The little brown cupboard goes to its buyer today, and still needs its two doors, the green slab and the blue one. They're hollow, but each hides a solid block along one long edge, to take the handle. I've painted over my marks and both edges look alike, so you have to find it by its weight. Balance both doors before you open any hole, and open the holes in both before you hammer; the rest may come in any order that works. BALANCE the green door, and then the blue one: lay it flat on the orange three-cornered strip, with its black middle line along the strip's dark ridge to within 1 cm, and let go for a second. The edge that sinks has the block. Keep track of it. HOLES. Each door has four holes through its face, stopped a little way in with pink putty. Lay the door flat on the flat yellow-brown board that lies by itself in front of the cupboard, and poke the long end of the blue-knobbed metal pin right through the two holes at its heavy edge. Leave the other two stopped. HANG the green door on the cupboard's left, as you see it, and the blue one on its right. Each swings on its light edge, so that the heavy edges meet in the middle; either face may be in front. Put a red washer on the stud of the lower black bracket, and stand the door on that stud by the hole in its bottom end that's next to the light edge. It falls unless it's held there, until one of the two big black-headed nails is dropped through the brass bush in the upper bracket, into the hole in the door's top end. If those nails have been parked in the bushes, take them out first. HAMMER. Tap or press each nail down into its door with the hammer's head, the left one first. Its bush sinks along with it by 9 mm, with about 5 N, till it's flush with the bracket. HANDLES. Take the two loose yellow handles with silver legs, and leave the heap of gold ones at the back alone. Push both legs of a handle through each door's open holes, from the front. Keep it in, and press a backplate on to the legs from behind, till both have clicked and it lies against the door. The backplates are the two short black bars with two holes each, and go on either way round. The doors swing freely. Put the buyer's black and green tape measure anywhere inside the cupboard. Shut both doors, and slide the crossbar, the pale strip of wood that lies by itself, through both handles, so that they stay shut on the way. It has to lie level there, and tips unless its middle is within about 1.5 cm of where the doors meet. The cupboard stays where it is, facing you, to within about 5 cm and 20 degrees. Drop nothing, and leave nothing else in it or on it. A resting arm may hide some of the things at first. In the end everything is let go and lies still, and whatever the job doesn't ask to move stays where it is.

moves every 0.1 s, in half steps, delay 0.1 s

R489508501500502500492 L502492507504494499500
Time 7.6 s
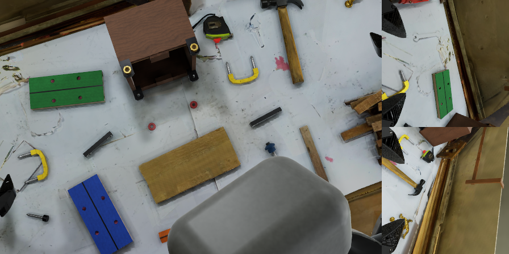C580 R589721348445556561573498568093e591717241 L386758275507558581600498493093e456716178

R478516503500502500492 L505482512509488499500
R449532507500502500493e494502473 L514462528520476498500e549502493
R432544509500504500500e490502465 L521446538528466497500e568500486
R406562505496504501500 L534444545532458493500
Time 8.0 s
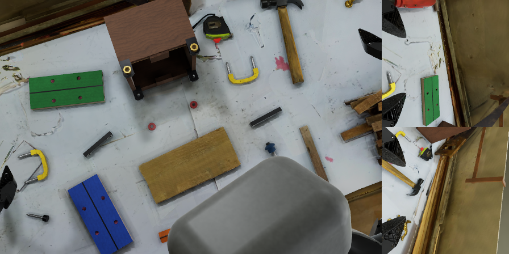C580 R581727351447556564576497565085e588718237 L387751280493546588599497510093e463716176

R389570510497506501500 L536438552534450492500
R380572513499506504500 L544452552528450486500e526474439
R381576511497506503500e494498473 L549466556523450480500e516484465
R381578510496504501500 L550480560517450474500
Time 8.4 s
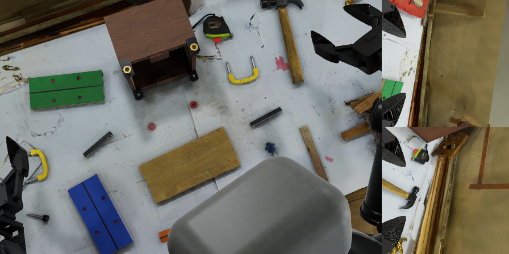C580 R562739354451556567580498560085e581719231 L390740289462529588589485543093e471713169

R381576510498504499500 L550488565512450468500
R380574513497506501500e492502506 L547498568507450466500e489526560
R381576510495504503500 L546508572501452465500e477530583
R384574513497504501500 L546526572492456461500
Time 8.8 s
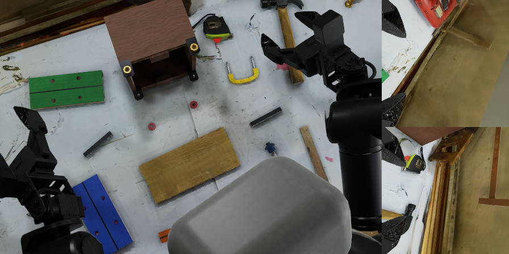C580 R537756358456557569584499554085e579719231 L398741301434540564553464577093e471716180

R382572512499506502500e484504530 L544532571486460460500
R396566508497504501500 L540546570478462459500e456514641
R413556507498502499500 L536556569473464460500e447498649
R441536508 L532568569466470462500
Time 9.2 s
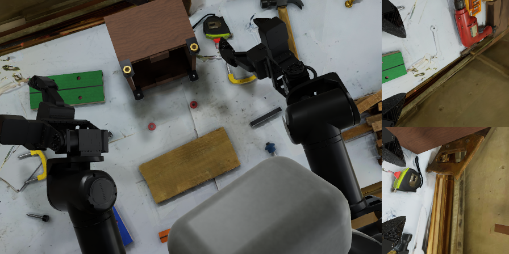C580 R517769361459557571587499550085e575719237 L406753312436569534514468594093e464718207

R459524503498502499500e504500527 L529580564462472462500
R482510503e518500521 L526576555465476465500e452448642
R491500501 L521568547468482470500
R500500500 L507544532476488482500
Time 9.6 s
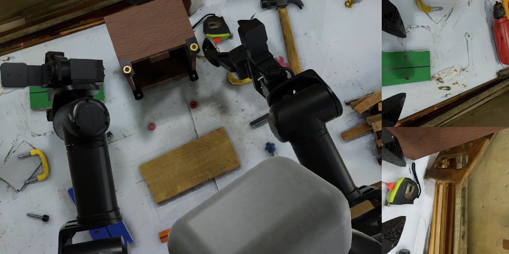C580 R512772362460558571587500549085e575719240 L411768321452587506493489599093e457713231

L510526522485492489500
Re527498513 L506510508491496495500
Re527498513 L503500503
hold
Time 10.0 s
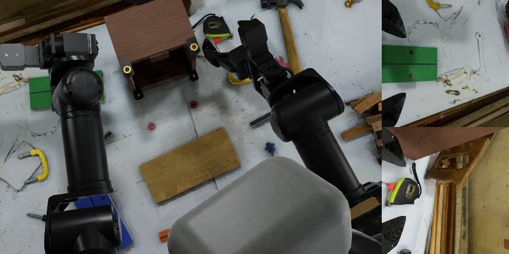C580 R513772362460558571587500549085e578719242 L412773325458591495488499599093e454705243

R496500501
hold
hold
hold
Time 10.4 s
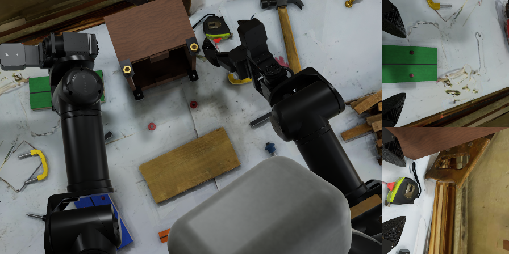C580 R512772362460558571587500549085e579719243 L413773325458591495488500599093e454705244

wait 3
R497508501 L498510499
R497516503501498503500 L496518499
R493534508e517496525 L494536498
R492548512e515496537 L490552497e484494503
R491544514 L489550494e480492504
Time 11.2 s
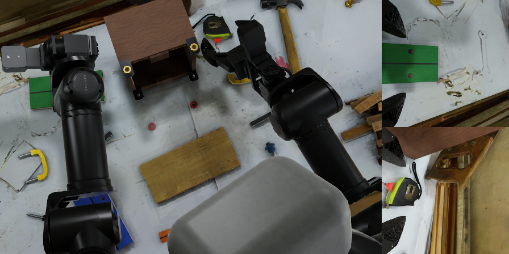C580 R511777363459556572587501550085e580719245 L412779325459591495488499599093e453704245

R489532513 L481536494
R491522514 L486524498
R491516510e512494533 L490520497
R494508504498500499460e519494527 L496510501502500501460
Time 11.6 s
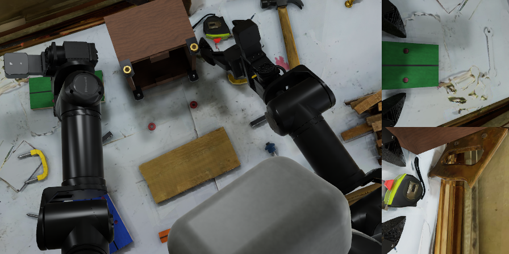C580 R509783366459557571587501549085e579718250 L410786324458591495488500599093e451703246

R499504502499498497460 L499502502502500501460
R496500499500500500460 L500502500500500500460
R498500499500500500460 L500502500500500500460
R500500500500500500460 L500502500500500500460
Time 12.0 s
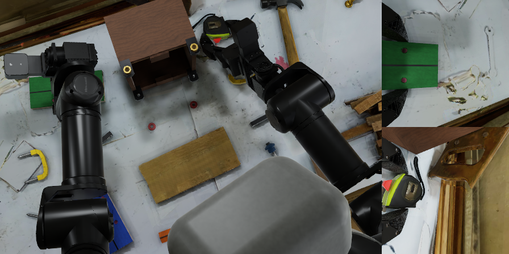C580 R509784367459557571587500550061e581717253 L409786324458591495488500599078e451702247

R501500498500500500460 L500502500500502500460
R499500497 Le490500497
R498500499
R500500500
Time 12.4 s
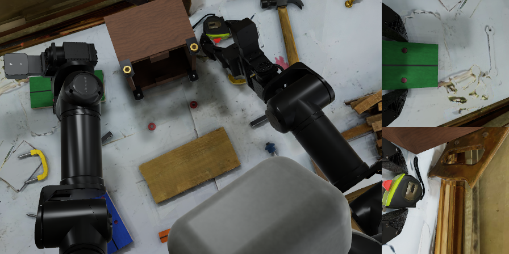C580 R509784367459557571587500550061e581717253 L410787324458591495488500599078e450702246

hold
L499502497
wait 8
L497488495
L498476493
L508454494500506500490
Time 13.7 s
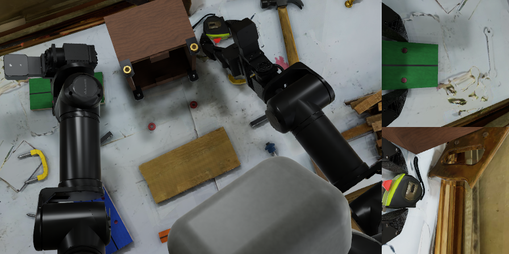C580 R509784367459557571587500550061e581717253 L409785322458590494488501599078e450705243

L520440490503514499490
L540452469504530499490e524554415
L557472447502542501490e567564398
L580484421501550496490
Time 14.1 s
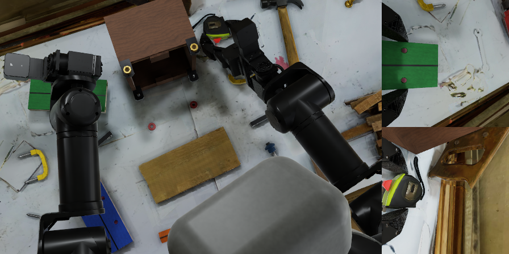C580 R509784367459557571587500550061e581717253 L415776318456590502506501600078e450711231

L585478412504558495490
L584474412503560499490
L581474413501564503490
L584478422502566501490e445494385
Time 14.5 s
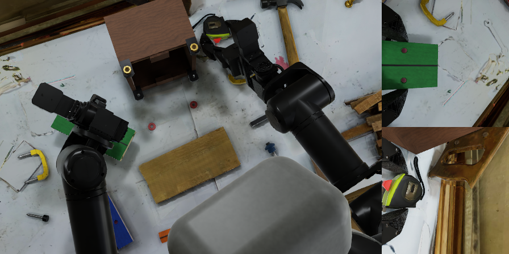C580 R509784367459557571587500550061e581717253 L435772298465591522553500584078e455718203

L581482425502564501490e434482399
L577484432501566503490
L579486438502566501490
L575490445502566501490
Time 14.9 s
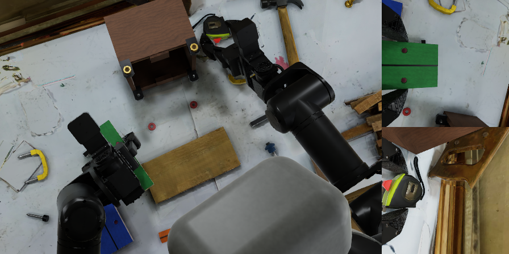C580 R509784367459557571587500550061e581717253 L450770285477591535584500555078e445716186

L576492449500566500490
L572492454501564503490
L571492458501564503490
L570494460501566503490
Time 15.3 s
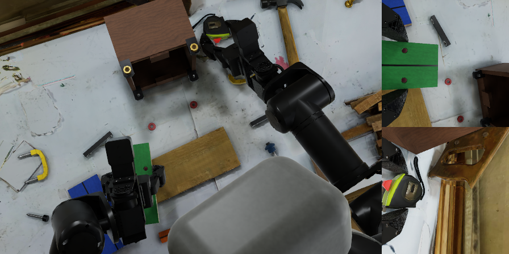C580 R509784367459557571587500550061e581717253 L468770272499591541600500504078e431709181

L567494469504566501490
L568498474502566501490
L566500477502566501490
L564502489504566501490e446474575
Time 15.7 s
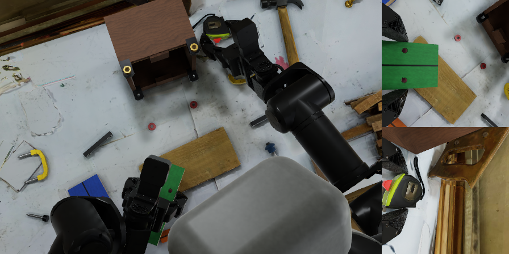C580 R509784367459557571587500550061e581717253 L481771266516591538592499462078e423705186

L563506493504566501490e447470590
L560510496504566501490
L560512496502566501490
L555510499502560501490
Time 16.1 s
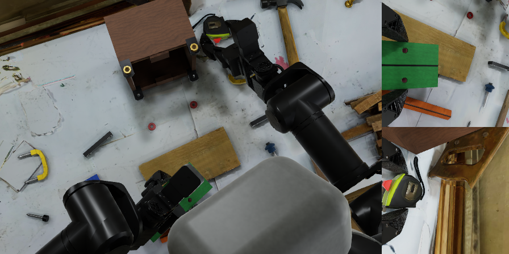C580 R509784367459557571587500550061e581717253 L496774262535591524560499420078e414699204

L547510503504552501490
L533506502502536501490
L520502502502522501490
L510498508504510501490
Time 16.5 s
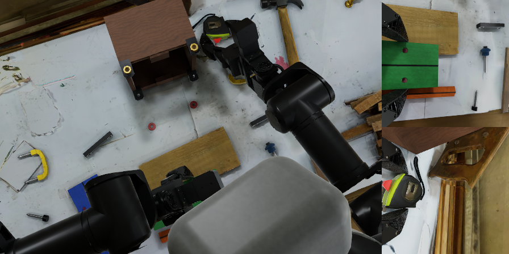C580 R509784367459557571587500550061e581717253 L502776262539591514536499407078e412695217

L506496506
L504496508
L503494509
L503494509
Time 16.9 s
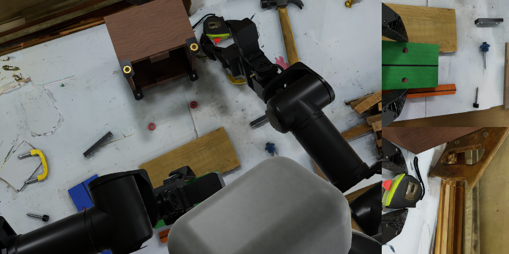C580 R509784367459557571587500550061e581717253 L503776261539591514535499406078e412694219

L503494509
L503494509
L503494509
L502496507
L503498505
hold
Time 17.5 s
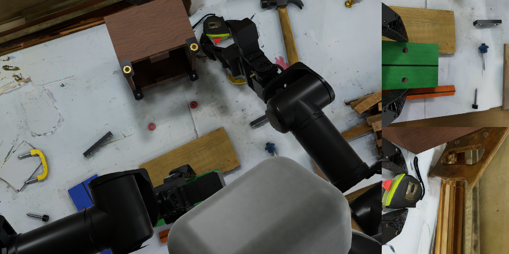C580 R509784367459557571587500550061e581717253 L503776262539591515535500406078e412694219

hold
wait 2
L509502492
L516504482498500499490
L537508457
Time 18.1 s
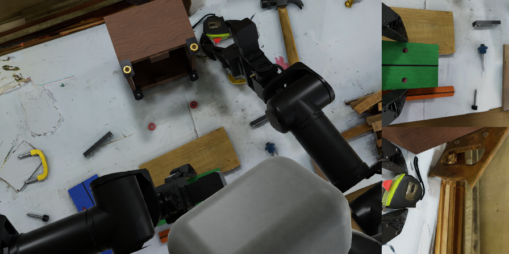C580 R509784367459557571587500550061e581717253 L504776262539591516535501406078e413695219

L550512445499498497490
L556514438
L550518443
L533524464
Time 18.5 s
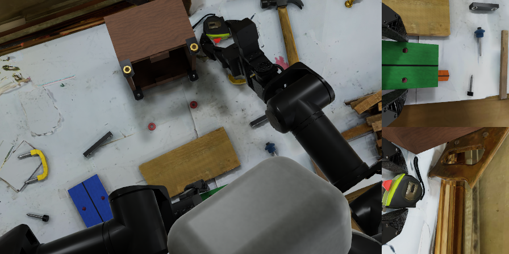C580 R509784367459557571587500550061e581717253 L512778253539590516536501407078e418701216

L514532482
L500526494
L500516494
L501506498498500499515
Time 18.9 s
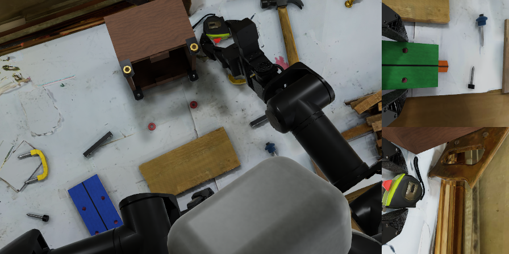C580 R509784367459557571587500550061e581717253 L515783250540590515536500407078e420703214

L501502498498500499515
L501500498500500500513
L501502498500500500507
Le498496508
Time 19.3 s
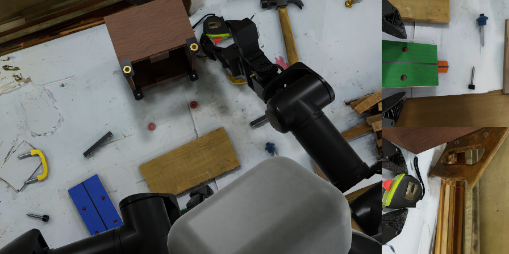C580 R509784367459557571587500550061e581717253 L515784250540590515536500407092e420703214

L499502496e498496508
hold
L499502497
L499502497
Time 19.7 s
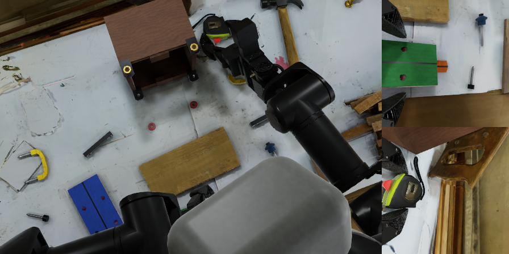C580 R509784367459557571587500550061e581717253 L516783250540590516536500407092e420703215

L499502497
L497492495
L498482493
L501476496
L501478496
L501486498
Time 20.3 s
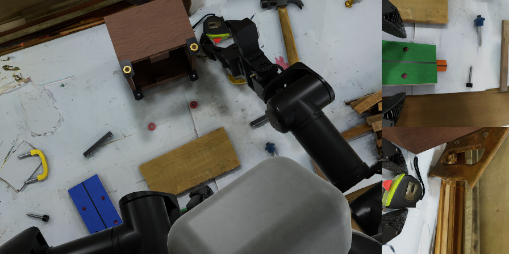C580 R509784367459557571587500550061e581717253 L515780250540590515536500407092e420703215

L503494499
hold
L501500496
L501500496
L501500496
L501500496
L502500494
L502500494
L501500496
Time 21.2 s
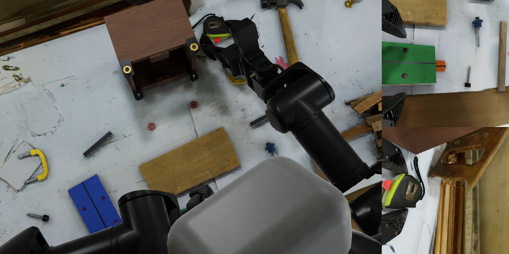C580 R509784367459557571587500550061e581717253 L515779250540590515536500407092e420703215

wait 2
L494502498496500494500
L488502498493500489500
L468506500490498484500
L463504496487498475500
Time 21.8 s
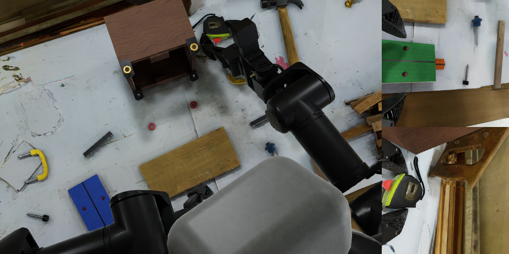C580 R509784367459557571587500550061e581717253 L515778249547588512536493407092e416699214

L451508495483498474500
L449510494483498474500
L463518496487498481500
L477528494491498489500
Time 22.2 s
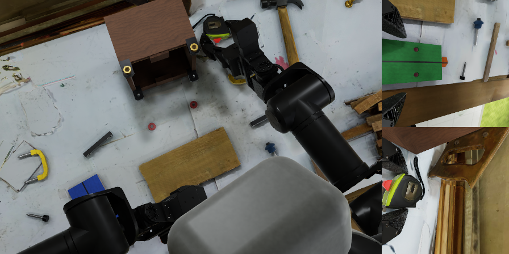C580 R509784367459557571587500550061e581717253 L509778248564576503533476409092e405689208

L499524496496500494500
L504526495
L509512497500500500460
L503506497500500500460
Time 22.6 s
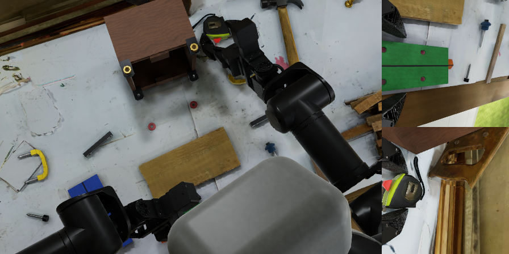C580 R509784367459557571587500550061e581717253 L509783248567574501532472410089e405689207

L501502498500500500460
L501502498500500500460
L501502498500500500460
L501502498500500500460
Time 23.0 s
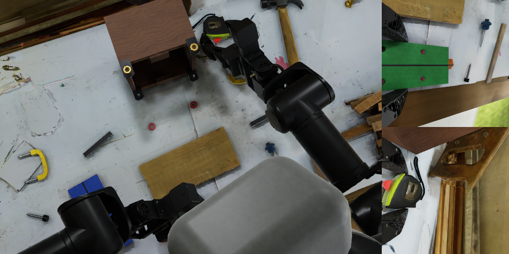C580 R509784367459557571587500550061e581717253 L509783247567574501532472410078e405690207

L499500497
L499500497
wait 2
L498486499
L496472501
L494456519504500499490
L490448537508498502490
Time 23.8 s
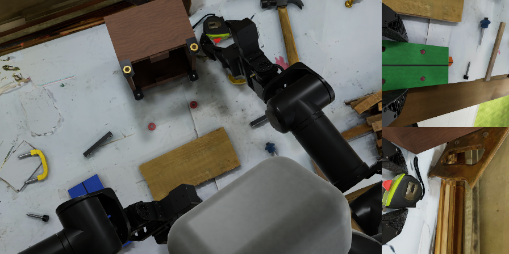C580 R509784367459557571587500550061e581717253 L508780247567574501532472410078e404688206

L483466566515494505490
L479486590522494505490
L466500611525492508490
L463502627529490509490e511514512
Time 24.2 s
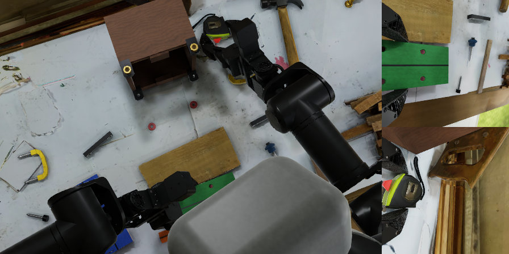C580 R509784367459557571587500550061e581717253 L503775263563576513537485408078e404687208

L468502610525490508490e512518508
L478504579517492506490
L491520541510496503490
L497534516
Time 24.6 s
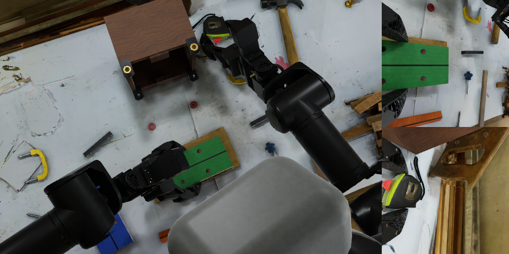C580 R509784367459557571587500550061e581717253 L498777279558577527542499409078e405689210

L502530501
L503518499
L503504503500500500514
L501500503500500500514
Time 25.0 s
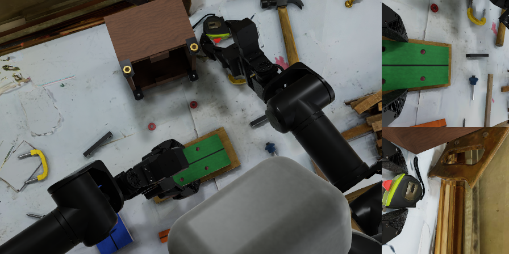C580 R509784367459557571587500550061e581717253 L498782280558577527543500410078e407691210

L501500503500500500512
L501500503500500500507
hold
hold
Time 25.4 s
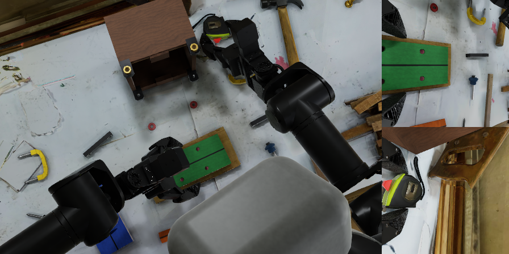C580 R509784367459557571587500550061e581718253 L498782280558577527543500410091e407691210

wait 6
R501490498 L494486500
R503478497 L488472498
R509456497503498505490 L474456489500492500500
R515440494505496512490e555492493 L464448480500486500500
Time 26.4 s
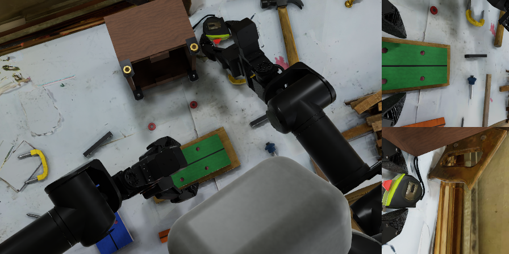C580 R509781365458557571586501550061e583717252 L496778280558577528544500410091e405689209

R529454482510490526490e575488476 L455468471500470500500
R539474471515484537490 L450492467500456500500
R559500450512484542490 L442508452498446499500
R564498447512482548490 L435508449498440499500
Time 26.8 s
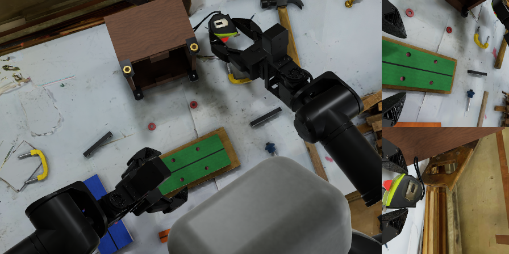C580 R514769360437534569577519561061e596715245 L485773275546576546570501429091e400682196

R553496421498482546490 L433510442498438499500
R540496397484482541490 L434510443498438499500e501476431
R500490391477486524490 L436514437496438499500e505482441
R474494399473492506490 L433512440496438499500
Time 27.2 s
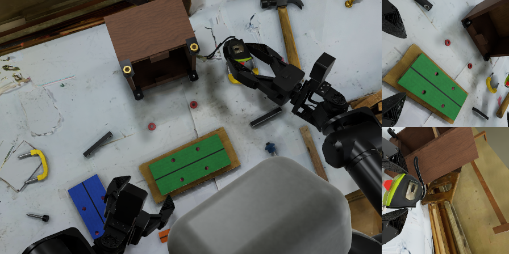C580 R520768343422519560561542567061e602714236 L472774267524576561593501463091e399677184

R432488411477500486490 L436514439496438499500
R410496422478508470490 L436514439496438499500
R390486437488518465490 L440514438497438497500
R389484453497528459490e416526466 L439514442496438499500
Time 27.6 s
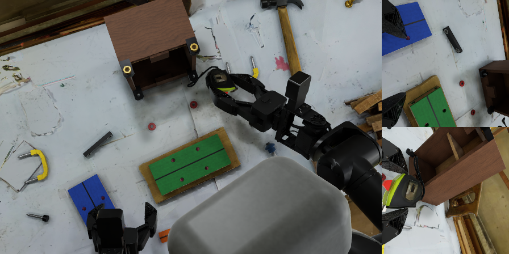C580 R506770326434544560575540553061e601712225 L455775256490576565599500515091e402677176

R394486463505532459490 L448514447496446499500
R404482479511534461490 L455510458499454497500
R418490482509530467490 L468508470498468499500
R425492484509524473490e409514535 L482506479498480499500e515508480
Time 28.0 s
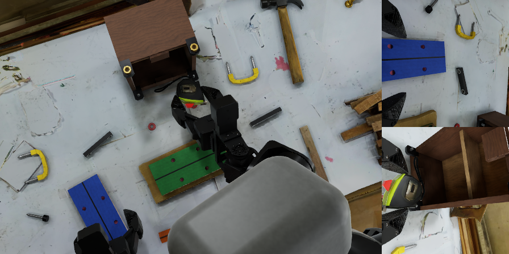C580 R491769321464556574593514534061e583717221 L445777249471576558589500545091e405680173

R451498490506516481490e453512554 L493502489498490499500e509504484
R461496496504506487490 L496500492
R483496501502504494490
R492498499
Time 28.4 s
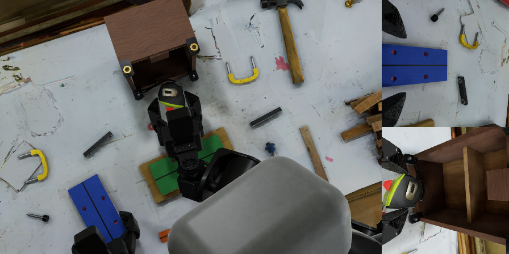C580 R482769319480558579597500524061e571719228 L444777247468577555586500551091e407681171

R499500502e505502510
Re505502510
R499498504
hold
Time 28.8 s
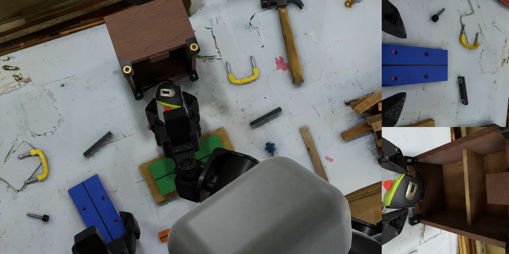C580 R482769319480558579597501524061e571719229 L444777247468577555586500551091e407681170

hold
R497500516 L498512508
R494504530498500499490 L494522513502502501500
R485502558496500501490e486504561 L491532520
R478502579e480502582 L489536522
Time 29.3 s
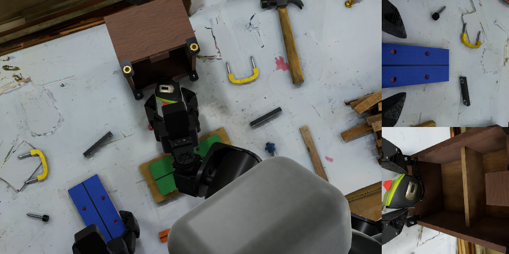C580 R480770323480559578597501524061e569719233 L443780248468577555587500550091e407683171

R478494594 L491530522
R480494588 L492524518
R481502570 L496512511502500501460
R486508556 L498504506500500500460
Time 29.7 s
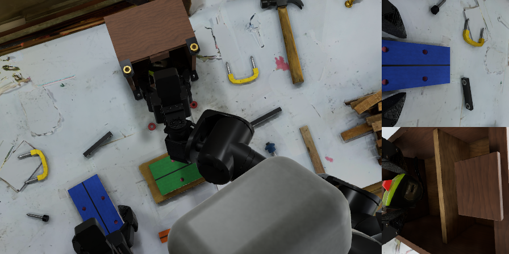C580 R476770341480559578597501524061e564718248 L442786251468577555587500550086e409686172

R491524529e497492541 L501500504501500498460
R497532510e503494528 L499500504501500498460
R502530501 L499500504500500500460
R501518498 L499500502500500500460
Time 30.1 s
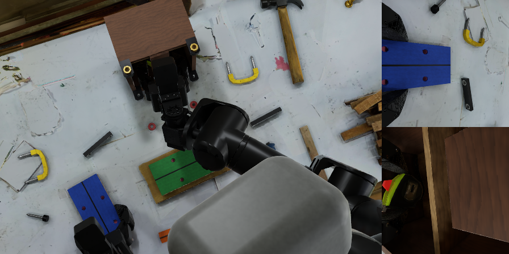C580 R475775344480559578597502523061e563717254 L442786251468577555587500550078e409686172

R498508499500498500514
R499508497498498499508e508498513
R501506496498498499506e508498513
hold
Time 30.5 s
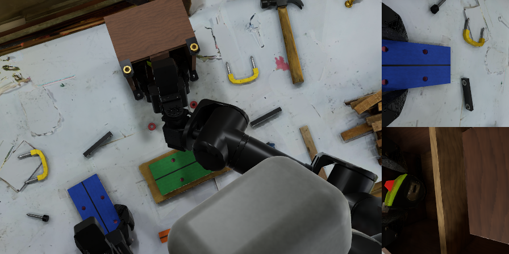C580 R475777344479559578597502524068e563717256 L441786251468577555587500550078e409686172

hold
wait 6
R503494490 L500488500
R507486484 L499474497
R509472471 L509454497499506502490
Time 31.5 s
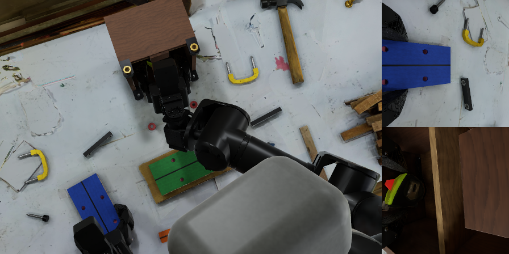C580 R476775343479559578597501525068e566717256 L441784251468577556587500550078e408684172

R510460463e534500511 L520444496499514502490
R509452448e541500509 L542456501503530499490
R510446442 L557474500502542501490
R512450430 L571484496499552502490
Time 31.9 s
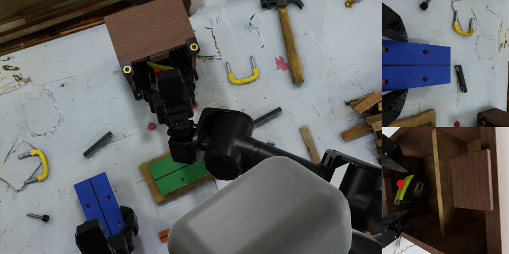C580 R478765333480559578597501524068e573717255 L449776251479577561595500532078e404678173

R515454427 L578482498500558500490
R524478438496494499468 L581482497500560500490
R533504452492490498468 L580482499502560501490
R554536465489484494476e574488505 L582484499502560501490
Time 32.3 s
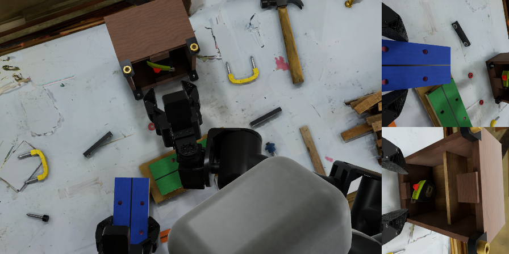C580 R482760322478561576596501527054e581718251 L465774250505577564600500493078e401674175

R564554466487480494491e588482508 L580486499502560501490
R571562470488478492500 L583488502502560501490
R565560469487478494500 L583490504502558501490
R550542483493486496500 L586496507503558499490e515538513
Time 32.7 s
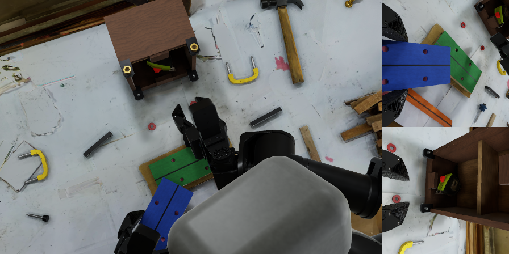C580 R496773313468569565590501544037e597714252 L484773248535578553583500445078e400675178

R531526489495492496500 L584504506503560499490e520550517
R510508495 L582510506503558499490
R504500501 L580516507504556499490
L568518505503546499490
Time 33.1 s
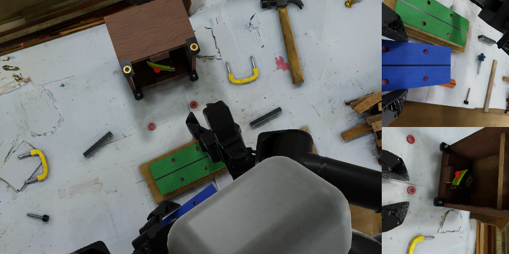C580 R500776312467571562588500547037e603712253 L499775247553577535556500417078e404684183

L556518503500538500490
L534526505502522501490
L519534506503508499490
L505530497
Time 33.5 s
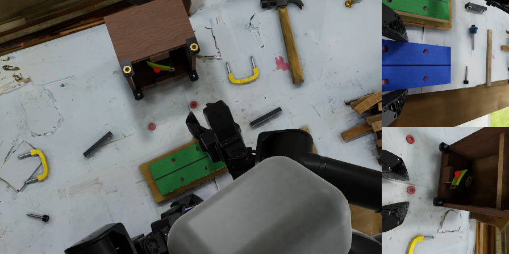C580 R500776312467571562588500547037e603712253 L509780247560577523536500407078e408692190

L503516499
L504504501502500501515
L504500499500500500515
L503498499501500498513
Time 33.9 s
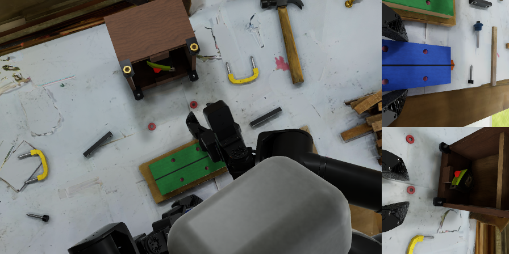C580 R500776312467571562588500547037e603712253 L509784247560577522535500406082e409693190

L503498499501500498507
hold
hold
hold
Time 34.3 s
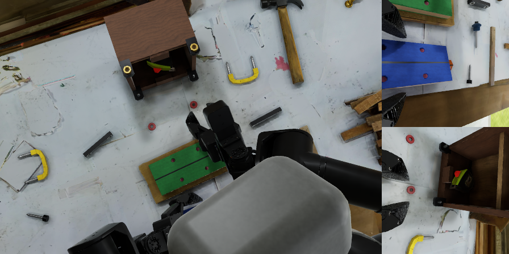C580 R500776312467571562588500547037e603712253 L509783247560576522535500406092e409693190

hold
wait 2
L497492503
L494482504
L499474504
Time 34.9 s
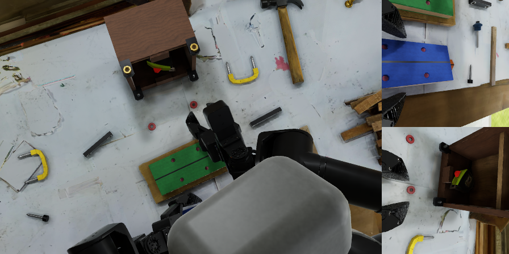C580 R500776312467571562588500547037e603712253 L509783247560577522535500406092e408693190

L501472504e499496491
L503482503e502500492
L504492501
hold
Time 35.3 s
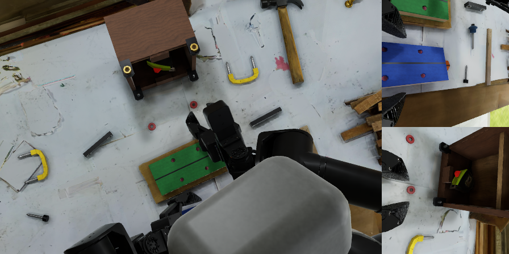C580 R500776312467571562588500547037e603712253 L509779247560577522535500406092e408692189

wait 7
R496508505
R490514511502502501500
R486526518
R481536519
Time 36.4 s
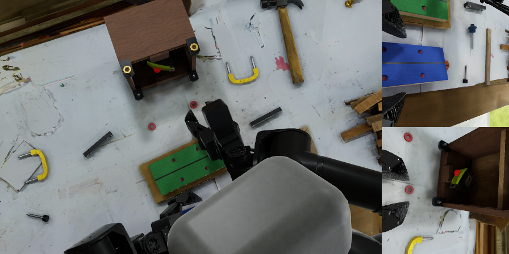C580 R498779314467570563589500546037e601713253 L509779247560577522535500406092e408692189

R487532519
R493524516
R495516509
R496510505
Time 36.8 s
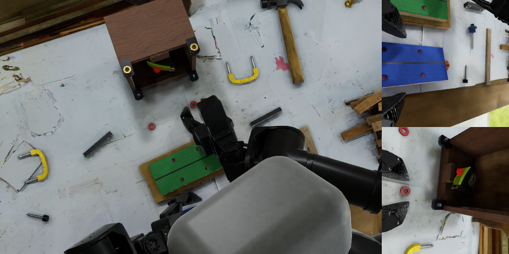C580 R497784317467571563589500546037e598714254 L509779247560577522535500406092e408692189

R495504503500498500464
R497500501500500500464
R499500502500500500474
R500500500500500500484
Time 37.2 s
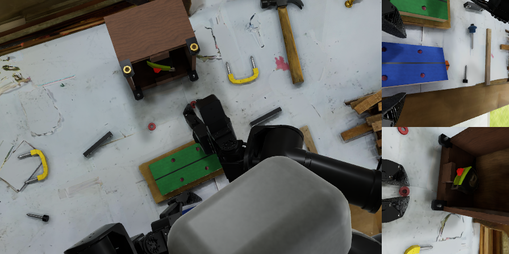C580 R496785317467571563589500546018e597714254 L509779247560577522535500406092e408692189

R500500500500500500484
R500500500500500500484
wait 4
R502486501 L496490499
R504472501 L492478498
R501454509502502501490 L482470505500494500500
R500446513 L473466512500488500500
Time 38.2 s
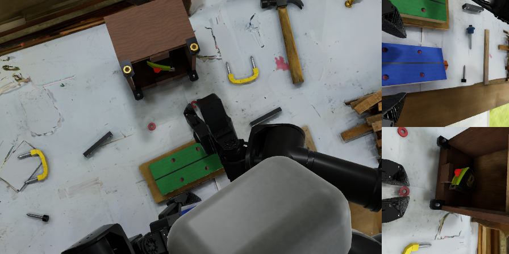C580 R497781317467571562589500546018e598713255 L508776247560577523536500407092e407690188

R500456538502512501490 L462482538502478501460
R505472563502520501490e466510501 L455498559503468499460
R502484558499518502490 L440504581503456497460
R504488546500514500490 L429504597503448497466
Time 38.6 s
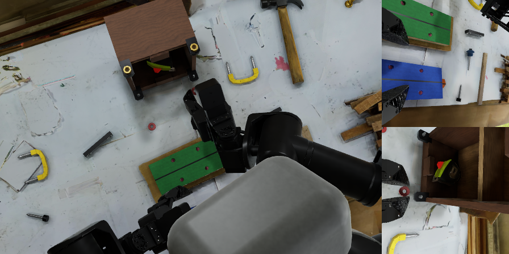C580 R497774325473571565592500538018e595714256 L501772256556575535553500415062e405688186

R503494524500506500490 L421498607504444499480e519520481
R499498508 L422492609505444497489e529532482
L425498608506444496500
L421508607505442497500
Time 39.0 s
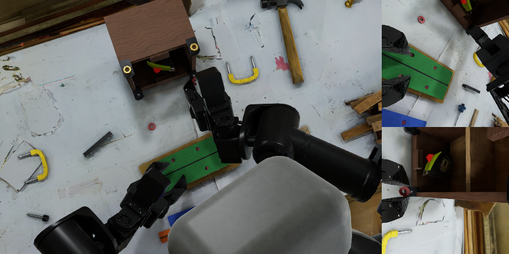C580 R497772329475570566594500535018e593714257 L485772278539573556582501443036e409692183

L435516588503450497500
L447522573501458496500
L463518549501470498500e544538502
L477512530501482498500e534526499
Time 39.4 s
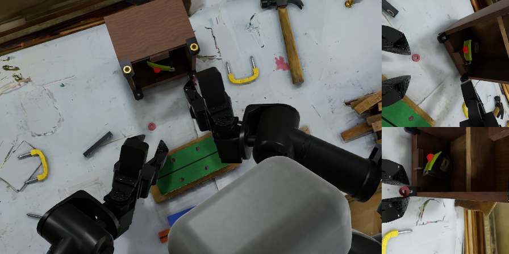C580 R497773329475571566594500535018e593714257 L473775295519571568596500473036e417700184

L489506513501492498500
L494504504
hold
hold
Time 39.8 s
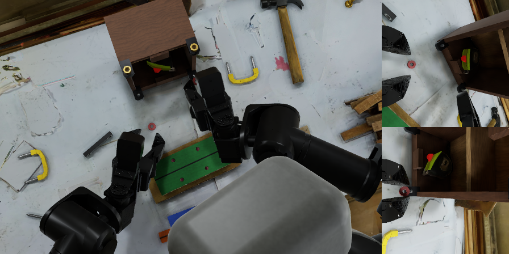C580 R498773329475571566594500534018e592714257 L471776298516571569598500478036e421704184

hold
R496502507 L498510506
R493504516 L500518513
R491504522 L504528520
R492504525 L506534527
R495502515 L505532523
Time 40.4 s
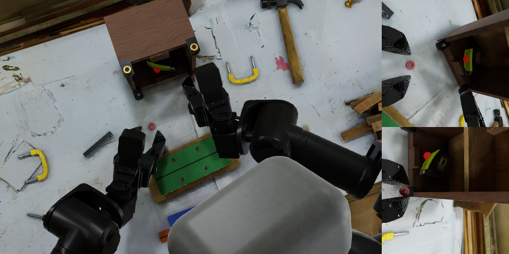C580 R496774332475571566594500534018e591715258 L471780300516571569598500478036e423705186

R498498508 L503524518
R498500499 L503514511
R499504497 L501508509
R499506497 L500502506502500501464
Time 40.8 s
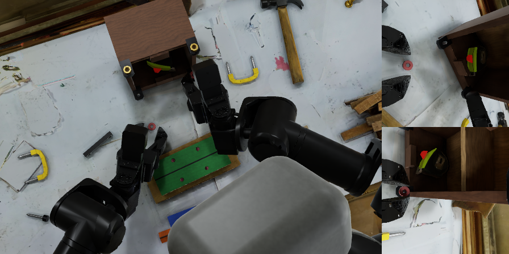C580 R496774334476571567594500534018e590715259 L472785303516571569598500478036e425707189

R499510496 L499500504502500501464
R499510496 L500500500500500500474
R499512496 L500500500498500499483
R499512496 L500500500498500499483
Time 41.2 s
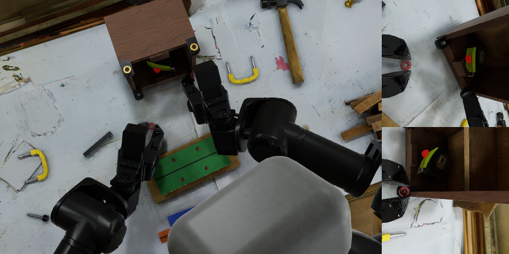C580 R496776333475570567594500534018e590715258 L472785304516570569598500478018e426708189

R499512496 L500500500500500500483
R499508496
R499502497
hold
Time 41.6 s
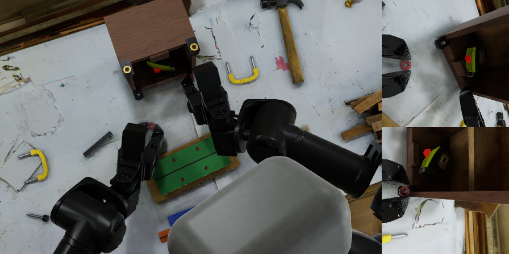C580 R496777333475570567594500534018e590715258 L472785304516570569598500478018e426708189

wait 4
R501502498500500500514 L499492497
R501502498500500500514 L497482495
R501502498500500500511 L497458503498494499490
R500500500500500500505 L496442511500490500490
R504490495 L495450528503476499490
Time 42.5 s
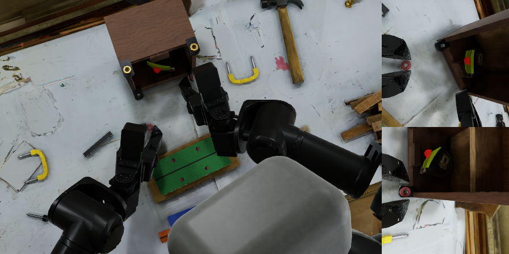C580 R496777333475571566594500534029e590715258 L471780303513572569598500481018e426708189

R508480490 L488476532503464499490
R513464479498500499500 L489486541501456496490
R520452471497500497500 L481488544501448498490
R536464461487498494517 L486486544501454498490e599538526
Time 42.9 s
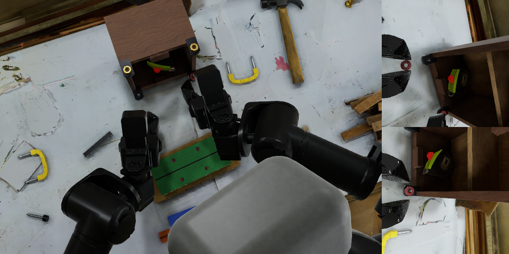C580 R499771328477572565594499534030e594714257 L466774312489570570599502514018e438714191

R551484454480496491517 L490490537501462496490e584526527
R574494446471494486512 L489492526501472496490
R587500434463492484500 L494496517501484498490
R594500436464492482500e531490489 L496494511502492501490
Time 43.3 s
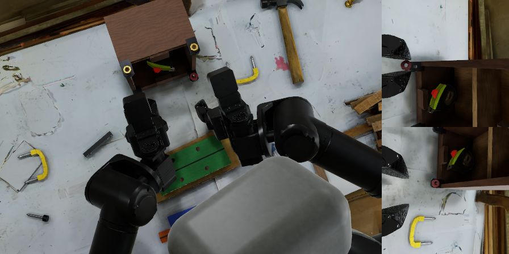C580 R512771314481587545592499540046e601712257 L464773317476571567594500534018e451718195

R598504433462492481500e530488493 L498496506
R596504430459494483500 Le479496508
R601506436463492479500 Le474496510
R584506443468492483500
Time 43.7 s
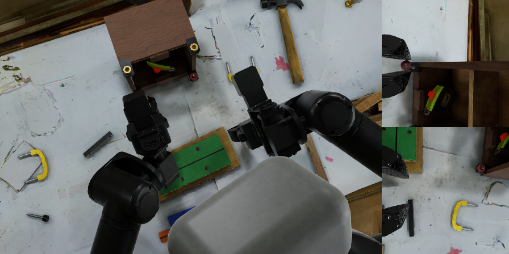C580 R530772300491598520589499546046e607708258 L464773317475570567593500535018e451718196

R570506453471494484500e556444554
R550504470483496488500e543450550
R535502484490496492500
R514500490494496498500 Le487498506
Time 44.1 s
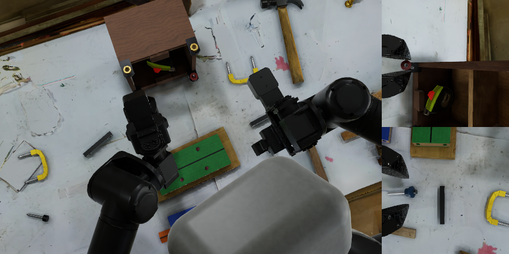C580 R543773290499600500587500549046e616700266 L464773317475570567594500535018e449718197

R506500502 Le488498505
hold
hold
hold
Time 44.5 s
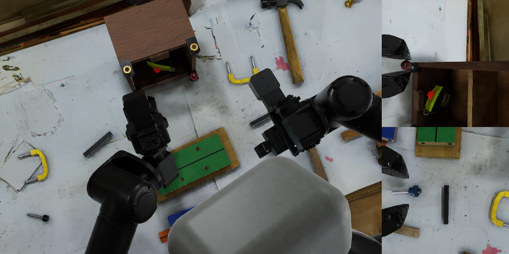C580 R543773290500600500587500550046e617699267 L464773317475570567594500535018e447718198

R500514500501498498500 L501502509
R498530499501496498500 L501504517498502499490
R496542494500494500500e498494514 L501502521
R499550497500494500500e500490519 L499500523
R504542499 L499500515
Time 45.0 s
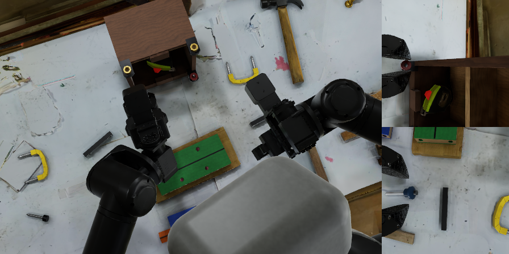C580 R542780289500600500585500553046e616699267 L464773320475571566594500534018e448718200

R503530499 L500500506
R499514497499500502460 L504502501e485496506
R501504498500500500460 L504504499e484496505
R500500500500500500465e506488515 L501508498
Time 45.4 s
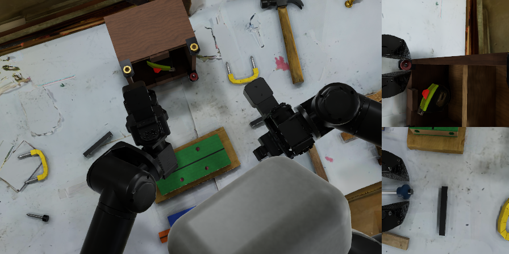C580 R543785289500600500584500554032e615699268 L464774321476571567594500535018e447718202

R498500499500500500475e505486518 L501510498
R500500500500500500475 L501510498
R500500500500500500475 L501510498
L503512499
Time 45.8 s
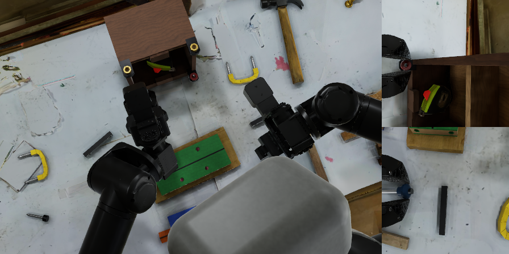C580 R543785289500600500584500554027e616697270 L464775321475570567594500535018e446717202

L503514497
L503510497e491498501
Re503492509 L503506497e491498503
Re503492509 L503504497
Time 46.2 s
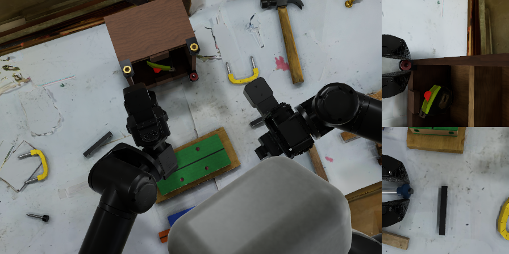C580 R543785289500600500585500553027e616697271 L464776322475570567594500535018e445717203

L503504497
L503504497
L503504497
L503504497
L503504497
L503502497
L503502497
L503502497
L503502497
L503502497
R499484502 L503502497500500500514
R501468504 L503502497500500500513
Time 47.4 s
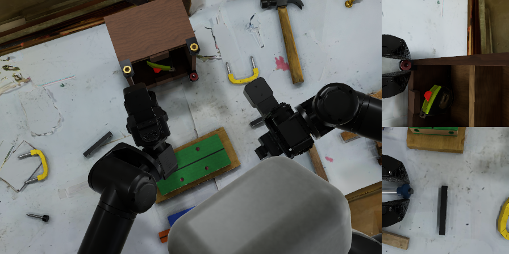C580 R543784289501600500584500554027e617695272 L464776322475570567594500535018e445717203

R488450505506496508490 L503502497500500500510
R479442506510492516490
R462454500516482528490e542464495 L497488495
R451468501523474539490e550460483 L497476489
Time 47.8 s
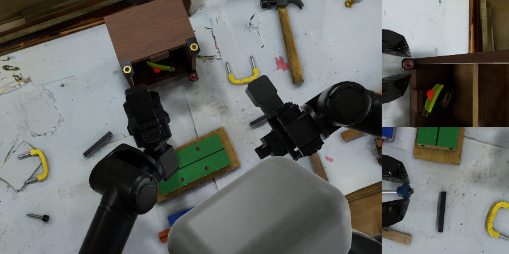C580 R538774290488599507580506559027e623691271 L465777320476571566594500534028e445717202

R447468495526470544490 L499458483
R443466494527470547490 L501446479
R442464490529468547490 L481458481
R444464484527468547490 L458476482
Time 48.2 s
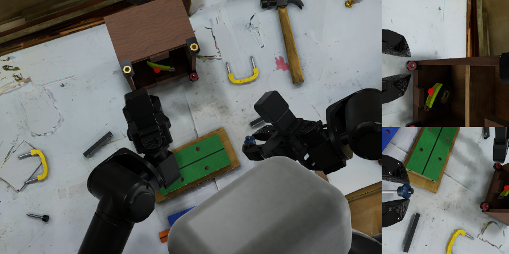C580 R526768291456588519563515576027e632683266 L465770316476571566594500534028e443716199

R447468481525468546490 L431486480
R451472484526468544490 L421486478
R452482486524470543490 L434488483
R449488490525470546490 L455492490
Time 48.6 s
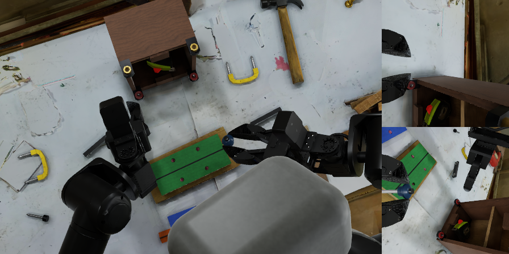C580 R513758290423560520536515592027e637678261 L453767312476571566594500534028e435713193

R447496493526470544490 L482494498
R449504496524472542490 L489494501
R457504503520480534490e444584465 L497494503
R467508506517486526490e444570473 L497494503
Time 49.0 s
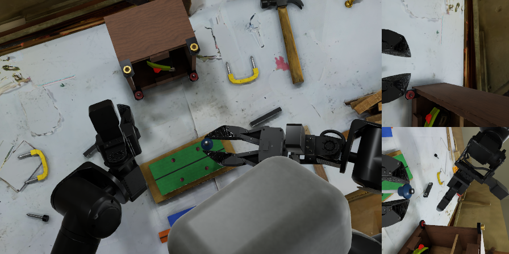C580 R500756287403525507508504600027e629691255 L449767310475571566594500534028e433712191

R482510511510494516490 L499494504
R492518510504498506490 L497494503
R496508505 L497496503
R497504503 L497496503
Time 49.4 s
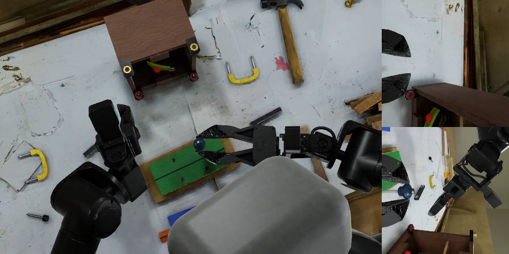C580 R498757287402517504504499600027e623699253 L449767310475571566594500534028e433712191

R499498504 L497496503
L497496503
L497496503
L497496503
L497496501
L499498502
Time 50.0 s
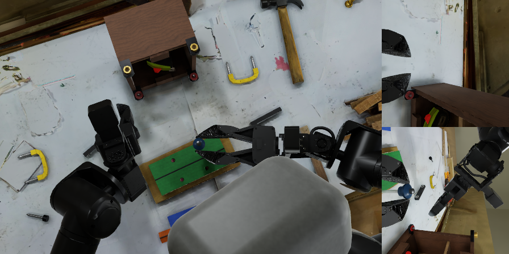C580 R498758288402517504504499600027e623699252 L449767311475570567594500535028e433712191

hold
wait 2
R503506499
R503512497
R505518497
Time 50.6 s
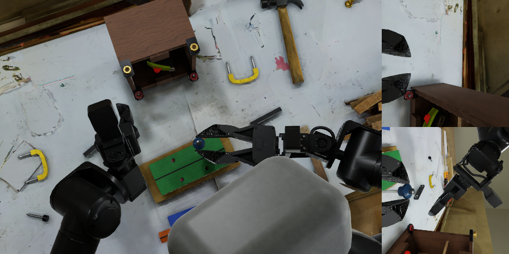C580 R498758288402517504504499600027e622700252 L449767311475570567594500535028e433712191

R503518497
R501516496
R499512497
R499506497
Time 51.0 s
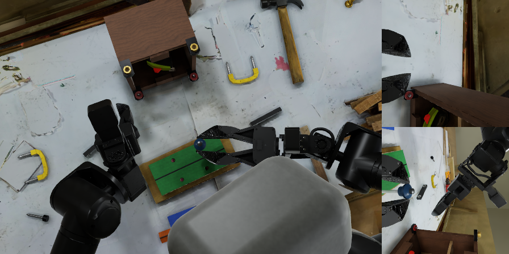C580 R498760288402517505504499600027e621701252 L449767311475570567594500535028e433712191

R501504498
R501504498
R501504498
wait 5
R499504497
R497506495
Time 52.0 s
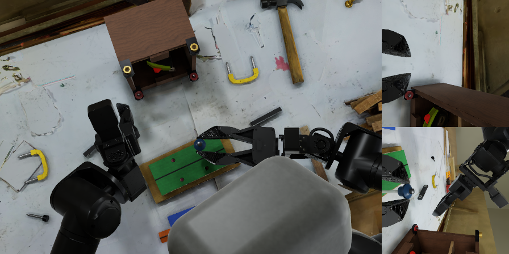C580 R498761288402517504504499600027e621701252 L449767311475570567594500535028e433712191

R497506497
R496506499
R496510501
R496512501
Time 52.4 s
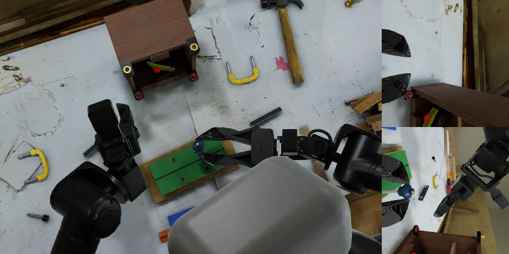C580 R497762287402517504504499600027e620702251 L449767311475570567594500535028e433712191

R499512502
R500510500
R502508501
R502506501
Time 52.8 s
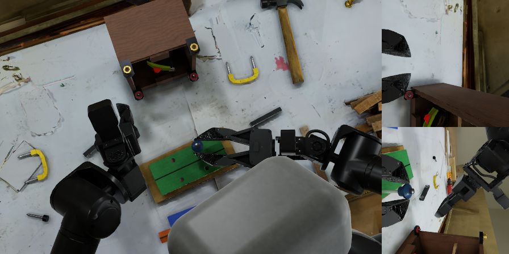C580 R497764287402517504504499600027e618703251 L449767311475570567594500535028e433712191

R502504501
hold
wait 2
R503508499
R503514499
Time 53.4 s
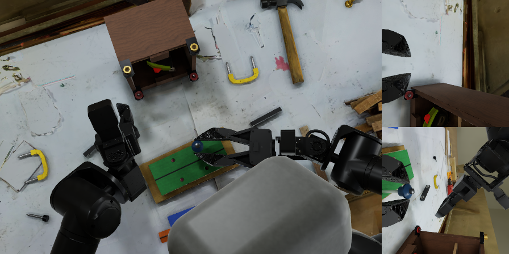C580 R497765287402517504504499600027e618704251 L449767311475570567594500535028e433712191

R500516500
R498510499
R498506499
R498504499
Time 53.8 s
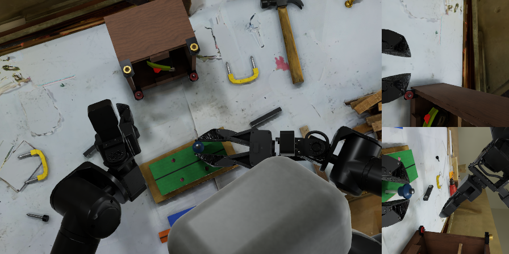C580 R497767287402517504504499600027e617704251 L449767311475570567594500535028e433712191

R499494502
R502486501498500499490
R501470503
R500460500
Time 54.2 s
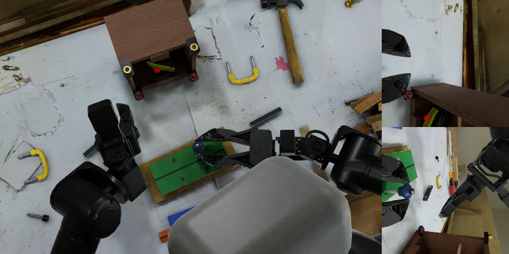C580 R497766287402518504504500600027e617704251 L449767311475570567594500535028e433712191

R494462498
R489468494
R465476484
R445482476
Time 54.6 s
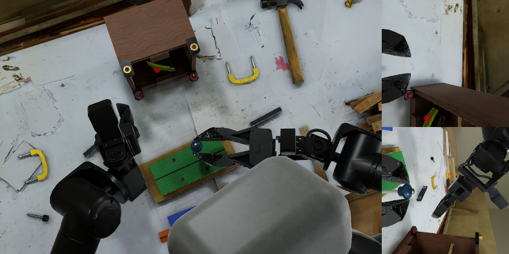C580 R495760286402518505505500600027e620702251 L449767311475570567594500535028e433712191

R437480469
R438480471e474524477
R460492481e478520478
R482500492
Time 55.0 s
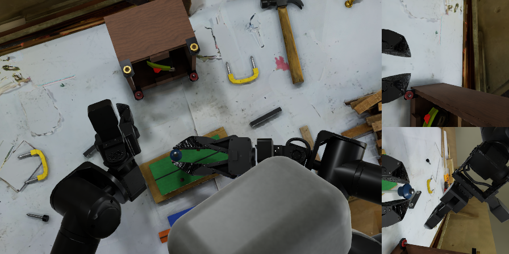C580 R483758280402517504504500600027e616705249 L449767311475570567594500535028e433712191

R496506501
hold
R498496499
R500496500
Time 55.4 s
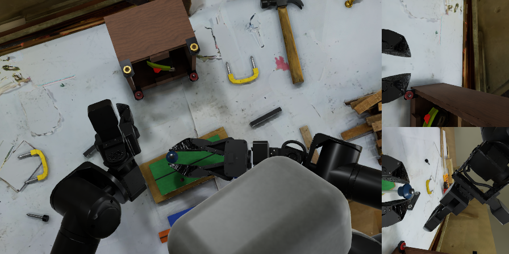C580 R483759280402518504504500600027e615706248 L449767311475570567594500535028e433712191

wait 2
R506502500
R514508502
R510514501
R501512503
R496504501
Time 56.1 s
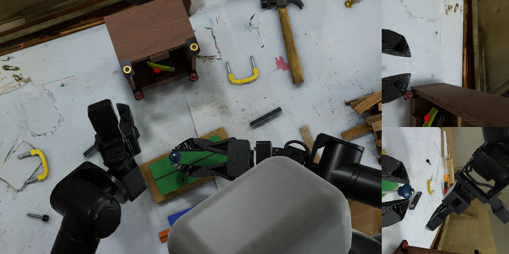C580 R484760281402517504504500600027e615706248 L449767311475570567594500535028e433712191

hold
hold
hold
R498504499
R498508499
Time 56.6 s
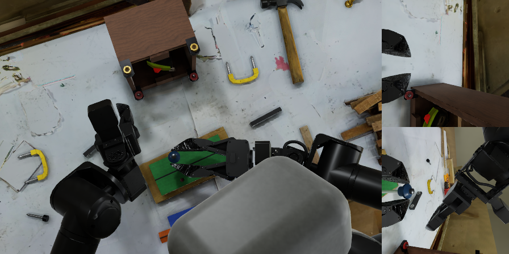C580 R484761281402517504504500600027e614706248 L449767311475570567594500535028e433712191

R498508499
R496508501
R496508501
R496510501
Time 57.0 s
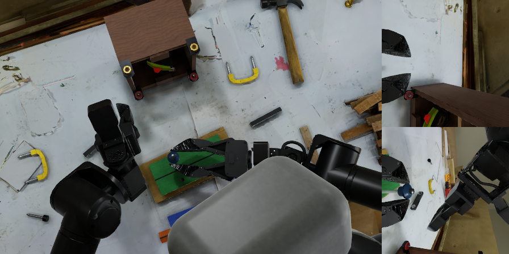C580 R483762281402517504504500600027e613707248 L449767311475570567594500535028e433712191

R498512499
R500512500
R500508500
hold
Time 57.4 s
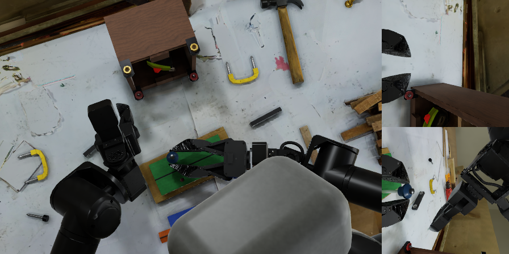C580 R483764281402517504504500600027e612708248 L449767311475570567594500535028e433712191

hold
hold
R501508498
R499514497
R498514499
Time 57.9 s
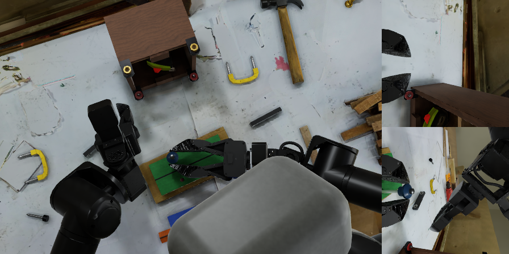C580 R483766281402517504504500600027e611709247 L449767311475570567594500535028e433712191

R498510499
R500506500
R500506500
R499494502
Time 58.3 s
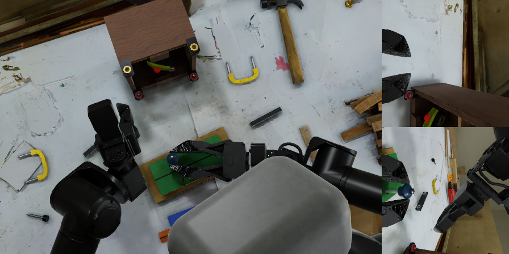C580 R483767280402517504504500600027e610709247 L449767311475570567594500535028e433712191

R501486503
R502472501
R502464501
R506464502501500496490
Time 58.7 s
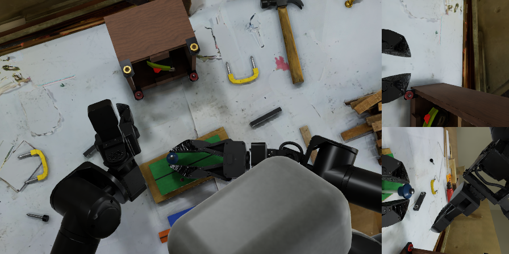C580 R483764280402518504504500600027e612708248 L449767311475570567594500535028e433712191

R510468503502498494490
R525476506505494485490
R541486509509490473490
R561484512513484460490
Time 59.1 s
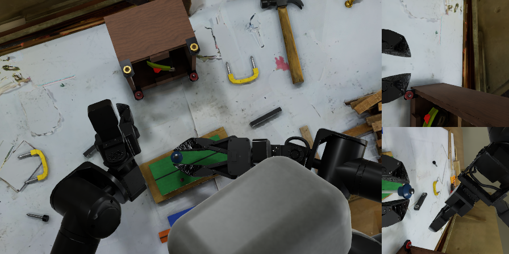C580 R487761281404528501501498600027e620702251 L449767311475570567594500535028e433712191

R574482512514480452490e561426545
R578488513517478449490e545434544
R580500513519478447490
R581514516517478447490
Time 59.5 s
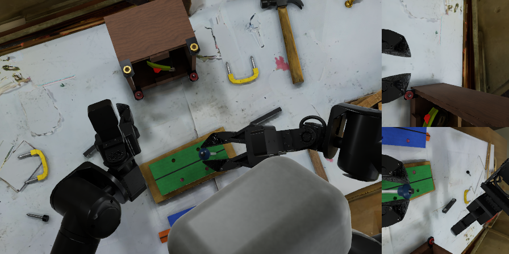C580 R504762283422562493484491598027e629689260 L449767311475570567594500535028e433712191

R579522515517478447490
R578528513516476444490
R575530510515476446490
R570532510515478448490
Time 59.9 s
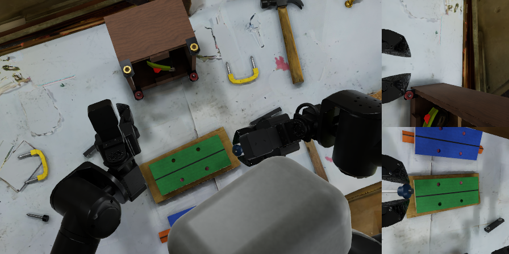C580 R525770287461592492462492592027e626686272 L449767311475570567594500535028e433712191

R575538508515478448490
R561538507512480456490
R555538505511484461490
R531540502505490478490e472518510
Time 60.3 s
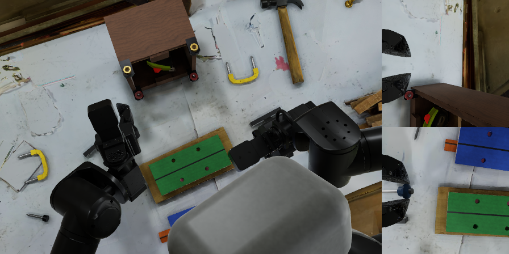C580 R538777288492600498450498586027e618688281 L449767311475570567594500535028e433712191

R512546495501496492490e490522486
R506536496
R501518498
R499506502499500502521
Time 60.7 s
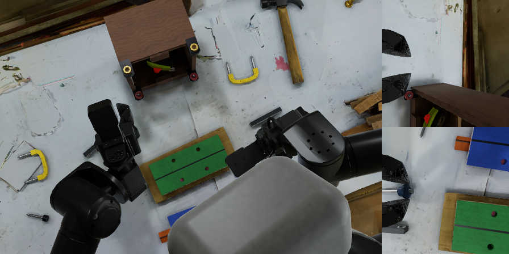C580 R541784288499600499447500585027e614691281 L449767311475570567594500535028e433712191

R500502500499500502521
R503502499500500500518
R503502499500500500507
hold
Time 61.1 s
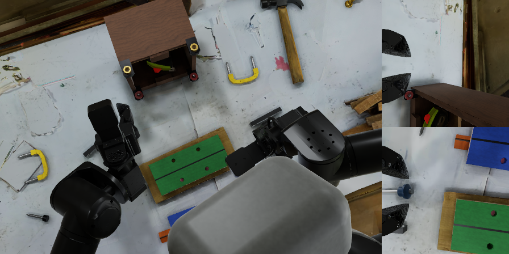C580 R540785288498600499447500585045e614691281 L449767311475570567594500535028e433712191

hold
hold
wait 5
R501484503 L506496502500498494540
R503470505 L513492504502494488540
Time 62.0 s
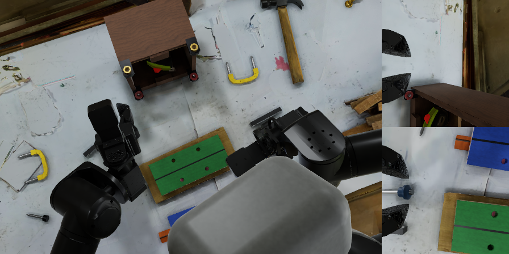C580 R541784288498600498447500585046e615691281 L449767311476571567594499535033e433712191

R501450498502494501500 L527482509506486475540
R502438486500486500500 L544476508508480463535
R505460466495468503491 L550472508509472454524
R510486457494456504491 L554470507507468447514
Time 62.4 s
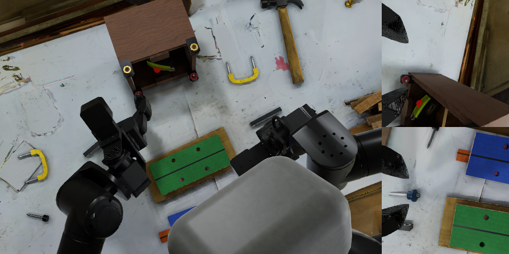C580 R541775286498600497440501580045e617686283 L456762313483572568587478545082e439714190

R521498442493448502493 L552478500503466444505
R522498433491440503500 L546484496501464446500
R527498431489438503500e534470486 L538494487494464448500
R527500435491440503500e528476486 L533500481490464448500
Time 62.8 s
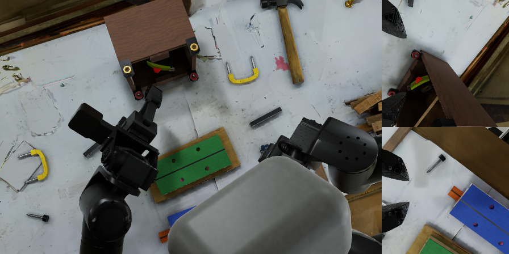C580 R545774273497599490412503548038e624679282 L467758313496575566558448563091e453718187

R526502435491440503500 L531508475485462449500e537502489
R526502435491438503500 L535514465481464450500e527500488
R522500446493446502500 L540524456475468454500
R519500454495454503500 L541530450473466453500
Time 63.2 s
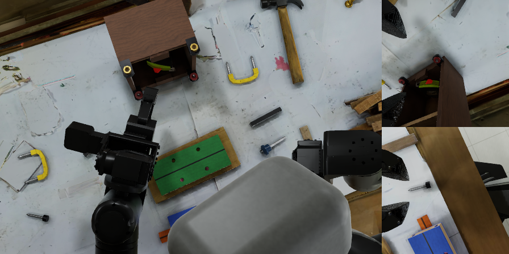C580 R549774259501598482400501504038e627675281 L474760308508582557518443580091e463719186

R511500468497468503500 L545532441469466454500e540496488
R507502479497482501500 L546536431464468457500e527496488
R502502492500492500500 L554532425462472460500
L562532419459472459500
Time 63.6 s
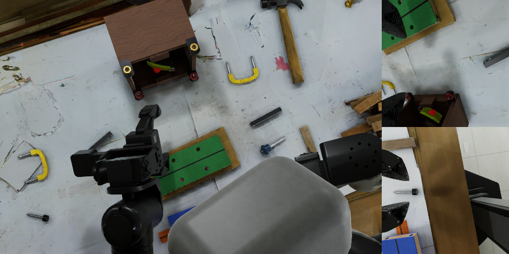C580 R552774252503598480401500484038e627675282 L484767293526589537477468592091e472718184

L556528426461476464500e503498490
L549526434468482470500e495498490
L534518454478490482500
L521514467485494489500
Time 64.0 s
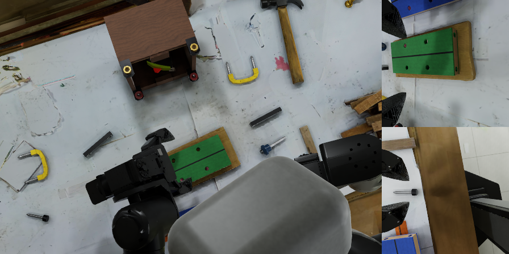C580 R552774252503598480401500483038e627675282 L493772280541589522459496591091e475717182

L511506485494496494500e484502497
L504504493e478502497
hold
hold
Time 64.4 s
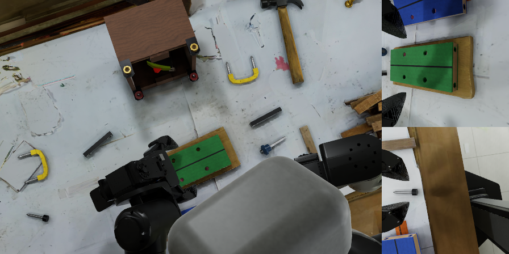C580 R552774252503598480401500483038e626675282 L495773278543588520458500591091e473717181

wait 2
R499510496 L503510503
R498520493498498499500 L508520509
R499536489 L514534509e471506512
R501546492 L518540508e462506513
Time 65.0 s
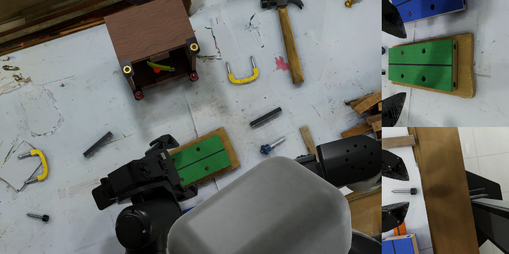C580 R551777252503598480401500483038e625677282 L496776280543588520457500590091e473718182

R503540490 L510538501
R505532491 L510528501
R502520492 L506514500500502500460e470502509
R504512495 L504504499500502500460e457502509
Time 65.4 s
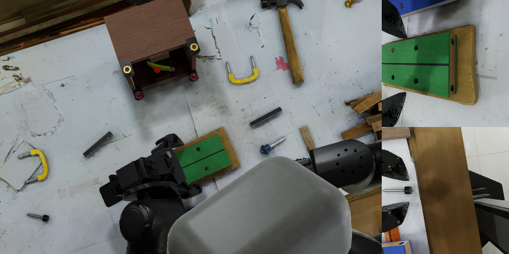C580 R552785251504598480402500483038e623680282 L499782281544588520457500590086e467718184

R501506498500500500463 L496502499499504502460
R501502498500500500463 L499500502499502502460
R501502498500500500474 L500500500500500500460
R501502498500500500487 L501500498500500500460
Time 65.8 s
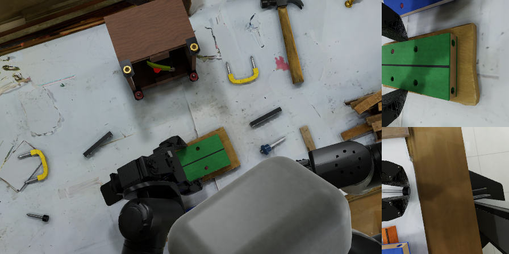C580 R551785251504598480402500483015e623680282 L498782281543588519459500591078e463719185

R501500498500500500487
R501500498500500500487
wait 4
R502488501 L498488499
R501474503 L496476499
R491452510497504503490 L492452506504506506490
R480436515494508506490 L489436509509512511490e441498521
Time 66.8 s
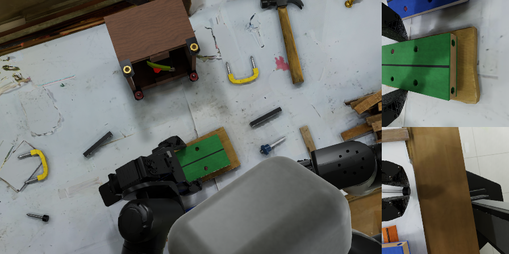C580 R551780250503598478401500484015e624678282 L497778280542589519460500592078e460718186

R457436536487518515490 L478440522520522523490e413494528
R437442551479528520490 L468456527527534534490
R421440575475536525490 L463462528528540537490
R413434581472540529490 L459460529530540537490
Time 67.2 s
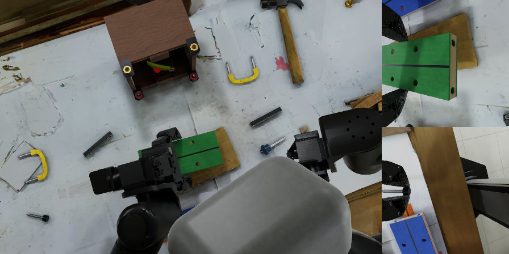C580 R539767256484591462401485503015e627672283 L491768285527592527482478596078e447717189

R410426582474542529490 L457460530531540540490
R412420576472542529490e504494499 L459464529531540540490e420472518
R413414566472540529490e501500498 L460468527529540539490e422466514
R413410560472538527490 L457472524529542541490
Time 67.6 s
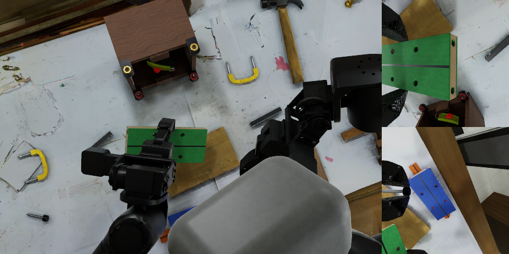C580 R520750270453575453413469538015e628669285 L482760290511590542519457588078e432711191

R418406551473536525490 L460476520531540540490
R417402549475534525490 L458478518531540540490
R418402545473534525490 L460482514527540540490
R418402545472534527490 L458482518529538541490
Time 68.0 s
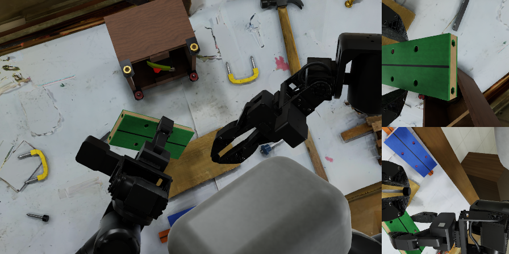C580 R502730279429553455433466566015e627669285 L474756294500581559557451566078e419703191

R416408552472536527490 L464486520529538539490
R415416561470538528490e482536498 L468490519527540540490
R415436573467540529490e472554497 L477494524529540541490
R416454584465542531490 L488496530529538539490e485482495
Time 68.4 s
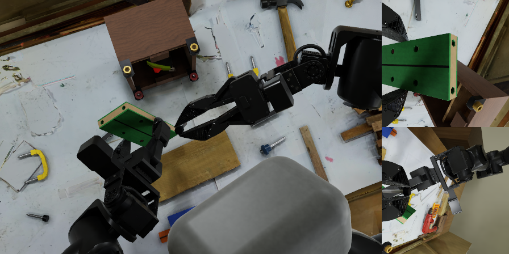C580 R484712292409527469462473588015e622675286 L469752300499564577585460534078e411696190

R419478593465540531490 L503504535527538538490e497498503
R423492601467540531490 L512506540527538538490
R434504594470536526490 L523508545527538538490
R444504581474530521490e438572478 L530508550529538539490
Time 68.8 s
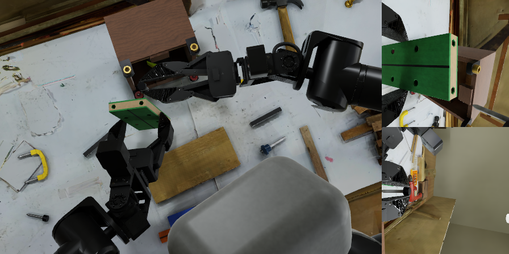C580 R470709309401504490490489599015e613687285 L471752306506549587598480505078e410695191

R462502557482522515490e455554477 L527508545525532533490
R479500537488516511490 L524510537520526528490
R491498520494508504490 L516504528515518520490
R498496508 L509504518509512511490
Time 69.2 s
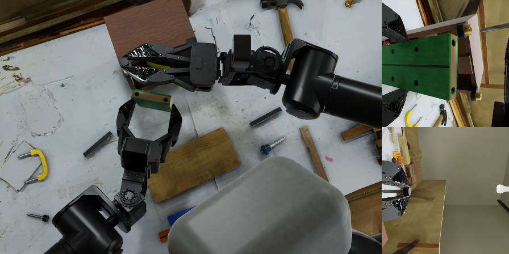C580 R463710319400494504504500600015e605697282 L477754315516536592598506480078e412697196

R500496506 L505500510504506506490
R501496504 L500498506
R501496504 L501496504
R501496504 L499496504
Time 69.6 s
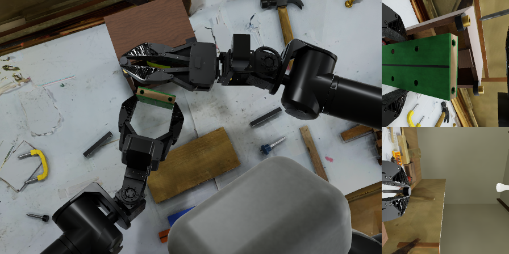C580 R463710319400494504504500600015e604697282 L478755315518535592597509478078e412698197

R501496504 L499496504
R501496504 L501496504
R499496502 L501496504
L499496504
L499496504
L499496504
L499496504
L499496504
L499496504
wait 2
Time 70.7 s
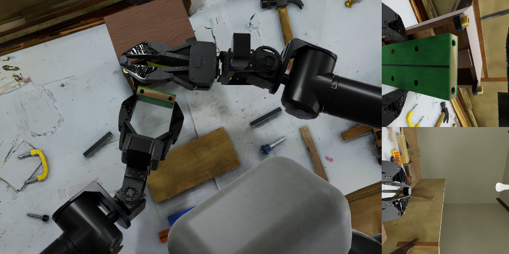C580 R463709320400494505505500600015e604697282 L478754316518535592597509478078e412698197

hold
L489504507
L479508514
L472512516498498499490
L474512517
L484510510
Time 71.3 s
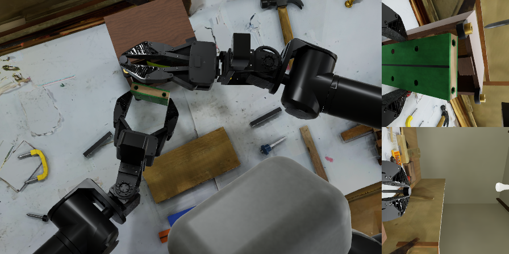C580 R463709320400494505505500600015e604697282 L473756319518535592597508478078e412698198

L496510501
L503510499
L503512499496500499490
L500512500494500500490
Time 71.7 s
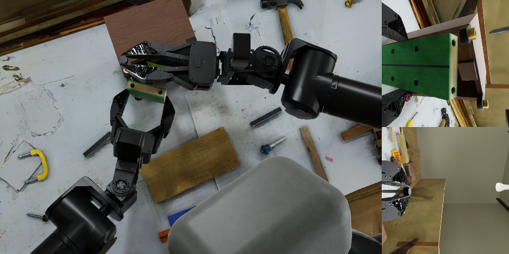C580 R463709320400494505505500600015e604697282 L473757319517535592597508479078e412698199

L498506506492502499490
L496502507490500497490
L496500507490500497490
L495500509489500496490
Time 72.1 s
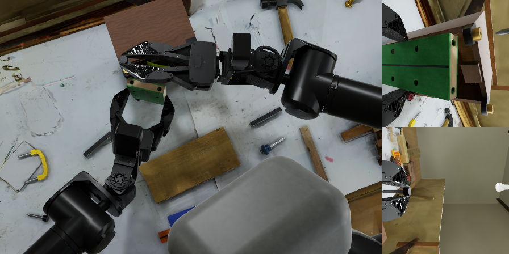C580 R463709320400494505505500600015e604697282 L472758320518541590597505478078e411697200

L495500509487500496490
L496500507489500496490
L496500505492502498490
hold
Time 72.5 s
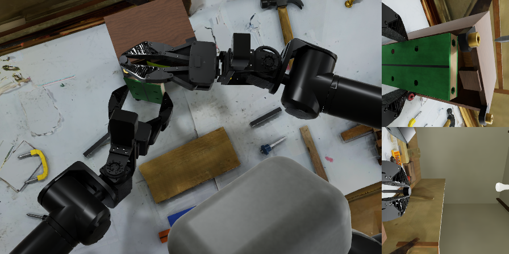C580 R463709320400494505505500600015e604697282 L472758322519547586598500478078e410696202

hold
hold
hold
R501508503499498502490
R501514504501498504490
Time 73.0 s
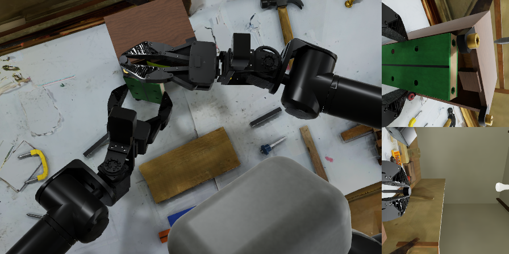C580 R463709320400493504504500600015e604697282 L472758322520548585597499478078e410696202

R501518504
R501518498
R499510496
R499506496
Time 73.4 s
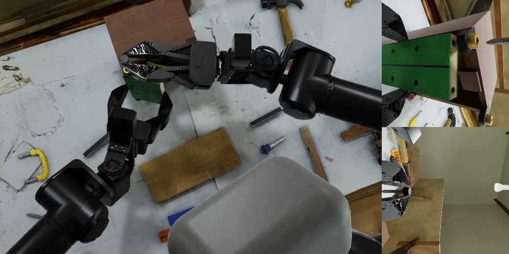C580 R463711321400492504504500600015e603698282 L472758322520548585597499477078e410696202

R499504497
R499504497
R501504498
R501502496
R501502498
R501504498
R501504498
R501504498
R499502497
R499502497
R501504498
R501506496
R499510496
R499514496
R499514496
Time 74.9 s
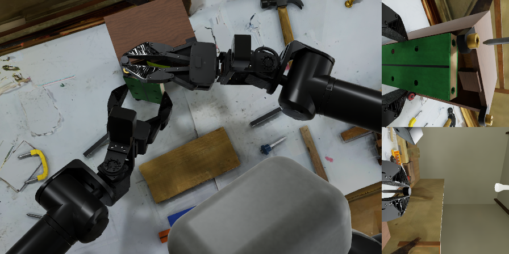C580 R463712321400491504504500600015e602699281 L472758322520548585597499477078e410696202

R499512496
R499512496
R499510496
R501510496
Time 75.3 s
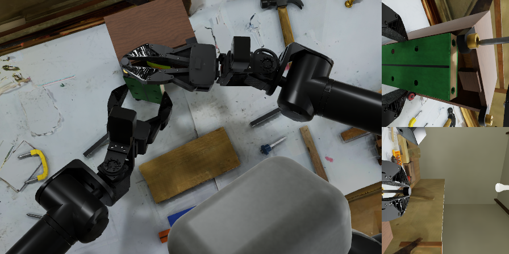C580 R463714320400491504504500600015e602699281 L472758322520548585597499477078e410696202

R501508498
R501508498
R501508498
R501508498
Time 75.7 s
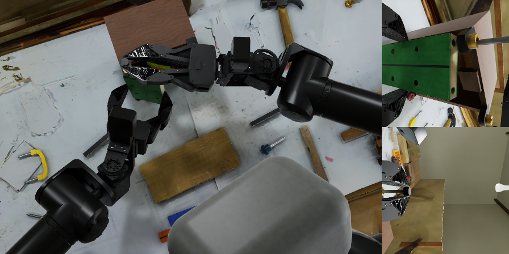C580 R463714320400491504504500600015e601700281 L472758322520548585597499477078e410696202

R501508498
R501506498
R501506498
R501506498
R501506498
R501506498
R501506498
R501504498
R501504498
R501504498
R501504498
R501506498498500499516
R501508498498500499516
R501506498500500500514
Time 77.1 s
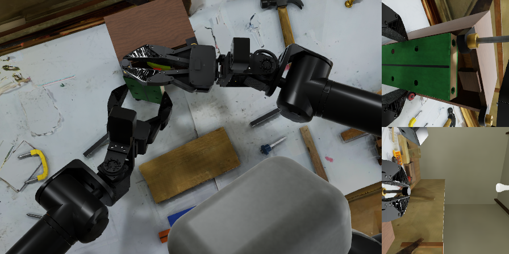C580 R463715320400492504504500600020e601700281 L472758322520548585597499477078e410696202

R499496502502502501506
R497494501
R497492501
R499490502
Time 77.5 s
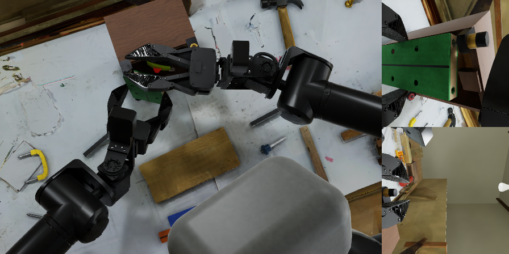C580 R463717320400493505505500600030e601700280 L472758322520548585597499477078e410696202

R499490502
R499490502
R499490502
R497490503
R499492504
R499492504
R499494504
R499494504
R499494502
R499494504
R499494504
R499494502
R499494502
R499494504
R511490504 L500500500500500500515
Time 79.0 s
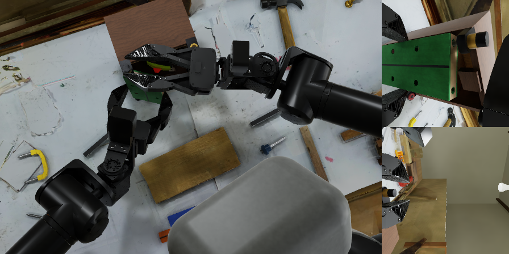C580 R463717320400493505505500600030e602700280 L472758322520548585597499477078e410696202

R526488504 L500500500500500500515
R554488501498502499500 L500500500500500500513
R575488495497506497500 L504500499500500500507
R595506485492520485540 L502494488
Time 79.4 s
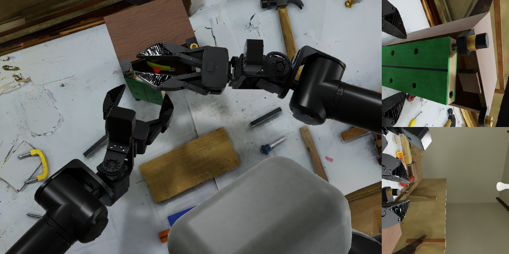C580 R473715320400494507507501600030e612694278 L471758322519548585598500478092e409695202

R605524473485530476540 L500488475
R610546460480534470540e605422448 L491480451496504499500
R610560458479538468535e586422450 L484474432494508500500
R596580464480536470523 L465490440490524505500
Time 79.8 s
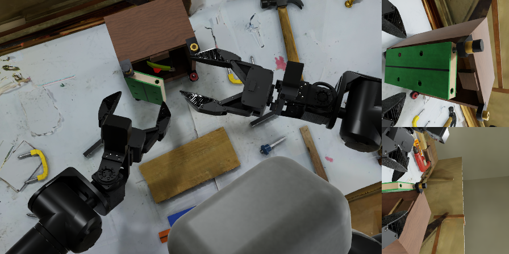C580 R493723316406514530531508595074e629683271 L469755316520549585597500477092e406690199

R583596470481532473513 L454512453482538509500
R578608475481530475505 L426520468478542516500
R573612477481530475500 L421522470475548519500
R576612481481532473500 L417524471475548525500
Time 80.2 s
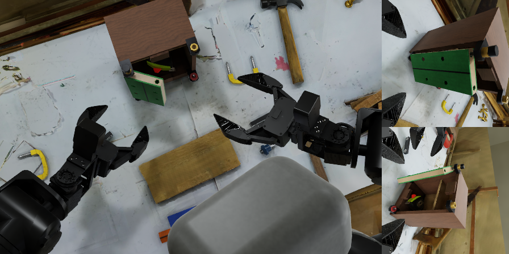C580 R514746312423540551559511580093e636676265 L458759304542565563583501445092e397676196

R578606479481532473500 L419522471475546525500
R583600477481534473500 L428522470474544529500
R586596475480536472500e500522466 L427524472472540533500
R578582475483530475500e498522468 L439522474472538535500e505512542
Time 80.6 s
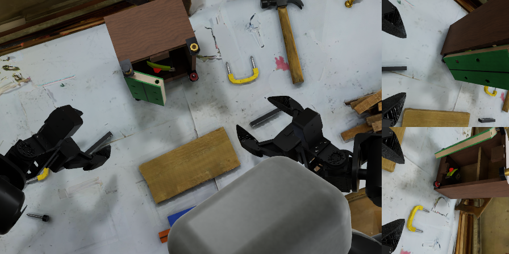C580 R529765308445559560577507564093e636679261 L443764297542583537563503422092e395671200

R569564482486528479500 L438524471472536539500e509514545
R547544490490520484500 L444522471474530542500
R525526494494510492500 L440524470472526546500
R511512499499506497500 L447526468474522548500
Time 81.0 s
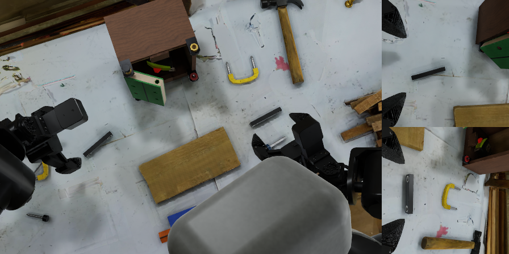C580 R542778304465571561587500549093e636682257 L426769290515599508539501408092e397673212

R504504501 L444526467474516553500
L449528464476510553500
L448528466478508556500
R499498504 L456526467480506548500
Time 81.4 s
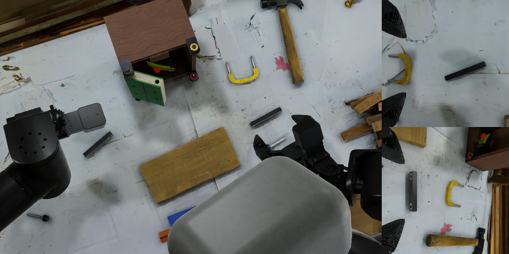C580 R543779304466571562588500548093e636682256 L412773284475596491533500406092e401675225

R499498504 L461522472484504543500e538524557
L471514480490502530500e531522535
L487514483493502516500
L495508490495502509500
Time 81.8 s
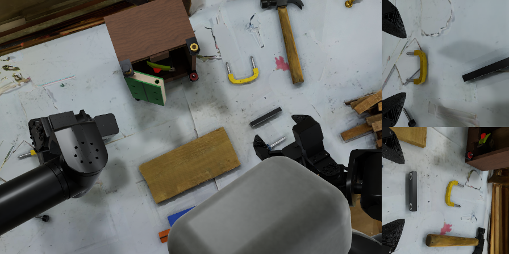C580 R543779304466571562588500548093e636682256 L406776280455588486532501405092e407678234

hold
hold
hold
hold
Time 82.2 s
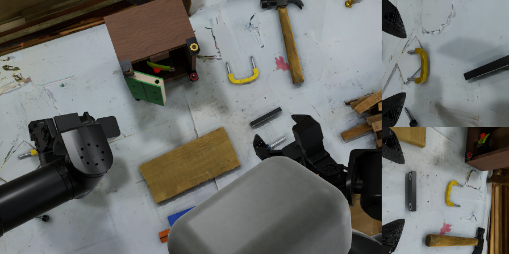C580 R543778305466571562588500548093e635683256 L405777279452586485531500405092e408678235

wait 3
R494510511 L497510495
R489520520 L492520491499500497500
R486530523 L489536490
R486538523 L482544492
R489532520 L486540491
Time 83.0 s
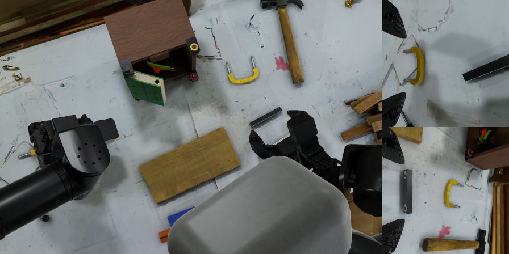C580 R541783308466571562588500548093e633687256 L403781279453587485531500405092e408680234

R493524515 L490530492
R498512508500498500460 L496520494
R499504502500498500460 L499512496e504516487
R500502500500500500460 L503508499500500500460e504514489
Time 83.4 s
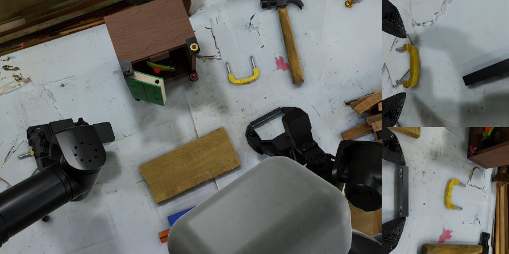C580 R539787311466571562588500548086e630690256 L401786278452587485531500405092e409683232

R501502498500500500460 L500506494500498500460
R503502499501500498460 L501502496500500500460
R503502499501500498460 L501502498500500500460
L501502498498500499460
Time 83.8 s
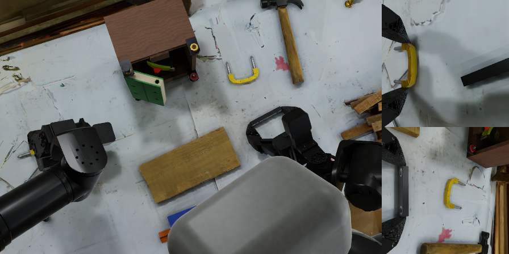C580 R539787311466571562588500548084e630690256 L401787278452586485531500405076e410685231

L501502496498500499460
hold
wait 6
R501490496 L500486500
R504478495 L498472499
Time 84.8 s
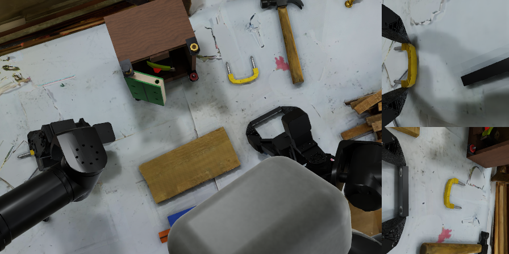C580 R540787311467571562588499548084e631689256 L402786277453587483531498405076e409683231

R493452502506496500490 L501448503500498494490
R482434509514492496490 L510436501499496485490
R462444513526482492490 L525446495493494468490
R447462514535476488490 L537460489489492456490
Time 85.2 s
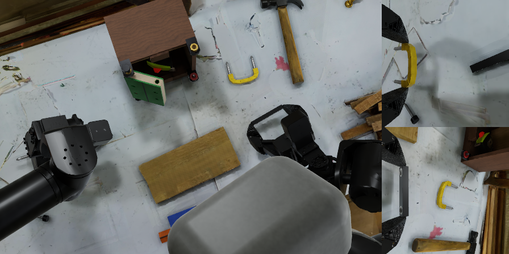C580 R538779311466568565585492552084e632687257 L404778275462590479532492406076e404678228

R442474510540472486490 L542460488488488448490
R439472514545468483490 L545456490486486445490
R437472513548468482490 L538458493488484446490
R435470512548468482490e469532498 L537464495489482444490
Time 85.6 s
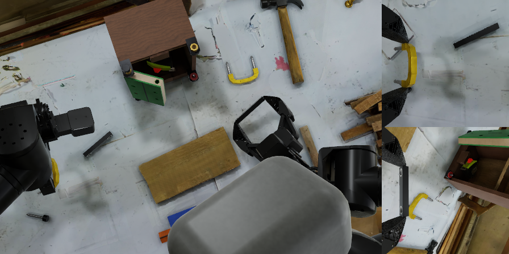C580 R526773314458550576569464563084e627693258 L416770271501594466531467411076e399672221

R437472513546468481490e470528501 L534468499491476444490
R439472514546470481490 L533472502492474447490
R437472513548468482490 L530476506491470449490
R435472512548466482490 L531478508493468449490
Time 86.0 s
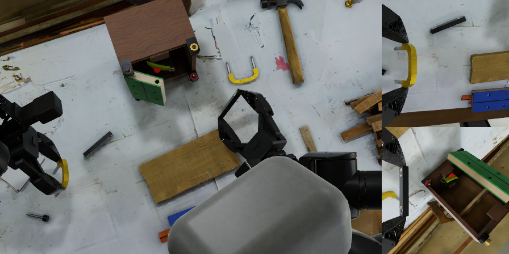C580 R514767316445529578547433558084e621699259 L426763269545581463526448419076e398672218

R439472514549468480490 L530482510495466450490
R437472513549468480490 L530484512493464449490
R436472511546466481490 L529488516492460453490
R437472513546466481490 L528490518493458456490
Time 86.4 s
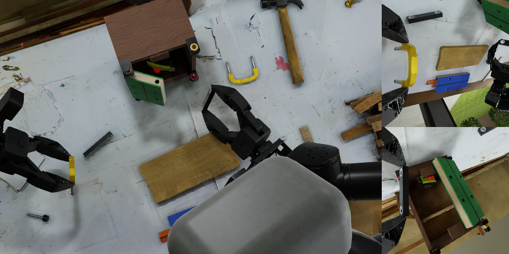C580 R501762318430512570523410538084e615701265 L434758272580555476522435428076e400677216

R441472514549468480490 L526490517493456458490
R441472514548470482490e473500531 L525494519492454460490
R439478518536476486490e469504525 L524496523491450463490
R439484524525482489490 L522498524488450465490
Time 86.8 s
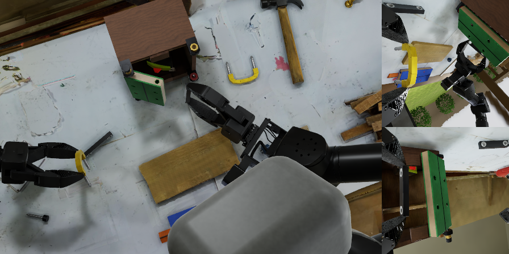C580 R487757320415501553502400506084e608701273 L442755277597522508522423440076e403685211

R440488529514490496490 L518496523488450467490
R445492533 L519498525488448467490
R456496511 L519500525485450468490
R470494494500498500490 L520502530485450470490
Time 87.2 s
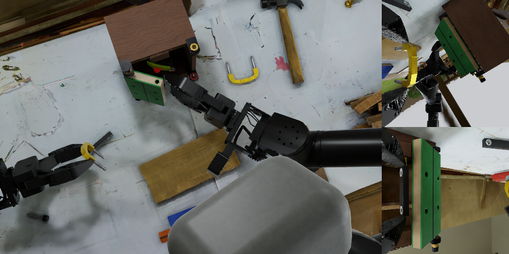C580 R476755325413500550500400500084e601703276 L446753284590499544521413456076e405690201

R484498472500496500490 L519500532484448472490
R493498458500494500490 L519502532481448473490
R487500449498492499490 L519504532481448475490
R484500453498492499490 L520504536480448477490
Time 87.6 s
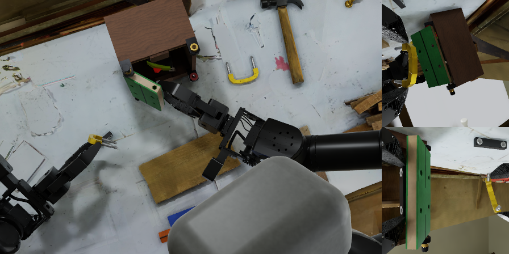C580 R474755319412500547499400500084e600704276 L449753292568492573517405473076e408693190

R476494463499492502490 L522504537478448476490
R471494465499492502490 L521500538481448475490e551532439
R473496474499492502490 L521498532484456478490e557536449
R476498484 L513498530485460480490
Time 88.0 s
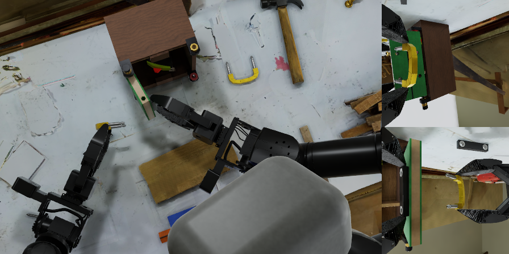C580 R470755312410500543500400500084e599705275 L452755301535496594508401493076e416697179

R487496494e494506492 L508496521490472486490
R495496496 L509496511495484490490
L500500506499492497490
hold
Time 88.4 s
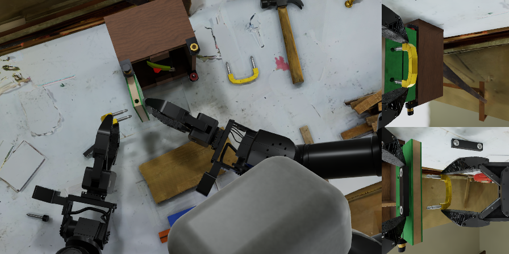C580 R468755311409500542500400500084e597706274 L454754304517500598499400500076e423701174

hold
hold
hold
L503502505499506502490
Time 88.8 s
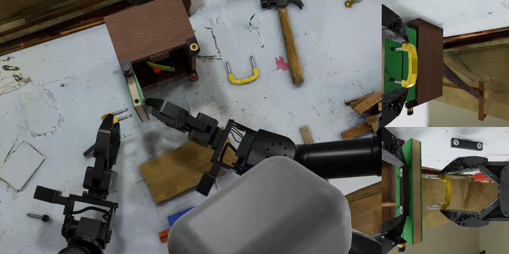C580 R468755311409500542500400500084e597706274 L454754305517500599499400500076e423702175

R500500500500504500490 L508500509499510502490
R499500502502508501490 L509498511501510503490
R497498497502508501490 L511500510501510503490
R495498496 L508502507499506502490
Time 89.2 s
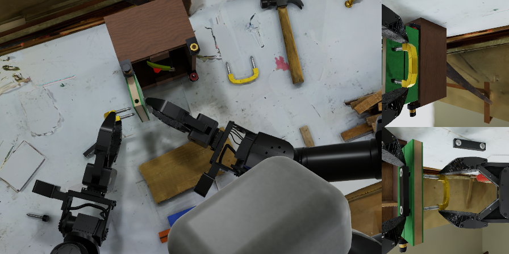C580 R468755311411500545500400499084e597707273 L456755306523500597500400500076e422702176

R496498499499504502490 L501498504
R497496501 L504500501
L505498504
L507498504
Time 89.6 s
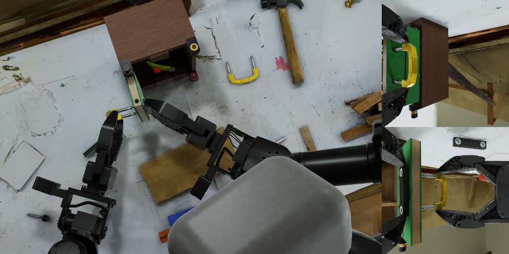C580 R468755311412499547500400499084e596708272 L456755306524500597501400500076e422702177

L507498504
L510498503
L511498506
L513498506
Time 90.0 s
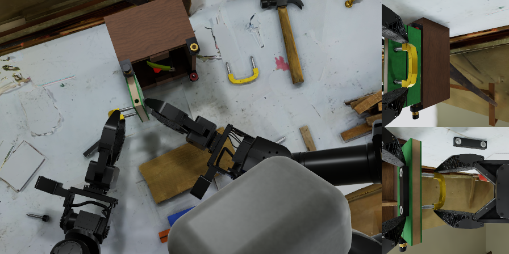C580 R468755311412499547500400499084e596708272 L458755307524501597501400500076e423702177

L515496505
L519498506
L523498507
L521498507
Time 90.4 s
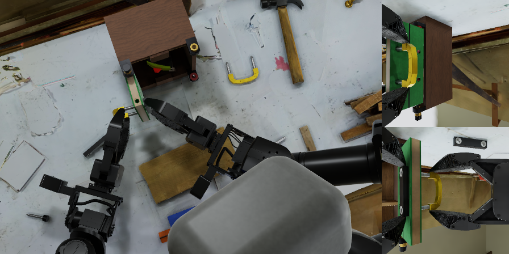C580 R468755311412499547500400499084e596708272 L460755308524500597501400500076e424703178

L519498506
L517498506
L519498506
L517498506
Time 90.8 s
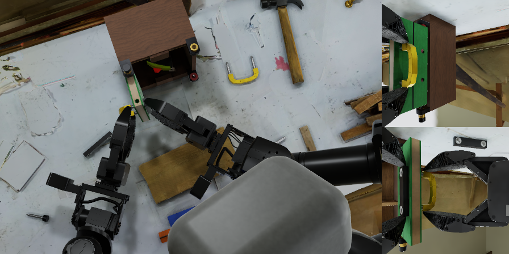C580 R468755311412499547501400499084e596708272 L464755309524500597501400500076e426705178

L518500504
L516500503
L514500502
L516500503
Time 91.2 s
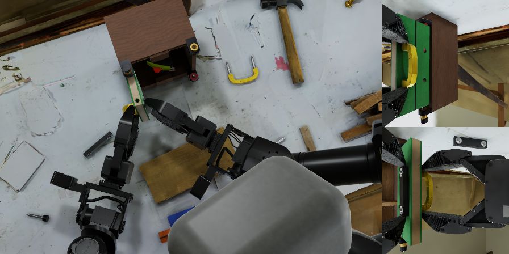C580 R468755311412499547501400499084e596708272 L465755310524500597501400500076e427706179

L518500504
L518500504
R497500497 L516500501
R497500497 L516500501
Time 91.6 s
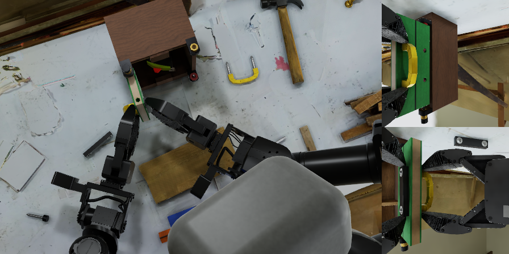C580 R468755311412499548501400499084e596708272 L465755310523500597501400500076e427706179

R497500497 L516500501
R497500497 L513500500
R497500497 L509502499
R497500497 L503502497
R497500497 L497502495
L496502494
L495500496
L497500497
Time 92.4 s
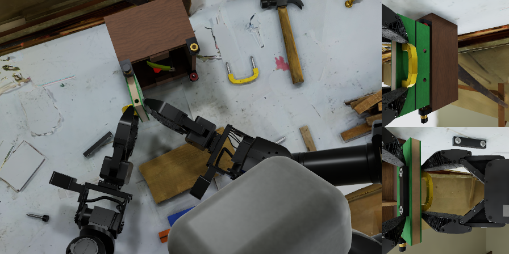C580 R467755311412499547501400500084e596708272 L465755309524500597501400500076e426705178

Le506502494
hold
hold
hold
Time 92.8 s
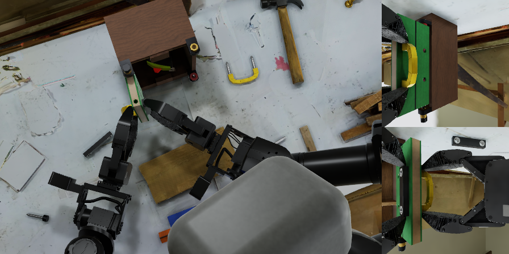C580 R467755310412499547501400499084e596708272 L465754309524500597501400500076e427705178

hold
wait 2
R501502503500500500514 L500502500500500500517
R501502503500500500510 L500502500500500500517
R502500501500500500508 L500502500500500500515
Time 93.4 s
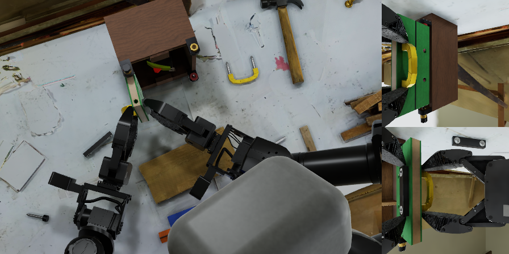C580 R467755311412499547501400499086e596708272 L465755309524500597501400500080e427705178

R501500498500500500505 L500498500500500500508
hold
hold
R499500496
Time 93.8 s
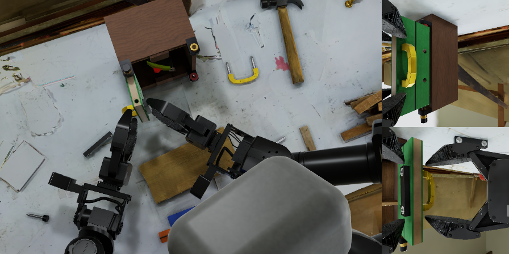C580 R468755311412499547501400499093e596708272 L465755309524500597501400500092e427705177

R499500496
R499502496
hold
R512502489 L497500489
R524502485 L494500479
R548506467495500496500 L488500458
R566506452491500495500 L485500443
R560518438470498488500 L487504449
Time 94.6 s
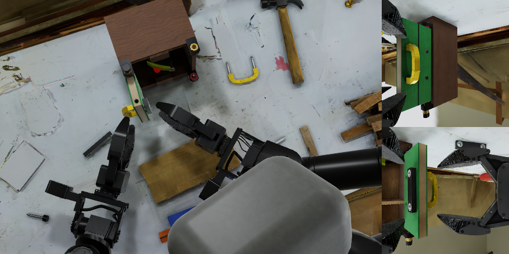C580 R477755307412501548499400501093e604705270 L462754301524500597501400500092e425702174

R547524433451498482500 L493502464
R536516430445500482500 L495498484
R534516427441500481500e552470481 L497500495
R534514427442500479500e547472484
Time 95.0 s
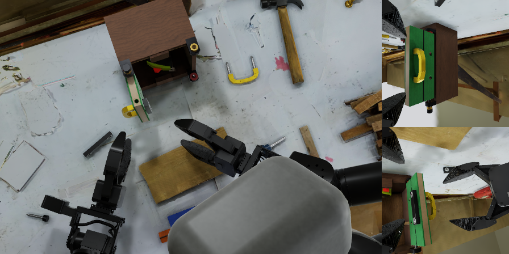C580 R486761293415533541484410540093e616699268 L461755297525501597501400500092e423700170

R535512431442500479500
R531512430441500481500
R532512435444500479500
R532514433444500479500
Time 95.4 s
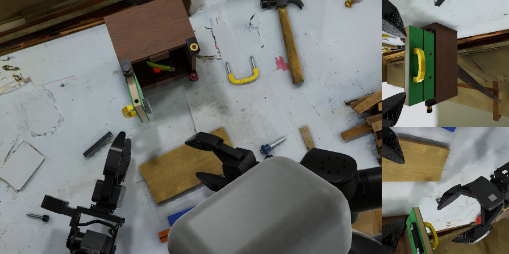C580 R493765280422558523472435571093e622694267 L461755297524501597501400500092e423700170

R532512435444500479500
R531512437444500479500
R530510440445500480500e498506493
R531512443445500480500e495512490
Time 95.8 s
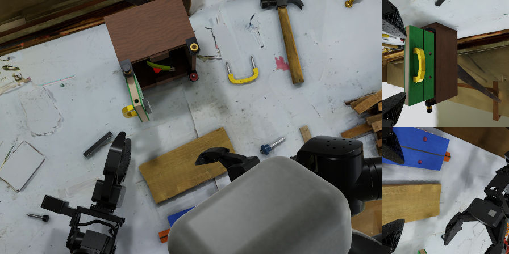C580 R501770263435575490464481591093e623692268 L461755297524500597501400500092e423700170

R531516438442502479500
R529518450450502479500
R522512459459502484500
R513508473474502489500
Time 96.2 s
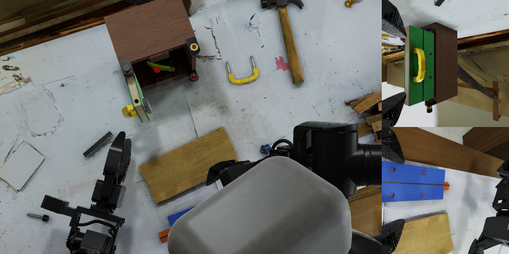C580 R507773252445575463464519591093e621695267 L461755297524500597501400500092e423700170

R507506484484500493500
R501502490490500497500
hold
hold
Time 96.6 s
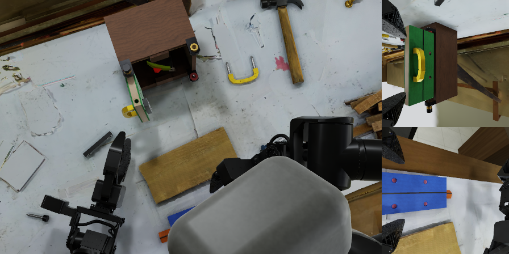C580 R509774249448573456466530589093e619696267 L461755297524500597501400500092e423700170

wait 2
R494512494
R489524490502498501500
R485536482
R483540480
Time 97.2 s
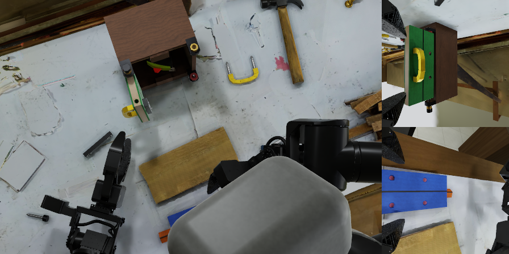C580 R506778248448573456465529589093e617698267 L461755297524500597501400500092e423700170

R487534481
R491526482
R495514490499500497460
R497504495499500497460
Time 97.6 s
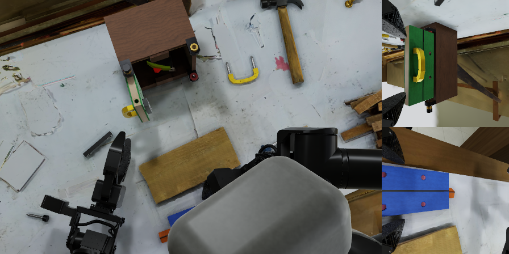C580 R505783245449574456465529589090e614701265 L461755297524500597501400500092e423700170

R498500499500500500460
R498500499499498502460
R498498499499498502460
R500500500500500500460
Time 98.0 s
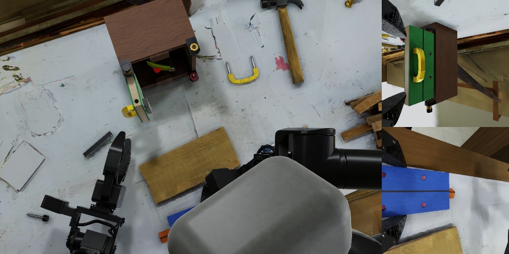C580 R504783245449573455465530589078e614702265 L461755297524500597501400500092e423700170

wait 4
R502484501
R501470503
R493454515503498503490
R487448527507498504490
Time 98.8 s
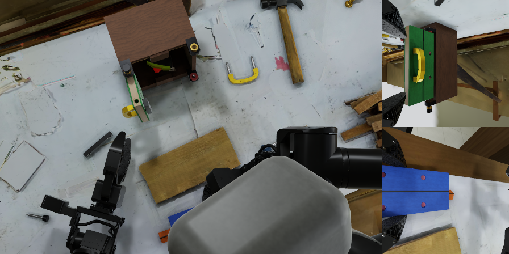C580 R505779245450574456465530589078e614701267 L461755297524500597501400500092e423700170

R475468557514496509490
R466490579520494511490
R461506605526494511490
R454506615527492513490e474506521
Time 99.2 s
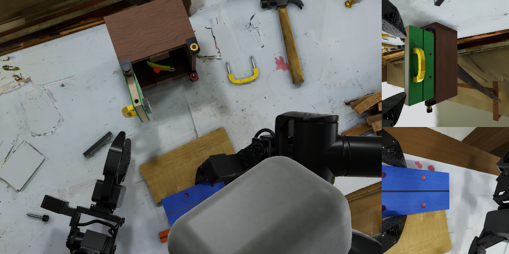C580 R500776258447576462462518591078e613699270 L461755297524500597501400500092e423700170

R463508601523494512490e477506513
R470508579518496510490
R484522541509498505490
R494536517
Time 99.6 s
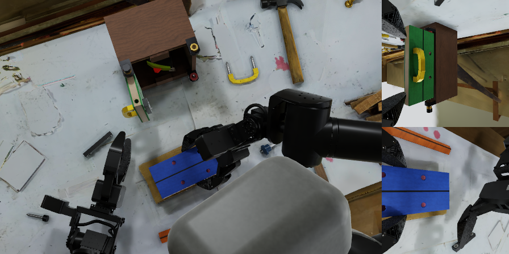C580 R492778278442576473458500591078e608701274 L461755297524500597501400500092e423700170

R501530498
R499518497
R496506499502498501515
R499502497502498501515
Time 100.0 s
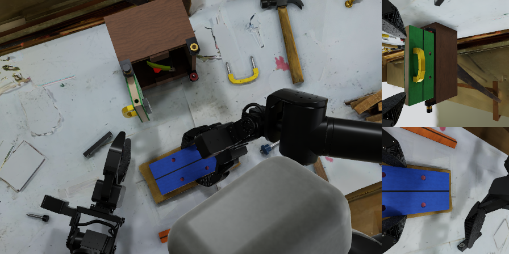C580 R493783277442577472458500591079e607701273 L461755297524500597501400500092e423700170

R499500497500500500513
R498498499500500500507
hold
hold
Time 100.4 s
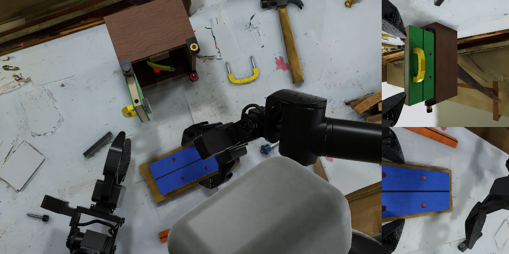C580 R493783277442577473457500591093e607702273 L461755297524500597501400500092e423700170

hold
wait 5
R504488501 L499500497501506504460
R509478505 L497500495503510509460
R521462513501500498500 L486506485506520521460
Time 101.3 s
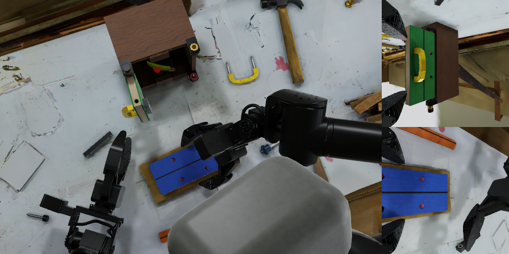C580 R493781277442577472457500590093e608701274 L461755296527500596503400499078e422698171

R532450517504500495500 L479510474505530529466
R550462521511498487460 L464516469506538540480
R565480519514494477460 L461516466509544545489
R589492518519492466460 L457516465510544545500
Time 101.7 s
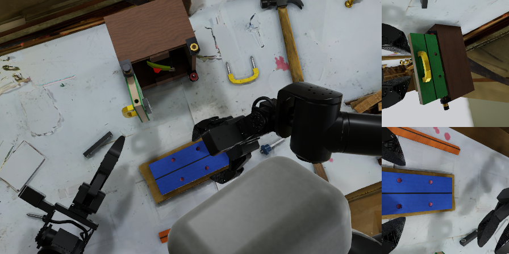C580 R502774280449582475456500590079e612696277 L458756291549504587524403491038e413692175

R604494521524492459477 L457516465510544545500
R613494520525490456491e506472527 L459516464508544547500
R613494520527488456500e498474531 L457514465508544547500
R594496514521490463500 L457514465509544545500
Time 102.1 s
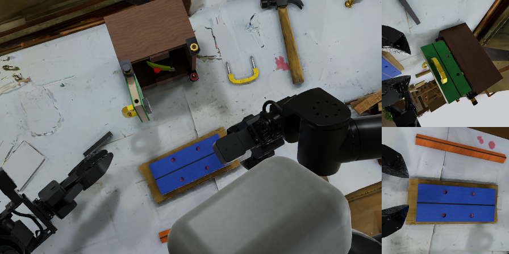C580 R524774286478597489451499587048e614690282 L450760283572519567548417472036e404683181

R580498512517492468500 L456514467510544545500
R553498511513494479500 L458514467511544544500
R533500502506494487500 L458512467509544543500
R516500503504498495500 L459512465509544545500
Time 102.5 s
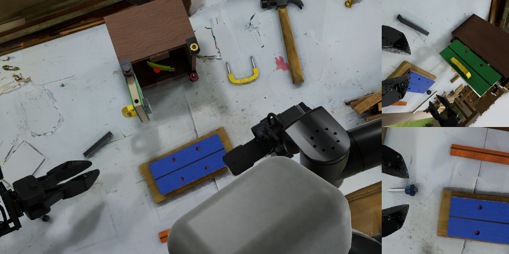C580 R540773288499600500446500584047e612686288 L441764274581543540559441445036e398676185

R504500501e502506492 L462508467510546545500
Re504510489 L465510465511546544500e491476501
R503502499 L463510465511546544500e492478498
L462510467509544543500
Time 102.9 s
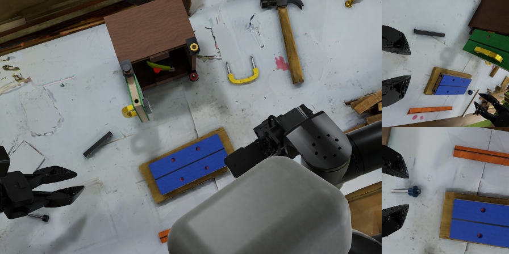C580 R540773288499600500446499584047e612686288 L433766267573565520554463424036e396670187

R503502503 L463510465509544543500
R503502503 L465510465509546543500
R503502503 L466510464509546543500
L466510464510546541500
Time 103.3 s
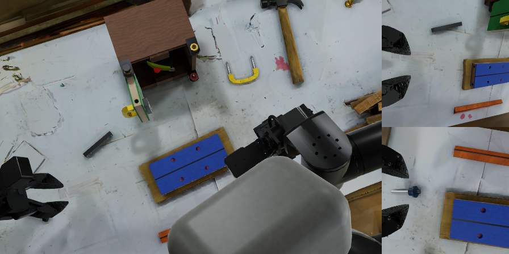C580 R540773288499600500446499584047e612686287 L424769259552585504534483408036e394664186

Re504510489 L464512461509546543500
Re504510489 L467512460509546543500
R503502497 L471512459508546540500
L475512460507540536500
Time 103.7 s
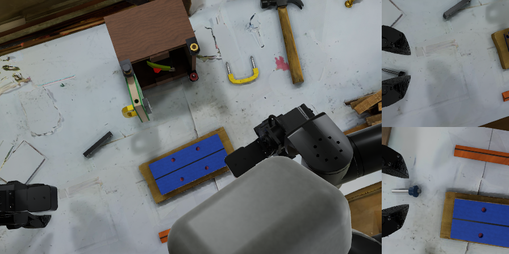C580 R540773288499600500446499584047e613687286 L414772252518598498500498400036e393657184

L480510466507534532500
L488508473502524520500
L498506480501514511500
Re501508490 L499504489500506506500
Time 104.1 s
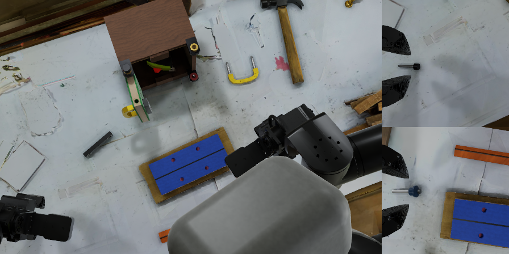C580 R540773288500600501446499584047e613687286 L409773247500600500482500402036e392653183

Re501508490 L504502493
L503502497
L503502497
L503502497
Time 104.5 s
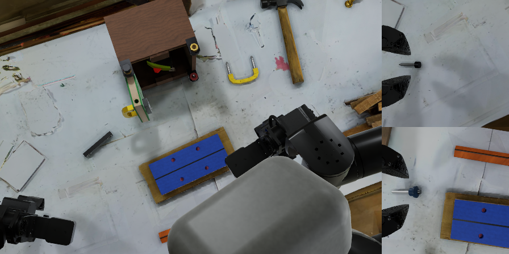C580 R540773288500600500446499584047e613688285 L410773247500600500482500402036e392653183

L503502497
L503502497
L503502497
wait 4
R500516500 L501512503
R498530499498498499500 L501522503
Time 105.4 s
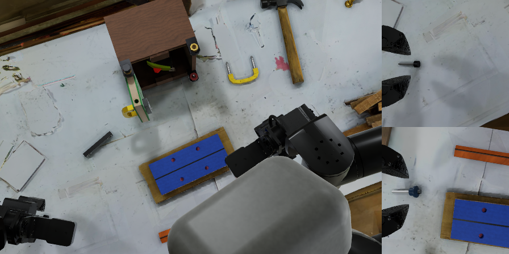C580 R540773288500600501446499584047e613688284 L410774247500600500482500402036e393654183

R499542497 L501538498
R497548501 L498546499
R501542498 L501542498
R501532496 L501532498
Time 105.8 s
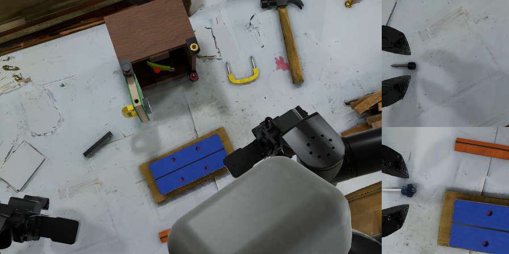C580 R540783288500600500446500584047e613691282 L410782247500600500482500402036e394660183

R499516497500500500460e498514487 L501520498
R499504497500500500460e499510489 L500512500
R499500497500502500464 L498504499500502500464
R499500497500500500475 L498502499500502500464
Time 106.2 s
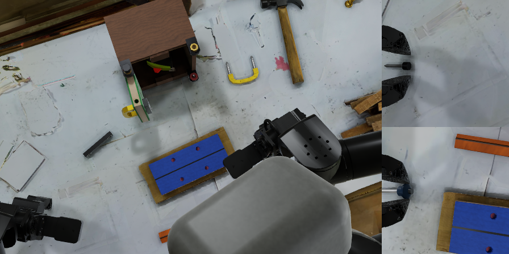C580 R540785288500600500446500584027e613693280 L411785247500600500481500402031e394664183

R498500499500500500475 L496500501500500500474
R498500499500500500475 L496500501500500500486
L496500501500498500486
L496500501500498500486
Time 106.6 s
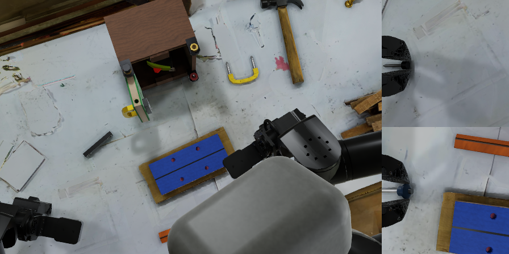C580 R540785288500600500446500584027e613693280 L411785247500600500481500402015e394664183

L496500501
L496500501
L496500501
L496500501
hold
L496500499
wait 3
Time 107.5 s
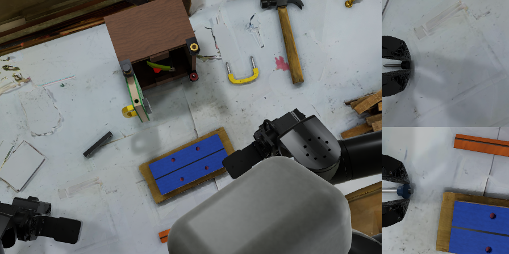C580 R540785288500600500446500584027e613693280 L410785247500600500481500402015e394664183

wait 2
R500486500
R501470503
R489452503497502510490
R479442499492502518490
R460450502484506535490
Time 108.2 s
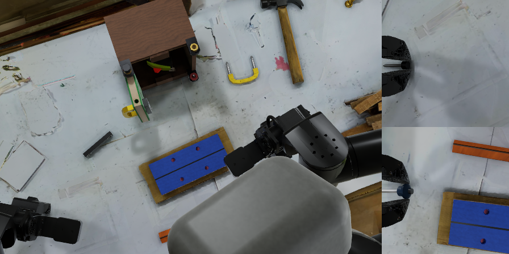C580 R539778288496600498446500584027e615690280 L410785247500600500481500402015e394663183

R444462503478510548490
R442462509476514553490
R442462510476514555490
R446462512474514555490
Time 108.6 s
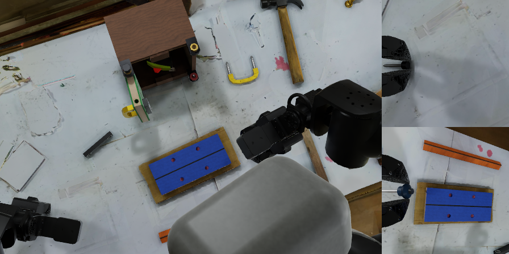C580 R525769286460590482451496587027e626685273 L410785247500600500481500402015e394663183

R446462512474514555490e517506459
R446468512474514555490e499532458
R440472504471514556490
R442484502472512554490
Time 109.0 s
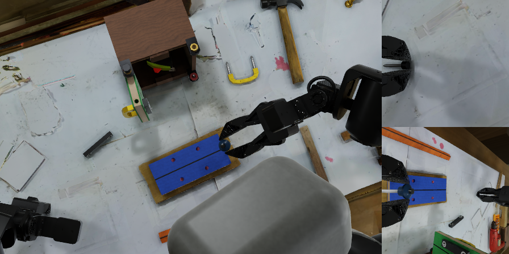C580 R511759287425560471461495592027e628687266 L410785247500600500481500402015e394663183

R443490500472512554490
R453500503476510541490
R463502503482508530490
R477504505491506520490
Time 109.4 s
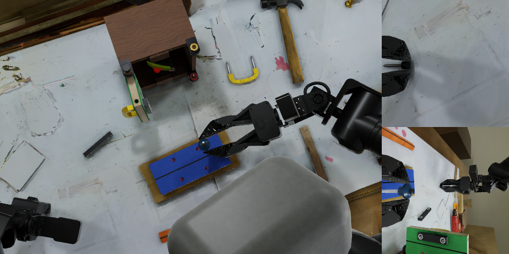C580 R500756287408525469468499595027e618701259 L410785247500600500481500402015e394663183

R491514503495502509490e469526486
R497510503
R498500506
hold
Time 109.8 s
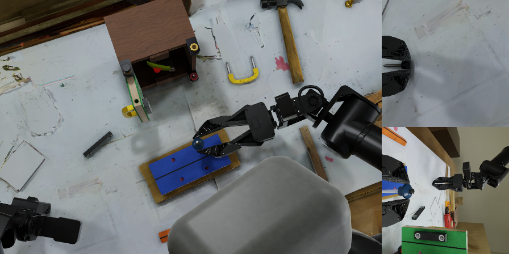C580 R497758287406518470469501595027e612706257 L410785247500600500481500402015e394663183

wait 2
R508506502
R513512506
R507516504
R499512502
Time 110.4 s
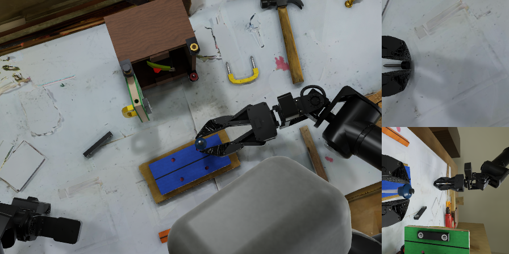C580 R499760288406518470469501595027e611706257 L410785247500600500481500402015e394663183

R498508499
hold
hold
hold
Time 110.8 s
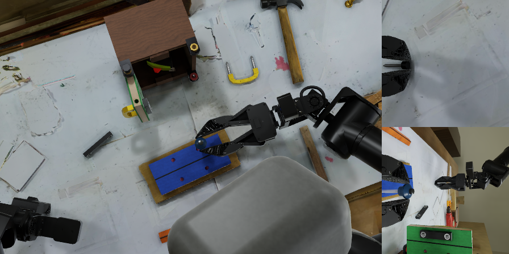C580 R499761288406518470469501595027e610707257 L410785247500600500481500402015e394663183

hold
R496502499
R494504498
R492506498
R494506498
R496508499
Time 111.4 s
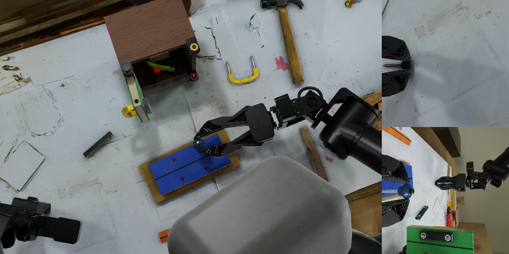C580 R498762287406518470469500595027e609708257 L410785247500600500481500402015e394663183

R497510501
R498512499
R500512500
R500508500
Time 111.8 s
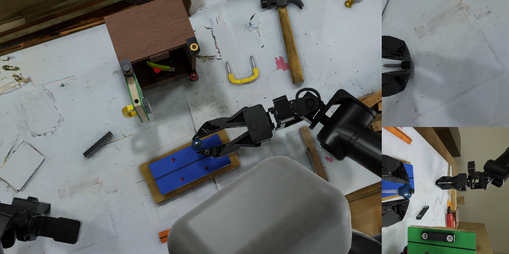C580 R497764287406517470469500595027e608708257 L410785247500600500481500402015e394663183

R500504500
hold
hold
R502508501
R502514501
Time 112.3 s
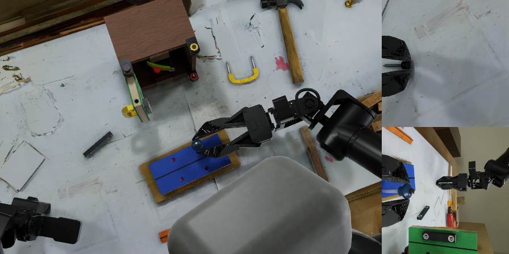C580 R497764287406517470469500595027e607709257 L410785247500600500481500402015e394663183

R502516501
R500512500
R500508500
R500506500
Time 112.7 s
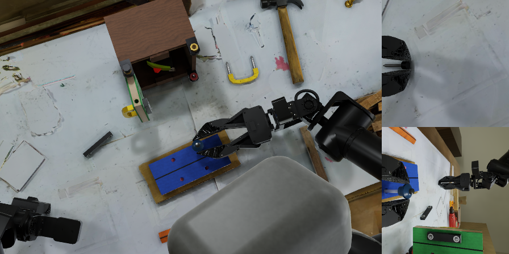C580 R497767287406518470469501595027e605710257 L410785247500600500481500402015e394663183

R502494501
R501484503
R501470503
R502462501
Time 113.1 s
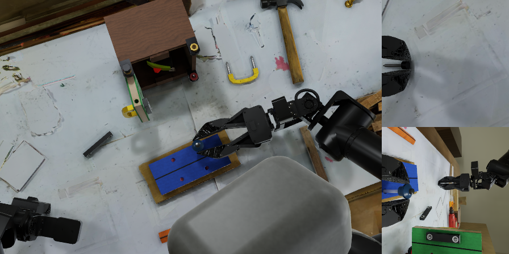C580 R497765287406518470469501595027e607709257 L410785247500600500481500402015e394663183

R497464497
R491470495
R467478485
R447484476
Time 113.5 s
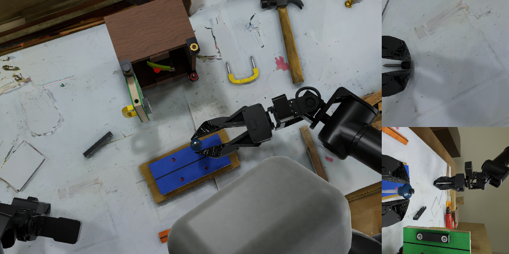C580 R495760287406518470470501595027e610707257 L410785247500600500481500402015e394663183

R437484467
R438484469e476518482
R462494481e480514483
R484502493
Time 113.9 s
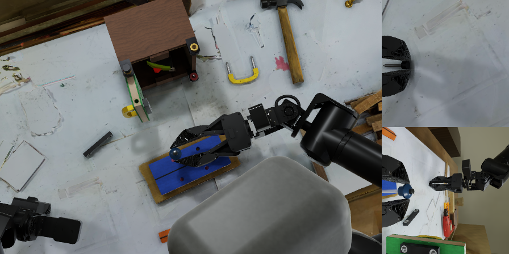C580 R484758281407518469469500595027e606710255 L410785247500600500481500402015e394663183

R497506501
hold
hold
hold
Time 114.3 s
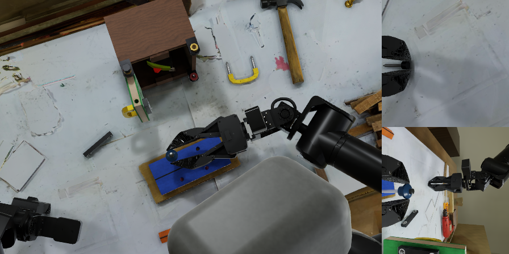C580 R483758281406518470469501595027e605711254 L410785247500600500481500402015e394663183

R505502504
R510508508
R509512505
R501512503
R498506499
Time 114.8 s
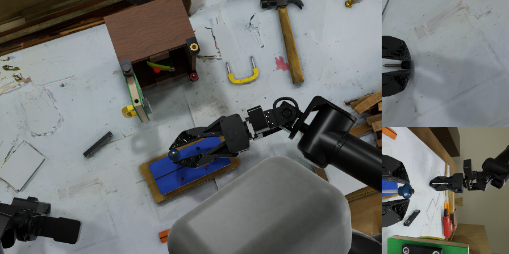C580 R484760281406518470469500595027e605711254 L410785247500600500481500402015e394663183

hold
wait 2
R499502497
R497506497
R497508497
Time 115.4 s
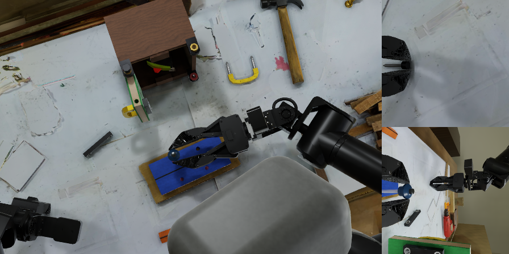C580 R484761281406517470469500595027e604711254 L410785247500600500481500402015e394663183

R496508499
R496510499
R498512499
R500512500
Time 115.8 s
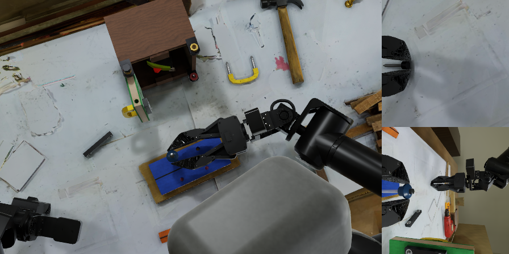C580 R483763281406517470469500595027e602712254 L410785247500600500481500402015e394663183

R500512500
R500508500
R500504500
hold
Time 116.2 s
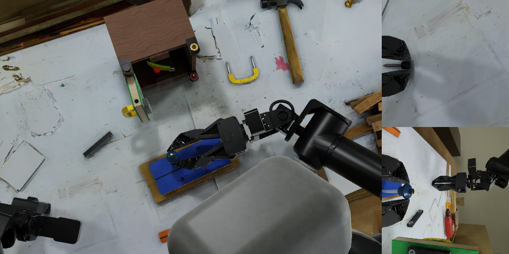C580 R483764281406517470469500595027e601712254 L410785247500600500481500402015e394663183

hold
R501508498
R499514497
R499516497
R498510499
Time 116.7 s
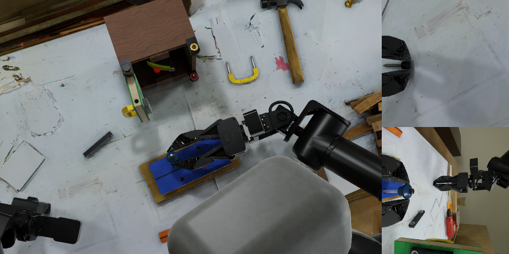C580 R483766280406518470469501595027e600713254 L410785247500600500481500402015e394663183

R500508500
R500506500
R502494501
R502486501
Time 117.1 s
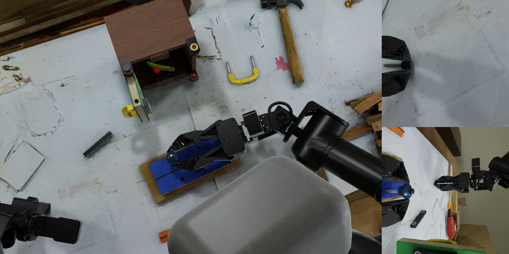C580 R483767280406518470469501595027e599713254 L410785247500600500481500402015e394663183

R502472501
R502464501
R506464502501500498490
R510468503501500496490
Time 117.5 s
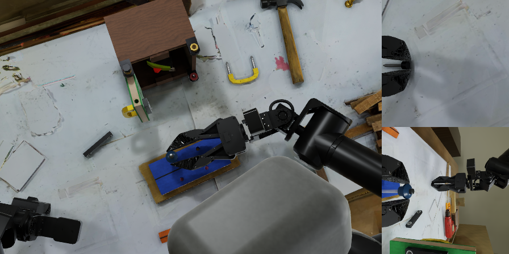C580 R483762280407518469469501595027e603711254 L410785247500600500481500402015e394663183

R531480508509498486490
R549490510514496477490
R577492517519494466490e576448512
R595492518522492457490e582434518
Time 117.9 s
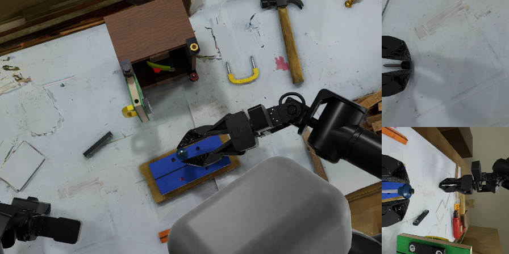C580 R491760282411533469467499594027e613705257 L410785247500600500481500402015e394663183

R599496518527490450490
R594506514528488448490
R585518509528488448490
R580528507528488448490
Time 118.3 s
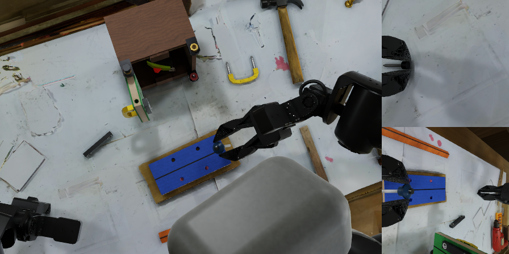C580 R512763286433570474461496592027e626692262 L410785247500600500481500402015e394663183

R571530500527486450490
R569532501525486449490e479510525
R566534498525488449490e466522527
R558536496524488451490
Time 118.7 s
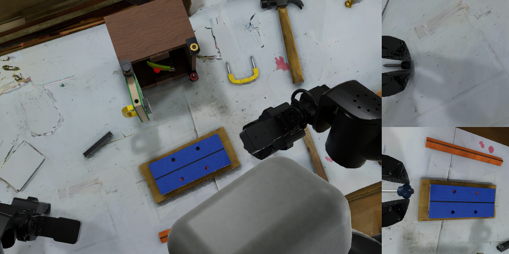C580 R530771289469594487452496588027e625690268 L410785247500600500481500402015e394663183

R549534491520488458490
R540534494516492465490
R523542493507496479490
R506546494502496494490
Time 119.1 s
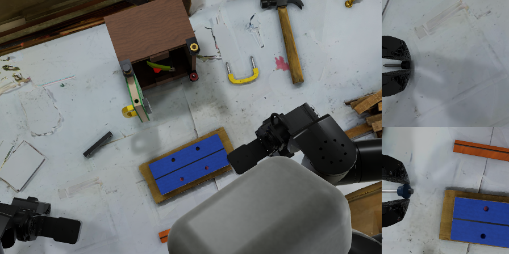C580 R540780288498600500446500584027e617695273 L410785247500600500481500402015e394663183

R505532497
R505518497
R500508500500500500521
R500502500500500500521
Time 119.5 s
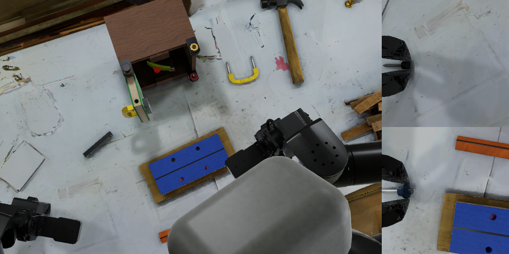C580 R541784288499600500445499584027e615696273 L410785247500600500481500402015e394663183

R500500500498500499518
R500500500500500500507
hold
hold
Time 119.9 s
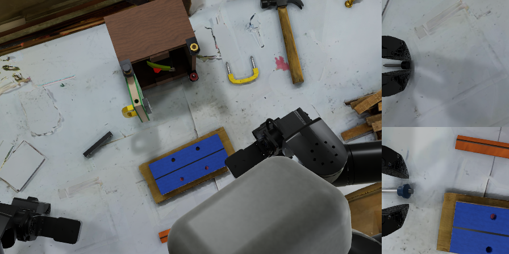C580 R540784288499600500445500584046e615696273 L410785247500600500481500402015e394663183

hold
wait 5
R502486501
R503474503
R491454503
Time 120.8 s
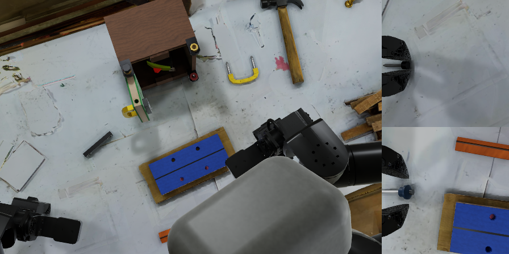C580 R541783288499600500445500584046e615696273 L410785247500600500481500402015e394663183

R479440499499502502500
R445456495498506506540
R423480492498508506540
R396494485496508507537
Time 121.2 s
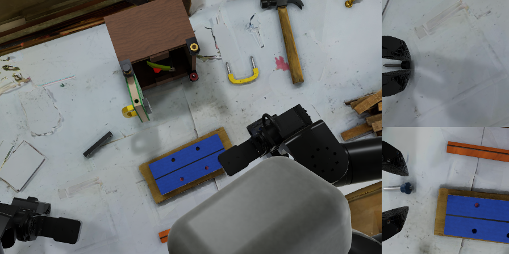C580 R532773287497600499449500586073e608698277 L410785247500600500481500402015e394663183

R379496484495510509519
R382496487497510510508
R399496488498510508500
R431498492497508503500
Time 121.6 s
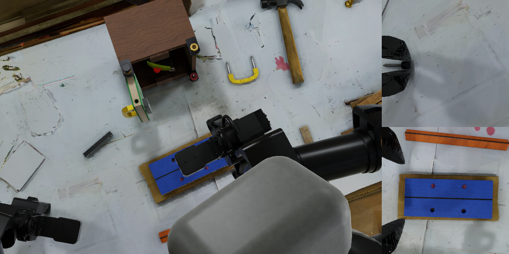C580 R509773283490599496456500590092e590705279 L410785247500600500481500402015e394663183

R457498496499504502500
R481500500
R494500500
hold
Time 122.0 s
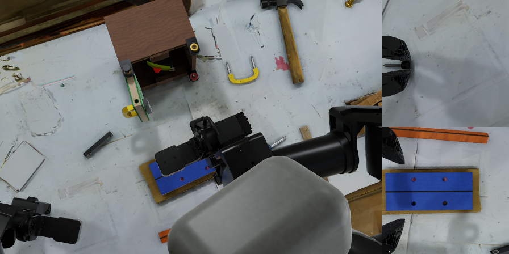C580 R503773283489599496458499591092e583707278 L410785247500600500481500402015e394663183

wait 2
R498514499
R497530497497498501500
R498544493
R499548497
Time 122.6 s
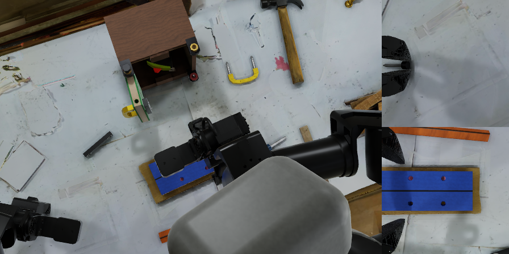C580 R503777283489599495457499590092e583708276 L410785247500600500481500402015e394663183

R499540496
R499530496
R499516497500500500460
R501506498500500500460e498506487
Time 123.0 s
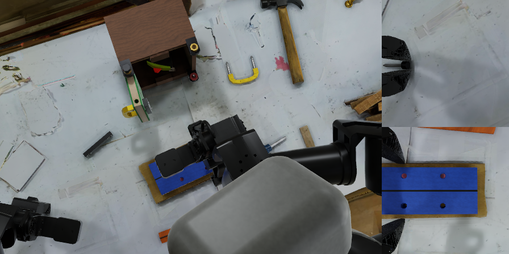C580 R502784282489599495457500590090e584711272 L410785247500600500481500402015e394663183

R498500499500500500460e499506489
R501500498498502499460
R501500498500500500460
R500500500500500500460
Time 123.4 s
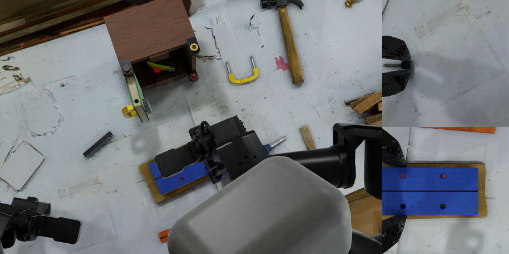C580 R502784282489599495457500590078e583711271 L410785247500600500481500402015e394663183

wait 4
R500486500 L499486502
R501472503 L497470501
R500450519508498501490 L506448513501498496490
R503436530515498501490 L516432522504496493490
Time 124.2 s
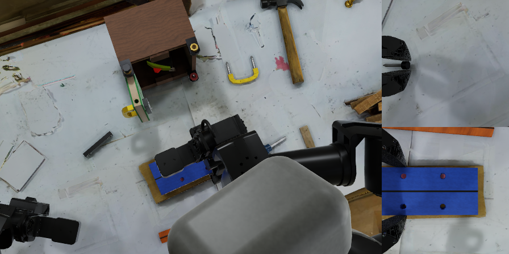C580 R503780282490599495458500591078e583710273 L411781247501600499482499402015e394660183

R504442560531494502490 L538432544507492484490
R507452587544490500490 L559438559511486474490
R516452606553488498490 L576432577513482466490
R516444619561488499490e524488510 L584424584512480462490
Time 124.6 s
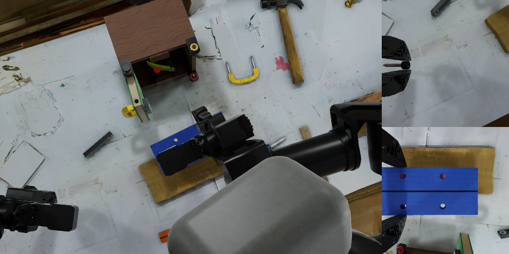C580 R505769297489597520454478586078e584705281 L421769255517598504492506401015e392654183

R520438607562486497490e532500492 L585418587515480461490
R525444584559486494490 L585414582515480461490
R522442562559482492490 L583408573514480463490
R519440544561478488490e542504476 L584404572514480464490
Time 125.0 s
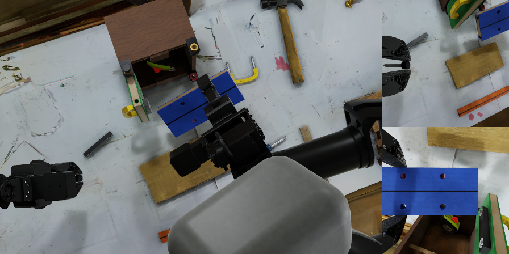C580 R509754320486575564443441557078e591704281 L442750272546587519513515402015e392654185

R518440523559476488490e550508464 L580400564514482464490
R523448506555476486490 L581398562514482464490
R515448492554472484490 L579400561512482464490
R509450484552470481490 L582402565514482463490
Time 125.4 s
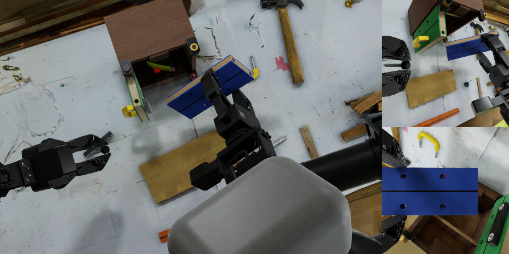C580 R511740323477543587430431516078e600703276 L459729285563570534532516407015e392656186

R502452473551468479490e549488480 L585412576514480463490
R499454466550468476490e550484483 L587422583512480462490e519602525
R492468466548466476490 L591438595513482460490e538636538
R482478471547464473490 L590450603514480458490
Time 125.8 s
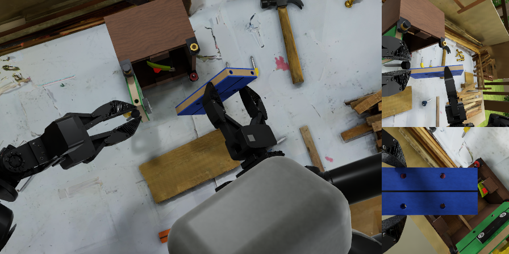C580 R510730316459514590421445473078e608700275 L476714302573547550550513414015e397671192

R471500484545464471490 L586466610513480460490
R459512497543462470490 L585476612512482462490
R449536513540464467490 L575486600509484467490
R440548523540464467490 L566486587507488471490
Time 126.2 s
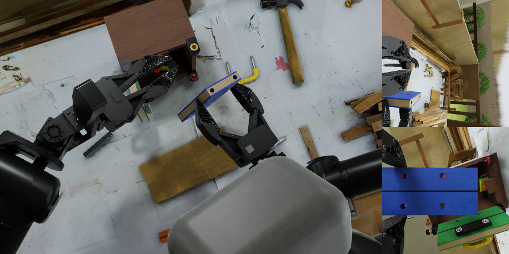C580 R503732314439500579424473442078e611696278 L490710322574525562563506422015e408693202

R441548525535466469490 L543490560506492481490e565556538
R448542523532470473490 L527494538504494489490e548538522
R465528518521482482490e486500510 L511496518500496494490
R479516512514490490490e492502504 L504498508
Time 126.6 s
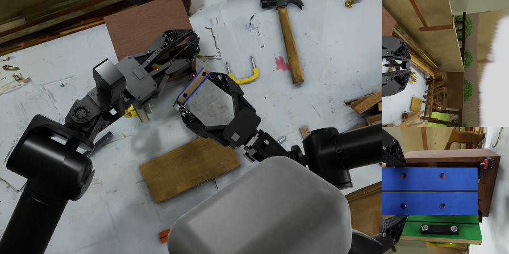C580 R491742318422498563437504422078e607694284 L498709333573514567567500426015e419703209

R491504503506494496490
R496500501 L499496502
hold
hold
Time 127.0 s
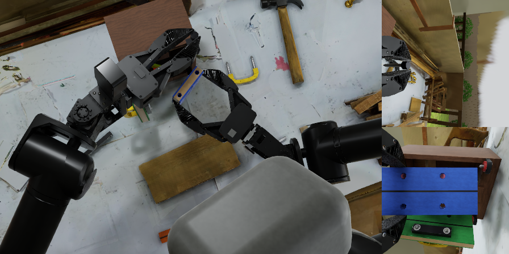C580 R490743319420499560440510421078e606694284 L498709333573514567568500426015e420704210

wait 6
R503500511
R505500523499502502490
R507502530
R505504529
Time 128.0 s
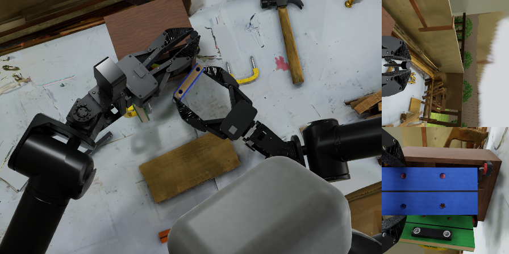C580 R490744322420499560440509421078e606694285 L498708333573514567568500426015e420704210

R501504515
R500504506
R498506499
R499510502
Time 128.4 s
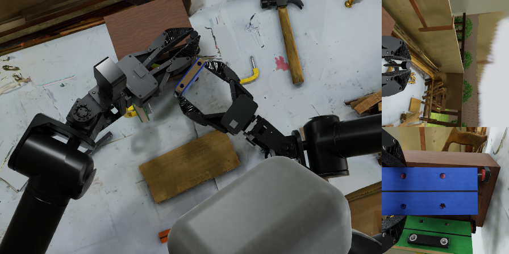C580 R491744324420498561440509421078e605694285 L498708333573514567568500426015e420704210

R498508506496500499490
R497504510492500498490
R496500511490500497490
R496500511489500494490
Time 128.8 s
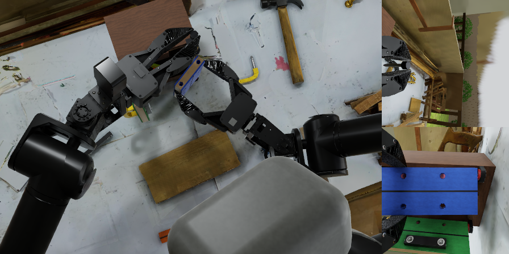C580 R490746326420502561440506421078e605694285 L498708333573514567568500426015e420704210

R496498513489500494490
R496498513487500496490
R498500512489500496490
R498500508492500498490
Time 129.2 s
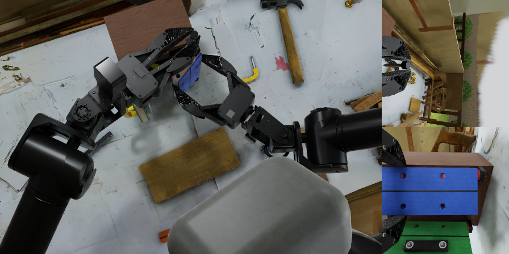C580 R489746328421510560440502420078e607690287 L498708333573514567568500426015e420704210

R499500504
hold
hold
hold
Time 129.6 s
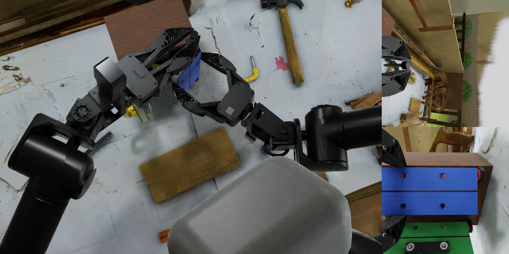C580 R489746329421512560440500420078e608689288 L498708333573514567568500426015e420704209

L501506498503500497490
R499500502 L501512496506500496490
L502524494
L501522496
L501512496
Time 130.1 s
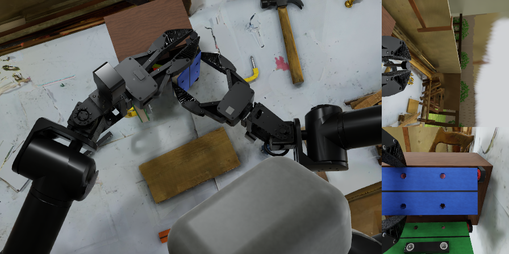C580 R489746329421512560440500420078e608689288 L498710333573511568568500427015e421705208

L501506496
L503504497
L503504497
L503504497
L501504496
L501504496
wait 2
L503506499
L502510501501502503490
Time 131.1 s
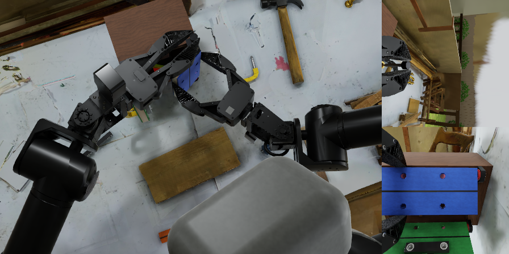C580 R489746329421512560440500420078e608689288 L498711333573511567568500427015e421705208

L500514500
L500512500
L500510500
L500510500
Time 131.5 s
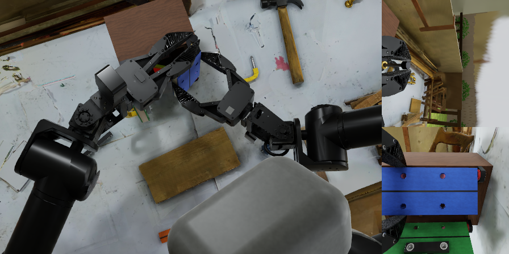C580 R489746329421512560440500420078e608689288 L498713333573511567567502426015e421705208

L500506500
L500504500
L500504500
L500504500
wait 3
L500504500500500500516
L500506500500500500516
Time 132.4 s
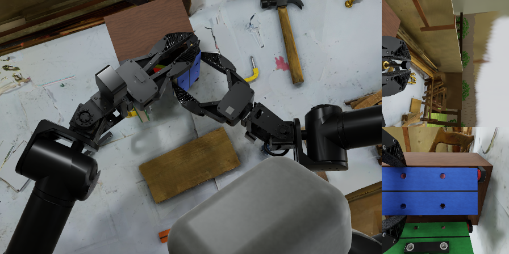C580 R489746329421512560440500420078e608689288 L498714333574511567567502426015e422705208

L500506500498500499513
L502502501501500498506
hold
hold
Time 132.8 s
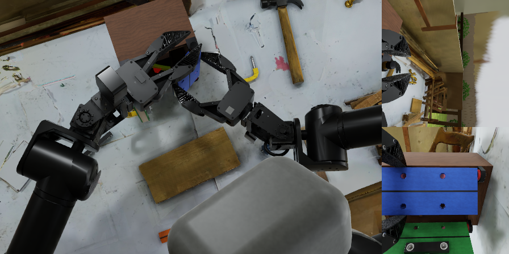C580 R489746329421512560440500420078e608689288 L498715333573511567567501426029e422706208

hold
hold
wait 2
R500500500499500497516 L489494490
R500500500499500497516 L478488482
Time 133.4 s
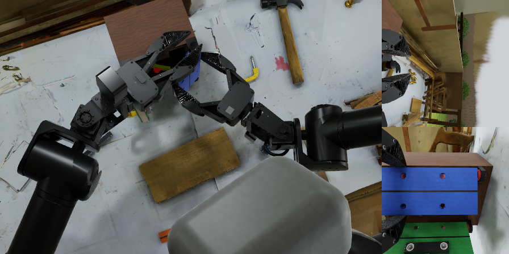C580 R489746329421513560440500420079e608689288 L498715332574510567567501426029e421705206

R501500498500500500514 L457484463497496501500
R503504497500500500507 L441480447496490501500
R513502487 L435504441489470501540
R521500480 L438528438482452503540
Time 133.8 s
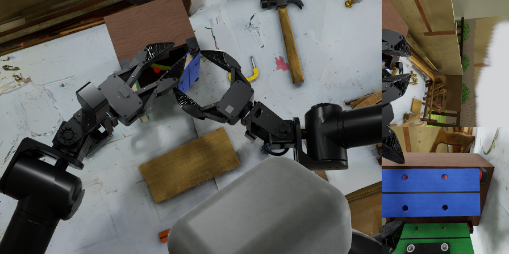C580 R489745330421512560440501420093e609688288 L489712326568512572573499431034e416701197

R545504464494500498500 L447552430479448501540
R561506455493502496500 L445560431479444499535e532494395
R559524473482512486500 L443588435477444499524e558512405
R548538495469518479500 L443602443480444498513
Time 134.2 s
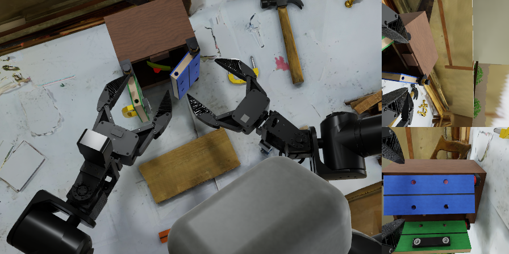C580 R498746325423517562437499422093e615685286 L475723314534524591594493467082e419698177

R541536509461522477500 L442616452480446498505
R545544517458524474500 L448624454478448497500
R541538517458526474500 L445626455477446499500
R542540520457526471500 L443622454479444499500e611536477
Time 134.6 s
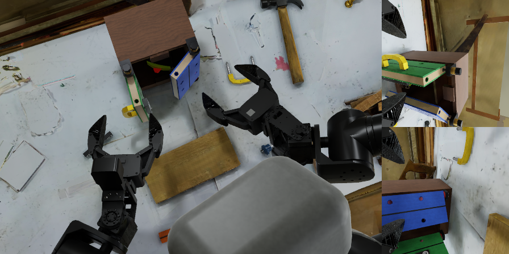C580 R509757327441550564424492436093e619678287 L461746304495538593599492508091e434703165

R538538519456524473500 L443616450480442498500e618534486
R541538524458526474500e481492521 L438612444478440497500
R539540523461526472500e472500522 L444592452482448498500
R541544524459528472500 L452576461484454499500
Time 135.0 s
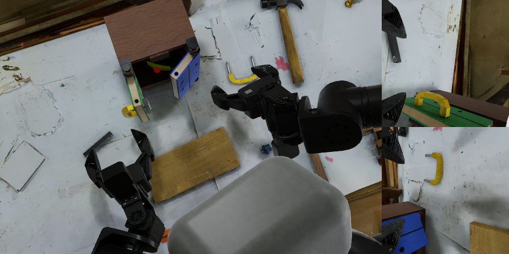C580 R519768330467580551411492456093e616675292 L449769294460550576587496549091e455710164

R534538524466522476500 L464550476489468501500
R529528526473518481500 L478530489494480500500e501512523
R525522514480514485500 L487514494497490501500e476506515
R515514511489510490500 L497502503
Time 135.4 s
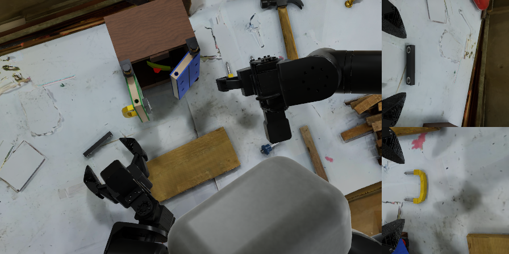C580 R526775334489594532404498472093e608675298 L442778288445555562575500566091e463713168

R508510502493504496500
R503504499
hold
R501502496
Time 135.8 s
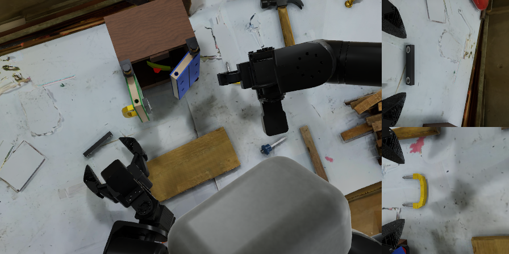C580 R527776335492596529403500475093e606675299 L442779289445555562575500566091e461713169

R501502496
R501502496
R501502496
R501502496
R501502496
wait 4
R500514500 L496508505
R501526503 L494518511499500497500
R502542507 L488526517
R499548510 L480530523e476510530
R499542508 L481526519e471508531
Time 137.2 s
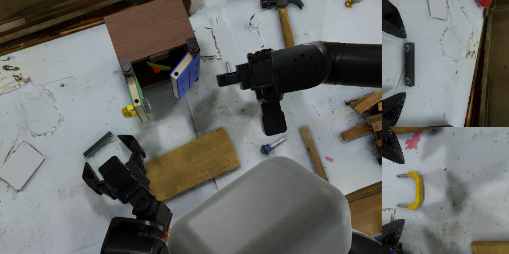C580 R527782336492596528403499474093e604677299 L440783291445556562575499566091e460714172

R500532506 L486518517
R501520504 L495510509500500500460
R501512504 L499504504500500500460
R501506504500500500460 L501500503500500500460e486500504
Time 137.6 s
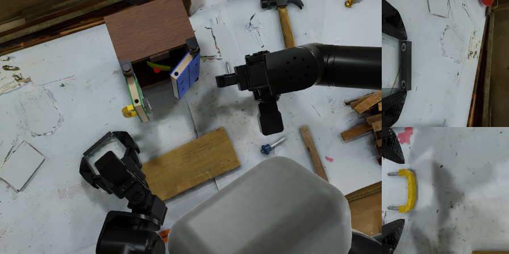C580 R527788337492596528403500475093e601679299 L438786293445556562575500567084e456715176

R501504503500500500460 L502500501500500500460e486500504
R500502500501500498460 L502500501500502500460
R500502500501500498460 L502500501500502500460
R500502500500500500460
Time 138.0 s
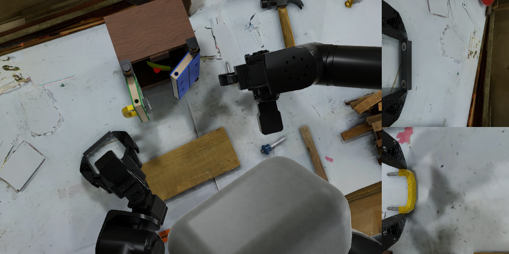C580 R527788337492596528403500475076e601679299 L438786293445556562575500567084e455715176

R502502501500500500460
hold
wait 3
L501488498
L499474496
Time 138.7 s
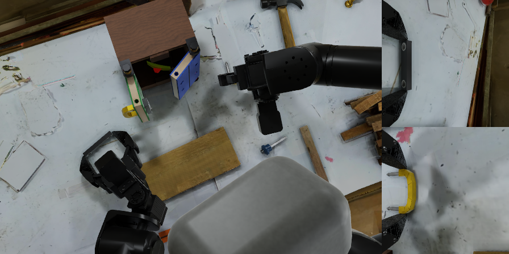C580 R527788337492596528403500475076e601679299 L438786294445556562575500566084e454715176

L505454497499504508490
L510440501499508516490
L527450509496518530490
L536464512495524542490
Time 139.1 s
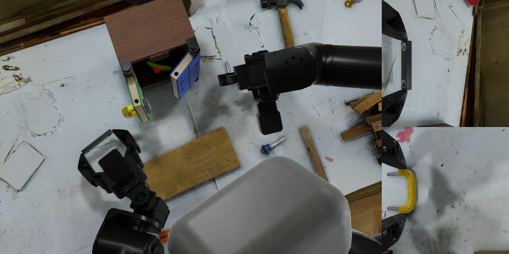C580 R527788337492596528403500475076e601679299 L439776294443551564578508562084e452714175

R502486501 L551472512495528549490
R504472501 L557472512493530553490
R493448502507494498490 L567472507491532554490
R487434502516488497490 L572466507493532554490
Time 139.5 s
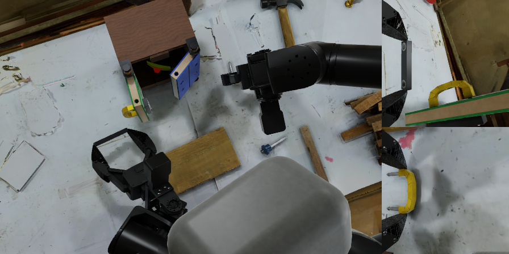C580 R529784337495595530404503474076e602678299 L451768296442530576579545542084e449715179

R480446498526478490490 L583464504493532553490
R479466493535470484490 L590464502493532553490
R475476481538464481490 L589464506493532553490e509506518
R477474480540462480490 L585464511493532553490e508508521
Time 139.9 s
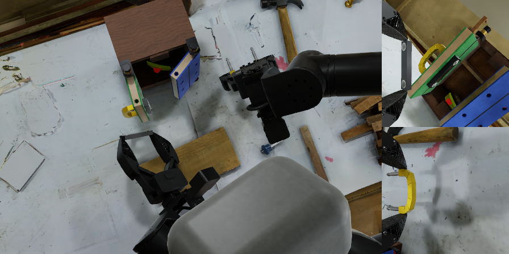C580 R527776338498587549410519461076e603677300 L465762297451515586564573524084e448716183

R475474479542460480490 L568472524493532553490
R479476481543460478490e483522494 L553476538493532553490
R480476479541462478490 L530482556495532555490
R480478479541462478490 L522484568495534555490
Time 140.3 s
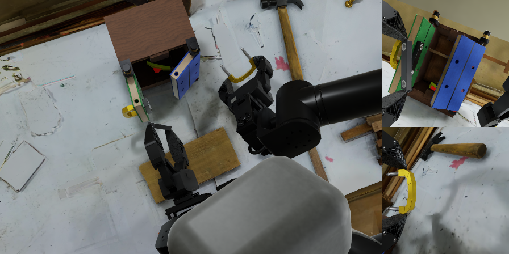C580 R524770336493565576432553449076e598681299 L478756304471504596530595506084e446717194

R479478481543460478490 L509488576497528549490
R481478481541462478490 L504488577498524544490
R482476484542462476490 L501492574500516527490
R481474487543462476490 L497494568501508511490
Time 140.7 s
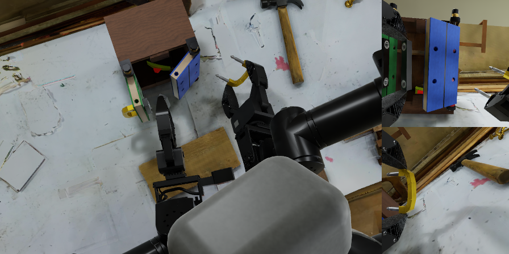C580 R521765333480543588455576453076e595684299 L479755317486501599503600500084e439715207

R483476486543462478490e492518491 L502494558501506503490e506498527
R482476484543462478490e497518489 L505494548502506501490e506498519
R489480484541464478490 L514498521500512500490
R484480484543464476490 L527496500500518500490
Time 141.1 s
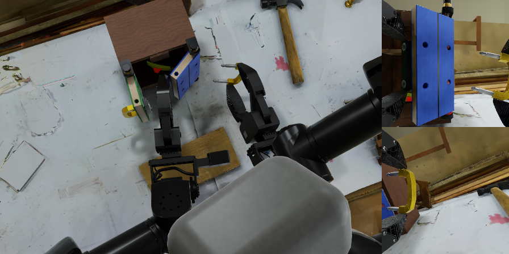C580 R518759330457515589483595475076e592686298 L481755328493500600500600500084e438713213

R485480489538468479490 L529498488502520501490
R487482489533472483490e506504496 L527498488502522501490
R491484495522480490490e518506489 L520496490502522501490
R499496496511490493490 L516496490500520500490
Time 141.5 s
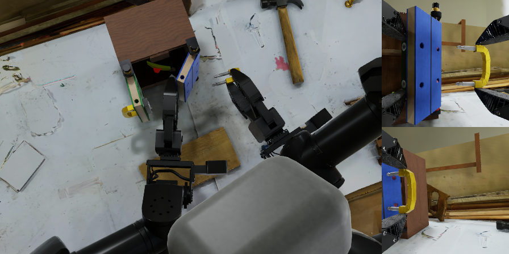C580 R515755329442501581498600497076e591686298 L486755325506500600500600500084e433711213

R497496497505496497490 L517496493499520502490
R496496499 L517496493502522501490
R494496500e516508489 L515498492502522501490
R494496500e520510485 L513500494501520503490
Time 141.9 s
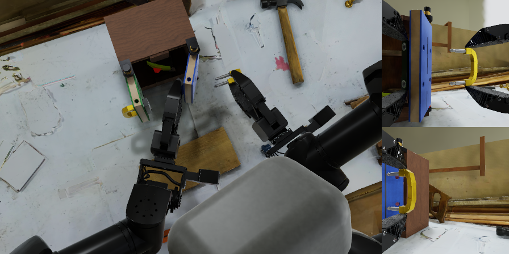C580 R515755328439500579501600501076e593687297 L490755323522500598501600500084e426707214

L514498496501520503490
R496496499 L514498496500522500490
R496496499 L514498496500522500490
R496496499 L513500498501520503490
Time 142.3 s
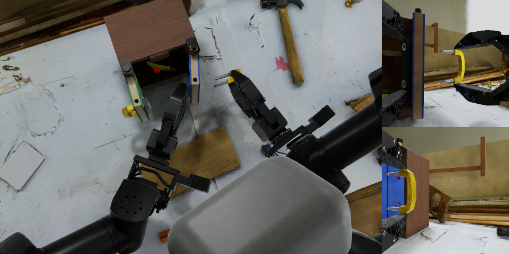C580 R515755328439500579500600500076e595688295 L494755322539500592501600499084e420703216

R496498499e511506491 L515498501501518503490
Re512506489 L513498500502518501490
L510498501502516501490
L508500502502514501490
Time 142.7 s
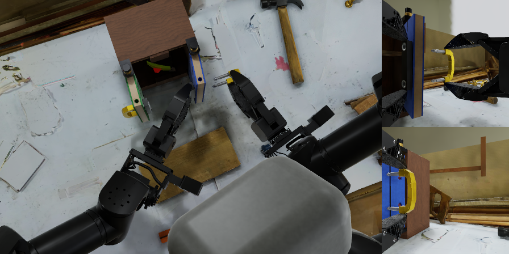C580 R515755328439500579500600500076e597689294 L497755321549500587500600500084e418700218

L511498504502514501490
L511496504502512501490e500498506
L511494504500510500490e501500503
L507498504500506500490
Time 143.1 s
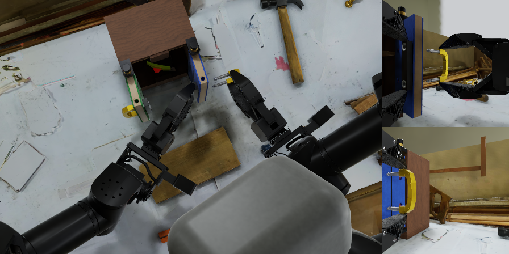C580 R515755328439500580500600500076e597689294 L500754321557500582500600500084e417699220

hold
hold
L502496501
L502496501
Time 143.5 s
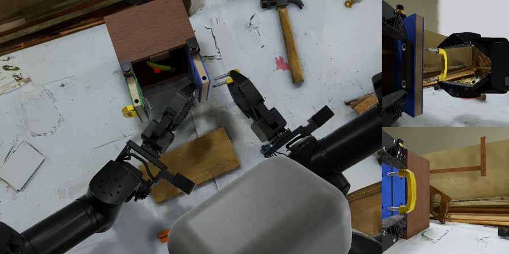C580 R515755328439500580500600500076e596689294 L500755322559500581500600500084e417699220

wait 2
R494500498 L501500503502498501490
R489502496 L501502503
R483502494500498500490
R483504494500496500490
R490502497
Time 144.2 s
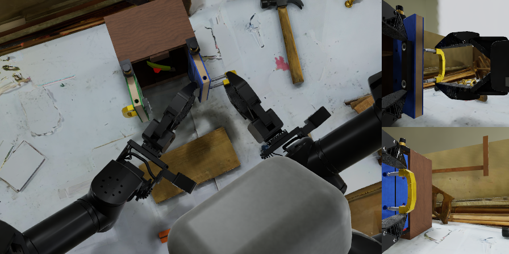C580 R513755327439500579500600500076e595689294 L500755322558500581499600501084e418699221

hold
R498500499
R496502499
R494502498
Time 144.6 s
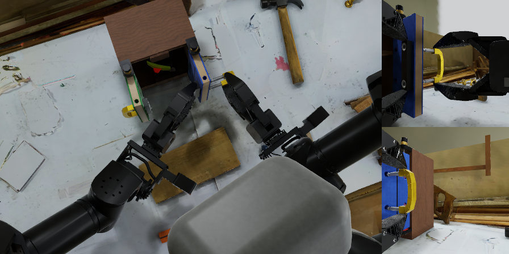C580 R512755327438500578500600500076e595690294 L500755322558500581499600501084e418699220

R492500498
R492500498
R490500497
R487502496
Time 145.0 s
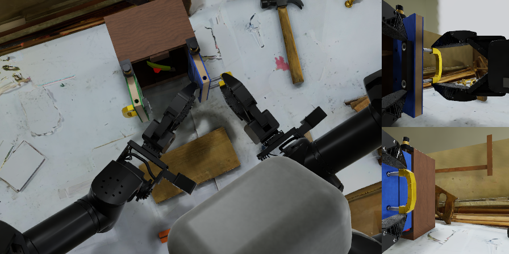C580 R510755326438500578500600500076e594690294 L500755322558500581499600501084e418699220

R485502493
R484502493
R484502493
R484502493
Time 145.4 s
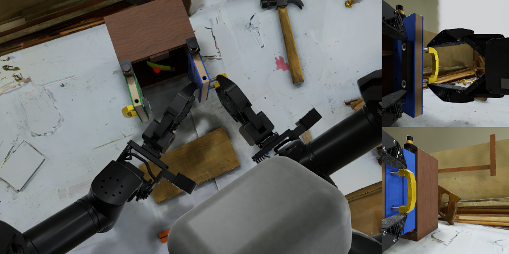C580 R507755325438500578500600500076e591692294 L500755322558500581499600501084e418699220

R485502493
R485502493
R485502493
R485502493
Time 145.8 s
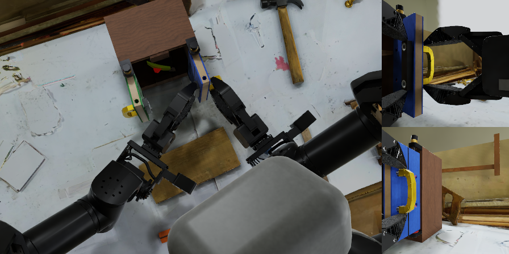C580 R504755324438499578500600500076e590693294 L500755322558500582499600501084e418699220

R485502493
R491502495e501510492
R489502494e501510492
R488504492 L505500497
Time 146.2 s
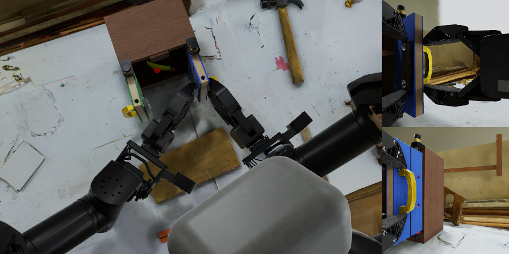C580 R503755324438499579500600501076e589694293 L500755322558500582499600501084e418699220

R486502491 L505498497
R486502491 L504498499
R488502492 L507498498
R488502492 L507498498
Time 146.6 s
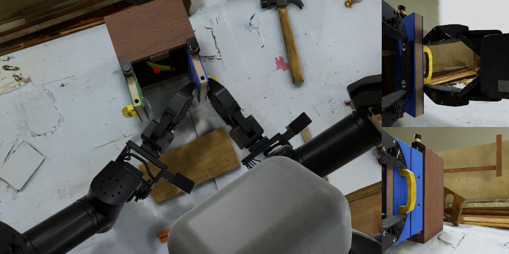C580 R502755324439499579500600501076e589694292 L499755322557500582499600501084e418699220

R488502492 L507498498
R491502495 L507498498
R495500496 L507498498
R499502497 L507498498
R504502499 L507498498
R506500500 L504498499
R506500502
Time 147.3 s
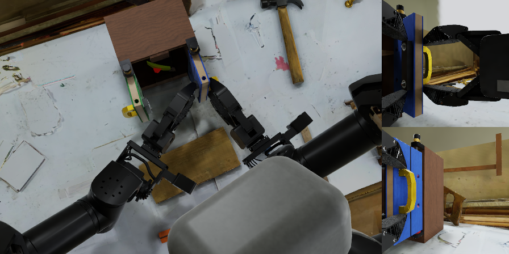C580 R503755324438499579500600501076e589694292 L500755322558500582499600501084e418699220

R504502501
hold
hold
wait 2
R501502503500500500518 L498500499502498501514
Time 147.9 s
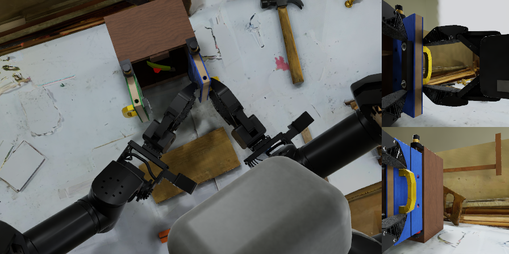C580 R503755324438499578499600500076e590694293 L500755322558500581500600501084e418699220

R501502503500500500518 L498500499502498501509
R502502501501500498516 L500502500500498500508
R500500500500500500508
L498504499
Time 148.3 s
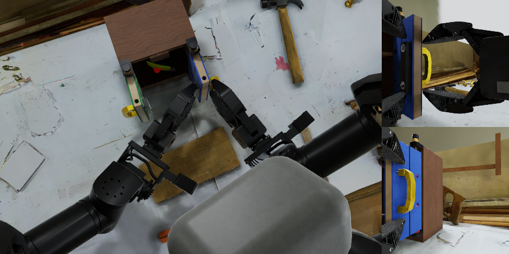C580 R504755324438500578500600500093e590694293 L501754322558499582499600502092e418700220

L497504501
L496504501
L496506501
L496506501
L496506501
L487506489
L477508480
L462506456
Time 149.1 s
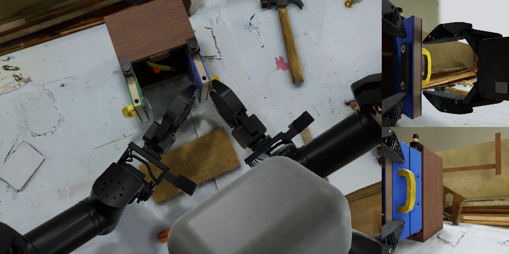C580 R504755324438500578500600500093e590694293 L499754320557499582499600502092e416699218

L453504438501500498500
L429500428506496489500
L413496425511492480500
L388500436507486484500
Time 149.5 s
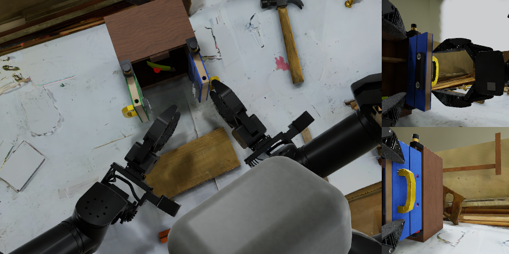C580 R504755324438500578500600500093e590694293 L487752306555488582509599508092e411696209

L373500450506482489500
L368498478501476496500e480480445
L374504499497472501500e484482453
L405504521494470504500
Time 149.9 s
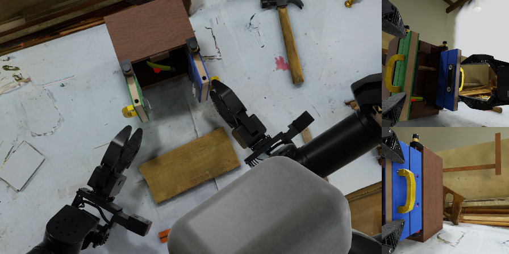C580 R504755324438500578500600500093e590694293 L461751301541484590512599512092e407693201

L438510535489470507500
L492510544485474508500
L524514548484476511500
L538506540489482507500
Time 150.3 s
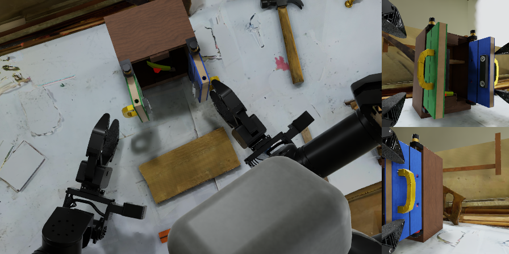C580 R504755324438500578500600500093e590694293 L456754310523496597502600503092e408693199

L531504527492488504500
L513504513495494503500
L505500504
L496502499
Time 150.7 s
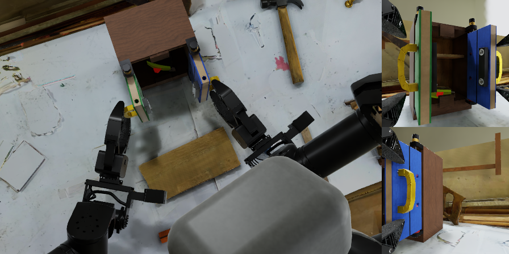C580 R504755324438500578500600500093e590694293 L460754313518500598500600500092e411696200

L496502499
L496504499
L496504499
L496504499
L496504499
L496504499
L496502499
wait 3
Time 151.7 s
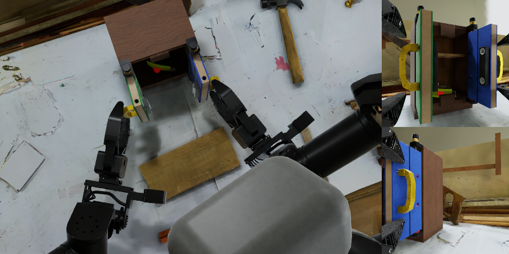C580 R504755324438500578500600500093e590694293 L460754313518500598500600500092e411696200

hold
R494500506 L506502502
R487500513 L512504502
R481500513 L524502504
R476500509 L528504503
R464502495 L537502504
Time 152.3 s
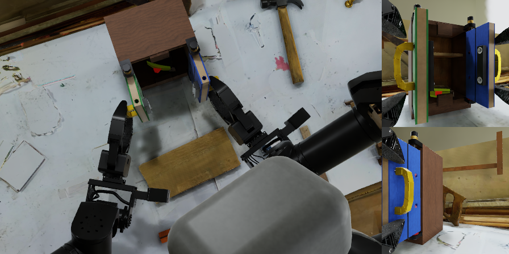C580 R501755326438500578500600500093e588694293 L462755314517500599499600500092e412698201

R455502483 L543502504
R448502485 L547500511
R448502498 L548498520
R449500513 L543498531
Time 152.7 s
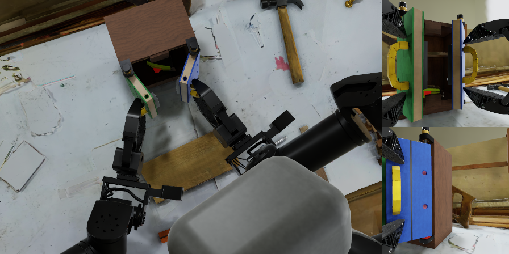C580 R490755325438499578499600500093e580696292 L471755316517501598500600499092e416702204

R455500521 L538496538
R467496523 L526496542
R477496518 L519498544e525516521
R489500509 L509498537e518512514
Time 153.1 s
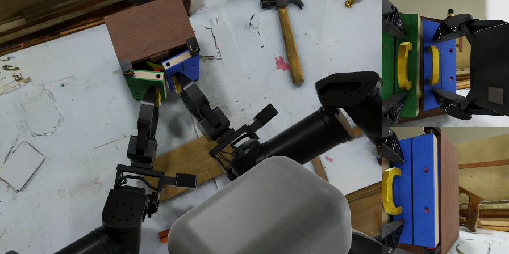C580 R483755329438500578500600500093e575696293 L477755324518500598499600500092e421705208

R497500501 L502498526
L500500513
L499498508
hold
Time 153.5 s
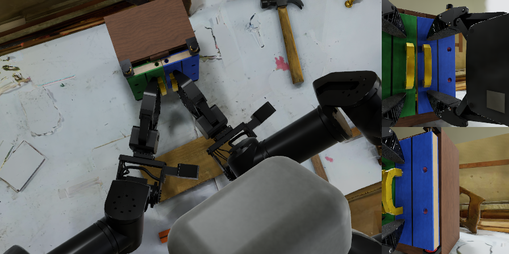C580 R483755329438499578499600500093e574696293 L477755326518500598499600500092e422706210

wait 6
R510502489 L498498487
R520504477 L494500473
R541506457496504501500 L492502447
R556504445493506502500 L492506428
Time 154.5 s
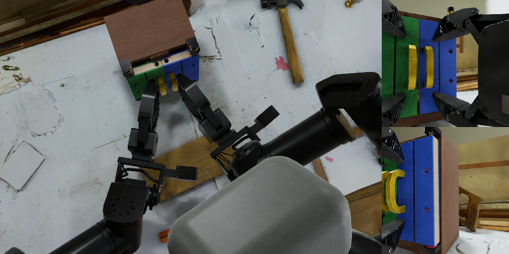C580 R486755326438499579499600500093e577697292 L476754324517500599500600501092e421705208

R559510473482514511460 L496508436
R560514511470524520460 L497506453
R562512541464532526463 L500502475
R565516551460536527480 L502504488
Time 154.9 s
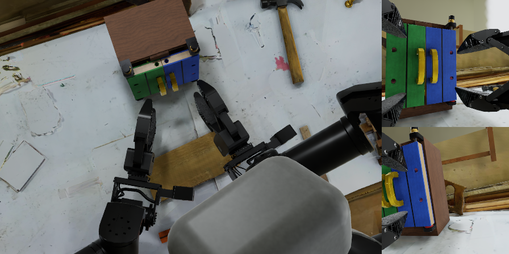C580 R499758323449508585489598485064e587698289 L475755314517500599500600500092e418703202

R570516556457540528494 L502502492
R570512556457540530500 L502502494
R570512556458538531500 L502502494
R570512556459538529500 L502502494
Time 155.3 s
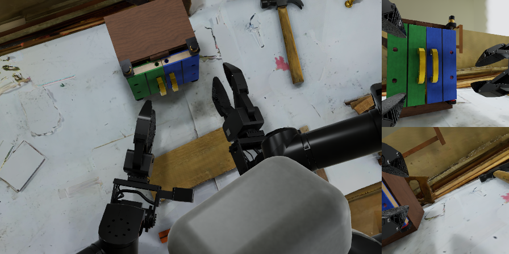C580 R513762334470529591462584461051e598696287 L475755314517500598500600500092e418703202

R570514556459540529500 L502502494
R567510558459540529500 L502502494
R569510558459540529500 L504502495
R571508561461540529500e544472493 L503500497
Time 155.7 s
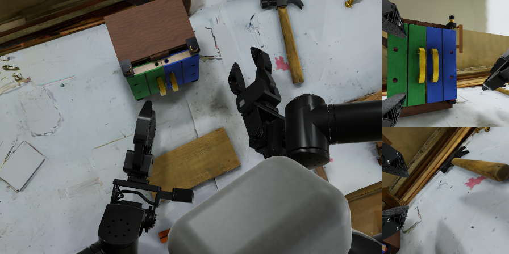C580 R527767344487554583434558452051e608690287 L475755313517500598500600500092e418703202

R572510563462540527500e538472493
R574510564459540529500
R571508565461540529500
R575506567462540527500
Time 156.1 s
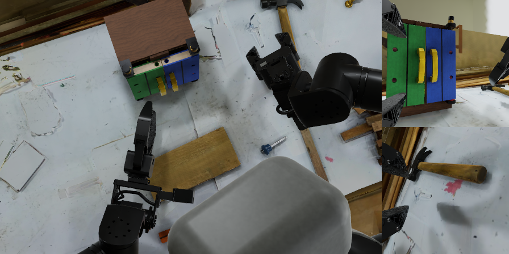C580 R543771355494579562410523462051e616683287 L475755313518500598500600500092e418703202

R566506557465536522500
R560504555470532520500
R538504538480520515500
R526500530489514507500
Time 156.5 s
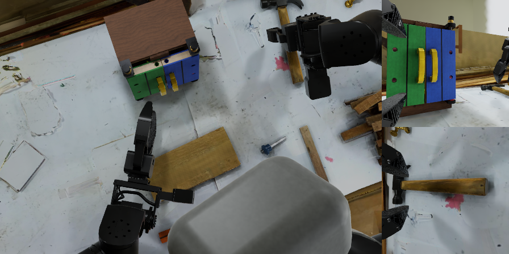C580 R554773364492590544402502479051e617679289 L475755313518500598500600500092e418703202

R509500511494506504500
R499498508
hold
hold
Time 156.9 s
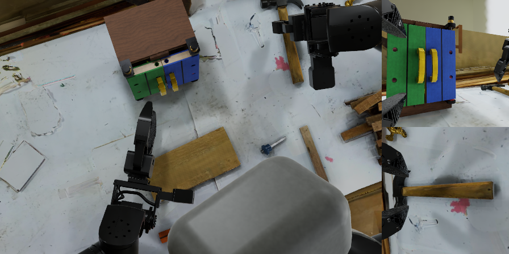C580 R555773366492591541402499482051e616678290 L475755313518500598500600500092e418703202

hold
R502508507
R501516511
R498530518501500498500
R494542523
R494540517
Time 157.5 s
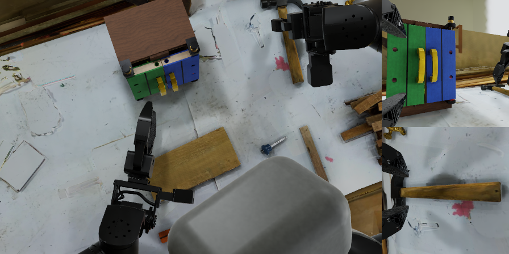C580 R555778369492590542402500482051e614680291 L475755313518500598500600500092e418703202

R498532512
R499524510
R499520508
R501510504500498500460
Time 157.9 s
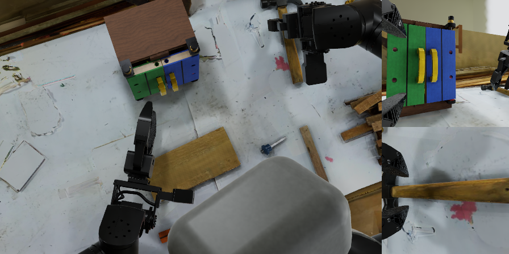C580 R554784371492591542402500482051e609683292 L475755313518500598500600500092e418703202

R499502502500498500460
R499500502500500500460
R502500501500500500477
R502500501500500500478
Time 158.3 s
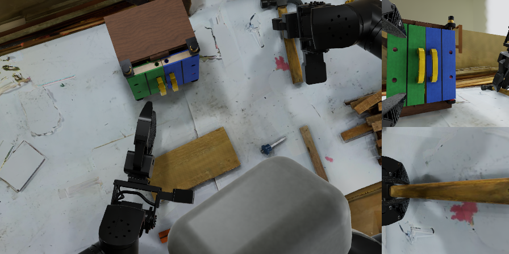C580 R554785372491590542402500481024e609683293 L475755313518500598500600500092e418703202

R502500501500500500478
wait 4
R502488501
R503474499
R491440501503496497490
R477414505506490494490
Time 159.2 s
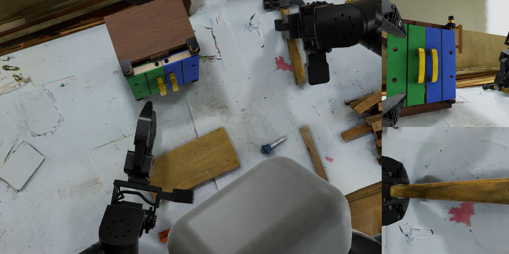C580 R555782370493591541402501480024e610681293 L475755313518500598500600500092e418703202

R449396507511476487490
R432390501516464478490
R415380495518456476490
R413378490519454475490
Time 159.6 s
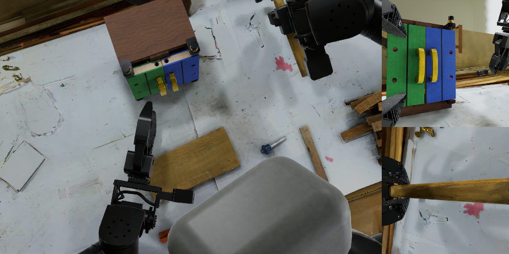C580 R545760368498588547411520459024e609675297 L475755313518500598500600500092e418703202

R415376491523454474490
R413378489527454475490
R416380481531456476490e458484526
R415380476533456477490e456482526
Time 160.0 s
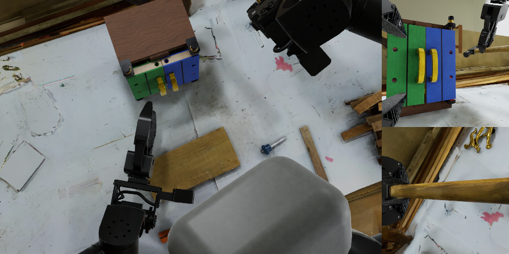C580 R532740366498581559432542440024e602670303 L475755313518500598500600500092e418703202

R411390471536454480490
R413394471540454480490
R416412462542456482490
R412422459543456485490
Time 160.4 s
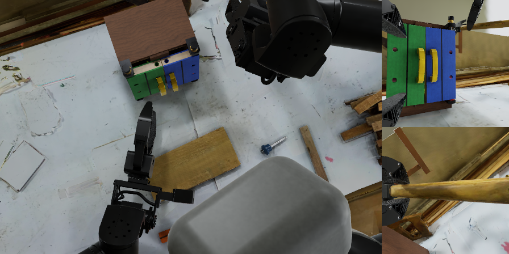C580 R516719360489564576461568438024e594667307 L475755313518500598500600500092e418703202

R413440451544456487490e463474517
R413450444545456490490e465472516
R418466435545456490490
R420476428545456491490
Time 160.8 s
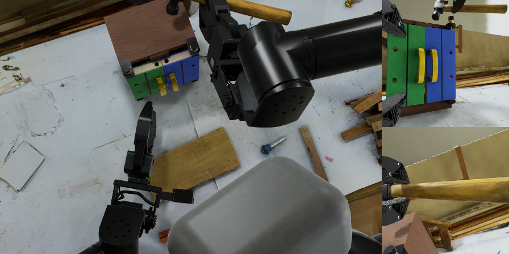C580 R498707350468539587486588455024e586664310 L475755313518500598500600500092e418703202

R424490418546456494490
R424500412545456498490e454500504
R437512416537462497490e452492505
R447506430537468497490
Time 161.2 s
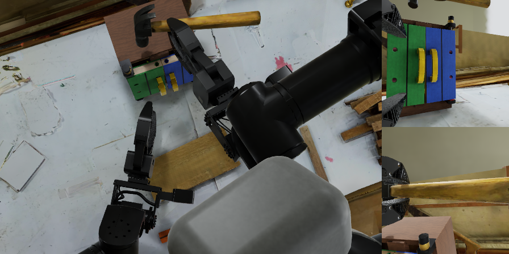C580 R483706335443512581498599484024e579666310 L475755313518500598500600500092e418703202

R463502452525478500490
R476502469515486501490
R487494487508494502490
R493492496
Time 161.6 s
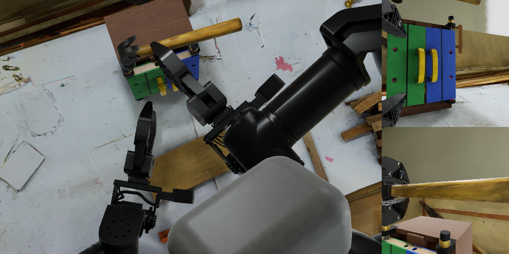C580 R477707326432501574501600499024e573666311 L475755313518500598500600500092e418703202

R496490499
R496492499
R496492499
R496490499
R496490499
R496490499
R496490499
R496490499
R496492499
R496494499
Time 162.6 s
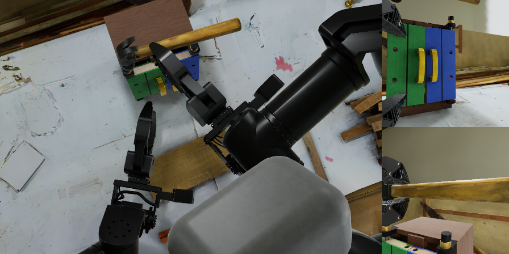C580 R476707326432500574500600500024e572666311 L475755313518500598500600500092e418703202

hold
hold
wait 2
R501510496
R502522494501502498490
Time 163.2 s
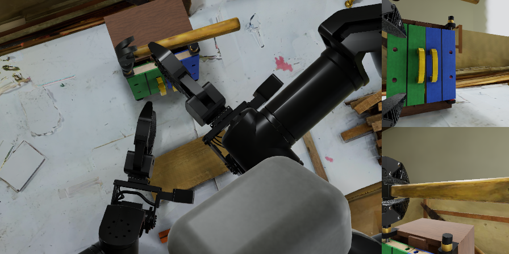C580 R476706326432499573499600500024e572666311 L475755313518500598500600500092e418703202

R503528497
R503524499
R502520501
R502522501
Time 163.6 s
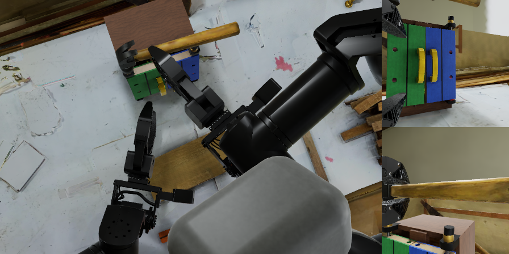C580 R476710325433500574500600500024e571669310 L475755313518500598500600500092e418703202

R502520501
R504522499
R504522499
R504522499
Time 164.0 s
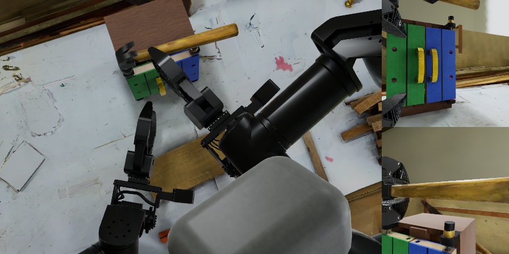C580 R476711325433498574499600501024e571669309 L475755313518500598500600500092e418703202

R504522499
R504522499
R504518499
R504516499
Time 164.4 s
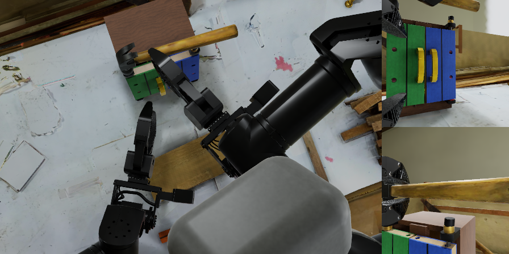C580 R476712325433498574499600501024e571670309 L475755313518500598500600500092e418703202

R504514499
R504514499
R504514499
R504514499
R504514499
R504514499
R504514499
R504512499
R504512499
R504512499
R504512499
R504512499
R504512499
R504512499
R504512499
R504498499
R506482502
R513466506
R518448510
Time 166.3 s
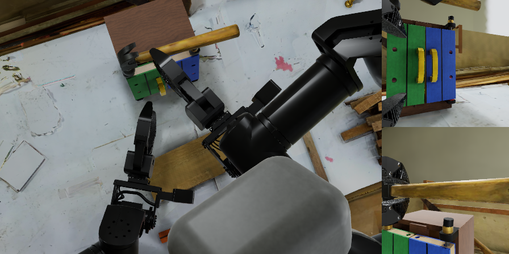C580 R477712325433502574502600499024e572668310 L475755313518500598500600500092e418703202

R540456519
R561474526
R584490534
R593488537
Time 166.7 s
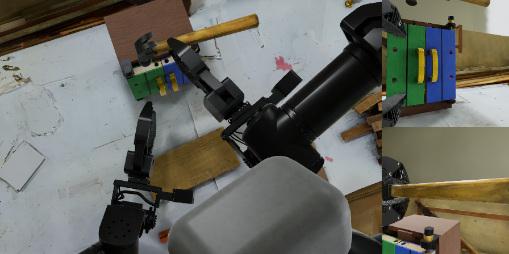C580 R487707329433502574501600499024e582661311 L475755313518500598500600500092e418703202

R594490539
R591490538
R568494529
R548500520
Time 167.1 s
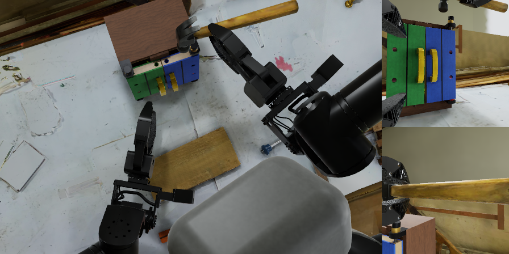C580 R505707336433501574501600499024e598650310 L475755313518500598500600500092e418703202

R520508509
R505512504
R496510499
R496508501
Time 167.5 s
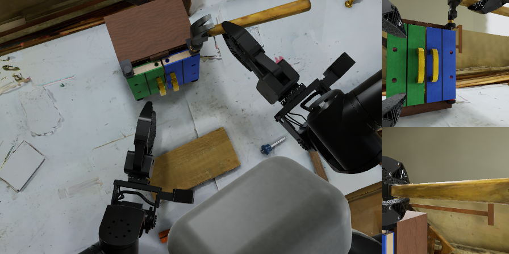C580 R510710338433501574501600500024e601649309 L475755313518500598500600500092e418703202

R497510501
R498508499
R498506499
R498506499
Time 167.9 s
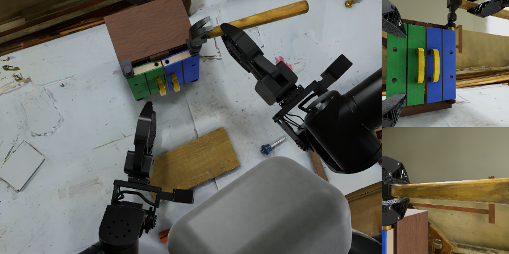C580 R509712338433500574501600500024e600651309 L475755313518500598500600500092e418703202

R500508500
R500510500
R501510498
R503510499
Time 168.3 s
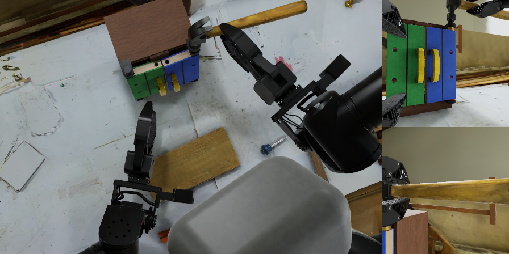C580 R509713338433499574499600501024e600651309 L475755313518500598500600500092e418703202

R503510499
R503510499
R503510499
R503510499
R503510499
R503510499
R503510499
R503510499
R503510497
R503510497
R503510499
R503496499
R504484499
R510468503496502501490
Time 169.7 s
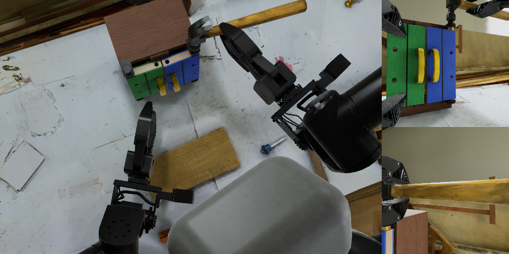C580 R509713338433500574500600500024e600651309 L475755313518500598500600500092e418703202

R510452509494506504490
R518468521488512511490
R526494530482518517490
R545518544472528520490
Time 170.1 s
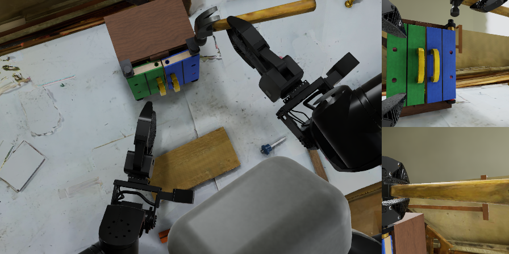C580 R513710340438506578497599490024e606647307 L475755313518500598500600500092e418703202

R554524553467534525490
R556530554463538528490
R555538552462538527490
R548550547462538527490
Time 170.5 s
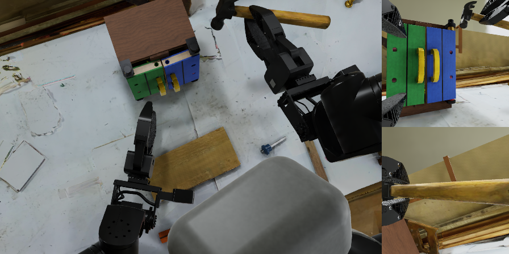C580 R524719349457521588475591466024e613650302 L475755313518500598500600500092e418703202

R545556544464538526490
R537568535462538526490
R534578532462538526490
R530582531462538526490
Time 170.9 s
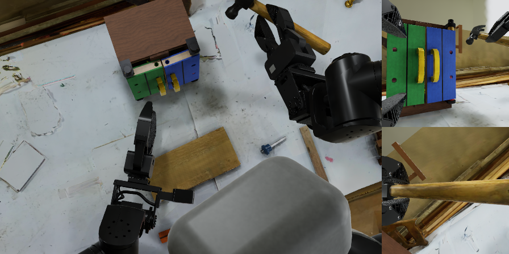C580 R534737357478545586445567451024e615655300 L475755313518500598500600500092e418703202

R531584529462538526490
R532580531462538526490e500530494
R535578535462538526490e501526492
R539570540464540526490
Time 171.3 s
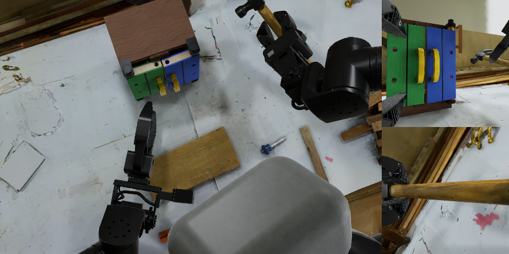C580 R540754360489566575424543451024e614660300 L475755313518500598500600500092e418703202

R543568541462540526490
R543564543462538526490
R543560548463538524490
R539552542468532519490
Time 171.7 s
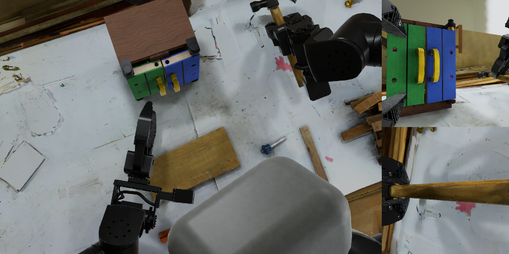C580 R550773366493586550406510469024e612663300 L475755313518500598500600500092e418703202

R534546538475528517490
R521542526489516509490
R511540518500506500490
R498528506
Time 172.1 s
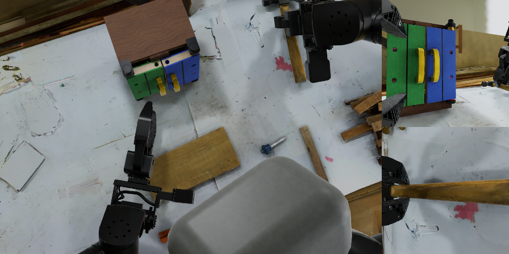C580 R554782371492591541402500480024e608666302 L475755313518500598500600500092e418703202

R501514504
R501502509502500501528
R500498506500500500527
R501498504500500500524
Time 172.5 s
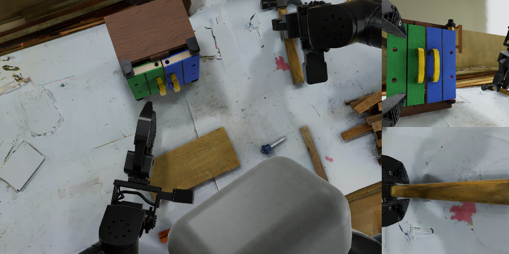C580 R554785371492591541402500480041e606668302 L475755313518500598500600500092e418703202

R501496504502500501510e504506495
R501496504e504506495
hold
hold
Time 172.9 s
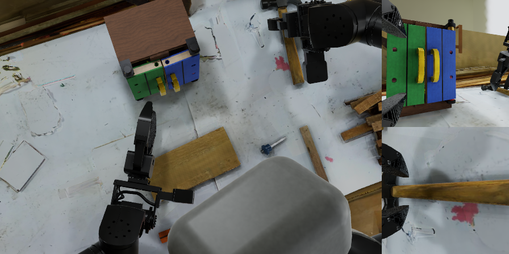C580 R554784372491591541402500480050e607668302 L475755313518500598500600500092e418703201

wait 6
R501486498 L490488497
R503472497 L482476496
R502454488498502499500 L461448491
R502442475494500500500 L446424486
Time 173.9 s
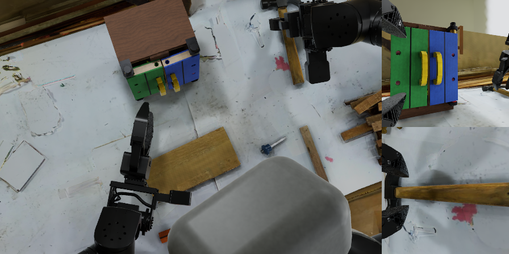C580 R555781370493591541402501480050e609667301 L472752312518501598500600499092e415700200

R502458450486498498492 L436414483
R509480434480498496492 L439414482
R513496403470494494494 L456436488
R520498387465494491500 L471458493e482468477
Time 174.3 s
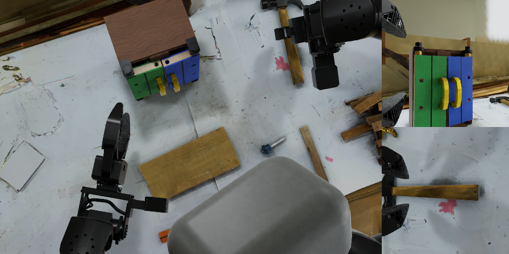C580 R557775357495596528402501479044e614662299 L461736308518500598500600500092e405688194

R521498378463494490500 L488482498e494490485
R519500376461494489500e509510490 L496494499
R523502373461494489500e505518491
R517504371461496491500
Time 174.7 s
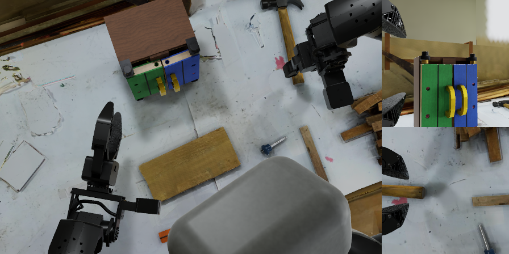C580 R562774328503600497404502473043e616662298 L458733307518500598500600500092e402685191

R521502370459496489500
R521502372459494489500
R519504390465494491500
R520504408471496493500e498524493
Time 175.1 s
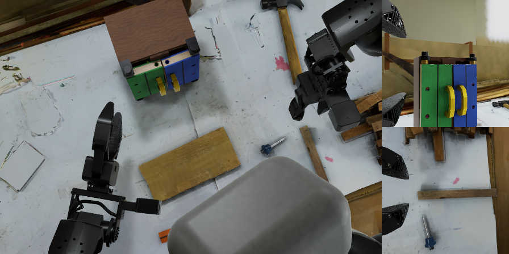C580 R565774305510596472405501470043e616664298 L458732307518500598500600500092e402685191

R515502435481498494500e501522492
R505504458489500496500
R500500481494500500500
R498500493
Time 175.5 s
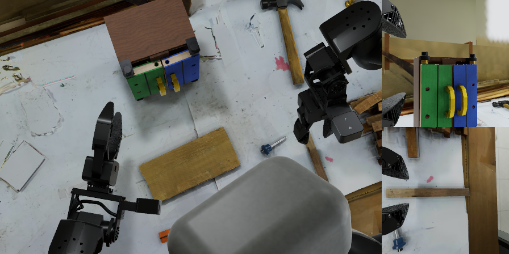C580 R568775293514591461405500468043e615667297 L458732307518500598500600500092e402685191

hold
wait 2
R498512499
R499524497
R503538490
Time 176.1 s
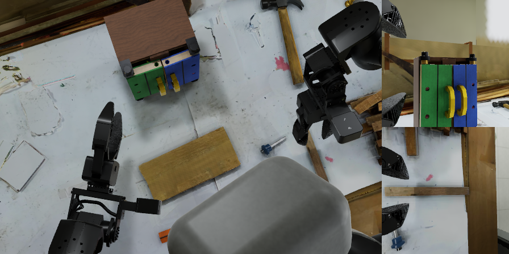C580 R568776292513591460405500468043e615668297 L458732307518500598500600500092e402685191

R504546487
R504540487
R506530489
R504520495
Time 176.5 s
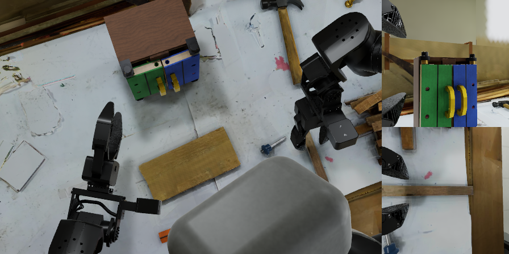C580 R568784290513591460405500468043e612672297 L458732307518500598500600500092e402685191

R503512497
R501506498501500498460
R500502500501500498460
R500502500500500500468
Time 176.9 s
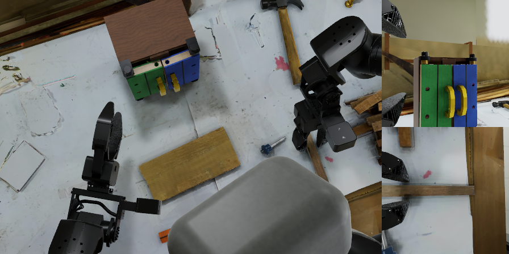C580 R568786289514591460405500468026e612673297 L458732307518500598500600500092e402685191

R502504501502500501482
R502502501502500501482
R502502501500500500482
hold
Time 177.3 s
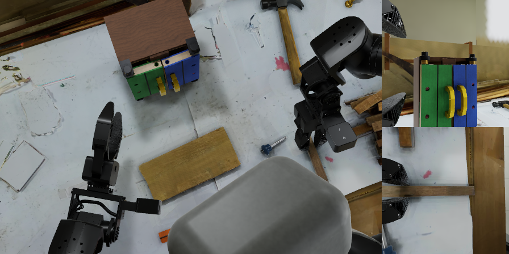C580 R568786289513591460405499468020e612673297 L458732307518500598500600500092e402685191

hold
hold
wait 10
R501488503
R501474503
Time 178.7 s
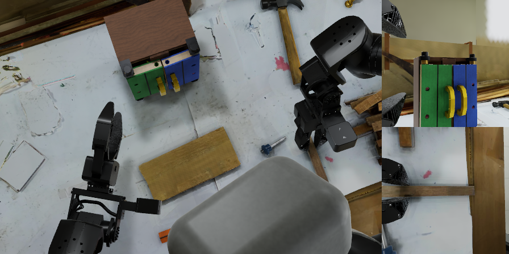C580 R568785289513591460405500468020e612672296 L458732307518500598500600500092e402685191

R491454510502506507490
R482442515501510515490
R471456531501518528490
R462474538502526540490
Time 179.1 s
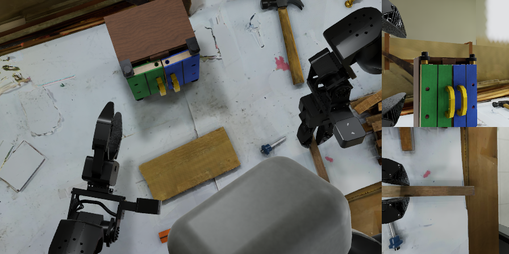C580 R566777291504591459404492473020e618668295 L458732307518500598500600500092e402685191

R464480547504534546490
R460480550503536547490
R458480551503536547490
R460480550505538548490
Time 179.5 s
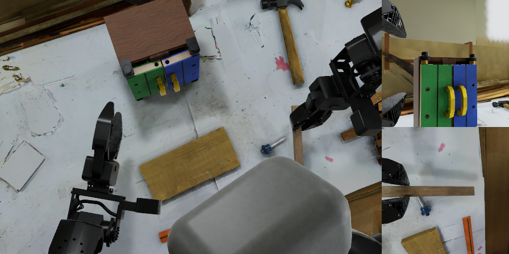C580 R554771302457584466411454498020e626664288 L458732307518500598500600500092e402685191

R464482547508540547490
R465482543506540546490
R460482538509540545490
R463484543511544544490e523514463
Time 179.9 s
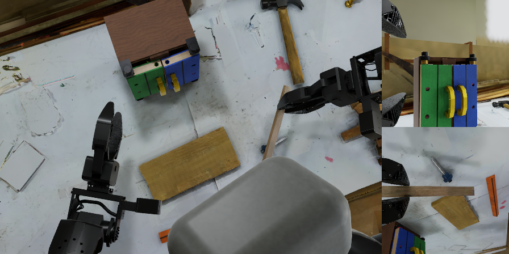C580 R546767312426566487432428516020e631664283 L458732307518500598500600500092e402685191

R462482534512542542490
R460484533514544540490
R456482532517544537490
R455484527520544534490
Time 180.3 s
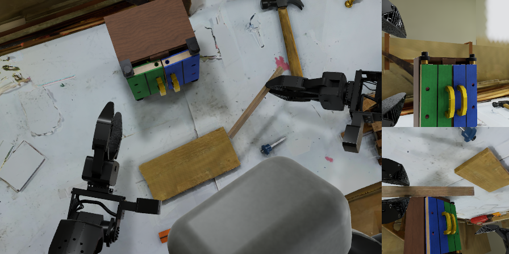C580 R536762325411536527469407522020e633670276 L458732307518500598500600500092e402685191

R453482529524544529490
R452484531527544526490
R453482527526540523490
R459486522521534519490
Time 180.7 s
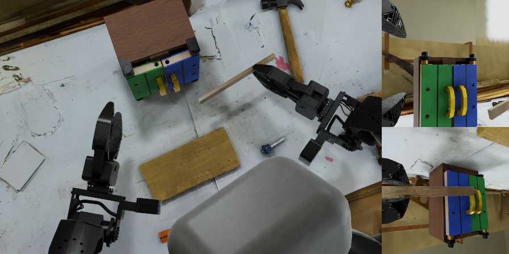C580 R529758333419513557491401509020e630680274 L458732307518500598500600500092e402685191

R474490517515524513490
R484496511508514507490e478538482
R496498507503508503490
hold
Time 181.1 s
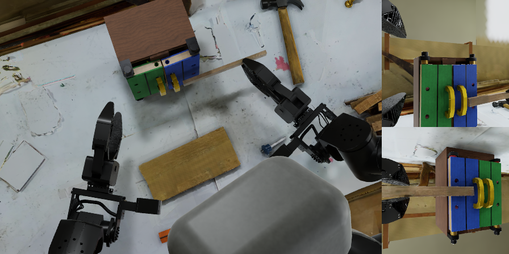C580 R524757336428500570500400500020e623690271 L458732307518500598500600500092e402685191

hold
R499496502
R499496502
R499498502
hold
R487496506
R476494509
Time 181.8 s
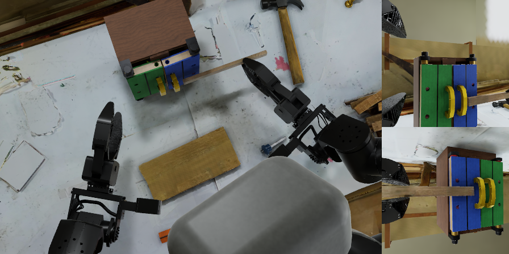C580 R524757336429500570500400501020e623691270 L458732307518500598500600500092e402685191

R470492503
R466494493
R464496488
R464498486
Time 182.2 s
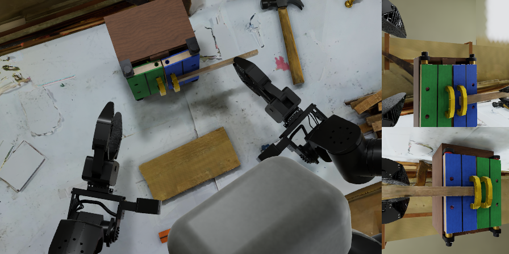C580 R517756335429500570500400500020e620694270 L458732307518500598500600500092e402685191

R466498487
R466498487
R460498487
R456498486
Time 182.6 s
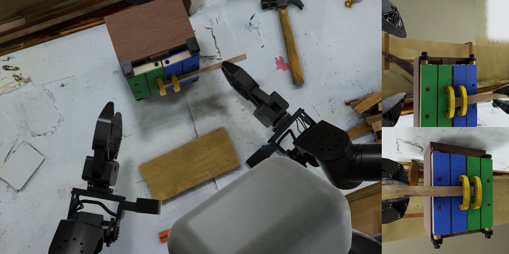C580 R511756333429500570500400500020e616697270 L458732307518500598500600500092e402685191

R449498481
R444498478
R438498476e463532484
R440500478e462532481
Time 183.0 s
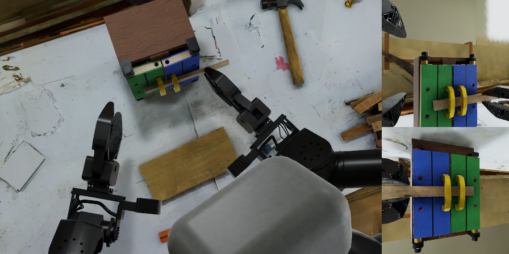C580 R501756329429500570500400500020e611701269 L458732307518500598500600500092e402685191

R454506485
R464508488
R482514492
R493518496
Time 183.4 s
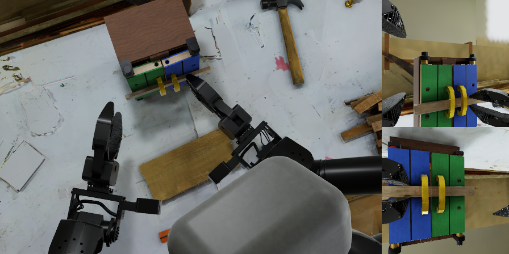C580 R492757326429500570501400500020e605706267 L458732307518500598500600500092e402685191

R500512500
R501506498
hold
hold
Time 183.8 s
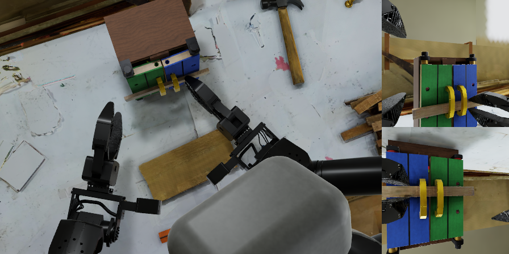C580 R492759326429500570500400500020e604707266 L458732307518500598500600500092e402685191

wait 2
R498500499500500500518
R500500500500500500518
R500500500500500500515
R500500500500500500506
hold
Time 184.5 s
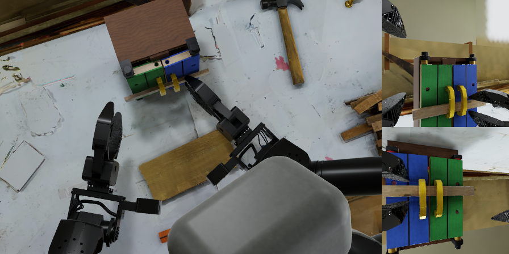C580 R492759326429500570500400500035e604707266 L458732307518500598500600500092e402685191

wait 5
R511498491
R521498482
R540498462
R551496447
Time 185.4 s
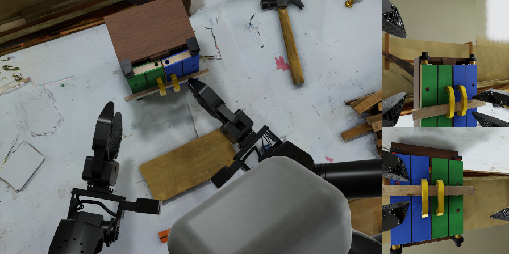C580 R495758323429500570501400500036e606706265 L458732307518500598500600500092e402685191

R545500454
R530498468
R514496488
R504498495
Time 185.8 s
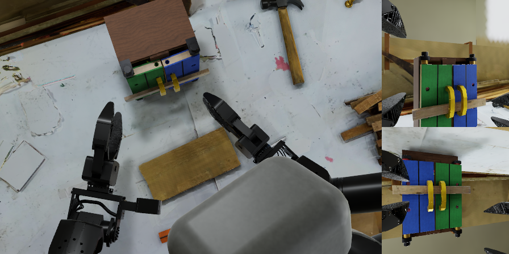C580 R502758315429500570500400501036e612704262 L458732307518500598500600500092e402685191

hold
hold
hold
hold
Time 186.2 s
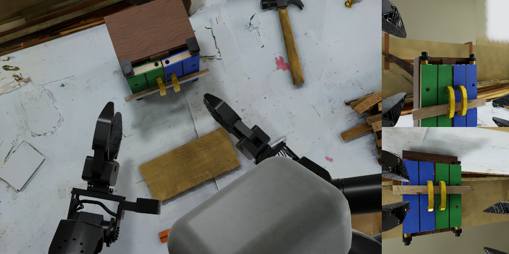C580 R502758315429500570501400500036e613704262 L458732307518500598500600500092e402685191

hold
hold
hold
hold
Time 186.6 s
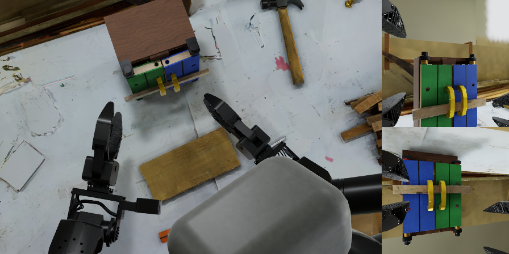C580 R502758315429500570501400500036e613704262 L458732307518500598500600500092e402685191

hold
hold
hold
hold
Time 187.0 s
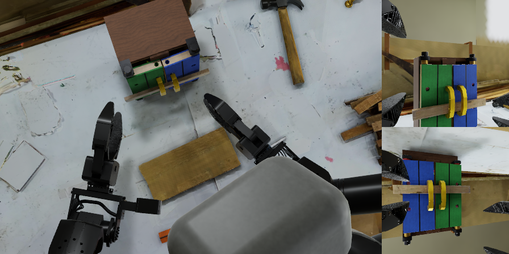C580 R502758315429500570500400500036e613704262 L458732307518500598500600500092e402685191

done
